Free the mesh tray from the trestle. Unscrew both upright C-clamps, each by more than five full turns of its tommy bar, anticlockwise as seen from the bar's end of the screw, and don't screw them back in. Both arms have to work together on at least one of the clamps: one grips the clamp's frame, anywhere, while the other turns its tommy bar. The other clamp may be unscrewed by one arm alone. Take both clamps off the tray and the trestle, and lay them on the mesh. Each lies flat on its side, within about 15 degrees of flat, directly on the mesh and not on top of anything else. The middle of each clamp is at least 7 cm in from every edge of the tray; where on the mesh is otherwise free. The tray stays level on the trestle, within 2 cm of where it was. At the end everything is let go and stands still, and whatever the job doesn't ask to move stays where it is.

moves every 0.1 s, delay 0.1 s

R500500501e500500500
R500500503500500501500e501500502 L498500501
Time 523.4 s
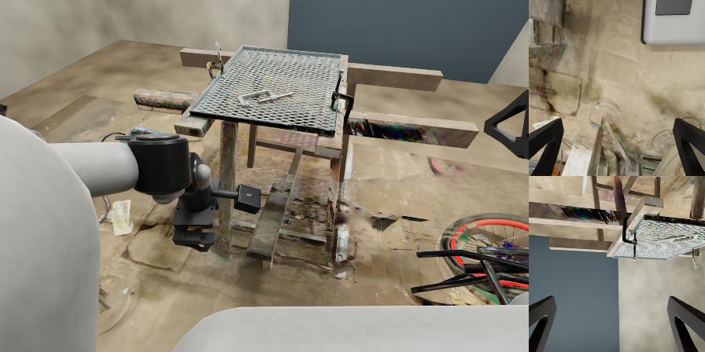C546 R581548314499561579400498500089e617566225 L473614321501600503499503400090e417527266

R501500506500500502500e502500504 L498500501
R501499510500500503500e502499506 L499500501
R501497513501500504500e503498508
R501497516501500505500e504498510
R502498519500501506500e505498512
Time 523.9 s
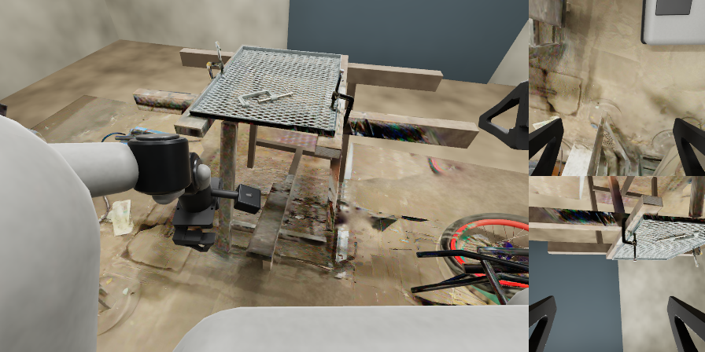C546 R582549319496562578400493501089e618566227 L473614321501600503499503400090e417527266

R502498522500501506500e505497514
R501498524501500506500e506496514
R501498526501500507500e506495515
R501499529500501507500e506494517
R501500530500501506500e506493518
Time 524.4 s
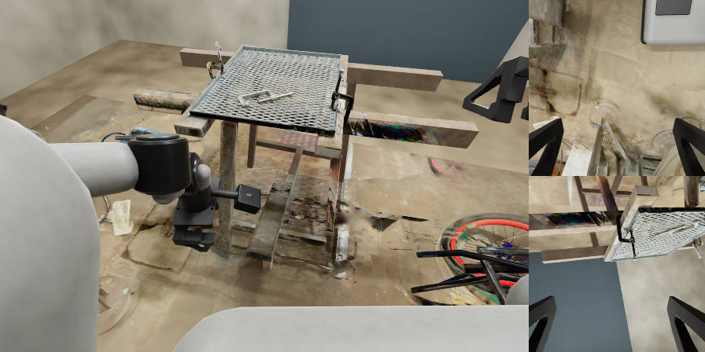C546 R583551331490563577402481503089e620564234 L473614321501600503499503400090e417527266

R500500531501500506500e506493518
R500501533501501506500e505493518
R499502534501501505500e505491519
R498502533502501504500e505490518
R498504533502501504500e504489518
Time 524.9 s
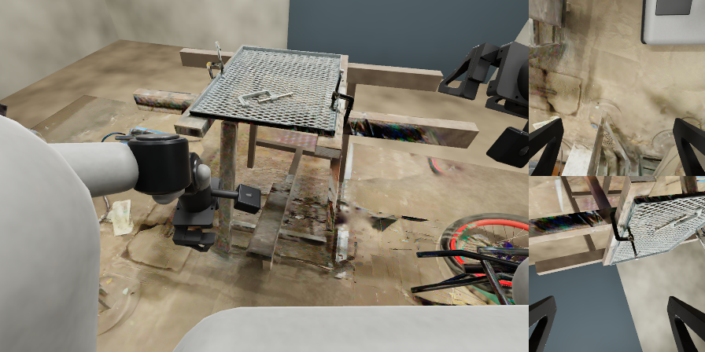C546 R583555347485563576405471505089e623561243 L473614321501600503499503400090e417527266

R498506533502500504500e504488518
R497507533502500502500e504487518
R497507531e503486518
R496507529503500500500e502485516
R496507527504500500500e502484514
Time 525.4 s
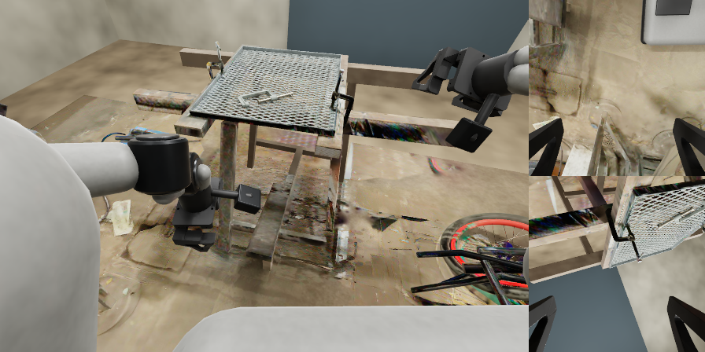C546 R582563364483562576406466507089e624555252 L473614321501600503499503400090e417527266

R496509524503499499500e501484513
R496511522503498498500e501483513
R496509520505497497500e500483511
R496509516505497496500e500483509
R496510512505496495500e500483508
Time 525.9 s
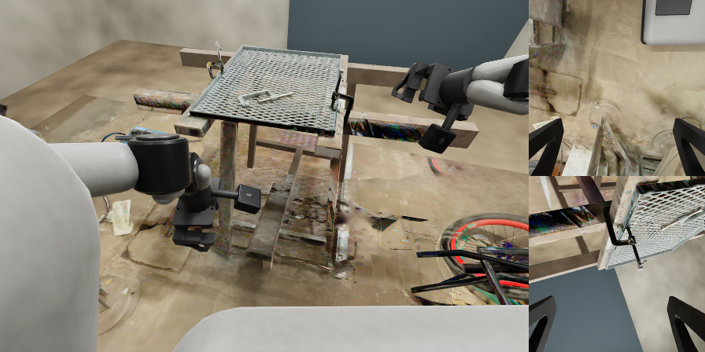C546 R579573374482560578405468503089e625548258 L473614321501600503499503400090e417527266

R496511509505495495500e499482506
R496511506504495495500e499482505
R496511503504495494500e499483504
R496508501505494494500e498483502
R496508497505493494500e498483501
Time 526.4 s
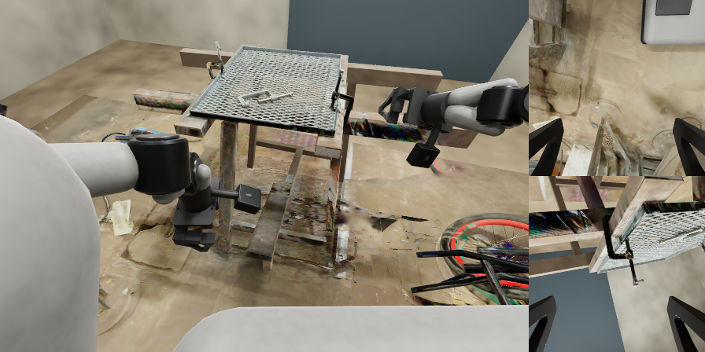C546 R577583376481558579403477494089e624541260 L473614321501600503499503400090e417527266

R496509494504492494500e498484499
R496509492504492495500e498485498
R496508490504492495500e498485498
R496507488503492495500e498486497
R496507487503492496500e498487497
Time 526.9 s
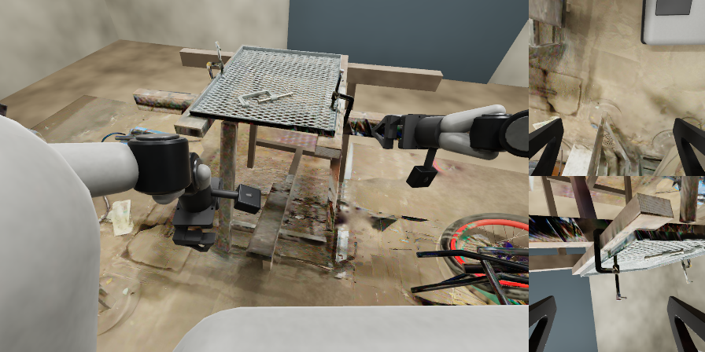C546 R574592370475557578403486479089e624534260 L473614321501600503499503400090e417527266

R496506487503492496500e498488496
R496506486502492496500e498489496
R496503487503492497500e498490496
R497503488502493497500e498491496
R498503488501494498500e499492496
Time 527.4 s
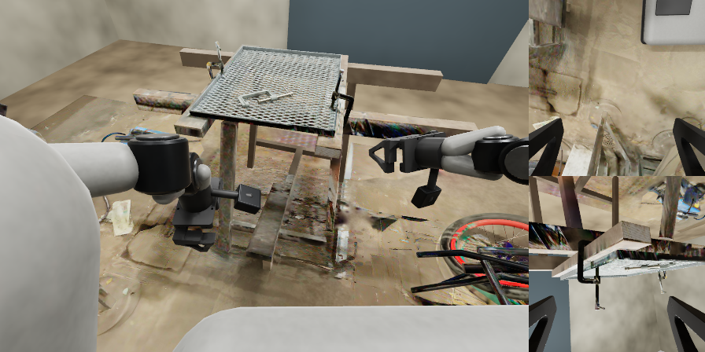C546 R571598362468557576406492466089e623529258 L473614321501600503499503400090e417527266

R498501490502495498500e499493496
R499501492501496498500e499495497
R498500494501497499500e499496498
R498498497e499497499
R499498500e500498499
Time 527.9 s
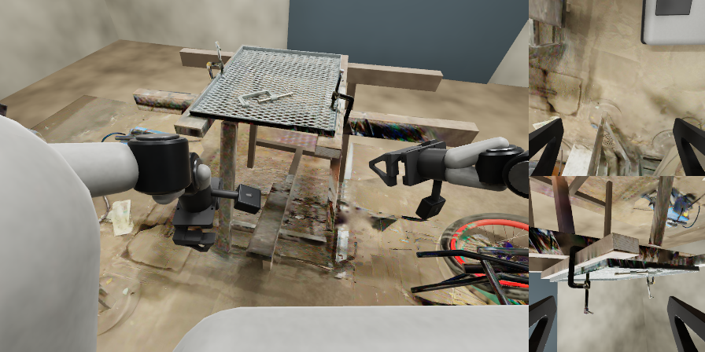C546 R570600357465557574408494461089e622527256 L473614321501600503499503400090e417527266

R501496502
R500496502
R499497501
R499497501
R499498501
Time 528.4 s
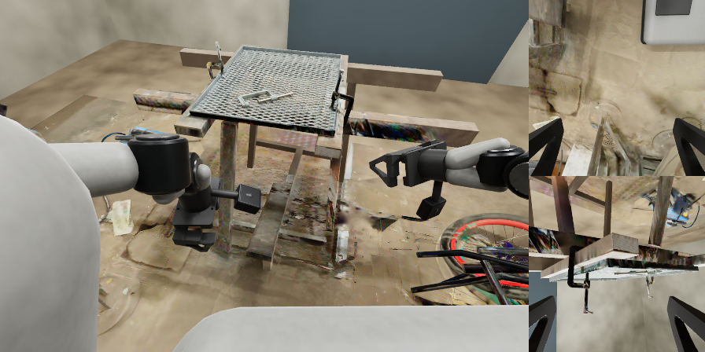C546 R570600357464557574408495460089e622526256 L473614321501600503499503400090e417527266

hold
hold
R500499500500499500460 L507496505
R500499500500499500460 L514492510501502500500
R500500500500500500463 L526485520502503500486
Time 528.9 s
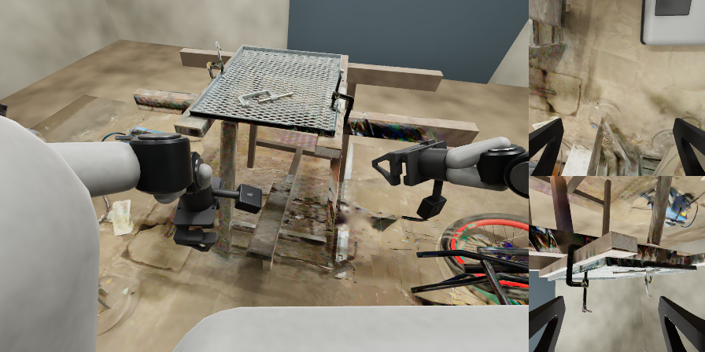C546 R570600357464557574409495459065e622526256 L475613321501600503498503400090e418528268

R500500500500500500484 L533479528503503500486
L543474535505504499481e525497537
L547473536504505499488e530494539
L549471537504506499481
L551472535503506499487
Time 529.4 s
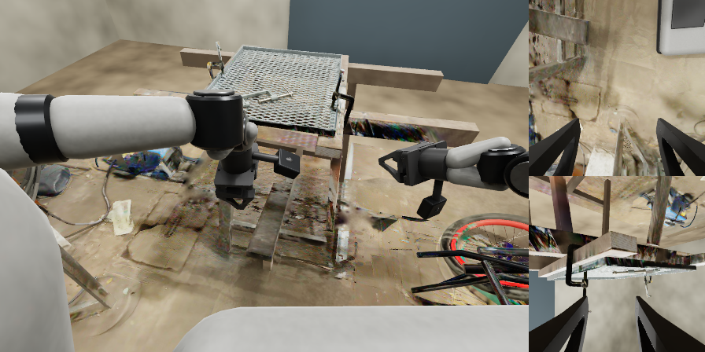C546 R570600357464557574409495459037e622526256 L493603336503600508491508401059e428528283

L550471536504505500482
L550471536505505499488
L550471535504505499482
L550472534504506499488
L552471534504506499482
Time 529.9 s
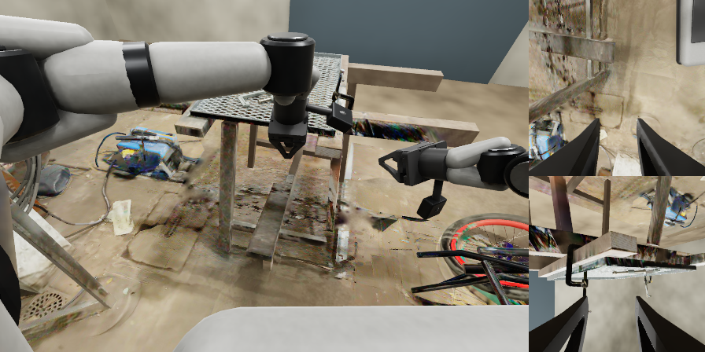C546 R570600357464557574409495459037e622526256 L517589355505599513483514402027e447526298

L552472533504506499488
L544476529503505499489
L538479523502504500495
L526486515502503500493
L518490509
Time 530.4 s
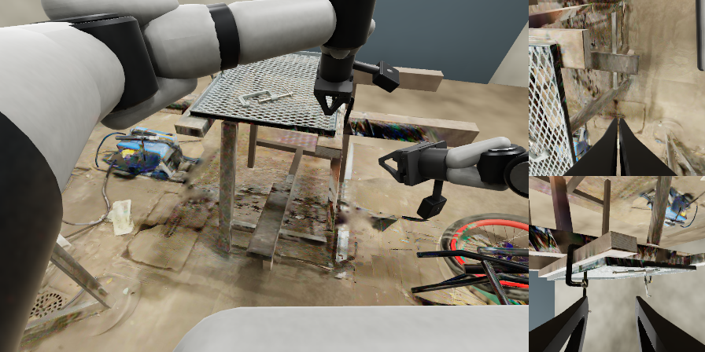C546 R570600357464557574409495459037e622526256 L538578370507598518476519405001e466524305

L509496504
L501497503
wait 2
B504503497
B507507494
B511510492
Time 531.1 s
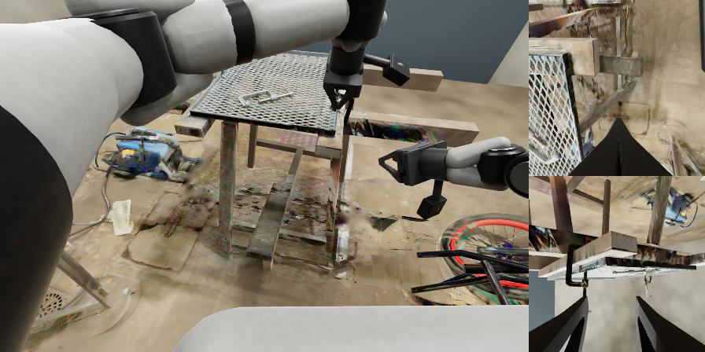C546 R570600357464557574409495459037e622526256 L541576372508598518474520405000e470523307

B514512490
B515513490
B515513490
B514513490
B514513490
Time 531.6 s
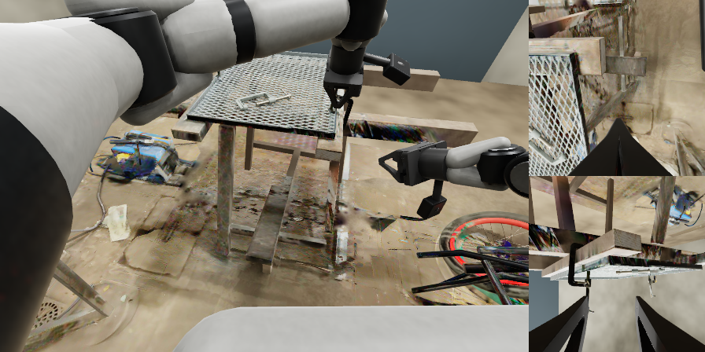C546 R567599358464557574408495460037e618526257 L538576374508598519473520406000e467523308

B514513490
B515513490
B515513490
B515513490
B515513490
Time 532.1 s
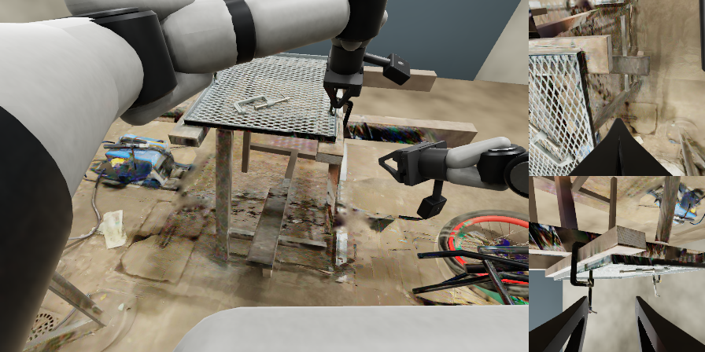C547 R569602354464557574409495460037e621528253 L540578369508598519474520406000e469526304

B514513490
B514513490
B514513490
B515513490
B515513490
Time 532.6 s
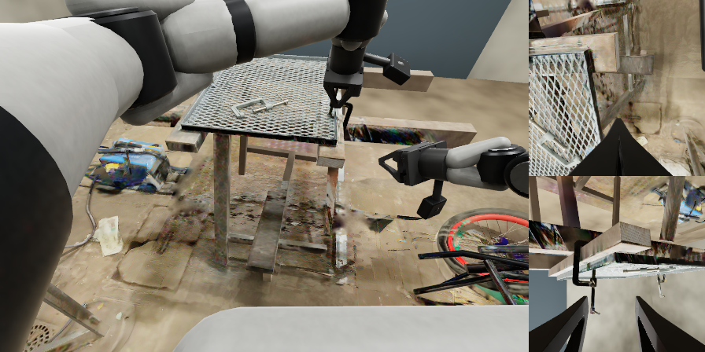C546 R563600357464557574408495460037e614527256 L534576372508598519474520406000e463524307

B515513489
B515513490
B514513490
B514513490
B514513490
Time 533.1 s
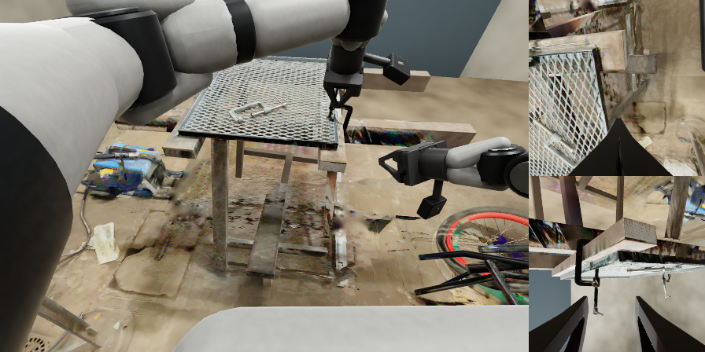C546 R567600359464557574409495460037e618526258 L538576374508598519474520406000e467523309

B514512490
B515512490
B515513490
B515513490
B515513489
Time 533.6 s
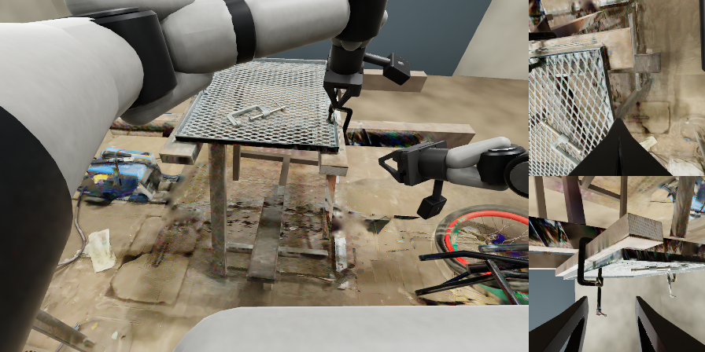C546 R565600363463557574409495459037e617526262 L536576377508598519475520405000e465523311

B514513489
B514513490
B514513490
B514513490
B515513490
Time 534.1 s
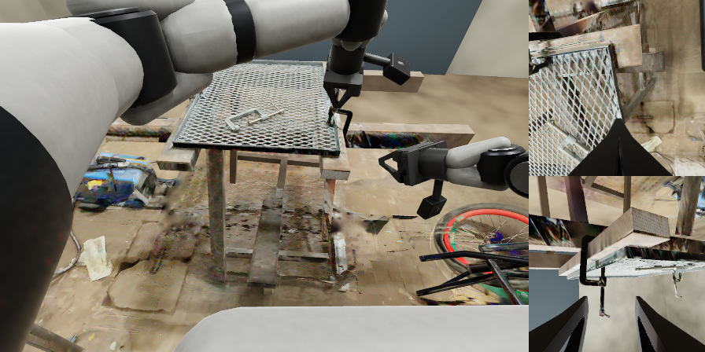C546 R568600358464557574408495460037e619527256 L539576373508598519473520406000e467524308

B515513490
B515513490
B514513490
B514513490
B514513490
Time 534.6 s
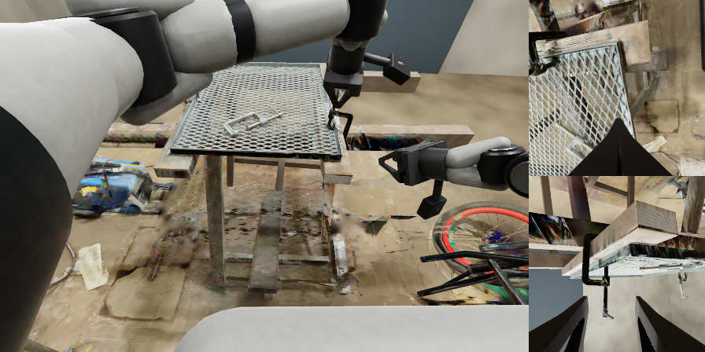C546 R572600359464557574409495459037e623526258 L542576374508598519474520405000e472524308

B514513490
B514513490
B515513490
B515513490
B515513490
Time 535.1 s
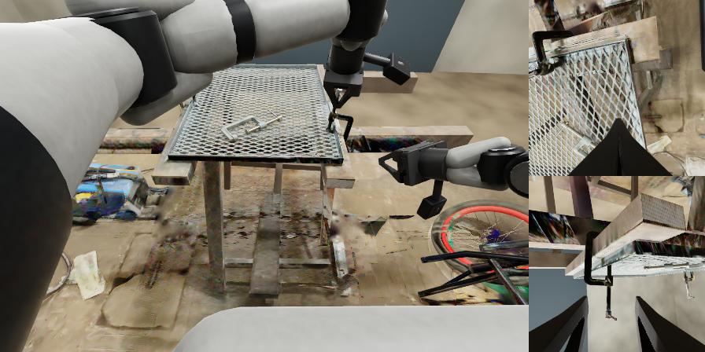C546 R565600359464557574409495460037e617527258 L536576374508598519474520406000e465524309

B514513489
B514513490
B514513490
B514513490
B515513490
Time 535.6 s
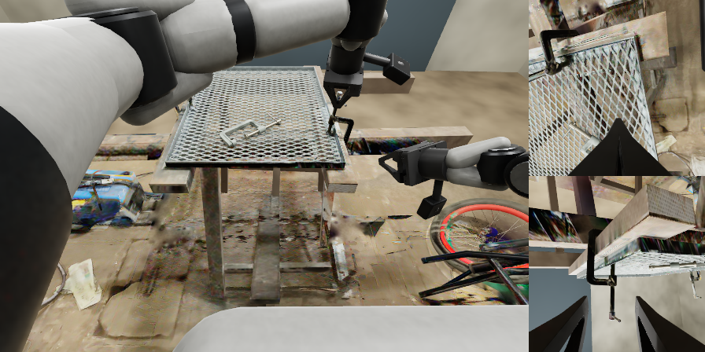C546 R566600358464557574409495459037e618526257 L537576373508598519474520405000e466524307

B515513490
B515513490
B514513490
B514513490
B514513490
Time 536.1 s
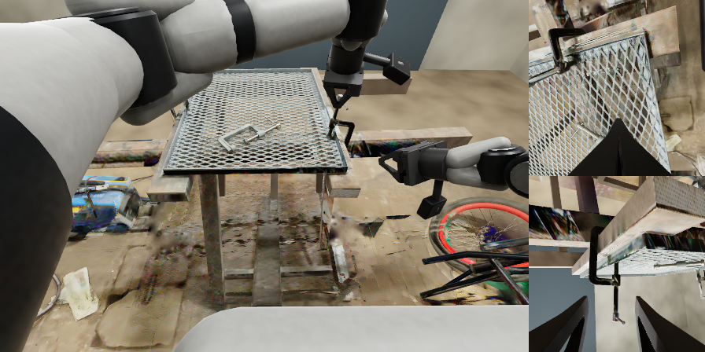C546 R565598360463557574409495459037e618525259 L536574375508598519475520405000e466522308

B514513489
B514513489
B514513490
B514513490
B514513490
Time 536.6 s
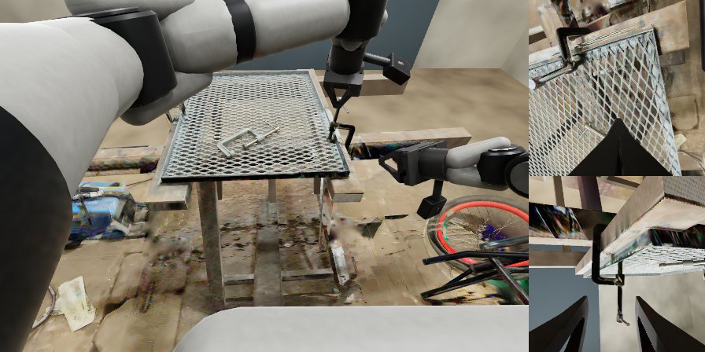C546 R566602359464557574409495460037e618529258 L537578374508598519474520406000e467526309

B515513490
B515513490
B515513490
B514513490
B514513490
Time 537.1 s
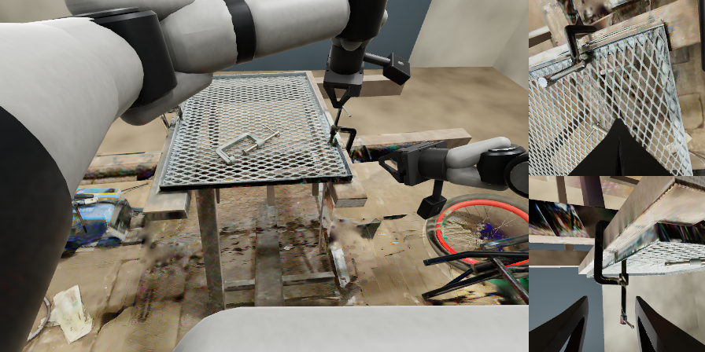C546 R570599356463557574409495459037e622526255 L541575371508598519475520405000e470523304

B514513489
B514513489
B514514490
B514514490
B514514490
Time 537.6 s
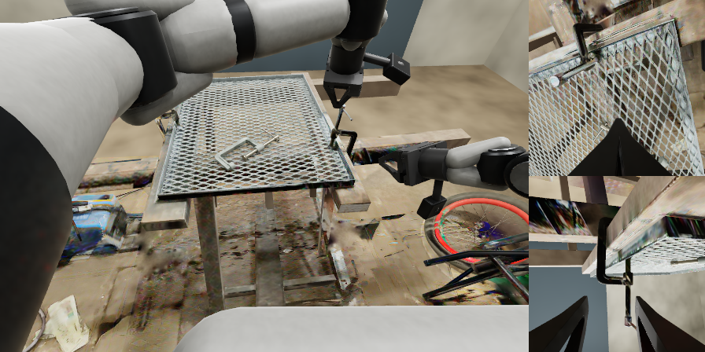C546 R568598360463557574409495459037e620525259 L539575375508598519475520405000e469522308

B514513490
B514513490
B514513490
B515513490
B515513490
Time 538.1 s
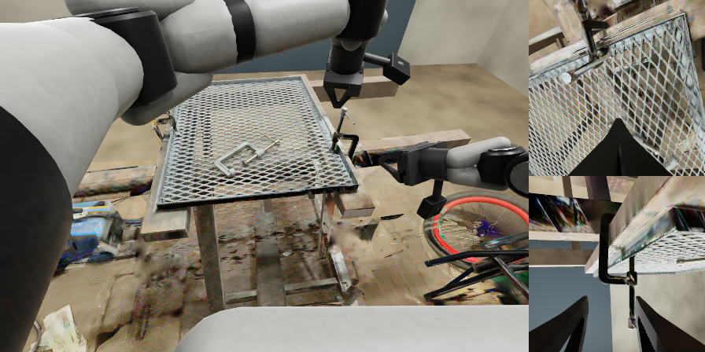C546 R570600355464557574409495460037e622527253 L541577370508598519474520406000e471524304

B515513490
B514513490
B514513490
B514513490
B514513490
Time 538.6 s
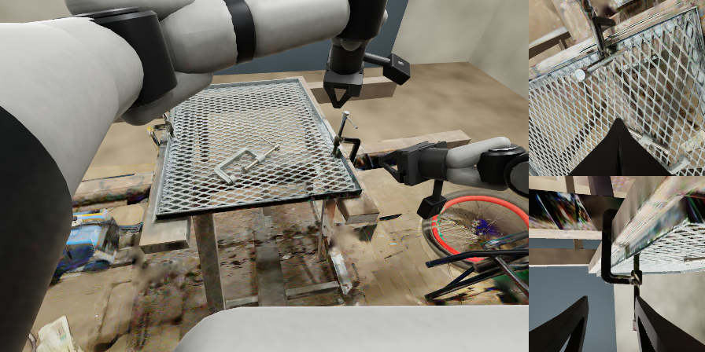C546 R568599357464557574409495460037e620526256 L539576372508598519474520406000e468523307

B514513490
B514513489
B514513489
B514513490
B514513490
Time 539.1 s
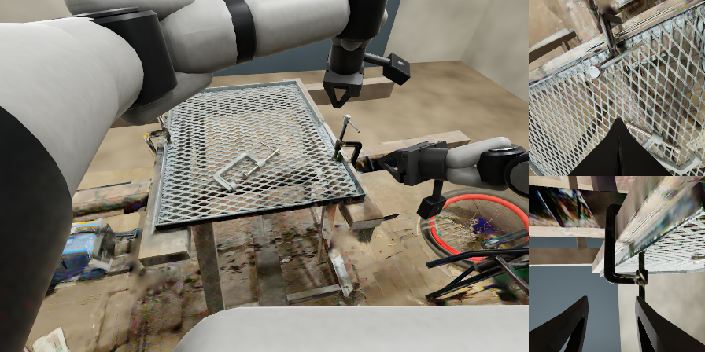C545 R566597358464557574409495460037e618524257 L537573373508598519474520406000e467521308

B514514490
B514514490
B514514490
B514513490
B514513490
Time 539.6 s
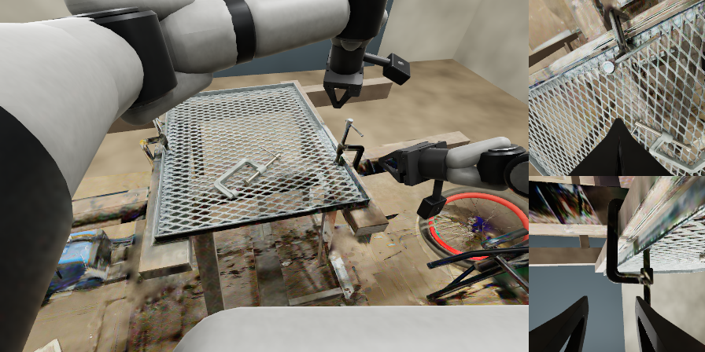C546 R569599363463557573409495458037e623525263 L540575378507598519476520405000e470522310

B511510493
B507507496
hold
hold
hold
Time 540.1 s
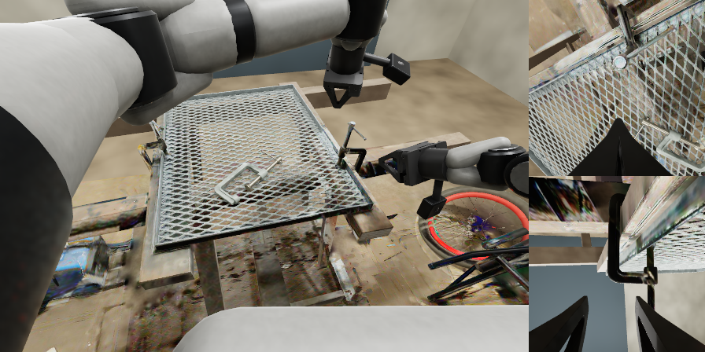C546 R567599358464557574409495459037e618526258 L537575373508598519474520405000e467522307

hold
R497507507
R494515513
R489522519499500500500
R488525519
R490519517
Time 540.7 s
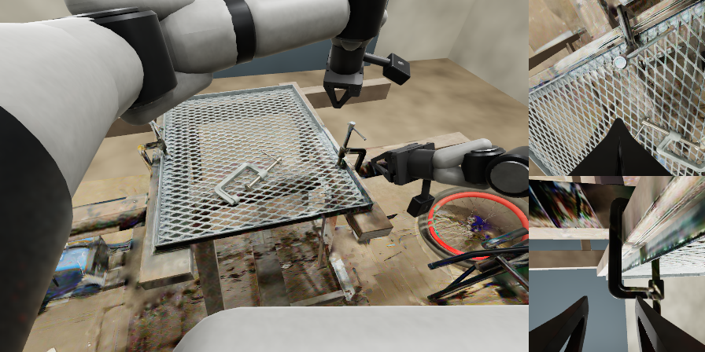C546 R567602364462557573410494458037e623530264 L540573373507598519476520405000e471520306

R492515514
R494512513
R495510511
R497506507
R499505507
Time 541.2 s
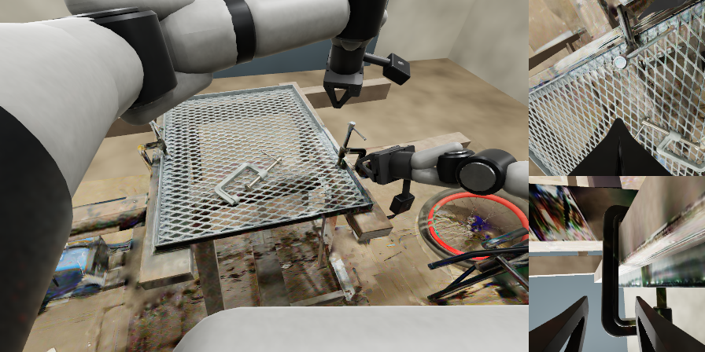C546 R563608370462557573410494457037e621540269 L540573373507598519476520405000e471520306

R499506507
R498506507
R498506505
R499504506
R499505506
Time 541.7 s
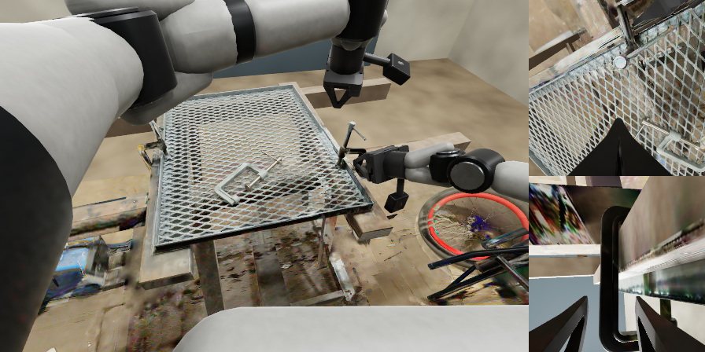C546 R561610373462557573410494457037e620543271 L540573373507598519476520405000e471520306

R499505506
R500504503499500500462
R501502502499500500462
R502499503500501500478
R500498502501500500484
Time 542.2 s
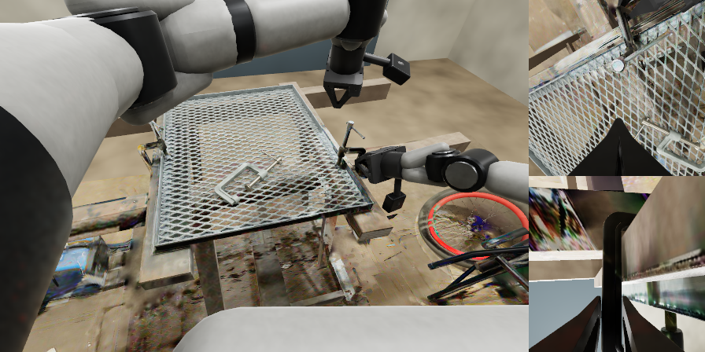C546 R561612374462558572410494458017e619545272 L540573373507598519476520405000e471520306

R500498502501500500484
R500499502500500500484
hold
R500498502
hold
hold
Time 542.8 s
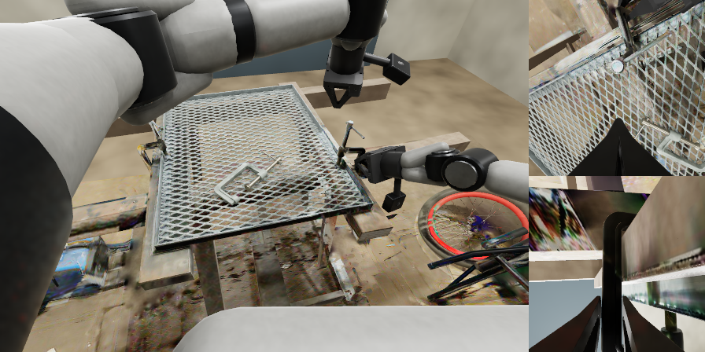C546 R561612374462558572410494457017e619545273 L540573373507598519476520405000e471520306

L502506493497500501500
L503512487494500503500
L504521485493500503500
L503528487494500502500
L502532492496499501500
L499536496e503513502
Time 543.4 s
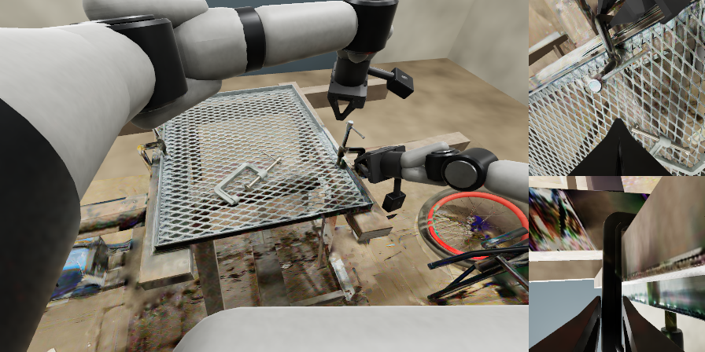C546 R561612374462558572410494457017e619545273 L542580369504599512474513404000e473522307

L510522491e509506501
L522507483498500500500
L533501486499501499500
L536501494501501499500
L530503508503499499500
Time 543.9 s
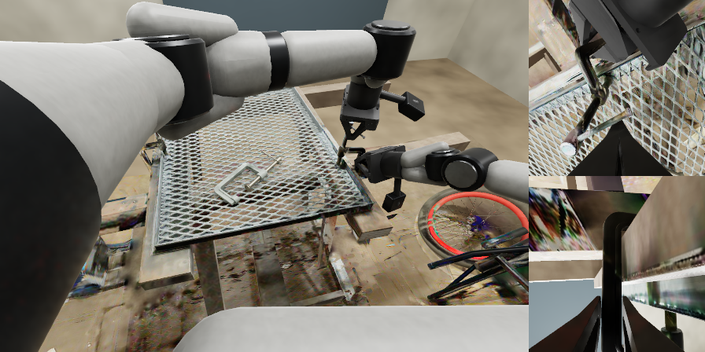C546 R561612374462558572410494457017e619545273 L550587365504599510475511404000e480525308

L528503517504500498500
L519503525504501497500
L511503529505501498500
R498500499 L498503530504500499500
L488503528503500499500
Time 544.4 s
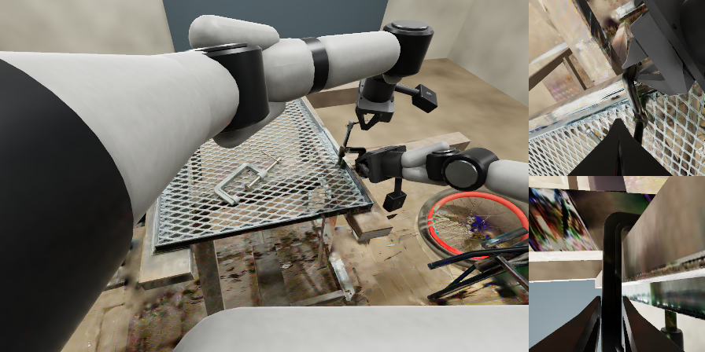C546 R562612374462558572410494458017e619545273 L559588376506598517475518405000e491527307

L477502520
L468502515
L463501504499498500500
L464500494497499501500
L470501482496499502500
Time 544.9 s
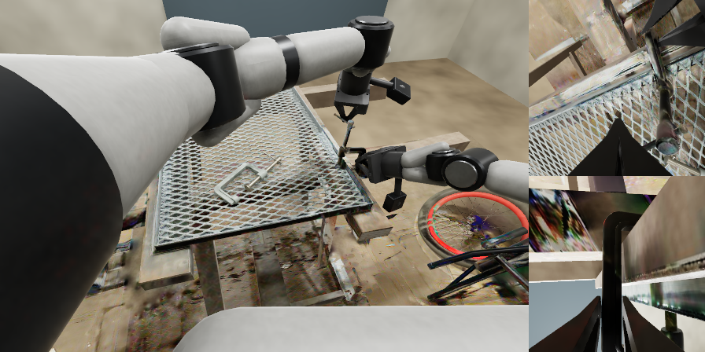C546 R562612374462558572410494458017e619545273 L548588382508598518474519405000e484527308

L475500474495498502500
L488500468495499502500
L497500466495499502500
L510502469496500502500
L521502472496500501500
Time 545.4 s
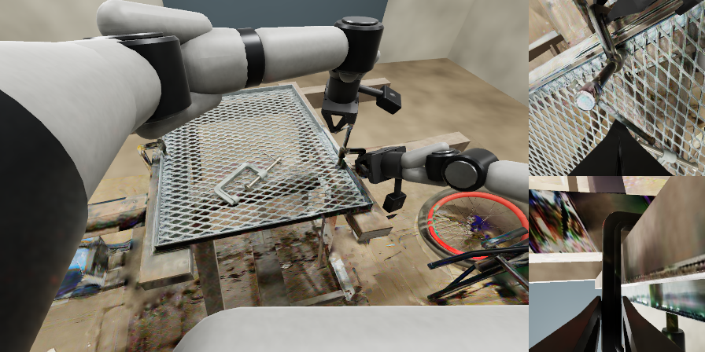C546 R562613374462558572410494458017e619545273 L541587370504599513476513404000e474525307

L531503480498501500500
L537502487
L534503503502501499500
L529503514503500499500
L521503524504500498500
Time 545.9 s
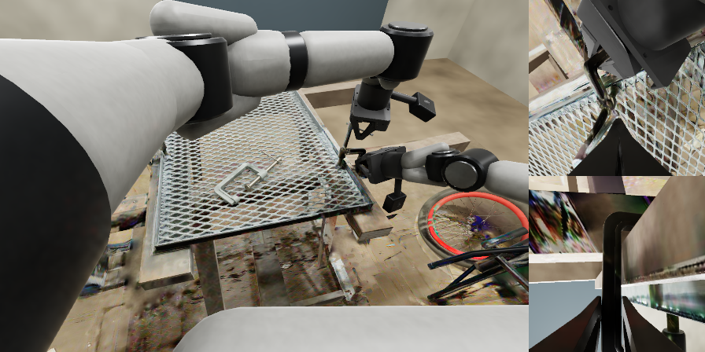C546 R562613374462559572410494458016e619545273 L555587366504599512475513404000e484525307

L515503528505501497500
L501502530504500498500
L490502529503500499500
L479502523
L470502518
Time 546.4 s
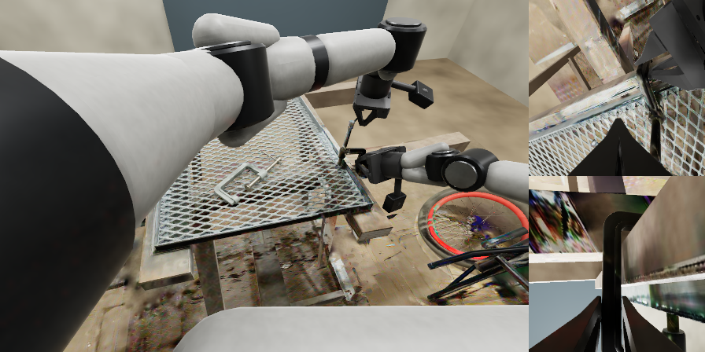C546 R562613374463558572410494458016e619545273 L558587379507598518474519405000e492527307

L464501507
L464500498498498500500
L469501485496498502500
L473499477495498502500
L486499469495500502500
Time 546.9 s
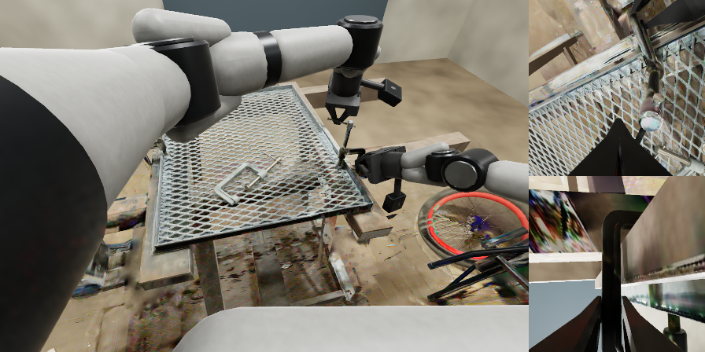C546 R561613374462558572410494458016e619545273 L543587378507598516475517405000e479526308

L494499468495499502500
L508501469495499502500
L518501471496500501500
L530502478
L536503485499502500500
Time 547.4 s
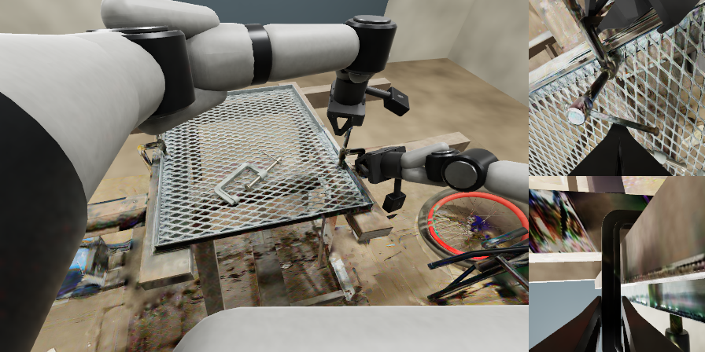C546 R561613374462558572410494458016e619545273 L544586367504599511477512404000e476523307

L535503499501501499500
L531503511503500499500
L522503522504500498500
L517503527504501498500
L503503530504501498500
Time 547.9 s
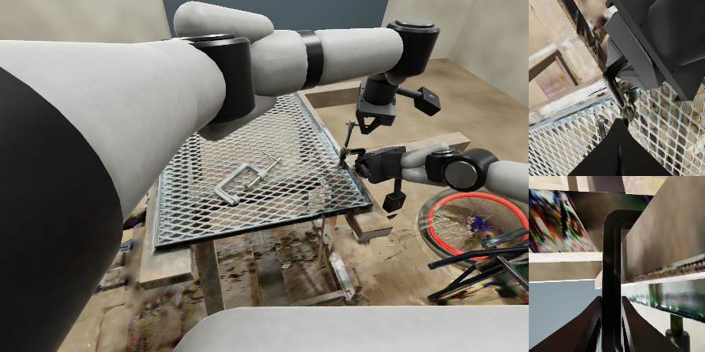C546 R561613374462558572410494458016e619545273 L558587371505599514476515404000e489525307

L493503530504500498500
L482502524
L471503520
L466501509
L463500501499499501500
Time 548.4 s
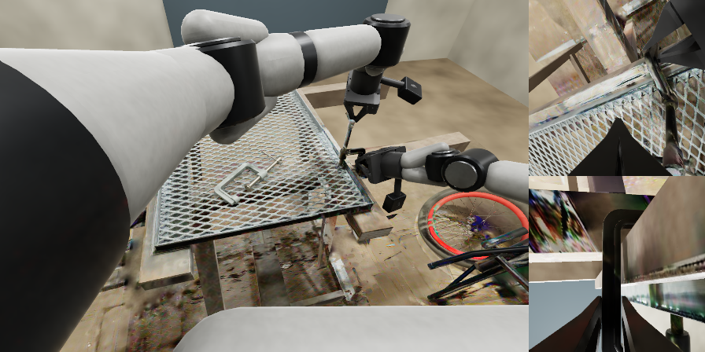C546 R562613374463558572410494458016e619545273 L553587382508598518475520405000e489526307

L467500488497499502500
L471499479495498502500
L483499471495499502500
L492499468495499502500
L506500468495500502500
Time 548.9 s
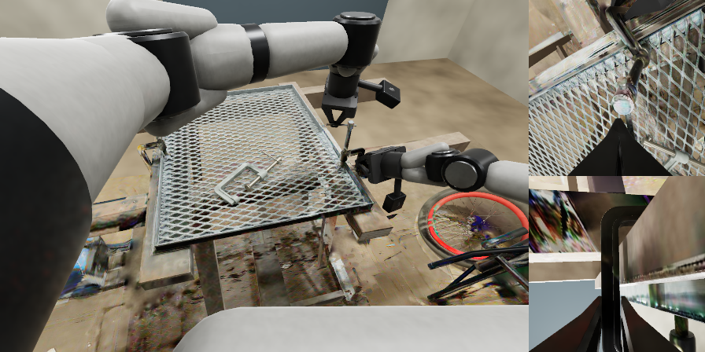C546 R561613374462558572410494458014e619545273 L541586374506599514475515404000e476524307

L515501470496500502500
L526503477
L536503482
L536504495500501499500
L532504507502501498500
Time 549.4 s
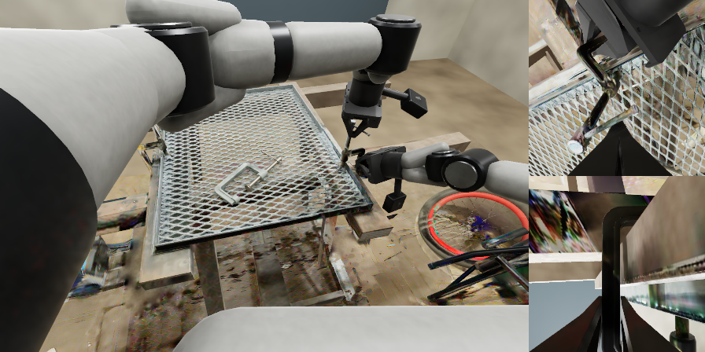C546 R557614372463558572409494459014e613547270 L546587363504599511474512404000e476524306

L524503520504500498500
L519503527505501498500
L507502530505501498500
L496502530504500498500
L484502526
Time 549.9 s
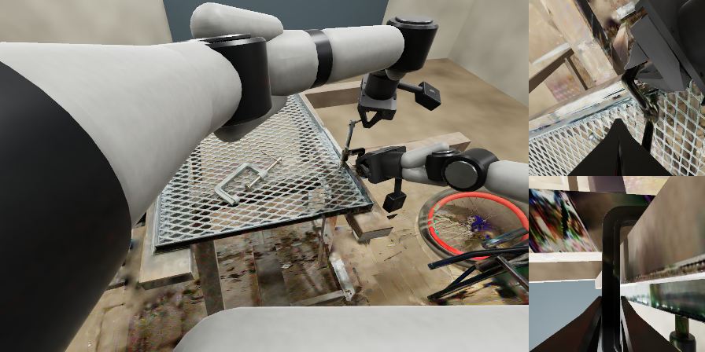C546 R557614372463558572409494459014e613547270 L555588374507598517473518405000e487527305

L473503523
L467502512
L462501504499498501500
L474501500
L480501493498499501500
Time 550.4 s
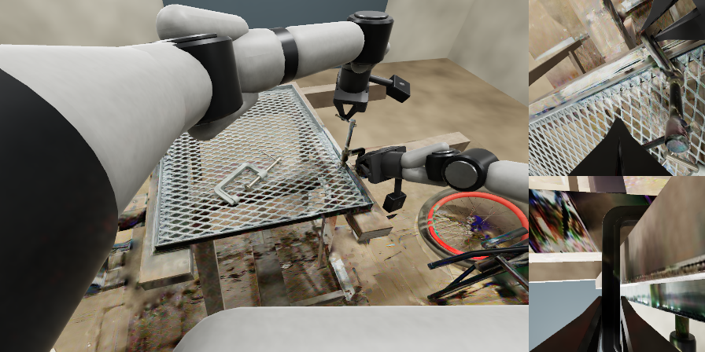C546 R562613374463558572410494458014e619545273 L547586383507598518475519405000e485525308

L484500485497500501500
L485500483497500501500
L488501491498498501500
L493501491498498501500
L496501488497499501500
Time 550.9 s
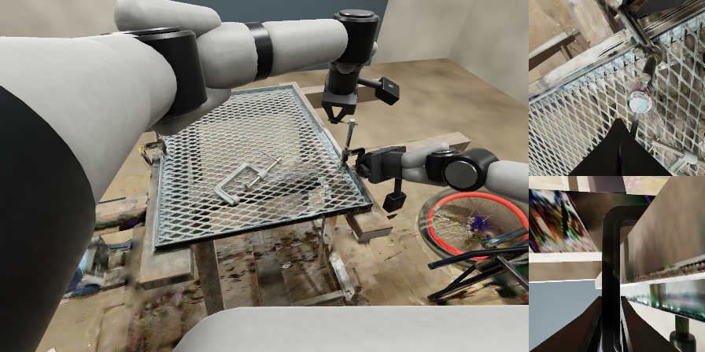C546 R562613374463558572410494458014e619545273 L541586378506599516475517405000e477524307

L498501486497500501500
L499502488
L499502489
L499502490497500500500
L499503490
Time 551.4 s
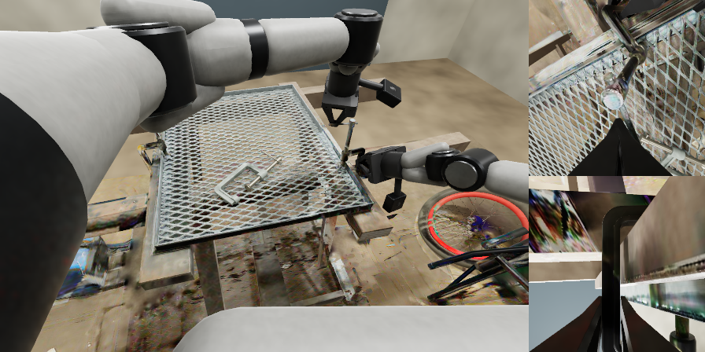C546 R562613374463558572410494458014e619545273 L541585374505599514475515404000e475522307

L499503490
L499503490497500501500
L498503493
L499504494
L499504495
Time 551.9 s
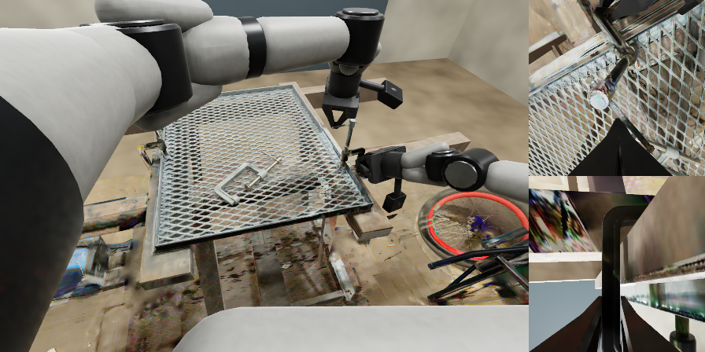C546 R562613374463558572410494458014e619545273 L541585372505599513475514404000e474522307

L499504495
L499504495
L499503495
L500502496
L500502498
hold
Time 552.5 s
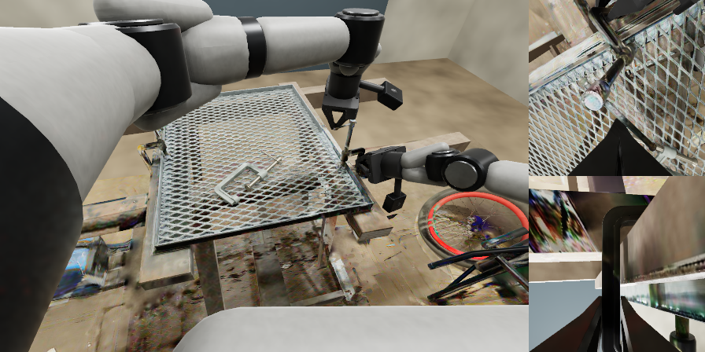C546 R562613374462558572410494458014e619545273 L540585371505599512475513404000e474522307

hold
hold
L508499487
L516496474498500501500
L527496479
L537495489501501499500
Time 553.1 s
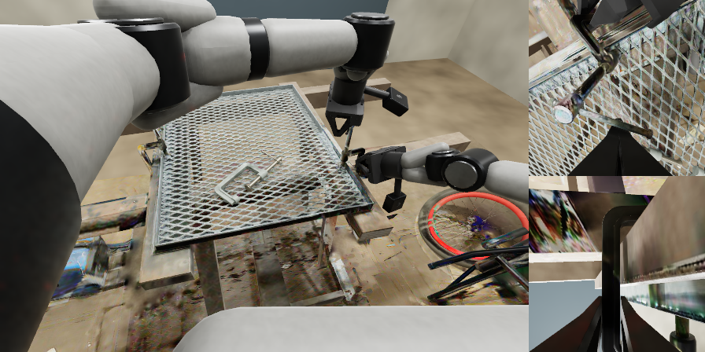C546 R557614372463558572409494459014e613547270 L538587363504600509475510404000e470523305

L538497504504501498500
L535499516505501498500
L526499529507501498500
L519501534507501497500
L504501536506500497500
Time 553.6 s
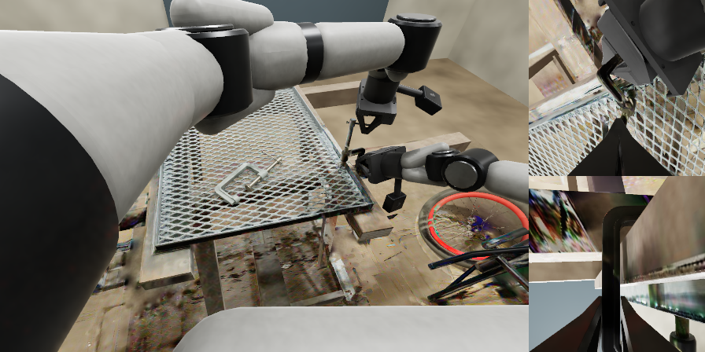C546 R557614372463558572409494459014e613547270 L553587368505599513474514404000e484525305

L491501537506500498500
L478501530504500499500
L468501524
L462499511501499500500
L462497499499499501500
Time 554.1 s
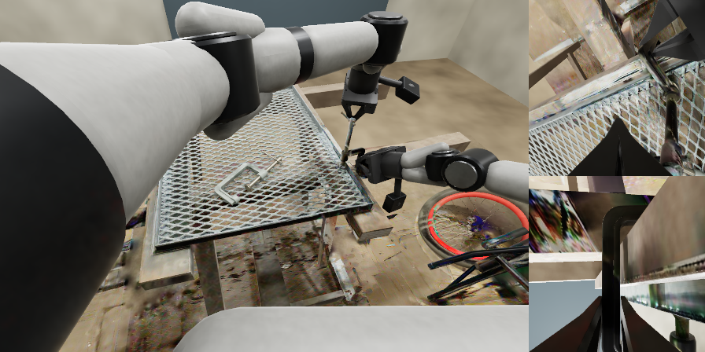C546 R557614372463558572409494459014e613547270 L547588379508598517473518405000e483526306

L468496486498499502500
L474494478497498502500
L490493472497499502500
L501494470497499502500
L515495475
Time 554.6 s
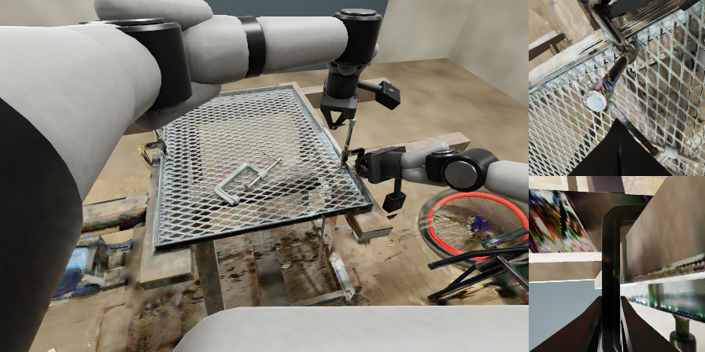C546 R557614372463558572409494458014e613547270 L535587369505599511475512404000e470523305

L527495479499501500500
L535496491
L539498500502501499500
L534499516505501498500
L529499526507501497500
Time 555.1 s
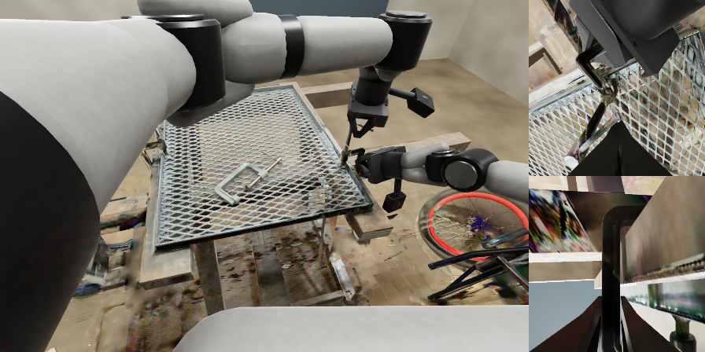C546 R557614372463558572409494459014e613547270 L549586362504599510474510404000e479523305

L516501535507501497500
L505502538506500498500
L491501535505500498500
L480501531505500498500
L468500522503499500500
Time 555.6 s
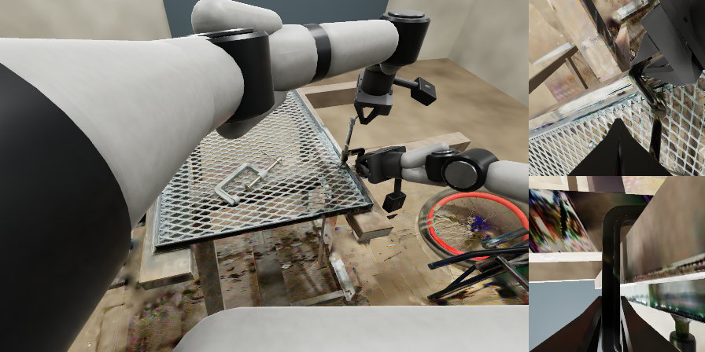C546 R557614372463558572409494459014e613547270 L554587376508598516473518405000e487525305

L458500515
L461497499499499501500
L467496487497499502500
L478493478497499502500
L487493472497499502500
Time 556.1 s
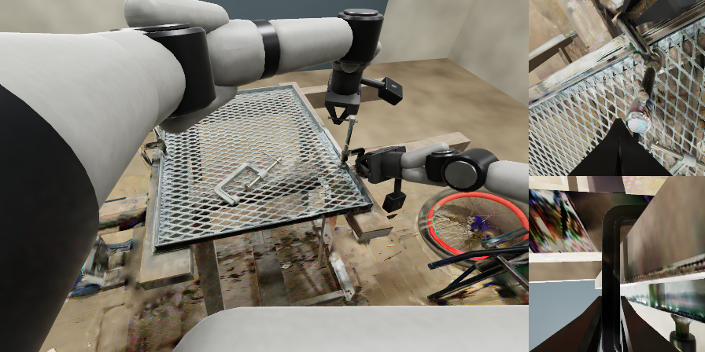C546 R557614372463558572409494459014e613547270 L538587375506599514474515405000e474524306

L502494471497500502500
L514494473498500501500
L528495481
L537496488
L538498502503501499500
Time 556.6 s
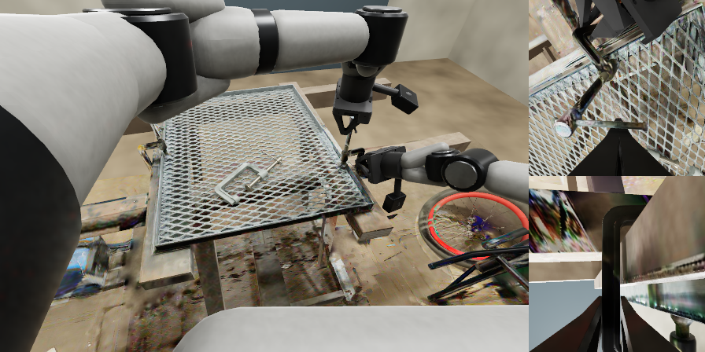C546 R557614372463558572409494459014e613547270 L542586362504600509475510404000e473521305

L535499515505500498500
L526499528506500497500
L519501534506501497500
L504502536506501498500
L493502536506501498500
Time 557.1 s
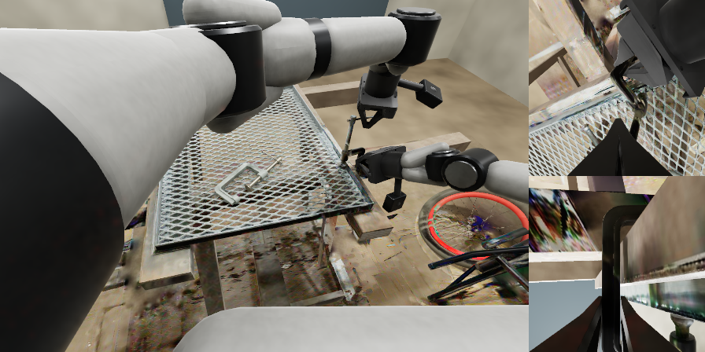C546 R557614372463558572409494459014e613547270 L554586371506599514474515405000e486524305

L480500529505500499500
L468500524503499500500
L462499512501499500500
L461498500499499501500
L467496487498499502500
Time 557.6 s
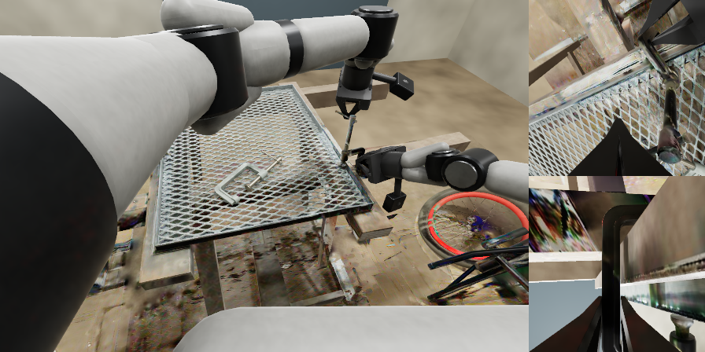C546 R557614372463558572409494459014e613547270 L544587379508598516473518405000e481525306

L474494479497498502500
L490492473497499502500
L500494469497499502500
L515495474e502499500
L527495479499501500500
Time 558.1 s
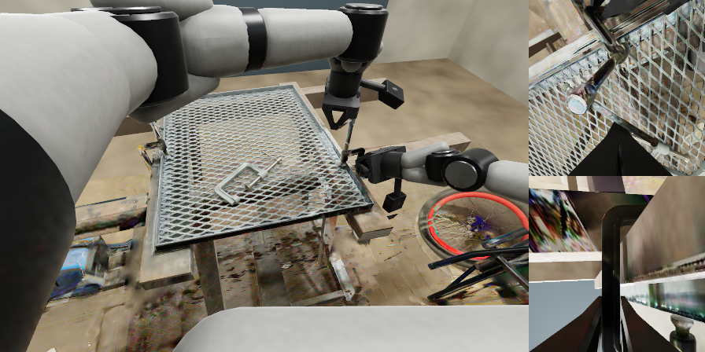C546 R557614372463558572409494459014e613547270 L536585366504599510475511404000e470521305

L535496492
L539497501503501498500
L534498517505501498500
L529500526506500497500
L516501534507500497500
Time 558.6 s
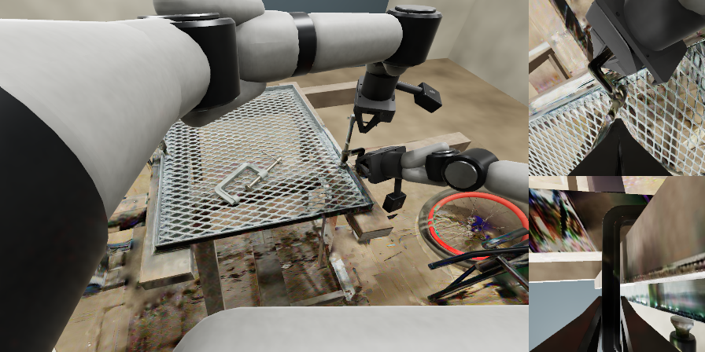C546 R557614372463558572409494459014e613547270 L551585365504599511475512404000e481523305

L506502537507501498500
L491501536506500498500
L481501532504500498500
L468500523
L459500515501498501500
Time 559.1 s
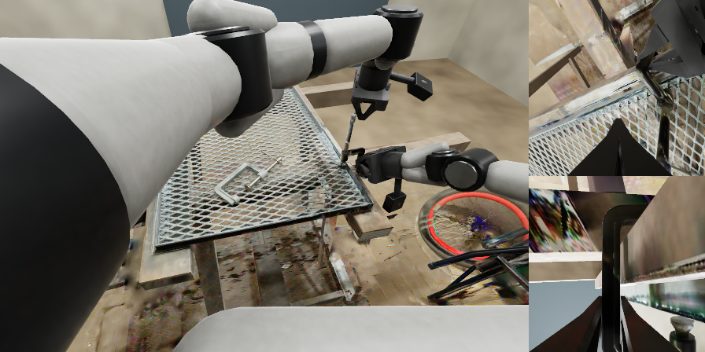C546 R557614372463558572409494459014e613547270 L551586378508598517473519406000e486525305

L461498499499498502500
L466496487498499502500
L478493477497500502500
L486493473497499502500
L502494471497499502500
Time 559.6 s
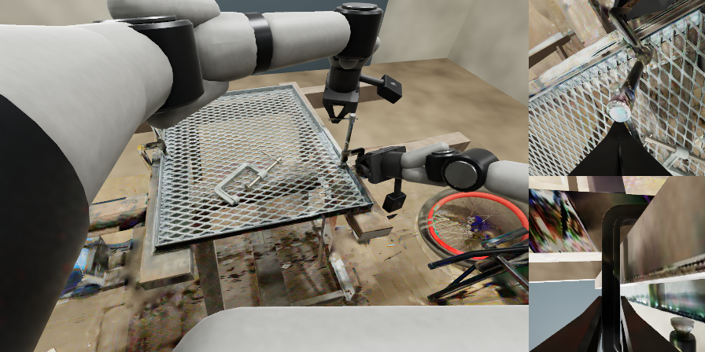C546 R557614372463558572409494459014e613547270 L536585372506599513474514404000e472523306

L513495472497500501500
L527495480
L537496487
L538498502503501499500
L536498514505501498500
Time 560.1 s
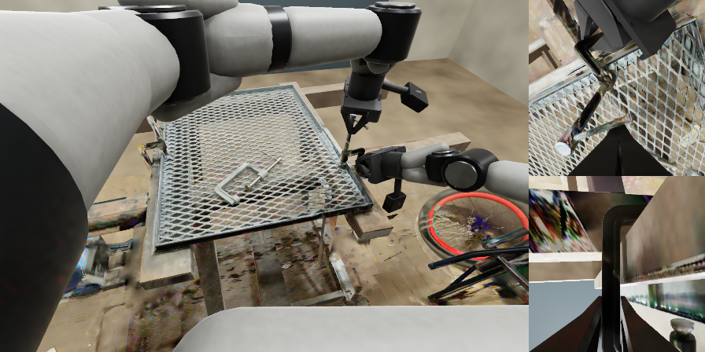C546 R557614372463558572409494459014e613547270 L545584362504600508474509404000e475520305

L520481511505500498500
L507466501503501499500
L490462504
L477466511
L474480513
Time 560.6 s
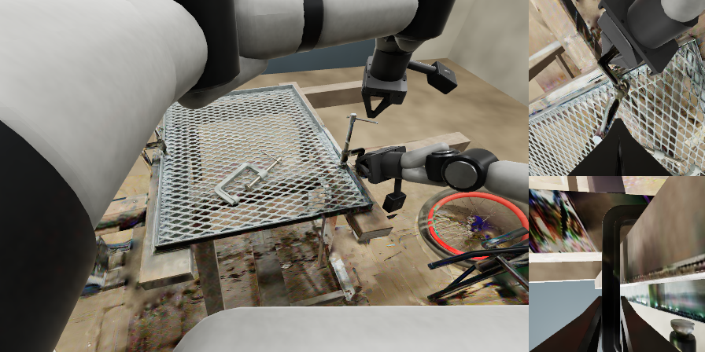C546 R557614372463558572409494459014e613547270 L550574364505599512473513405000e480516304

L480489511
L487494507
L492494506
L493493506
L494493505
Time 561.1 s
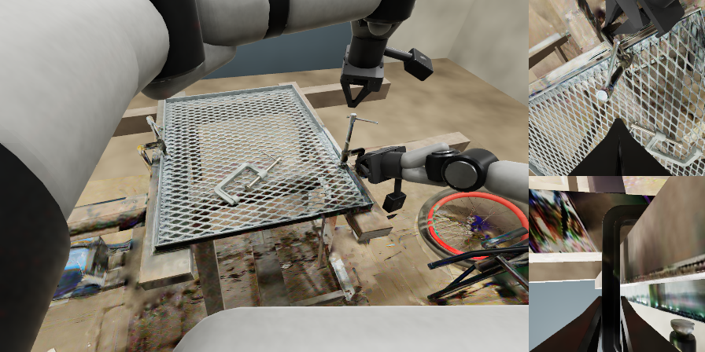C546 R557614372463558572409494459014e613547270 L541571367504599512474512404000e474514303

L496494504
L497495504e499493497
L497494504e499492497
L495494508
L493495509
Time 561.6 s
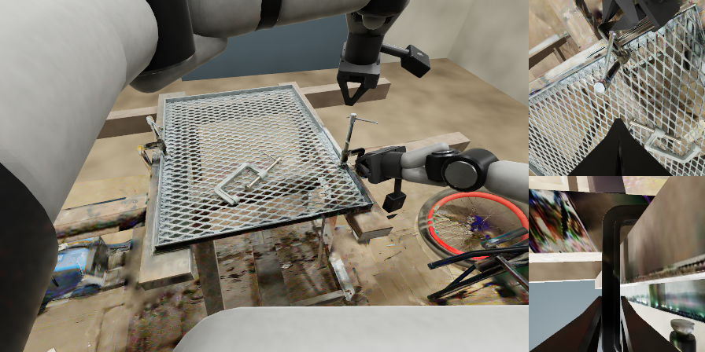C546 R557614372463558572409494459014e613547270 L540570367505599511473512404000e472512302

L496497507
L499497505
L500497505
L500497505
L500497505
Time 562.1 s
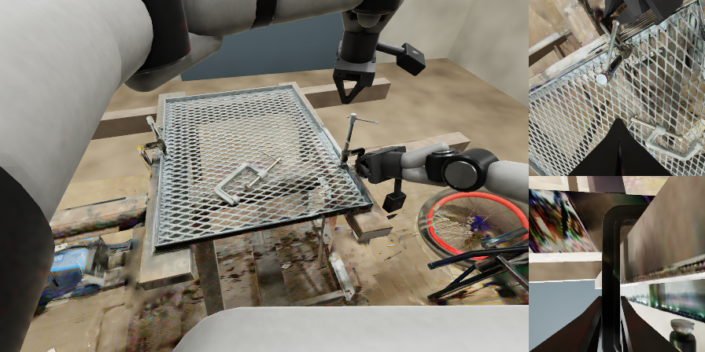C546 R557614372463558572409494459014e613547270 L538569368505599511474512404000e472512302

L500497504
L500498502
L500499502
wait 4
R503501500
R505502501
R507502501
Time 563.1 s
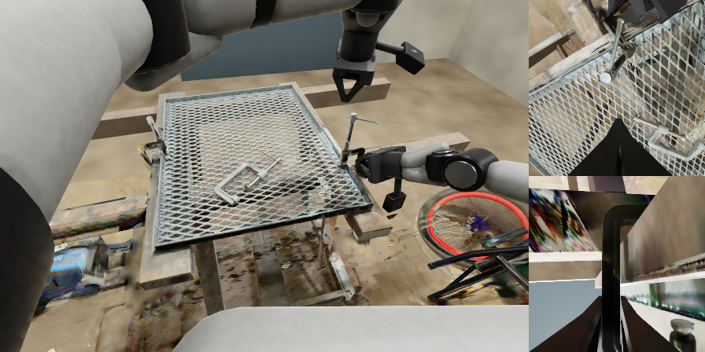C546 R557614372463558572409494458014e613547270 L538569369505599512474513404000e472512302

R508502501
R507502500
R508502500
R509502500
R509501501
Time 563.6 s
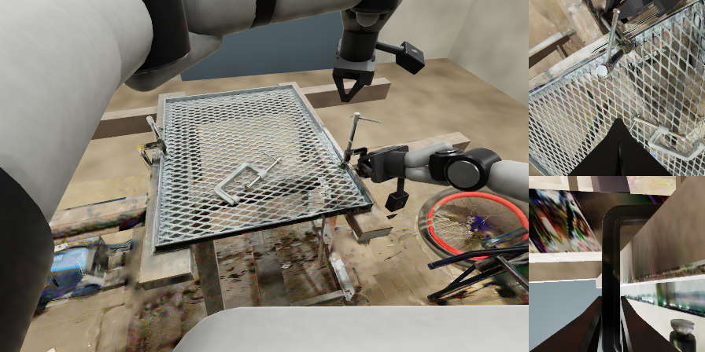C546 R559614373462558572409493458014e613546270 L538569369505599512474513404000e472512302

R509502501
R509502501
R509501500
R509501500
R510502500
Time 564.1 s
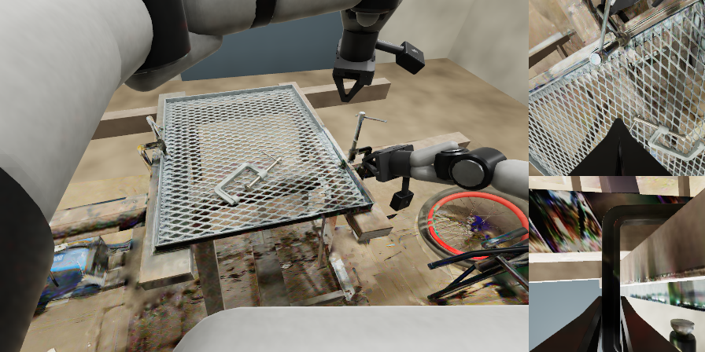C546 R562614373463558572409493458014e614546269 L538569369505599512474513404000e472512302

R509502501
R507501500
R504502499
R503502499
R502502499
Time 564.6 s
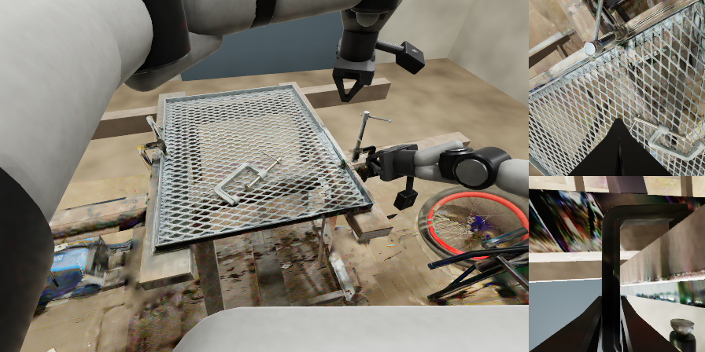C546 R564614374463558573409494459014e614546269 L538569369505599512474513404000e472512302

R502502499
R502502499
R501502499
R501502499
R506504500 L492501498501502501514
R512506502 L484503496503504503506
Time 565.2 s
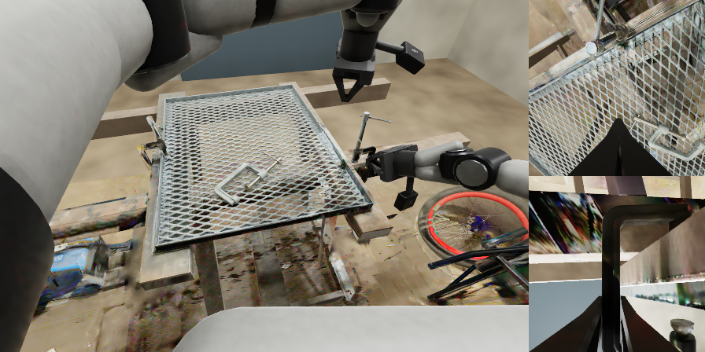C546 R565614374462558572409494458014e614546269 L538569369505599513473514405001e470512302

R526505504 L468506494505507505505
R533502506 L459508491507510507500
R530485506499505503490 L449508491508511509506
R523469504496508506490 L444507491509512509505
R509451502494511509490 L443507490510512509508
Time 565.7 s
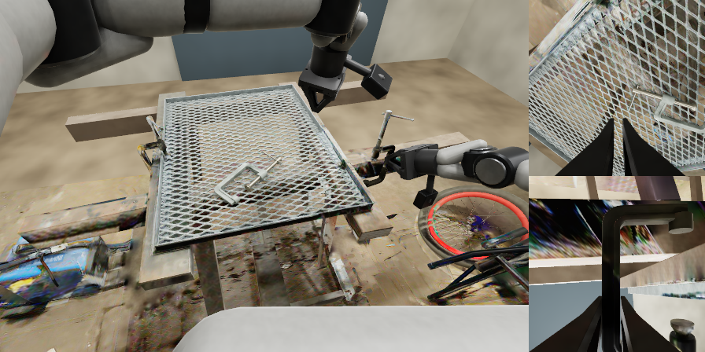C546 R578614375464559572408490462014e615544268 L521572365498597524455520413008e455508296

R502438505495513509490 L443507490510511509506
R491446505493516511490 L444507489510512509508
R486461505491519513490 L445507489510512509505
R475485504489519515490 L445507488509512509507
R466500505488519516490 L446506488509512509505
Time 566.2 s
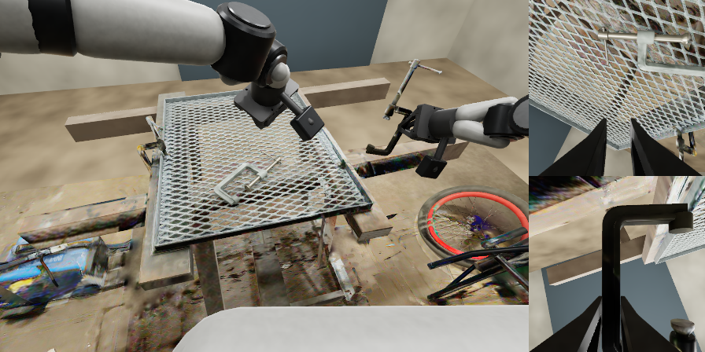C546 R582590380473562574406468493014e621530268 L498576361490590542433525430020e441500281

R460506506488520517490 L446506488510512509508
R456506504488520518490 L446507488510512508506
R458503505489520518490 L447507487509512508508
R459502506489519517490 L447506488509512509505
R458504505488519517490 L448509489509512509506
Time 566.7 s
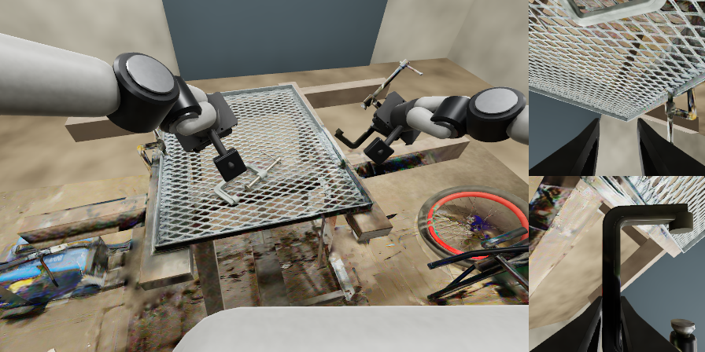C546 R567592384484571569425446538014e618536275 L470580355488579560415523453031e431498262

R455505504488518518490 L448512489509512508500
R454505504489518518490 L446516491509511508500
R455505504488518517490 L445517493509511508500
R454506503488518518490 L449520494509511508500e489514488
R455504505489519518490 L449524495509510508500e488517494
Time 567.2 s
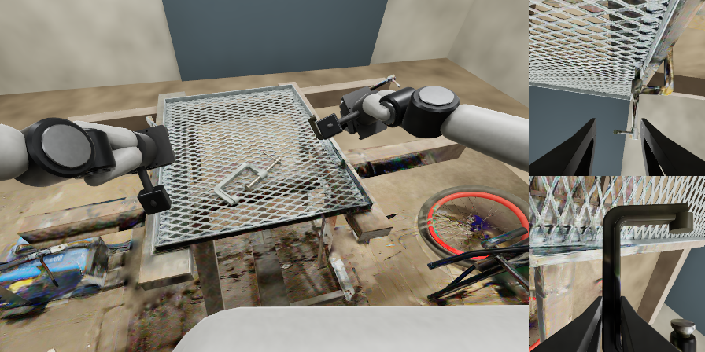C546 R550594387487579559464440572014e609547286 L445586351493565575403514480036e426500249

R458504506489520517490 L455526493506508506500
R457503506488519518490 L461522493505506505500
R455502505489518518490 L477514496504505503500
R455501506489518518490 L485509497502503502500
R453503505489518518490 L495506497
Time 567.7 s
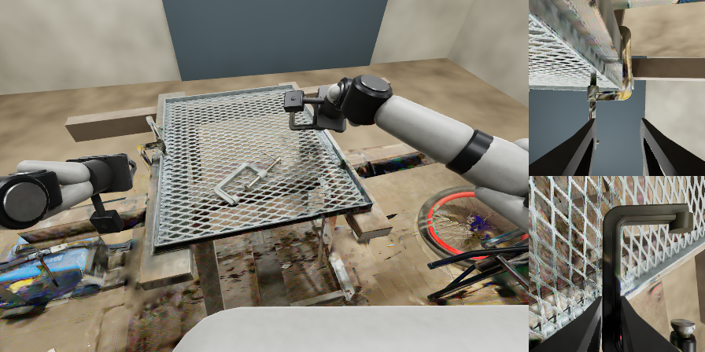C546 R533597391485586548514453587014e592558297 L427595350498557582400505494036e422505249

R453502505489518518490 L498502499
R453503504489518518490 Le496504496
R453501505490518518490 Le496504496
R454500504491516517490 L499504496
R456501503491515516490 L500506495
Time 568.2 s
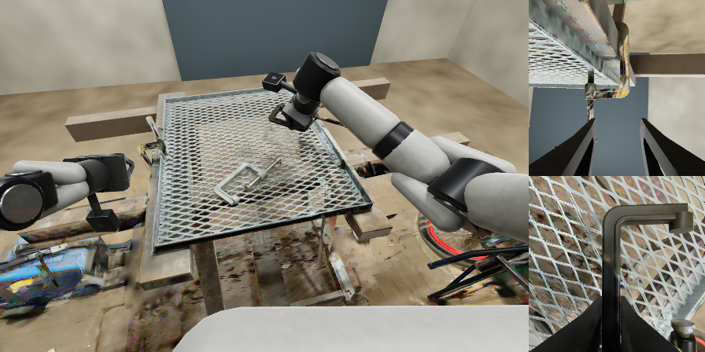C546 R517599394477589539558481579014e568564305 L426595350499556583400505495036e422506249

R466509502494510511490
R473516500497504507490 L500498501
R484523500499500503490
R491526500
R494519500
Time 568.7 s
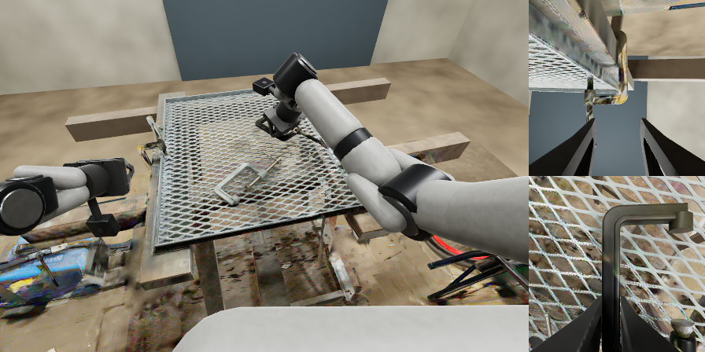C546 R503610393471589534572497570014e549569303 L421598348499556583400505496036e416508248

R492510501
R491503502502498501490
R491504501
R492503500
R492501500
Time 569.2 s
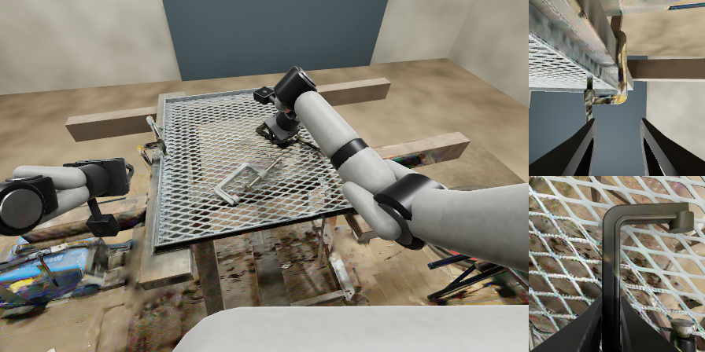C546 R503614393471589535572496569014e548572302 L421597348499556583400505496036e416508248

R493501499
R493502499
R493501499
R493501499
R493501499
R494501499
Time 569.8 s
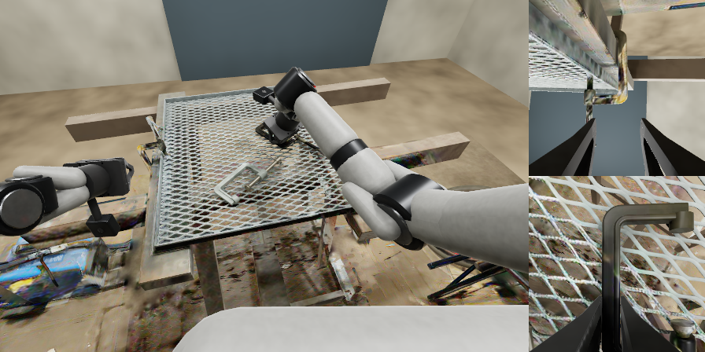C546 R507613395470589535571496571014e552571304 L426596349498556583400505495036e421507249

R496501498
R498501498
R498501499
R499502499
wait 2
R499501499500500500514
R499501499500500500515
R500501499500500500513
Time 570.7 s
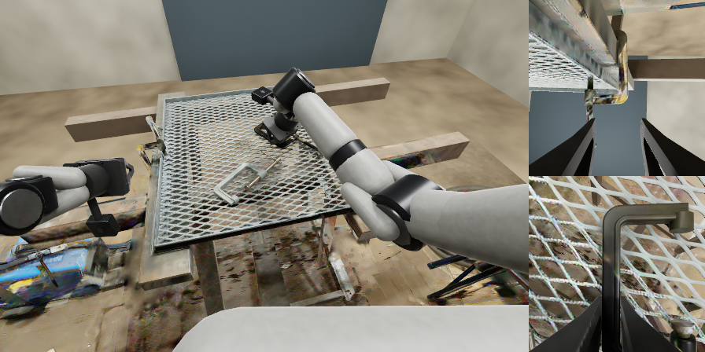C546 R505613395470588536570495571019e552571304 L426596349498556583400505495036e421507249

R503499501
R503500501
R502500501
R502499501
R501490501502500501500
R501481501503501501500
R501472502506502502493
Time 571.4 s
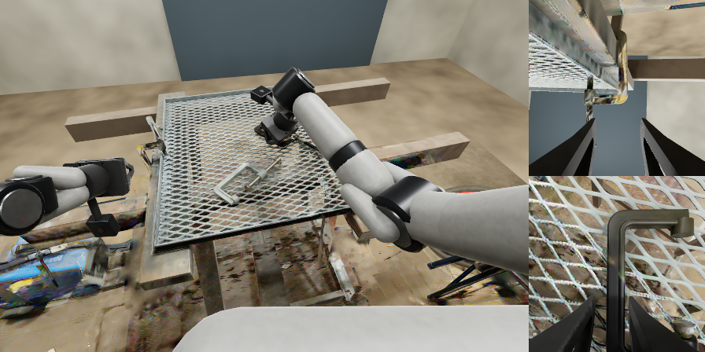C546 R505611395469588537570495571027e552571303 L426596349498556583400505495036e421507249

R499468503509502502493
R499465506511502502483
R500469507512503502488
R502476506510503502488
R501483504507502502494
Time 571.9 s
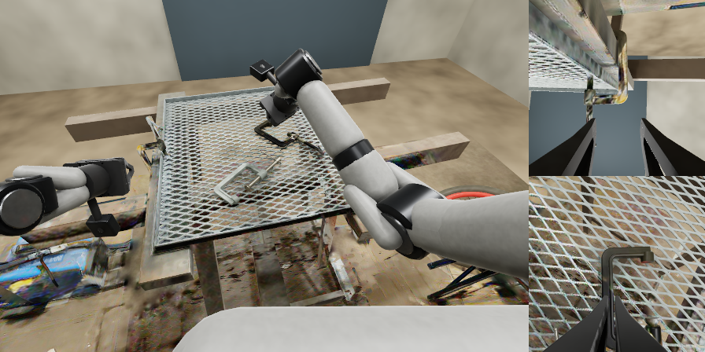C546 R504595397466579552573487568003e553574302 L426596349498556583400505495036e421507249

R502491503504502500500
R502495503
R501497502
R500497502
R501497502
R501497502
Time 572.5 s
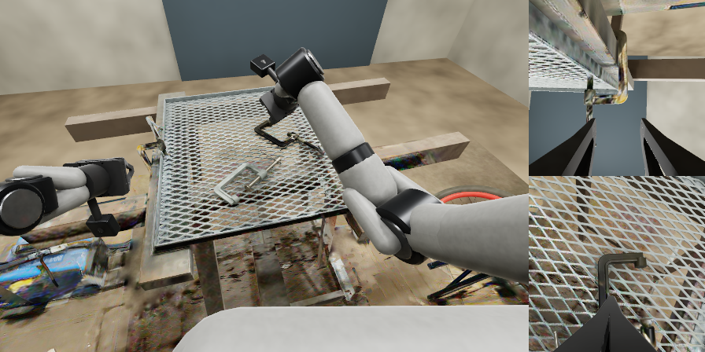C546 R504592398466576555574485566000e553575301 L426596349498556583400505495036e421507249

R501498502
R501499501
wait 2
R497496501501497499500e503497502
R488487502504489496500e510489506
R477478501507479491500e519477512
R472476495507470486500e527464516
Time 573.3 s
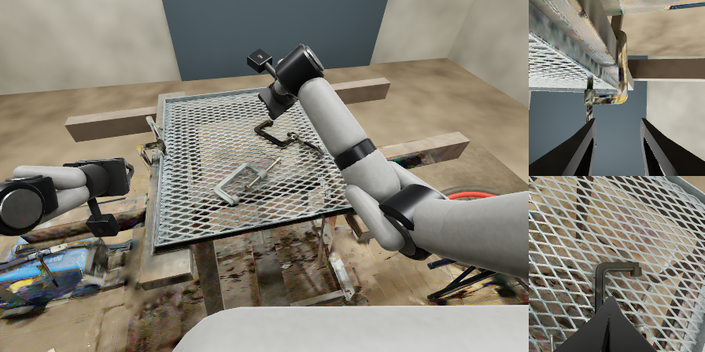C546 R501588399464574556567479571000e556571303 L426596349498556583400505495036e421507249

R480479490505466481500e533453516
R499485487502467476500e537442514
R521491485499470473500e538435508
R543493485495475471500e537431501
R563491487493481471500e534431493
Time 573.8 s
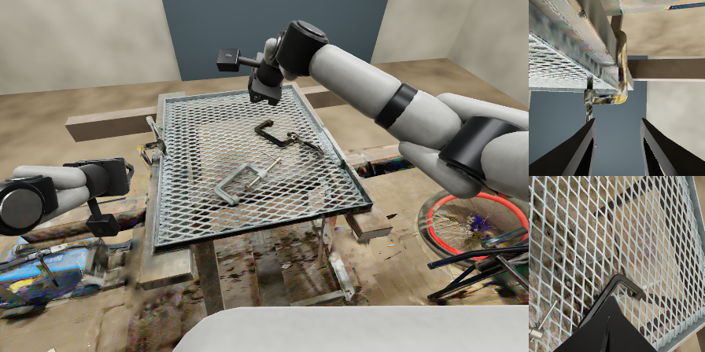C546 R496580392465586537504462592000e571547308 L426596349498556583400505495036e421507249

R572485487492487474500e530435487
R571481488491492479500e524444483
R559481490493497485500e517457484
R539487493496500491500e511474488
R517496495497500496500e505489495
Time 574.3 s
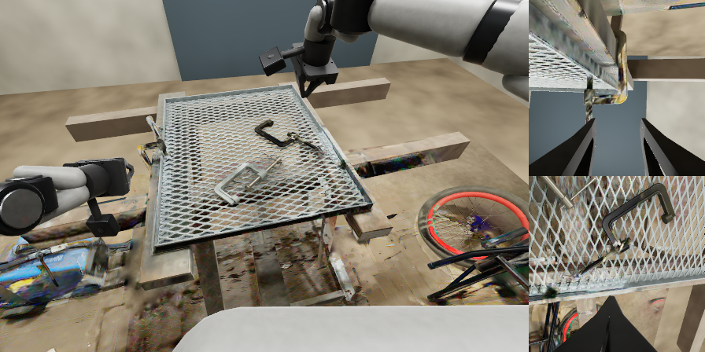C546 R521575385493597522475477594000e577522301 L421597348499556583400505496036e416508248

R505502496
R502504496
R502503496
R502503496
R502502498
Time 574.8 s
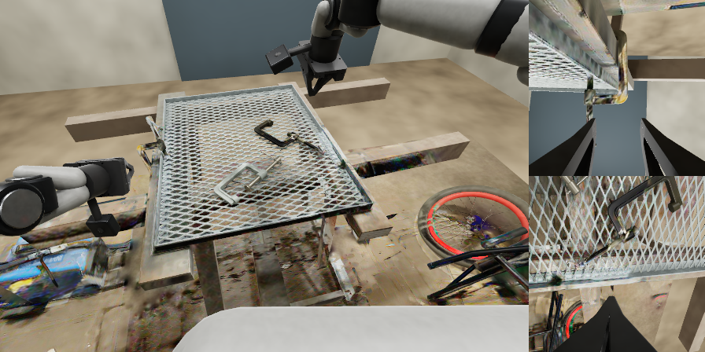C546 R528573386495598520473479594000e583518302 L426596349498556583400505495036e421507249

hold
L508500504 B499505504
L516500507500501500500 B498510508
L522500509500503499500 B497515511
L523500510500503499500 B497518512
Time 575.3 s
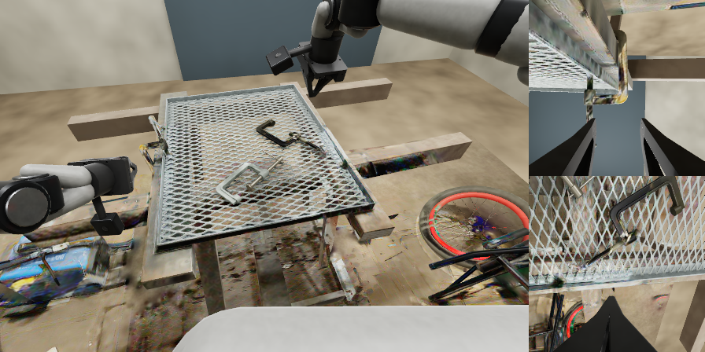C546 R523573388495598520474480594000e577518304 L423596353499556583400505495036e415507253

L522500509 B497519513
L524501508500502500500 B497519513
L524501508500503500500 B497519513
L523500509 B496519513
L523499509500502499500 B496519512
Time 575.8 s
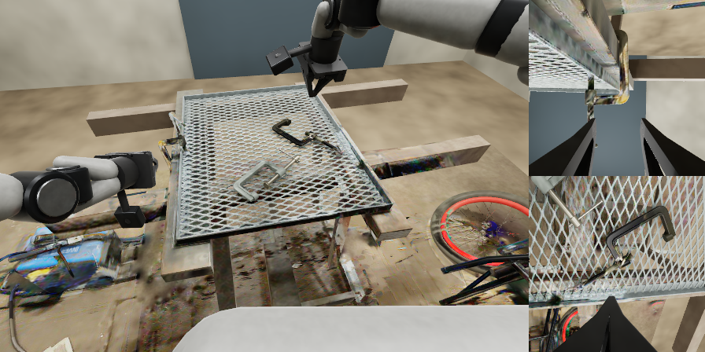C546 R526578384495598520474480595000e580524300 L435601354502556583400504499036e418513254

L524500508500503499500 B496519512
L523501507 B497519513
L524501507500502499500 B497519513
L524500507500503499500 B497518513
L523501507 B497518513
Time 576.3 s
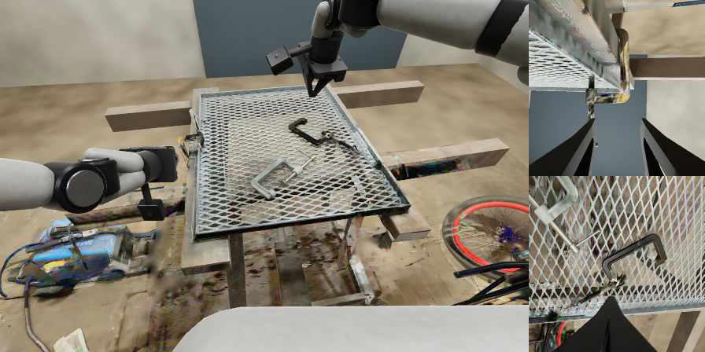C546 R523575385495598520474480595000e578521301 L444598359505556583400504503036e417511260

L524501507500502499500 B497519512
L525501507 B497519512
L524500507500502499500 B497519512
L524499507 B497519513
L523500506500502499500 B497519513
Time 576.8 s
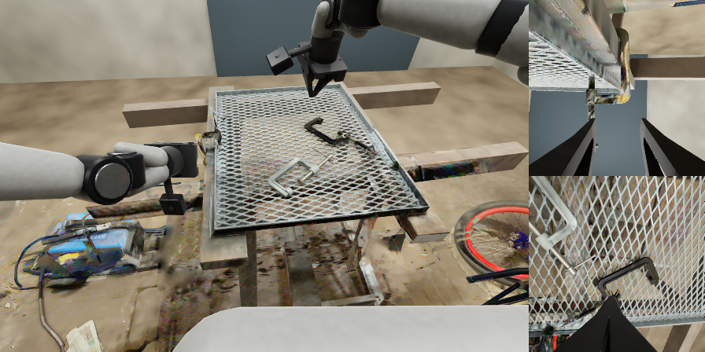C546 R527577388495598520475480595000e581522304 L457600365508556583400504507036e422513268

L524500506499503499500 B496519513
L524501506 B496519513
L524501506500502500500 B496519512
L524502504 B497519512
L524501504499503500500 B497519512
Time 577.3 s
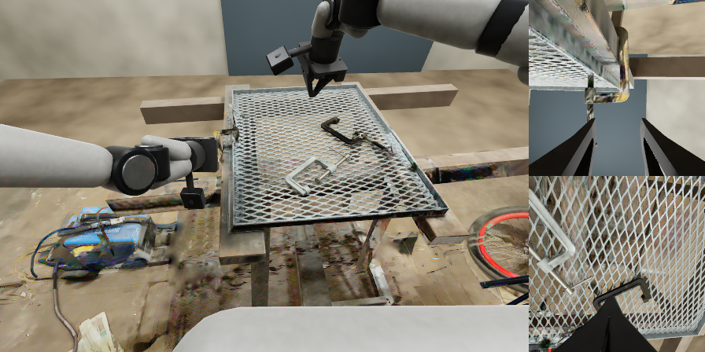C546 R526574384495598520476480595000e580519300 L467597366511556582401504511036e423511272

L525499505500503499500 B497519513
L523501505 B497519513
L523502504499502500500 B497518513
L523501505 B497518513
L523501505499502500500 B497518513
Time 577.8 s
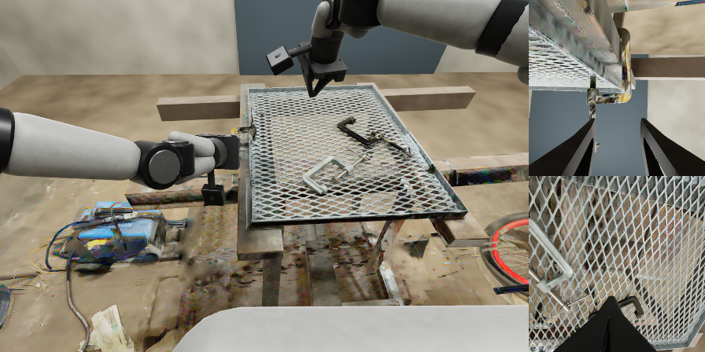C546 R527573383495598520474480594000e582518300 L480595366513556582401505513036e428512274

L522502504499502500500 B497519513
L521502504499502500500 B497519512
L521502505 B497519512
L521502505500502500500 B497519512
L522502504 B497519513
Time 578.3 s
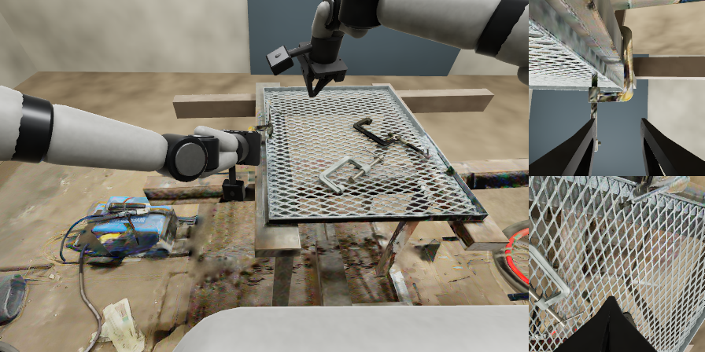C546 R529574388495598520475480595000e583520304 L492597373517556581402505518036e432515285

L521502504499502500500 B497519513
L522501504 B497519513
L521502503499502500500 B497519513
L513503497 B502514509
L504502492 B508509504
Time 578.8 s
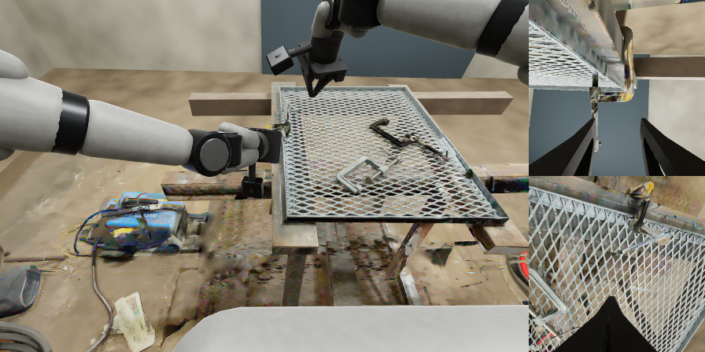C546 R527576385495598520474480595000e582521302 L501598372520556581402505521036e435518287

L500501489 B513504502
L501501488 B516502501
L500499490 B517501500
L499497490 B517500500
L500497490 B517499500
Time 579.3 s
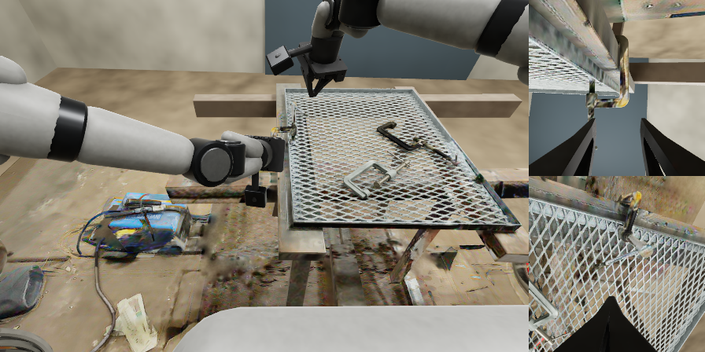C546 R528576384496598520476480595000e581521299 L503600366522557579403506523036e433519286

L499498490 B517499500
L500498494 B513499500
L500498499 B509499500
L500498501
L500498501
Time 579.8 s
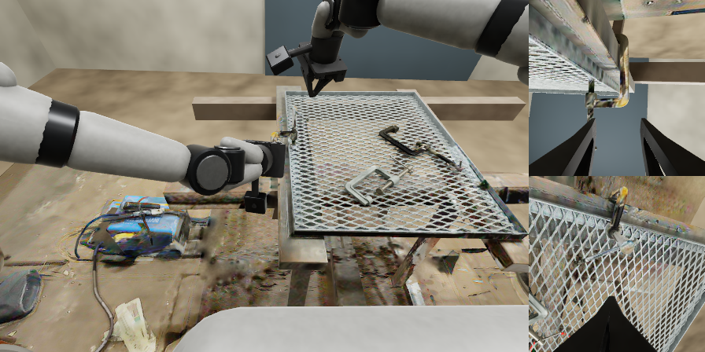C546 R527576385495598520475480595000e581522301 L502600364521557579403506522036e432518285

L500498501
L500498501
hold
hold
hold
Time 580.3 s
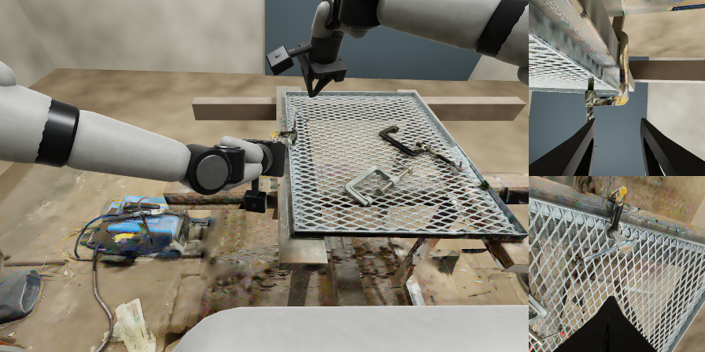C546 R527576385495598520475480595000e581522301 L502600364521557580403506522036e433518286

hold
L501504509
L502509518
L503513527501500500500
L508519527
L507518521
L508517522
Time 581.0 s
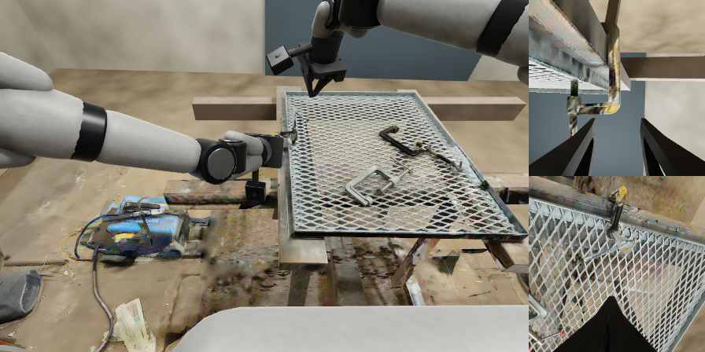C546 R527576385495598520475480595000e581522301 L502604375519555582402504520036e436523291

L508517523499501500500
L506515520
L507515514
L506512512
L506511510
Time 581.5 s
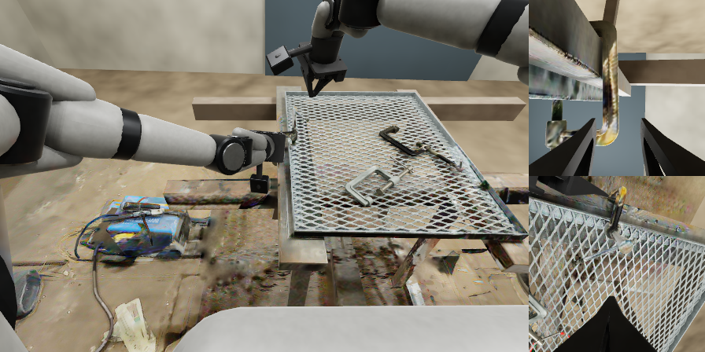C546 R527576385495598520475480595000e581522301 L503610386519555582402504520036e442530297

L505507505
L505506504
L504506505
L503506506
L503505505
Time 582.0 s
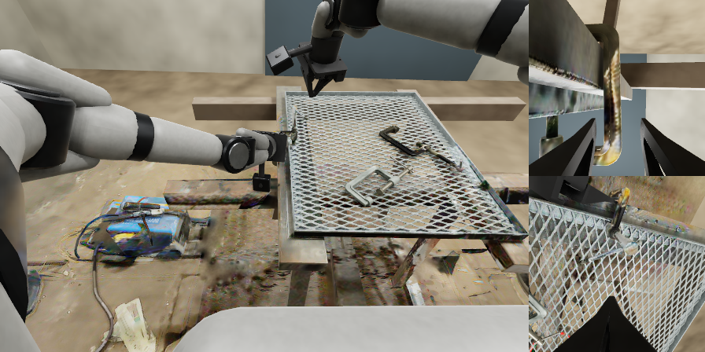C546 R527576385495598520475480595000e581522301 L505613389519555581402504520036e444533299

L503504505
L503504505
L503503505
L503502504
L503501503500500499464
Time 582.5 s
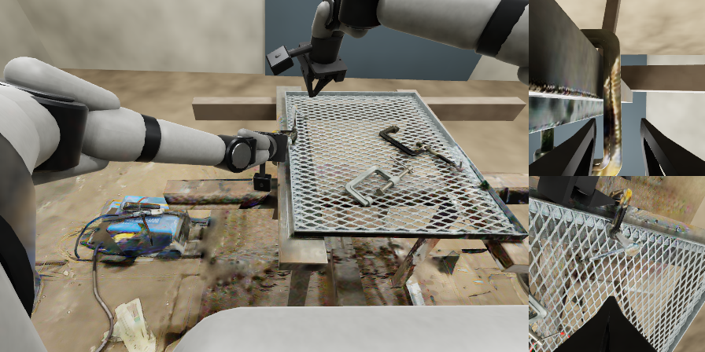C546 R527576385495598520475480595000e581522301 L505615391519555581402504521036e446535300

L502500502500500499464
L501500502500500499480
L500500502500500500486
L499500502500500500486
L499500501500500500486
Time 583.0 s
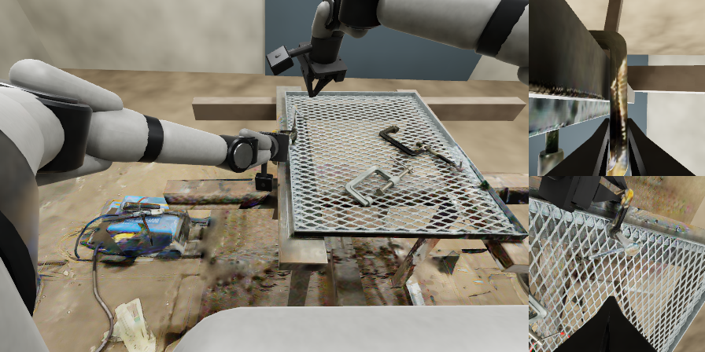C546 R527576385495598520475480595000e581522301 L506615391520555581402505521014e446536300

hold
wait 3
R491503500
R481506499499500500500
R470510498498500500500
R463512497497500499500
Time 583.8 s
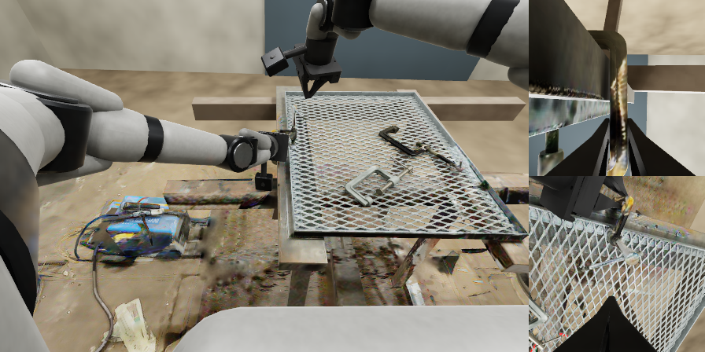C546 R523578385495598519476481595000e578523302 L506615392520555581402505521014e446536300

R470510498
R479517498
R486524500
R495532502
R497533501
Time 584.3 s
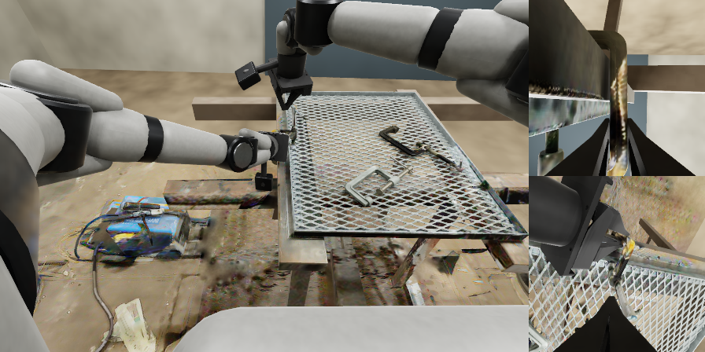C546 R512585384496599516475484595000e570526306 L506615392520555581402505521014e446536300

R512518496499500500500
R526506490497500499500
R536498499
R538498508
R529499520502501501500
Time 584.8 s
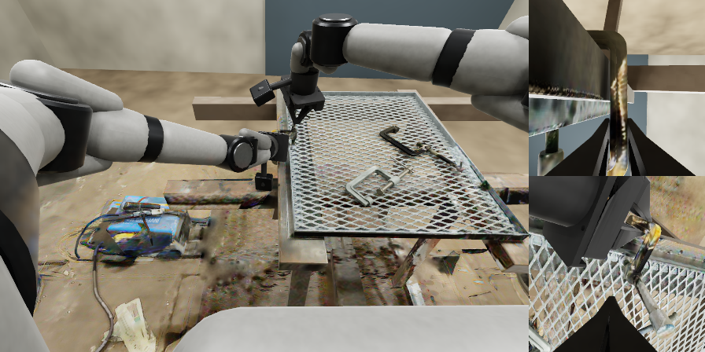C546 R521592382497599513474487596000e575529305 L506615392520555581402505521014e446536300

R523499530504501502500
R510502535505501501500
R495503535506500501500
R474502529506499502500
R465502523505499502500
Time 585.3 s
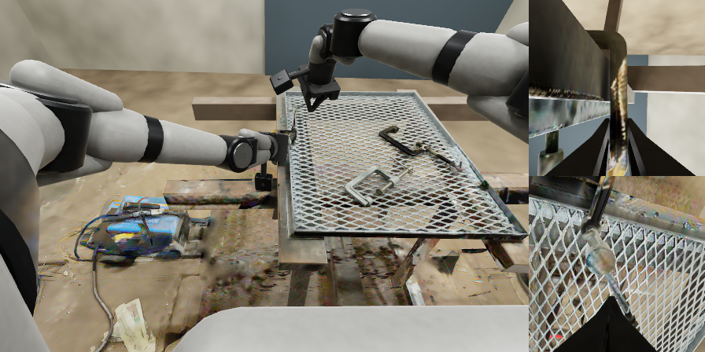C546 R529592397496598519477481595000e572531306 L506615392520555581402505521014e446536300

R459502509503498502500
R456502499502498501500
R463501487500499500500
R469500477499499500500
R484499469497499500500
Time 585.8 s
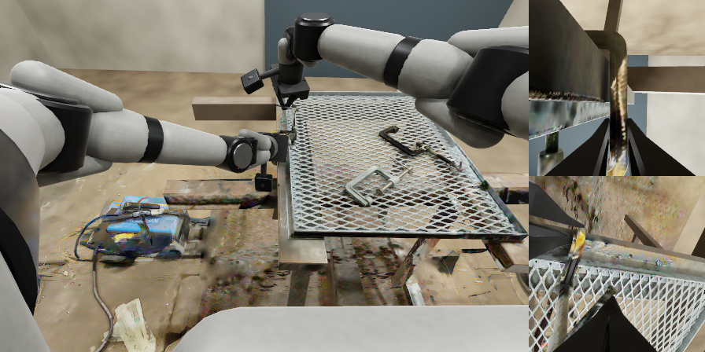C546 R511593397495597522476478594000e561533309 L506615391520555581402505521014e446536300

R498497467495500499500
R517497472495501498500
R526498475496501499500
R535499486497502499500
R541499496498502499500
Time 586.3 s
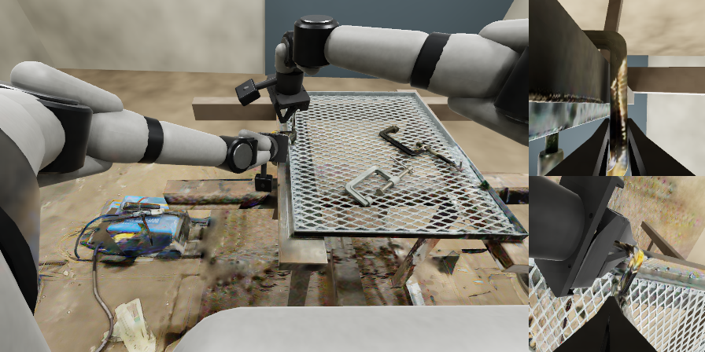C546 R513592382495599515474485595000e571530306 L506615391520555581402505521014e446536300

R538499510
R533499519501501500500
R520499530504501501500
R512501536506501501500
R495503535506501501500
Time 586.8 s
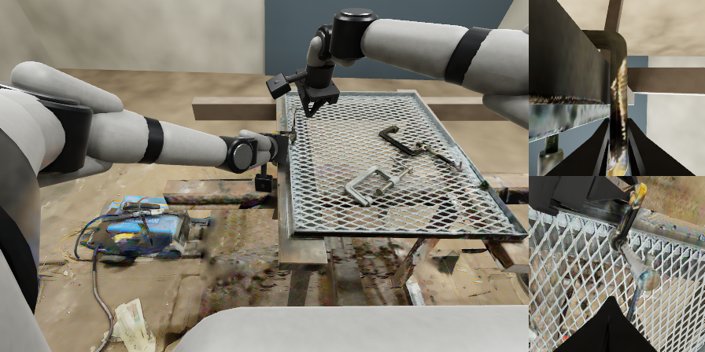C546 R529592390496599515476484596000e576530305 L506616391520556581402505521014e446536300

R478502531505499502500
R464501521505498502500
R458501511504498502500
R458501497
R461500488500500501500
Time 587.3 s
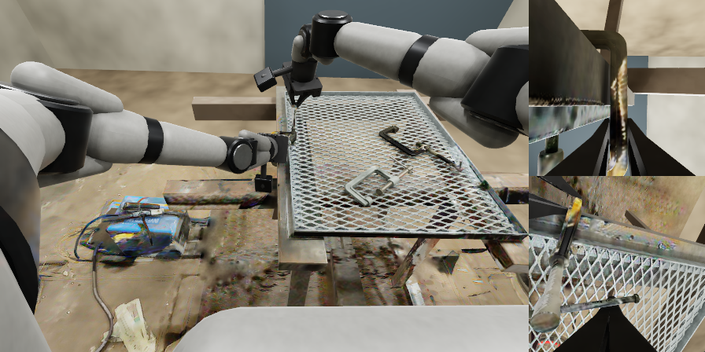C546 R518592400495597522476477594000e564533309 L506616391520556581402505521014e446536300

R473500477498500499500
R478499468497498499500
R495497466495498499500
R514496470495501499500
R530497478496502499500
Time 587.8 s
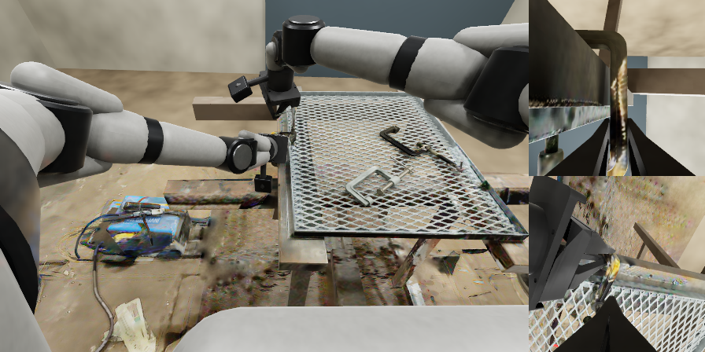C546 R508592387495598517473482595000e565532308 L506616391520556581402505521014e446536300

R536498484497502498500
R540499498498502499500
R539499508
R531499521502501500500
R525500530503502501500
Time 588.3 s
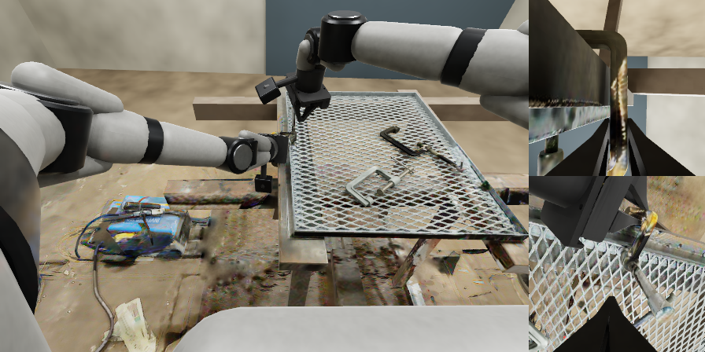C546 R523591384496599514474486595000e577529304 L506616391520556581402505521014e446536300

R509502534505501501500
R494502535506500501500
R474501529506498502500
R465501523505498502500
R459502510503498502500
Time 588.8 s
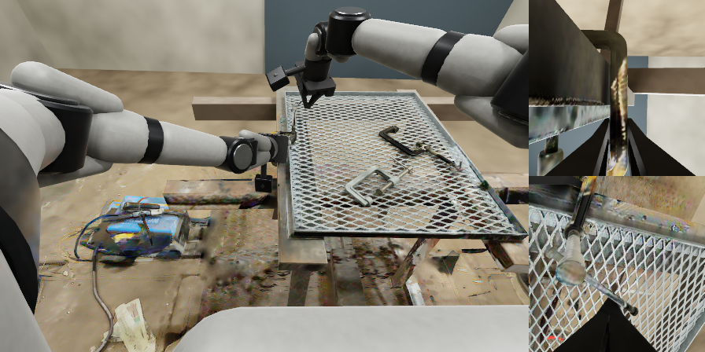C546 R526591399496598521477479595000e570532307 L506616391520556581402505521014e446536300

R457502500
R463500487500500501500
R470500477499500500500
R484500469496499499500
R497497467495500499500
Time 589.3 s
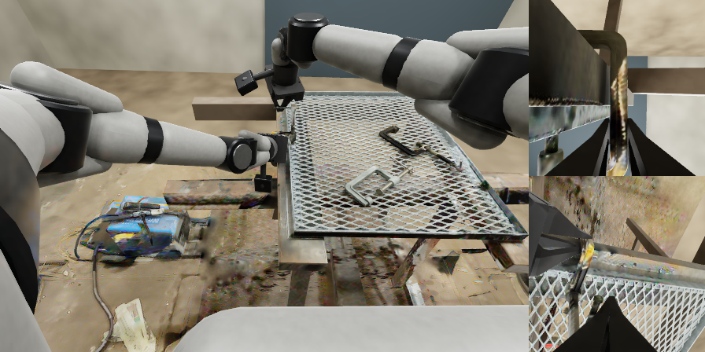C546 R509592394495598520475479595000e562533309 L506616391520556581402505521014e446536300

R516495472496501499500
R526497475496501498500
R537498486497502498500
R540499496498502499500
R538499510
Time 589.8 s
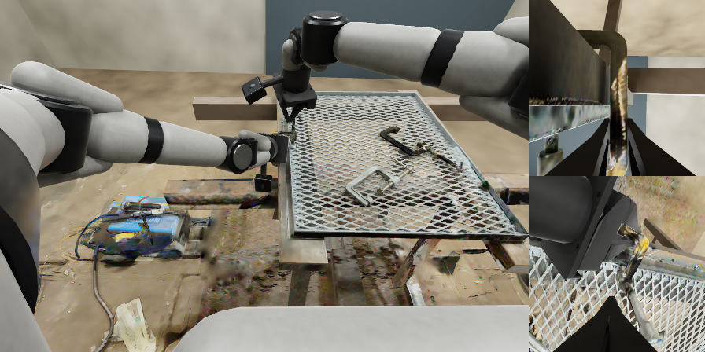C546 R517591382496599514475485596000e573530306 L506616391520556581402505521014e446536300

R533499519501501500500e508496496
R520498530504501501500
R512499536506501502500
R492498536507500502500
R477502531505499502500
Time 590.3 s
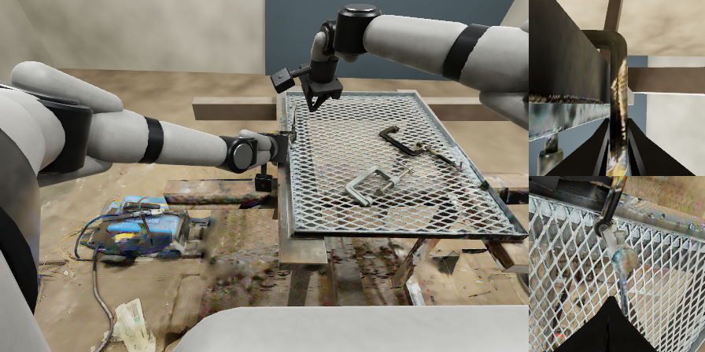C546 R530590394496598517477482596000e574530305 L506615391520555581402505521014e446536300

R464503521504498502500
R458502512504498501500
R458501497
R460500487500499501500
R473500477498499500500
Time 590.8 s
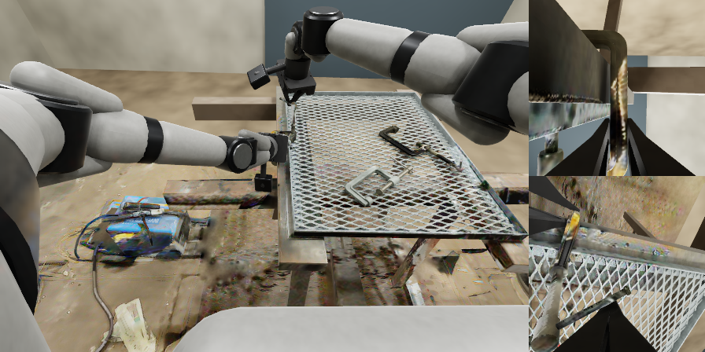C546 R515591400496597522476477594000e562532309 L506615391520555581402505521014e446536300

R479499468496499500500
R496497466495499499500
R513496470496501499500
R526497479496502499500
R529499487497501499500
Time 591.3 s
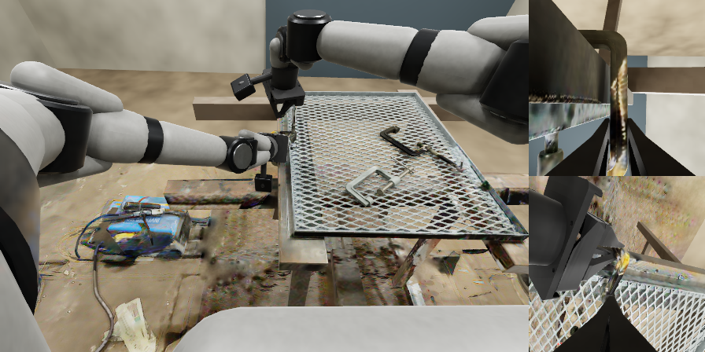C546 R510590385495599516474483595000e568530307 L506616391520555581402505521014e446536300

R526499493
R516500496
R511500500
R510499503
R511500504
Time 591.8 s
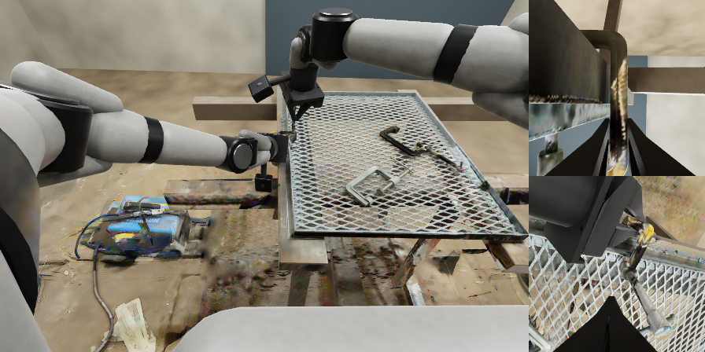C546 R519590382496599514475486596000e575528305 L506616391520555581402505521014e446536300

R510499504
R509499504
R509499504
R509499505
R510498505
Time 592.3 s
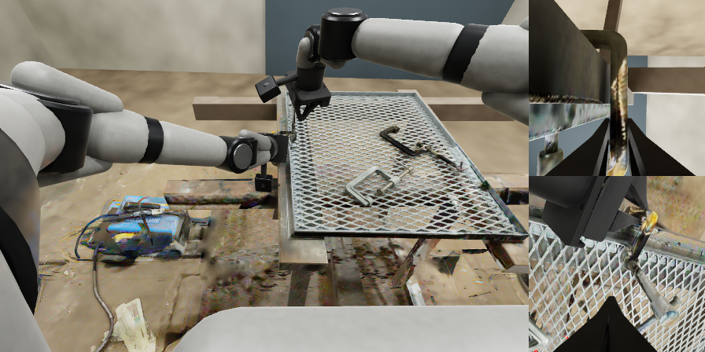C546 R522590383497599514474486595000e577528304 L506616391520555581402505521014e446536300

R508498505
R505499503
R503499502
R502499502
R501499502
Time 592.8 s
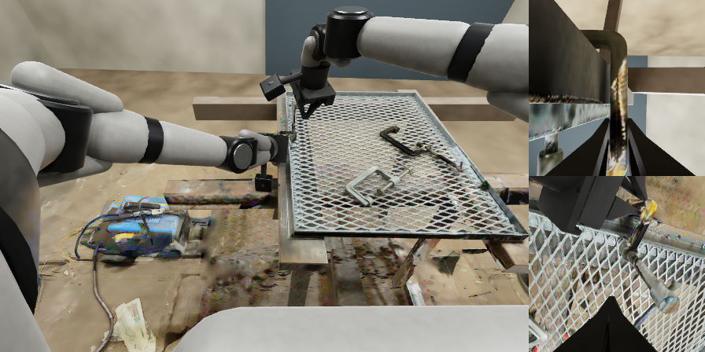C546 R524590383497599514474486596000e578528304 L506616391520555581402505521014e446536300

R500499502
hold
hold
hold
hold
R506500511501500500500
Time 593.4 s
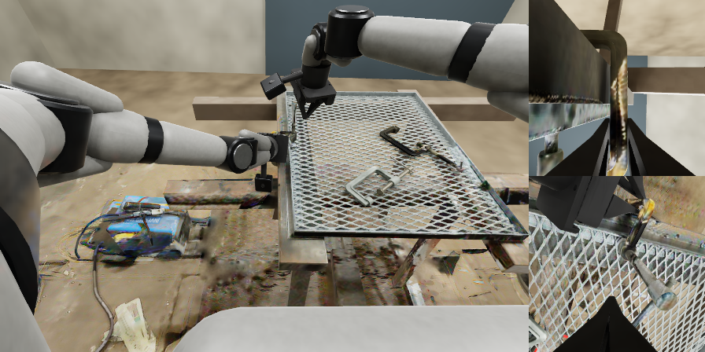C546 R525590384496599514475485596000e578528304 L506616391520555581402505521014e446536300

R512499522502500500500
R507500530504501500500
R497502532505500501500
R478503526505498501500
R470502522505499501500
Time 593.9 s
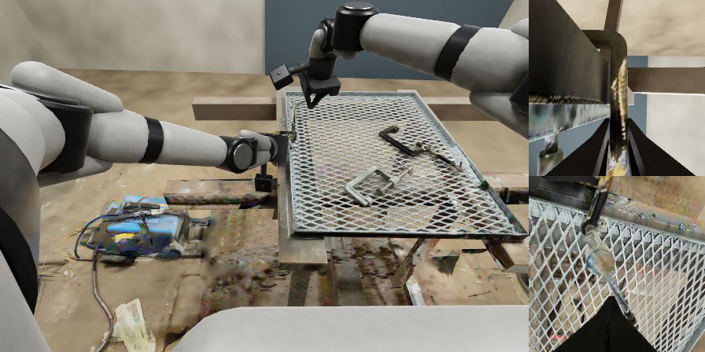C546 R529590396496598518477481595000e572530306 L506616391520556581402505521014e446536300

R461501512504498501500
R458500503503498501500
R461499491501498500500
R466498483499499500500
R477498473497499499500
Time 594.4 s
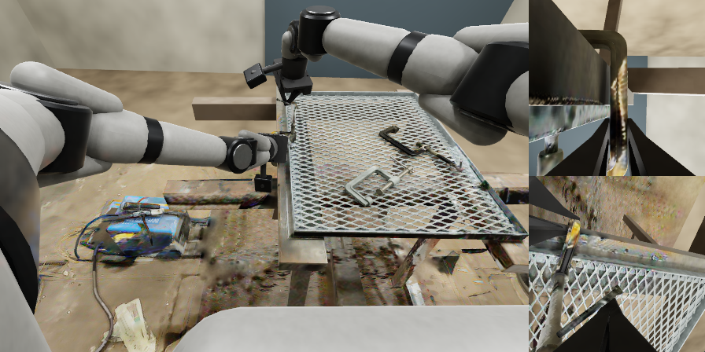C546 R514591399495597522477477594000e562532309 L506616391520556581402505521014e446536300

R483497466496498499500
R499495467496499498500
R516496471496501498500
R528497478496501498500
R534499484496501498500
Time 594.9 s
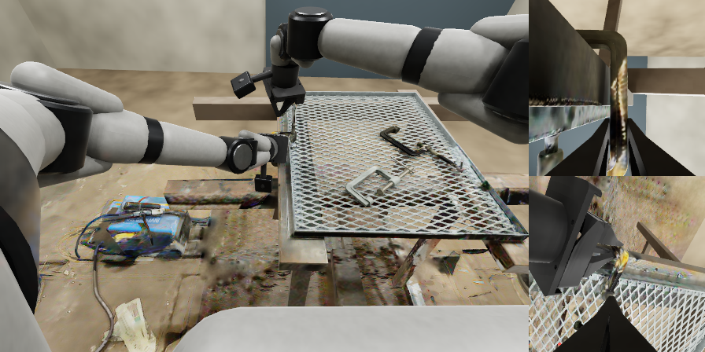C546 R510589384495599516475483595000e568530307 L506616391520556581402505521014e446536300

R537499496
R537500505
R529500516501500499500
R523500525503501500500
R511502531504501501500
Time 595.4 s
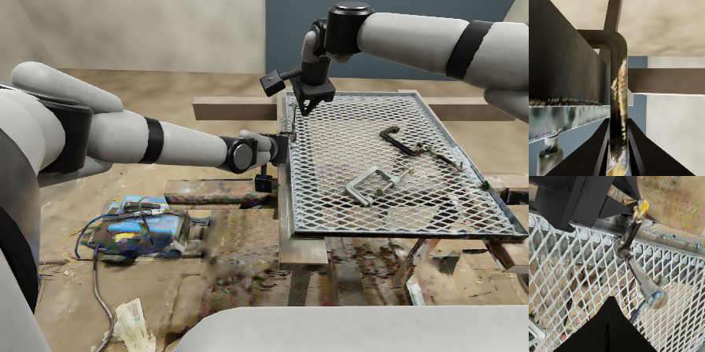C546 R526588386496599514475485596000e576528304 L506616391520556581402505521014e446536300

R498503532505500501500
R480502528505498501500
R469501523505498501500
R461501513504498501500
R458501504503498501500
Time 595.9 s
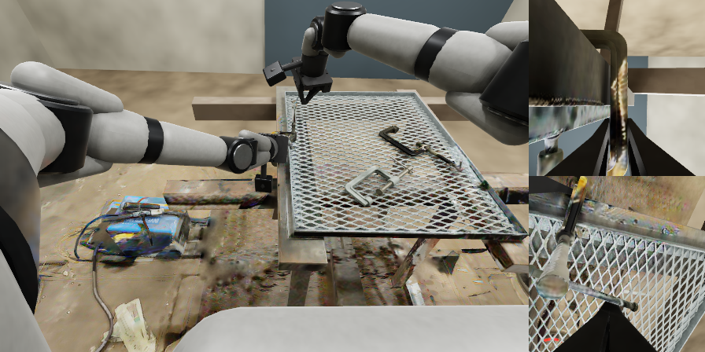C546 R524590400495598521477479595000e567532308 L506616391520556581402505521014e446536300

R461499492
R466498483500499500500
R476498474497498499500
R483497468496499499500
R498495467496499498500
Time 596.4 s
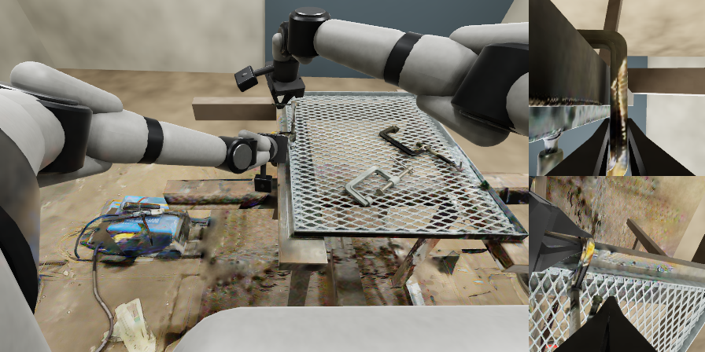C546 R509590394494598520476479595000e562532309 L506616391520556581402505521014e446536300

R513496470496500498500
R527497477496501498500
R534499483496501498500
R537499495498501498500
R537500504e517491492
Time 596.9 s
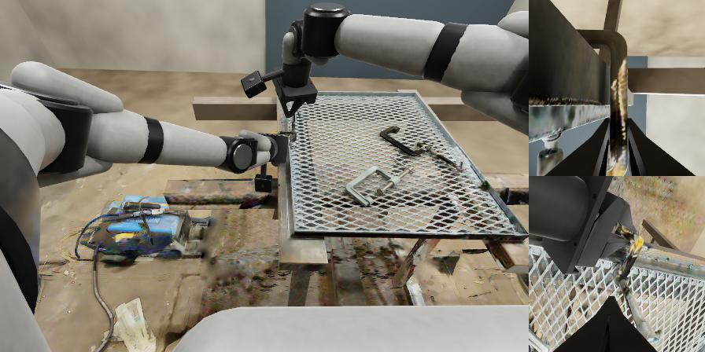C546 R516588382495599514475485596000e573529306 L506616391520556581402505521014e446536300

R529500515501501499500e507494496
R525500526503501500500
R511500532505500500500
R499501533506500500500
R480503527505498501500
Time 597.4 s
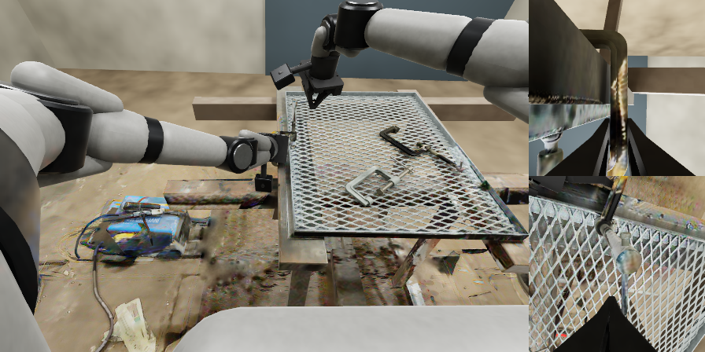C546 R530588393496598517477483596000e575528305 L506616391520556581402505521014e446536300

R471502524505498502500
R463501514504498501500
R459500505502498501500
R460499493
R464499484500499500500
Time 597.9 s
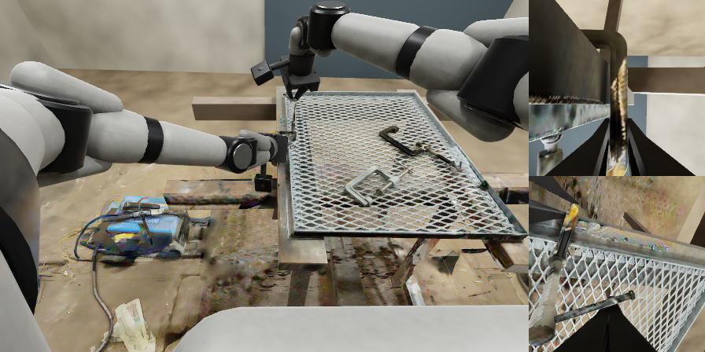C546 R517589401494597522476477594000e562531309 L506616391520556581402505521014e446536300

R475499474498499499500
R481497467496499499500
R497495467496499498500
R513495471496500498500
R526497477496501498500
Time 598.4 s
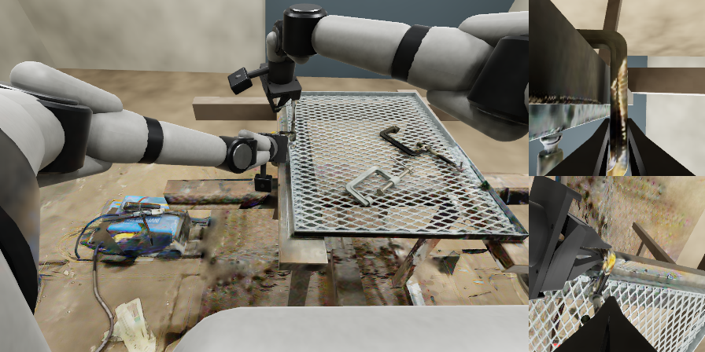C546 R508588388494598518474482595000e565530308 L506616391520556581402505521014e446536300

R533498482496501498500
R537499494498501498500
R538500504
R531500515
R524500523502501500500
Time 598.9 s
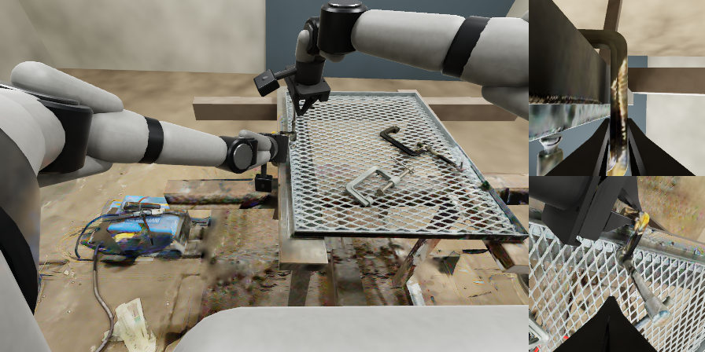C546 R523587384496599514474486596000e576527304 L506616391520556581402505521014e446536300

R512501529504501501500
R500503531505500501500
R483503529505499501500
R472502525505498501500
R462501515504498501500
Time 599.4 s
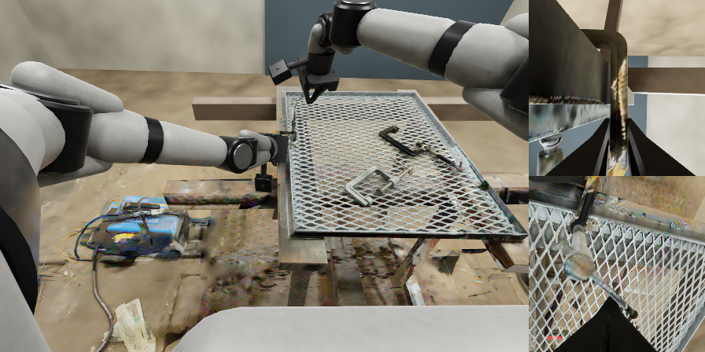C546 R527588399495598519478480595000e570530307 L506616391520556581402505521014e446536300

R458501506503498500500
R460500494
R464498485500499500500
R474498475498499499500
R480497468497498499500
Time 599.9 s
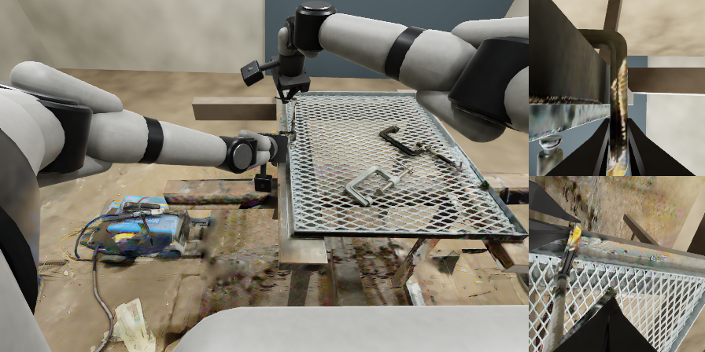C546 R512589398495597522477478595000e560531309 L506616391520556581402505521014e446536300

R490479482
R501462501
R518459506
R527467501
R530482497e521483491
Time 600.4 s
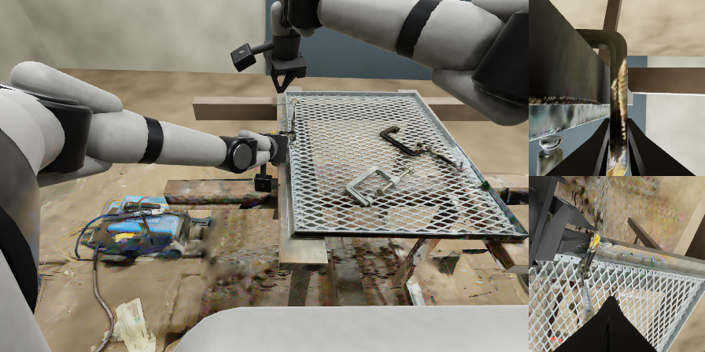C546 R511577393495598520475480595000e563525308 L506616391520556581402505521014e446536300

R526490498e516486492
R516493498
R509494497
R506497497
R507497498
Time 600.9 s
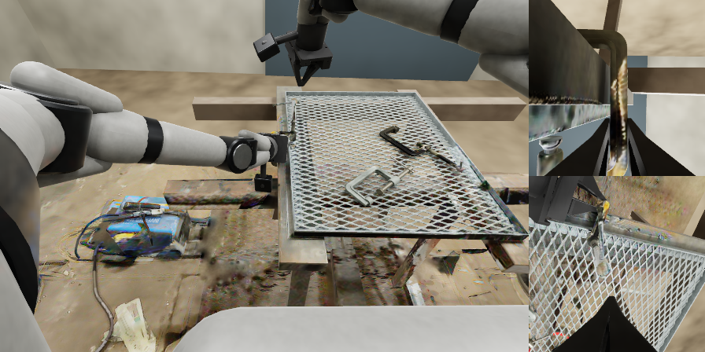C546 R521573392495598519476481595000e571521305 L506616391520556581402505521014e446536300

R506497498
R504497498
R503497498
R504497498e501492496
R503498499e500492497
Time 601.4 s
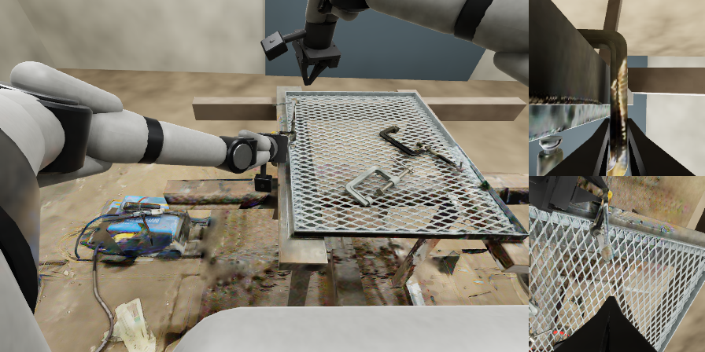C546 R525572391495598519476481595000e573520304 L506616391520556581402505521014e446536300

R501497500
R501497501
hold
hold
hold
hold
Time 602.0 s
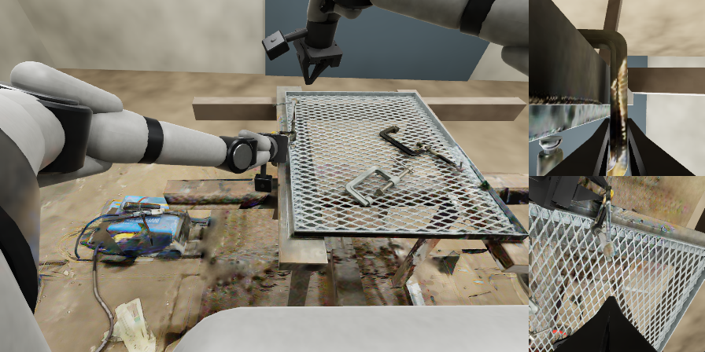C546 R525572391495598519475480595000e573518303 L506616391520556581402505521014e446536300

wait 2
L498501500
L495501500
L495501500
L494501500
L493501499
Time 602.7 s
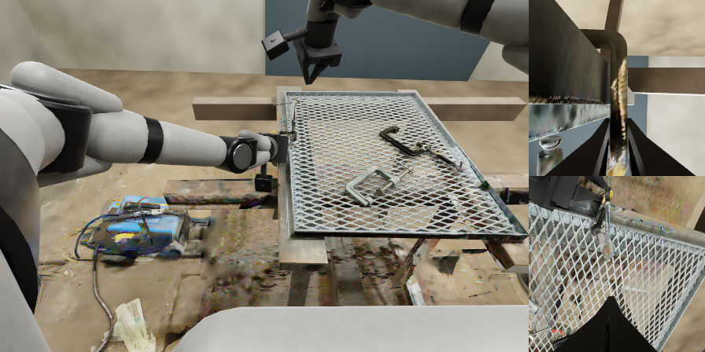C546 R525572391496598519475480595000e573518303 L506616391521556581402505521014e446536300

L491502499
L492501500
L494501500
L494500499
L492500499
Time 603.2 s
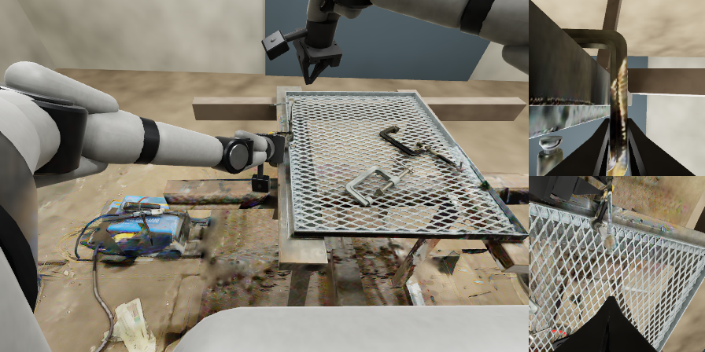C546 R525572391496598519475480595000e573518303 L504616391520556580402505521014e445536300

L493500500
L496499499
L495499499
L494499499
L495499500
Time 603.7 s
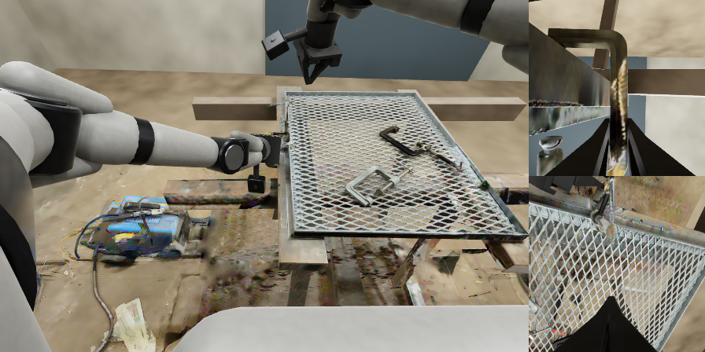C546 R525572391496598519475480595000e573518303 L501616391520556580402505521014e444536299

L495499500
L495499499
L492499499
L495499499
L498499500
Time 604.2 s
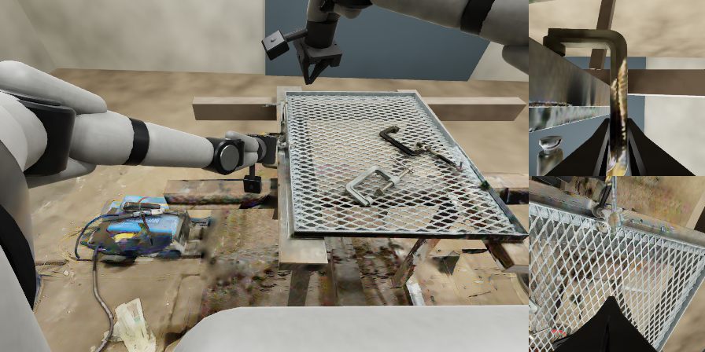C546 R525572391496598519475480595000e573518303 L499616391520556580402505521014e443535298

hold
hold
hold
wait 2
R509501497 L494502499
R517501494 L488505498
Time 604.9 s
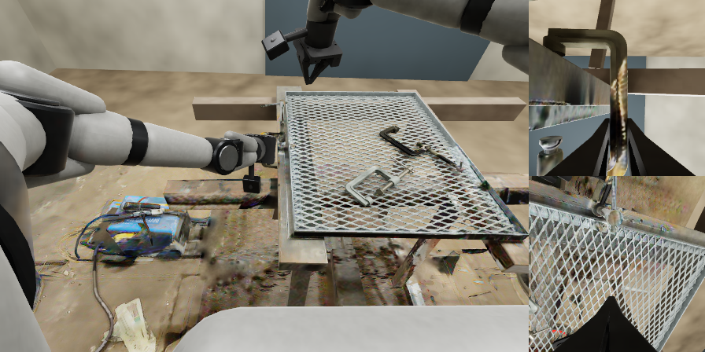C546 R526572391496598519475480595000e575518302 L498616391520556581402505521014e442535298

R534501491 L472505498
R544500489 L461505497
R553500486 L463487498498495497490
R557500485 L472470498496491494490
R557501484 L489450501495489491490
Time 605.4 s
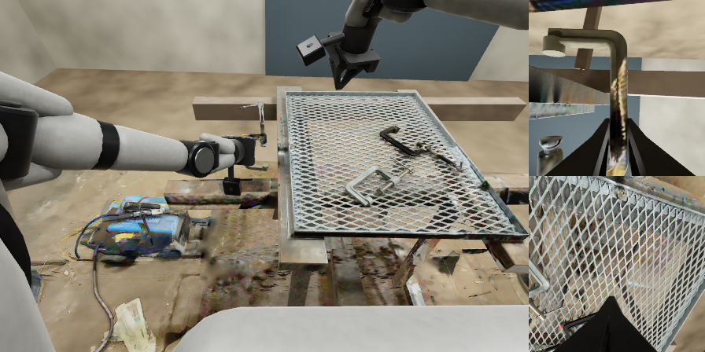C546 R544572385495598519475480595000e588515294 L485615389519557580402508518014e437532294

R556501484 L496440504494486489490
R556502483 L506451501492484487490
R556502483 L513466498491482485490
R556504483 L523491494488480484490
R555505483 L531504493488480483490
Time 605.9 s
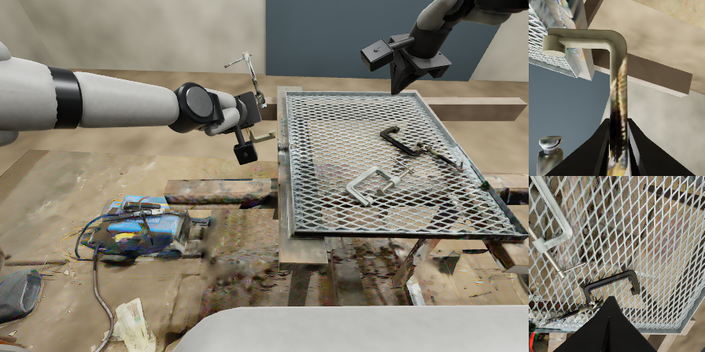C546 R572571377496598520475479594000e602512280 L488592389511563577406531488014e434522289

R554505482 L536509493488480482490
R554505482 L543511490487481481490
R551505485 L542509492488481481490
R547504487 L540509492488481481490
R531502491 L541510490487481481490
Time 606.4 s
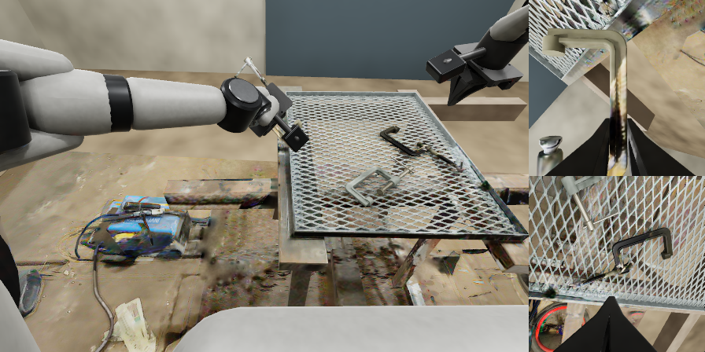C546 R598573368496598519474481595000e609511269 L504594387506574567433552448014e439529296

R519500496 L542510490487481481490
R508499500 L544509490488482481490
R502501501 L543509490488482481490
L541510491487481482490
L541510491487481481490
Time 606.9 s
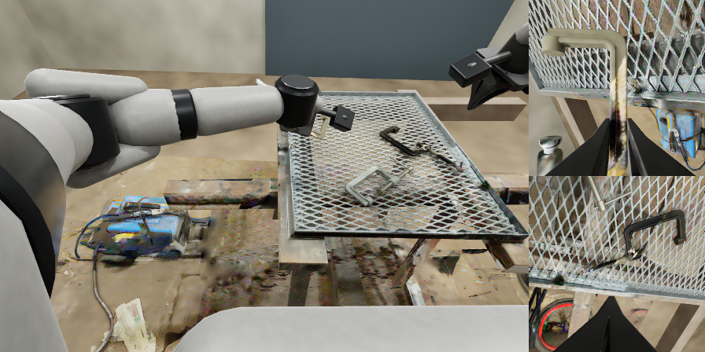C546 R604573366496598519475481595000e610511267 L523596384510583554476555420014e451542304

L544510490487481481490
L544510490488482481490
L545508490488482480490
L545508490488482480490
L546508490488482481490
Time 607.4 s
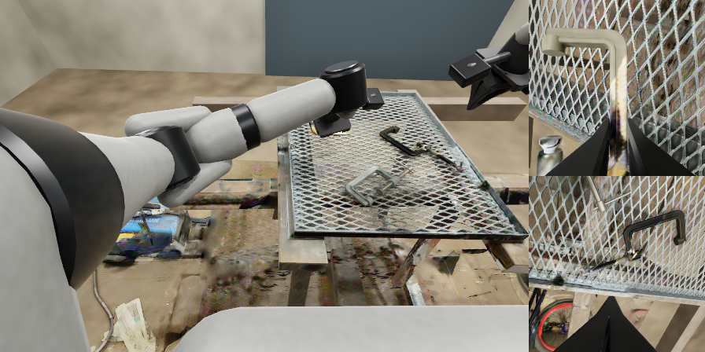C546 R604574366496598519475481595000e610511267 L540599381520588543525538411014e469556308

L547509489488482480490
L545507489489484481490
L542506489490485483490
L532512492493490488490
L524518493496495491490
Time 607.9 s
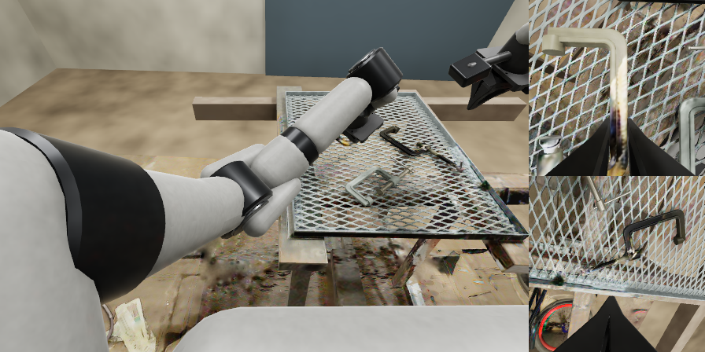C546 R604573366496598519475480595000e610511267 L558603378533588536561510421014e490569304

L514525497498498495490
L507528499
L507519499
L507511500501502498490
L507506501502502498490
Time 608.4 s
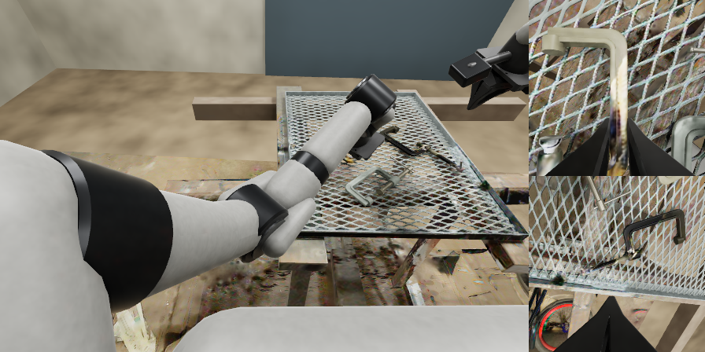C546 R605573366496598519475480595000e610511267 L561614377535588534564504424014e495575300

L506507500
L505505499
L504503500e498499501
L504502500e498498502
L506502498
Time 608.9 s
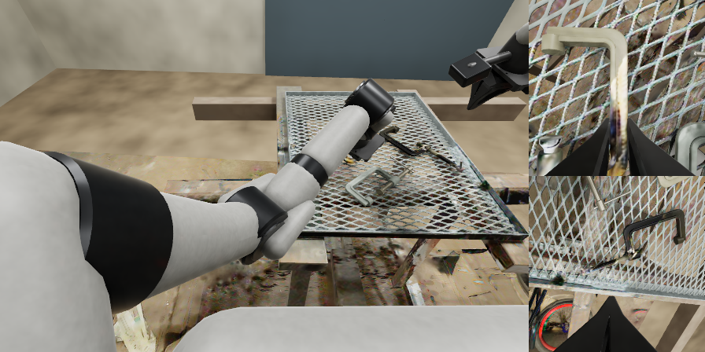C546 R605573366496598519475480595000e610511267 L561615378536587535564505424014e495575299

L505502498
L505502499
L504502499
L503502498
L502501498
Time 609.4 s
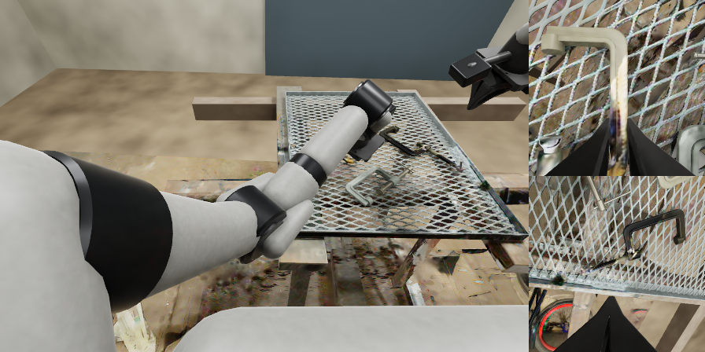C546 R605573366496598519475480595000e610511267 L562615378536586536564505423014e494575300

L502501498
hold
hold
L501500499500500500515
L500500499500500500515
L500500500500500500512
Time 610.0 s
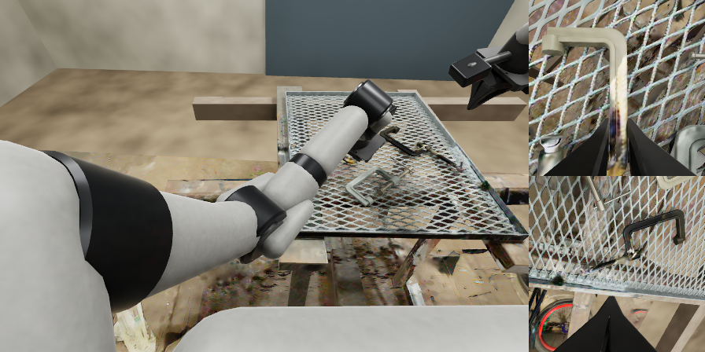C546 R605573366496598519475480595000e610511267 L562615378537586535563504423021e494575300

hold
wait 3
L500491501501500499500
L500482501503499499500
L499473501505499497500
L499469503507498496500
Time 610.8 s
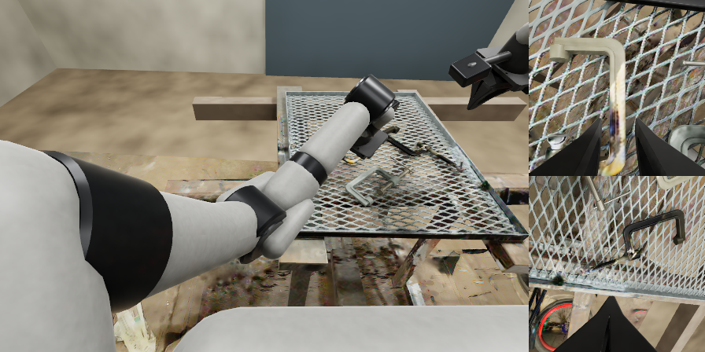C546 R605573366496598519475480595000e610511267 L563610378539584538564505423027e494575299

L498469505509498495500
L497471506510497495500
L496479505508498496500
L498485504506499497500
L497494503503499499500
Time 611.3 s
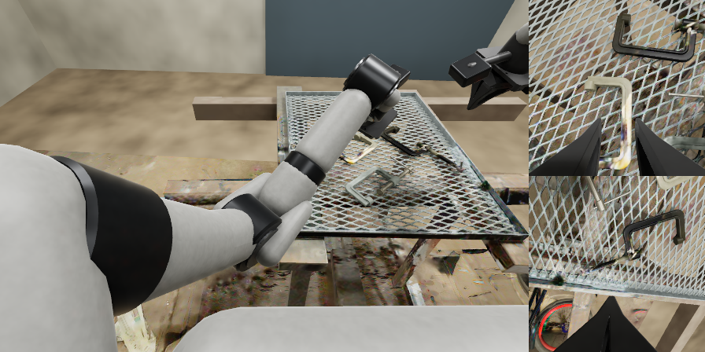C546 R605573366496598519475480595000e610511267 L564594380545573551566510426027e493578298

L497500502
L497501501
L497501501
L498501501
L497501502
hold
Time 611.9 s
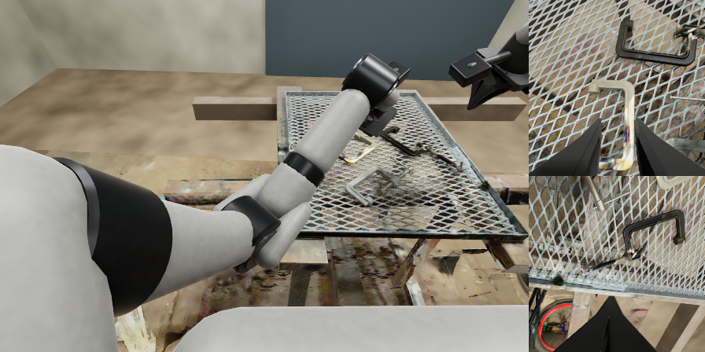C546 R605573366496598519475480595000e610511267 L563593381545572552567511427027e493578298

hold
hold
hold
hold
hold
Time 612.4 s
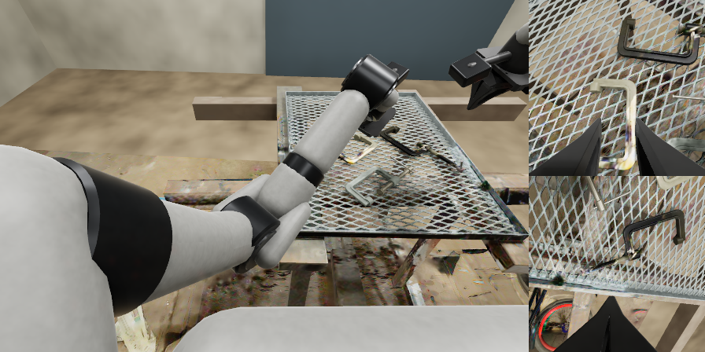C546 R605573366496598519475480595000e610511267 L563593381545572553567512427027e493579298

hold
hold
hold
hold
hold
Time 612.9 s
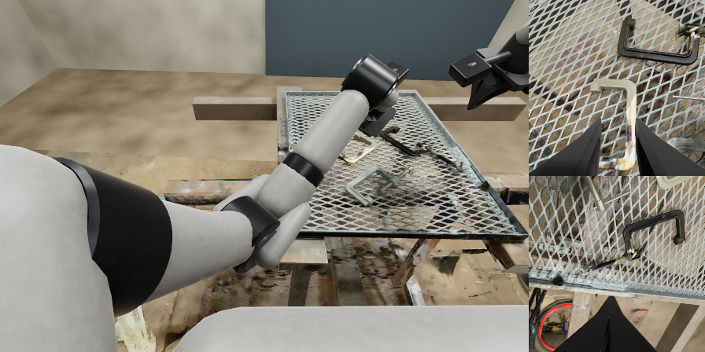C546 R605573366496598519475480595000e610511267 L563593381545572553567512427027e493579298

hold
hold
hold
hold
hold
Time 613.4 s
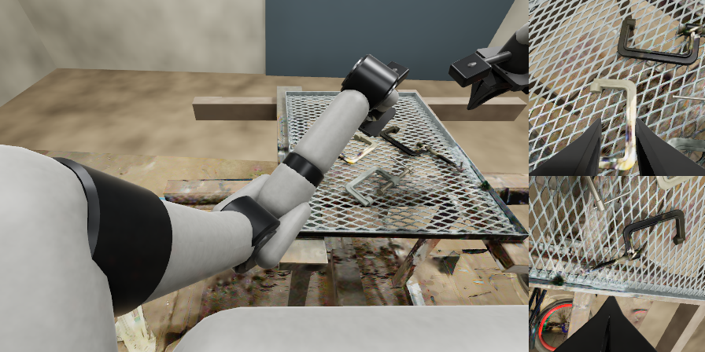C546 R605573366496598519475480595000e610511267 L563593381545572553567512427027e493579298

done
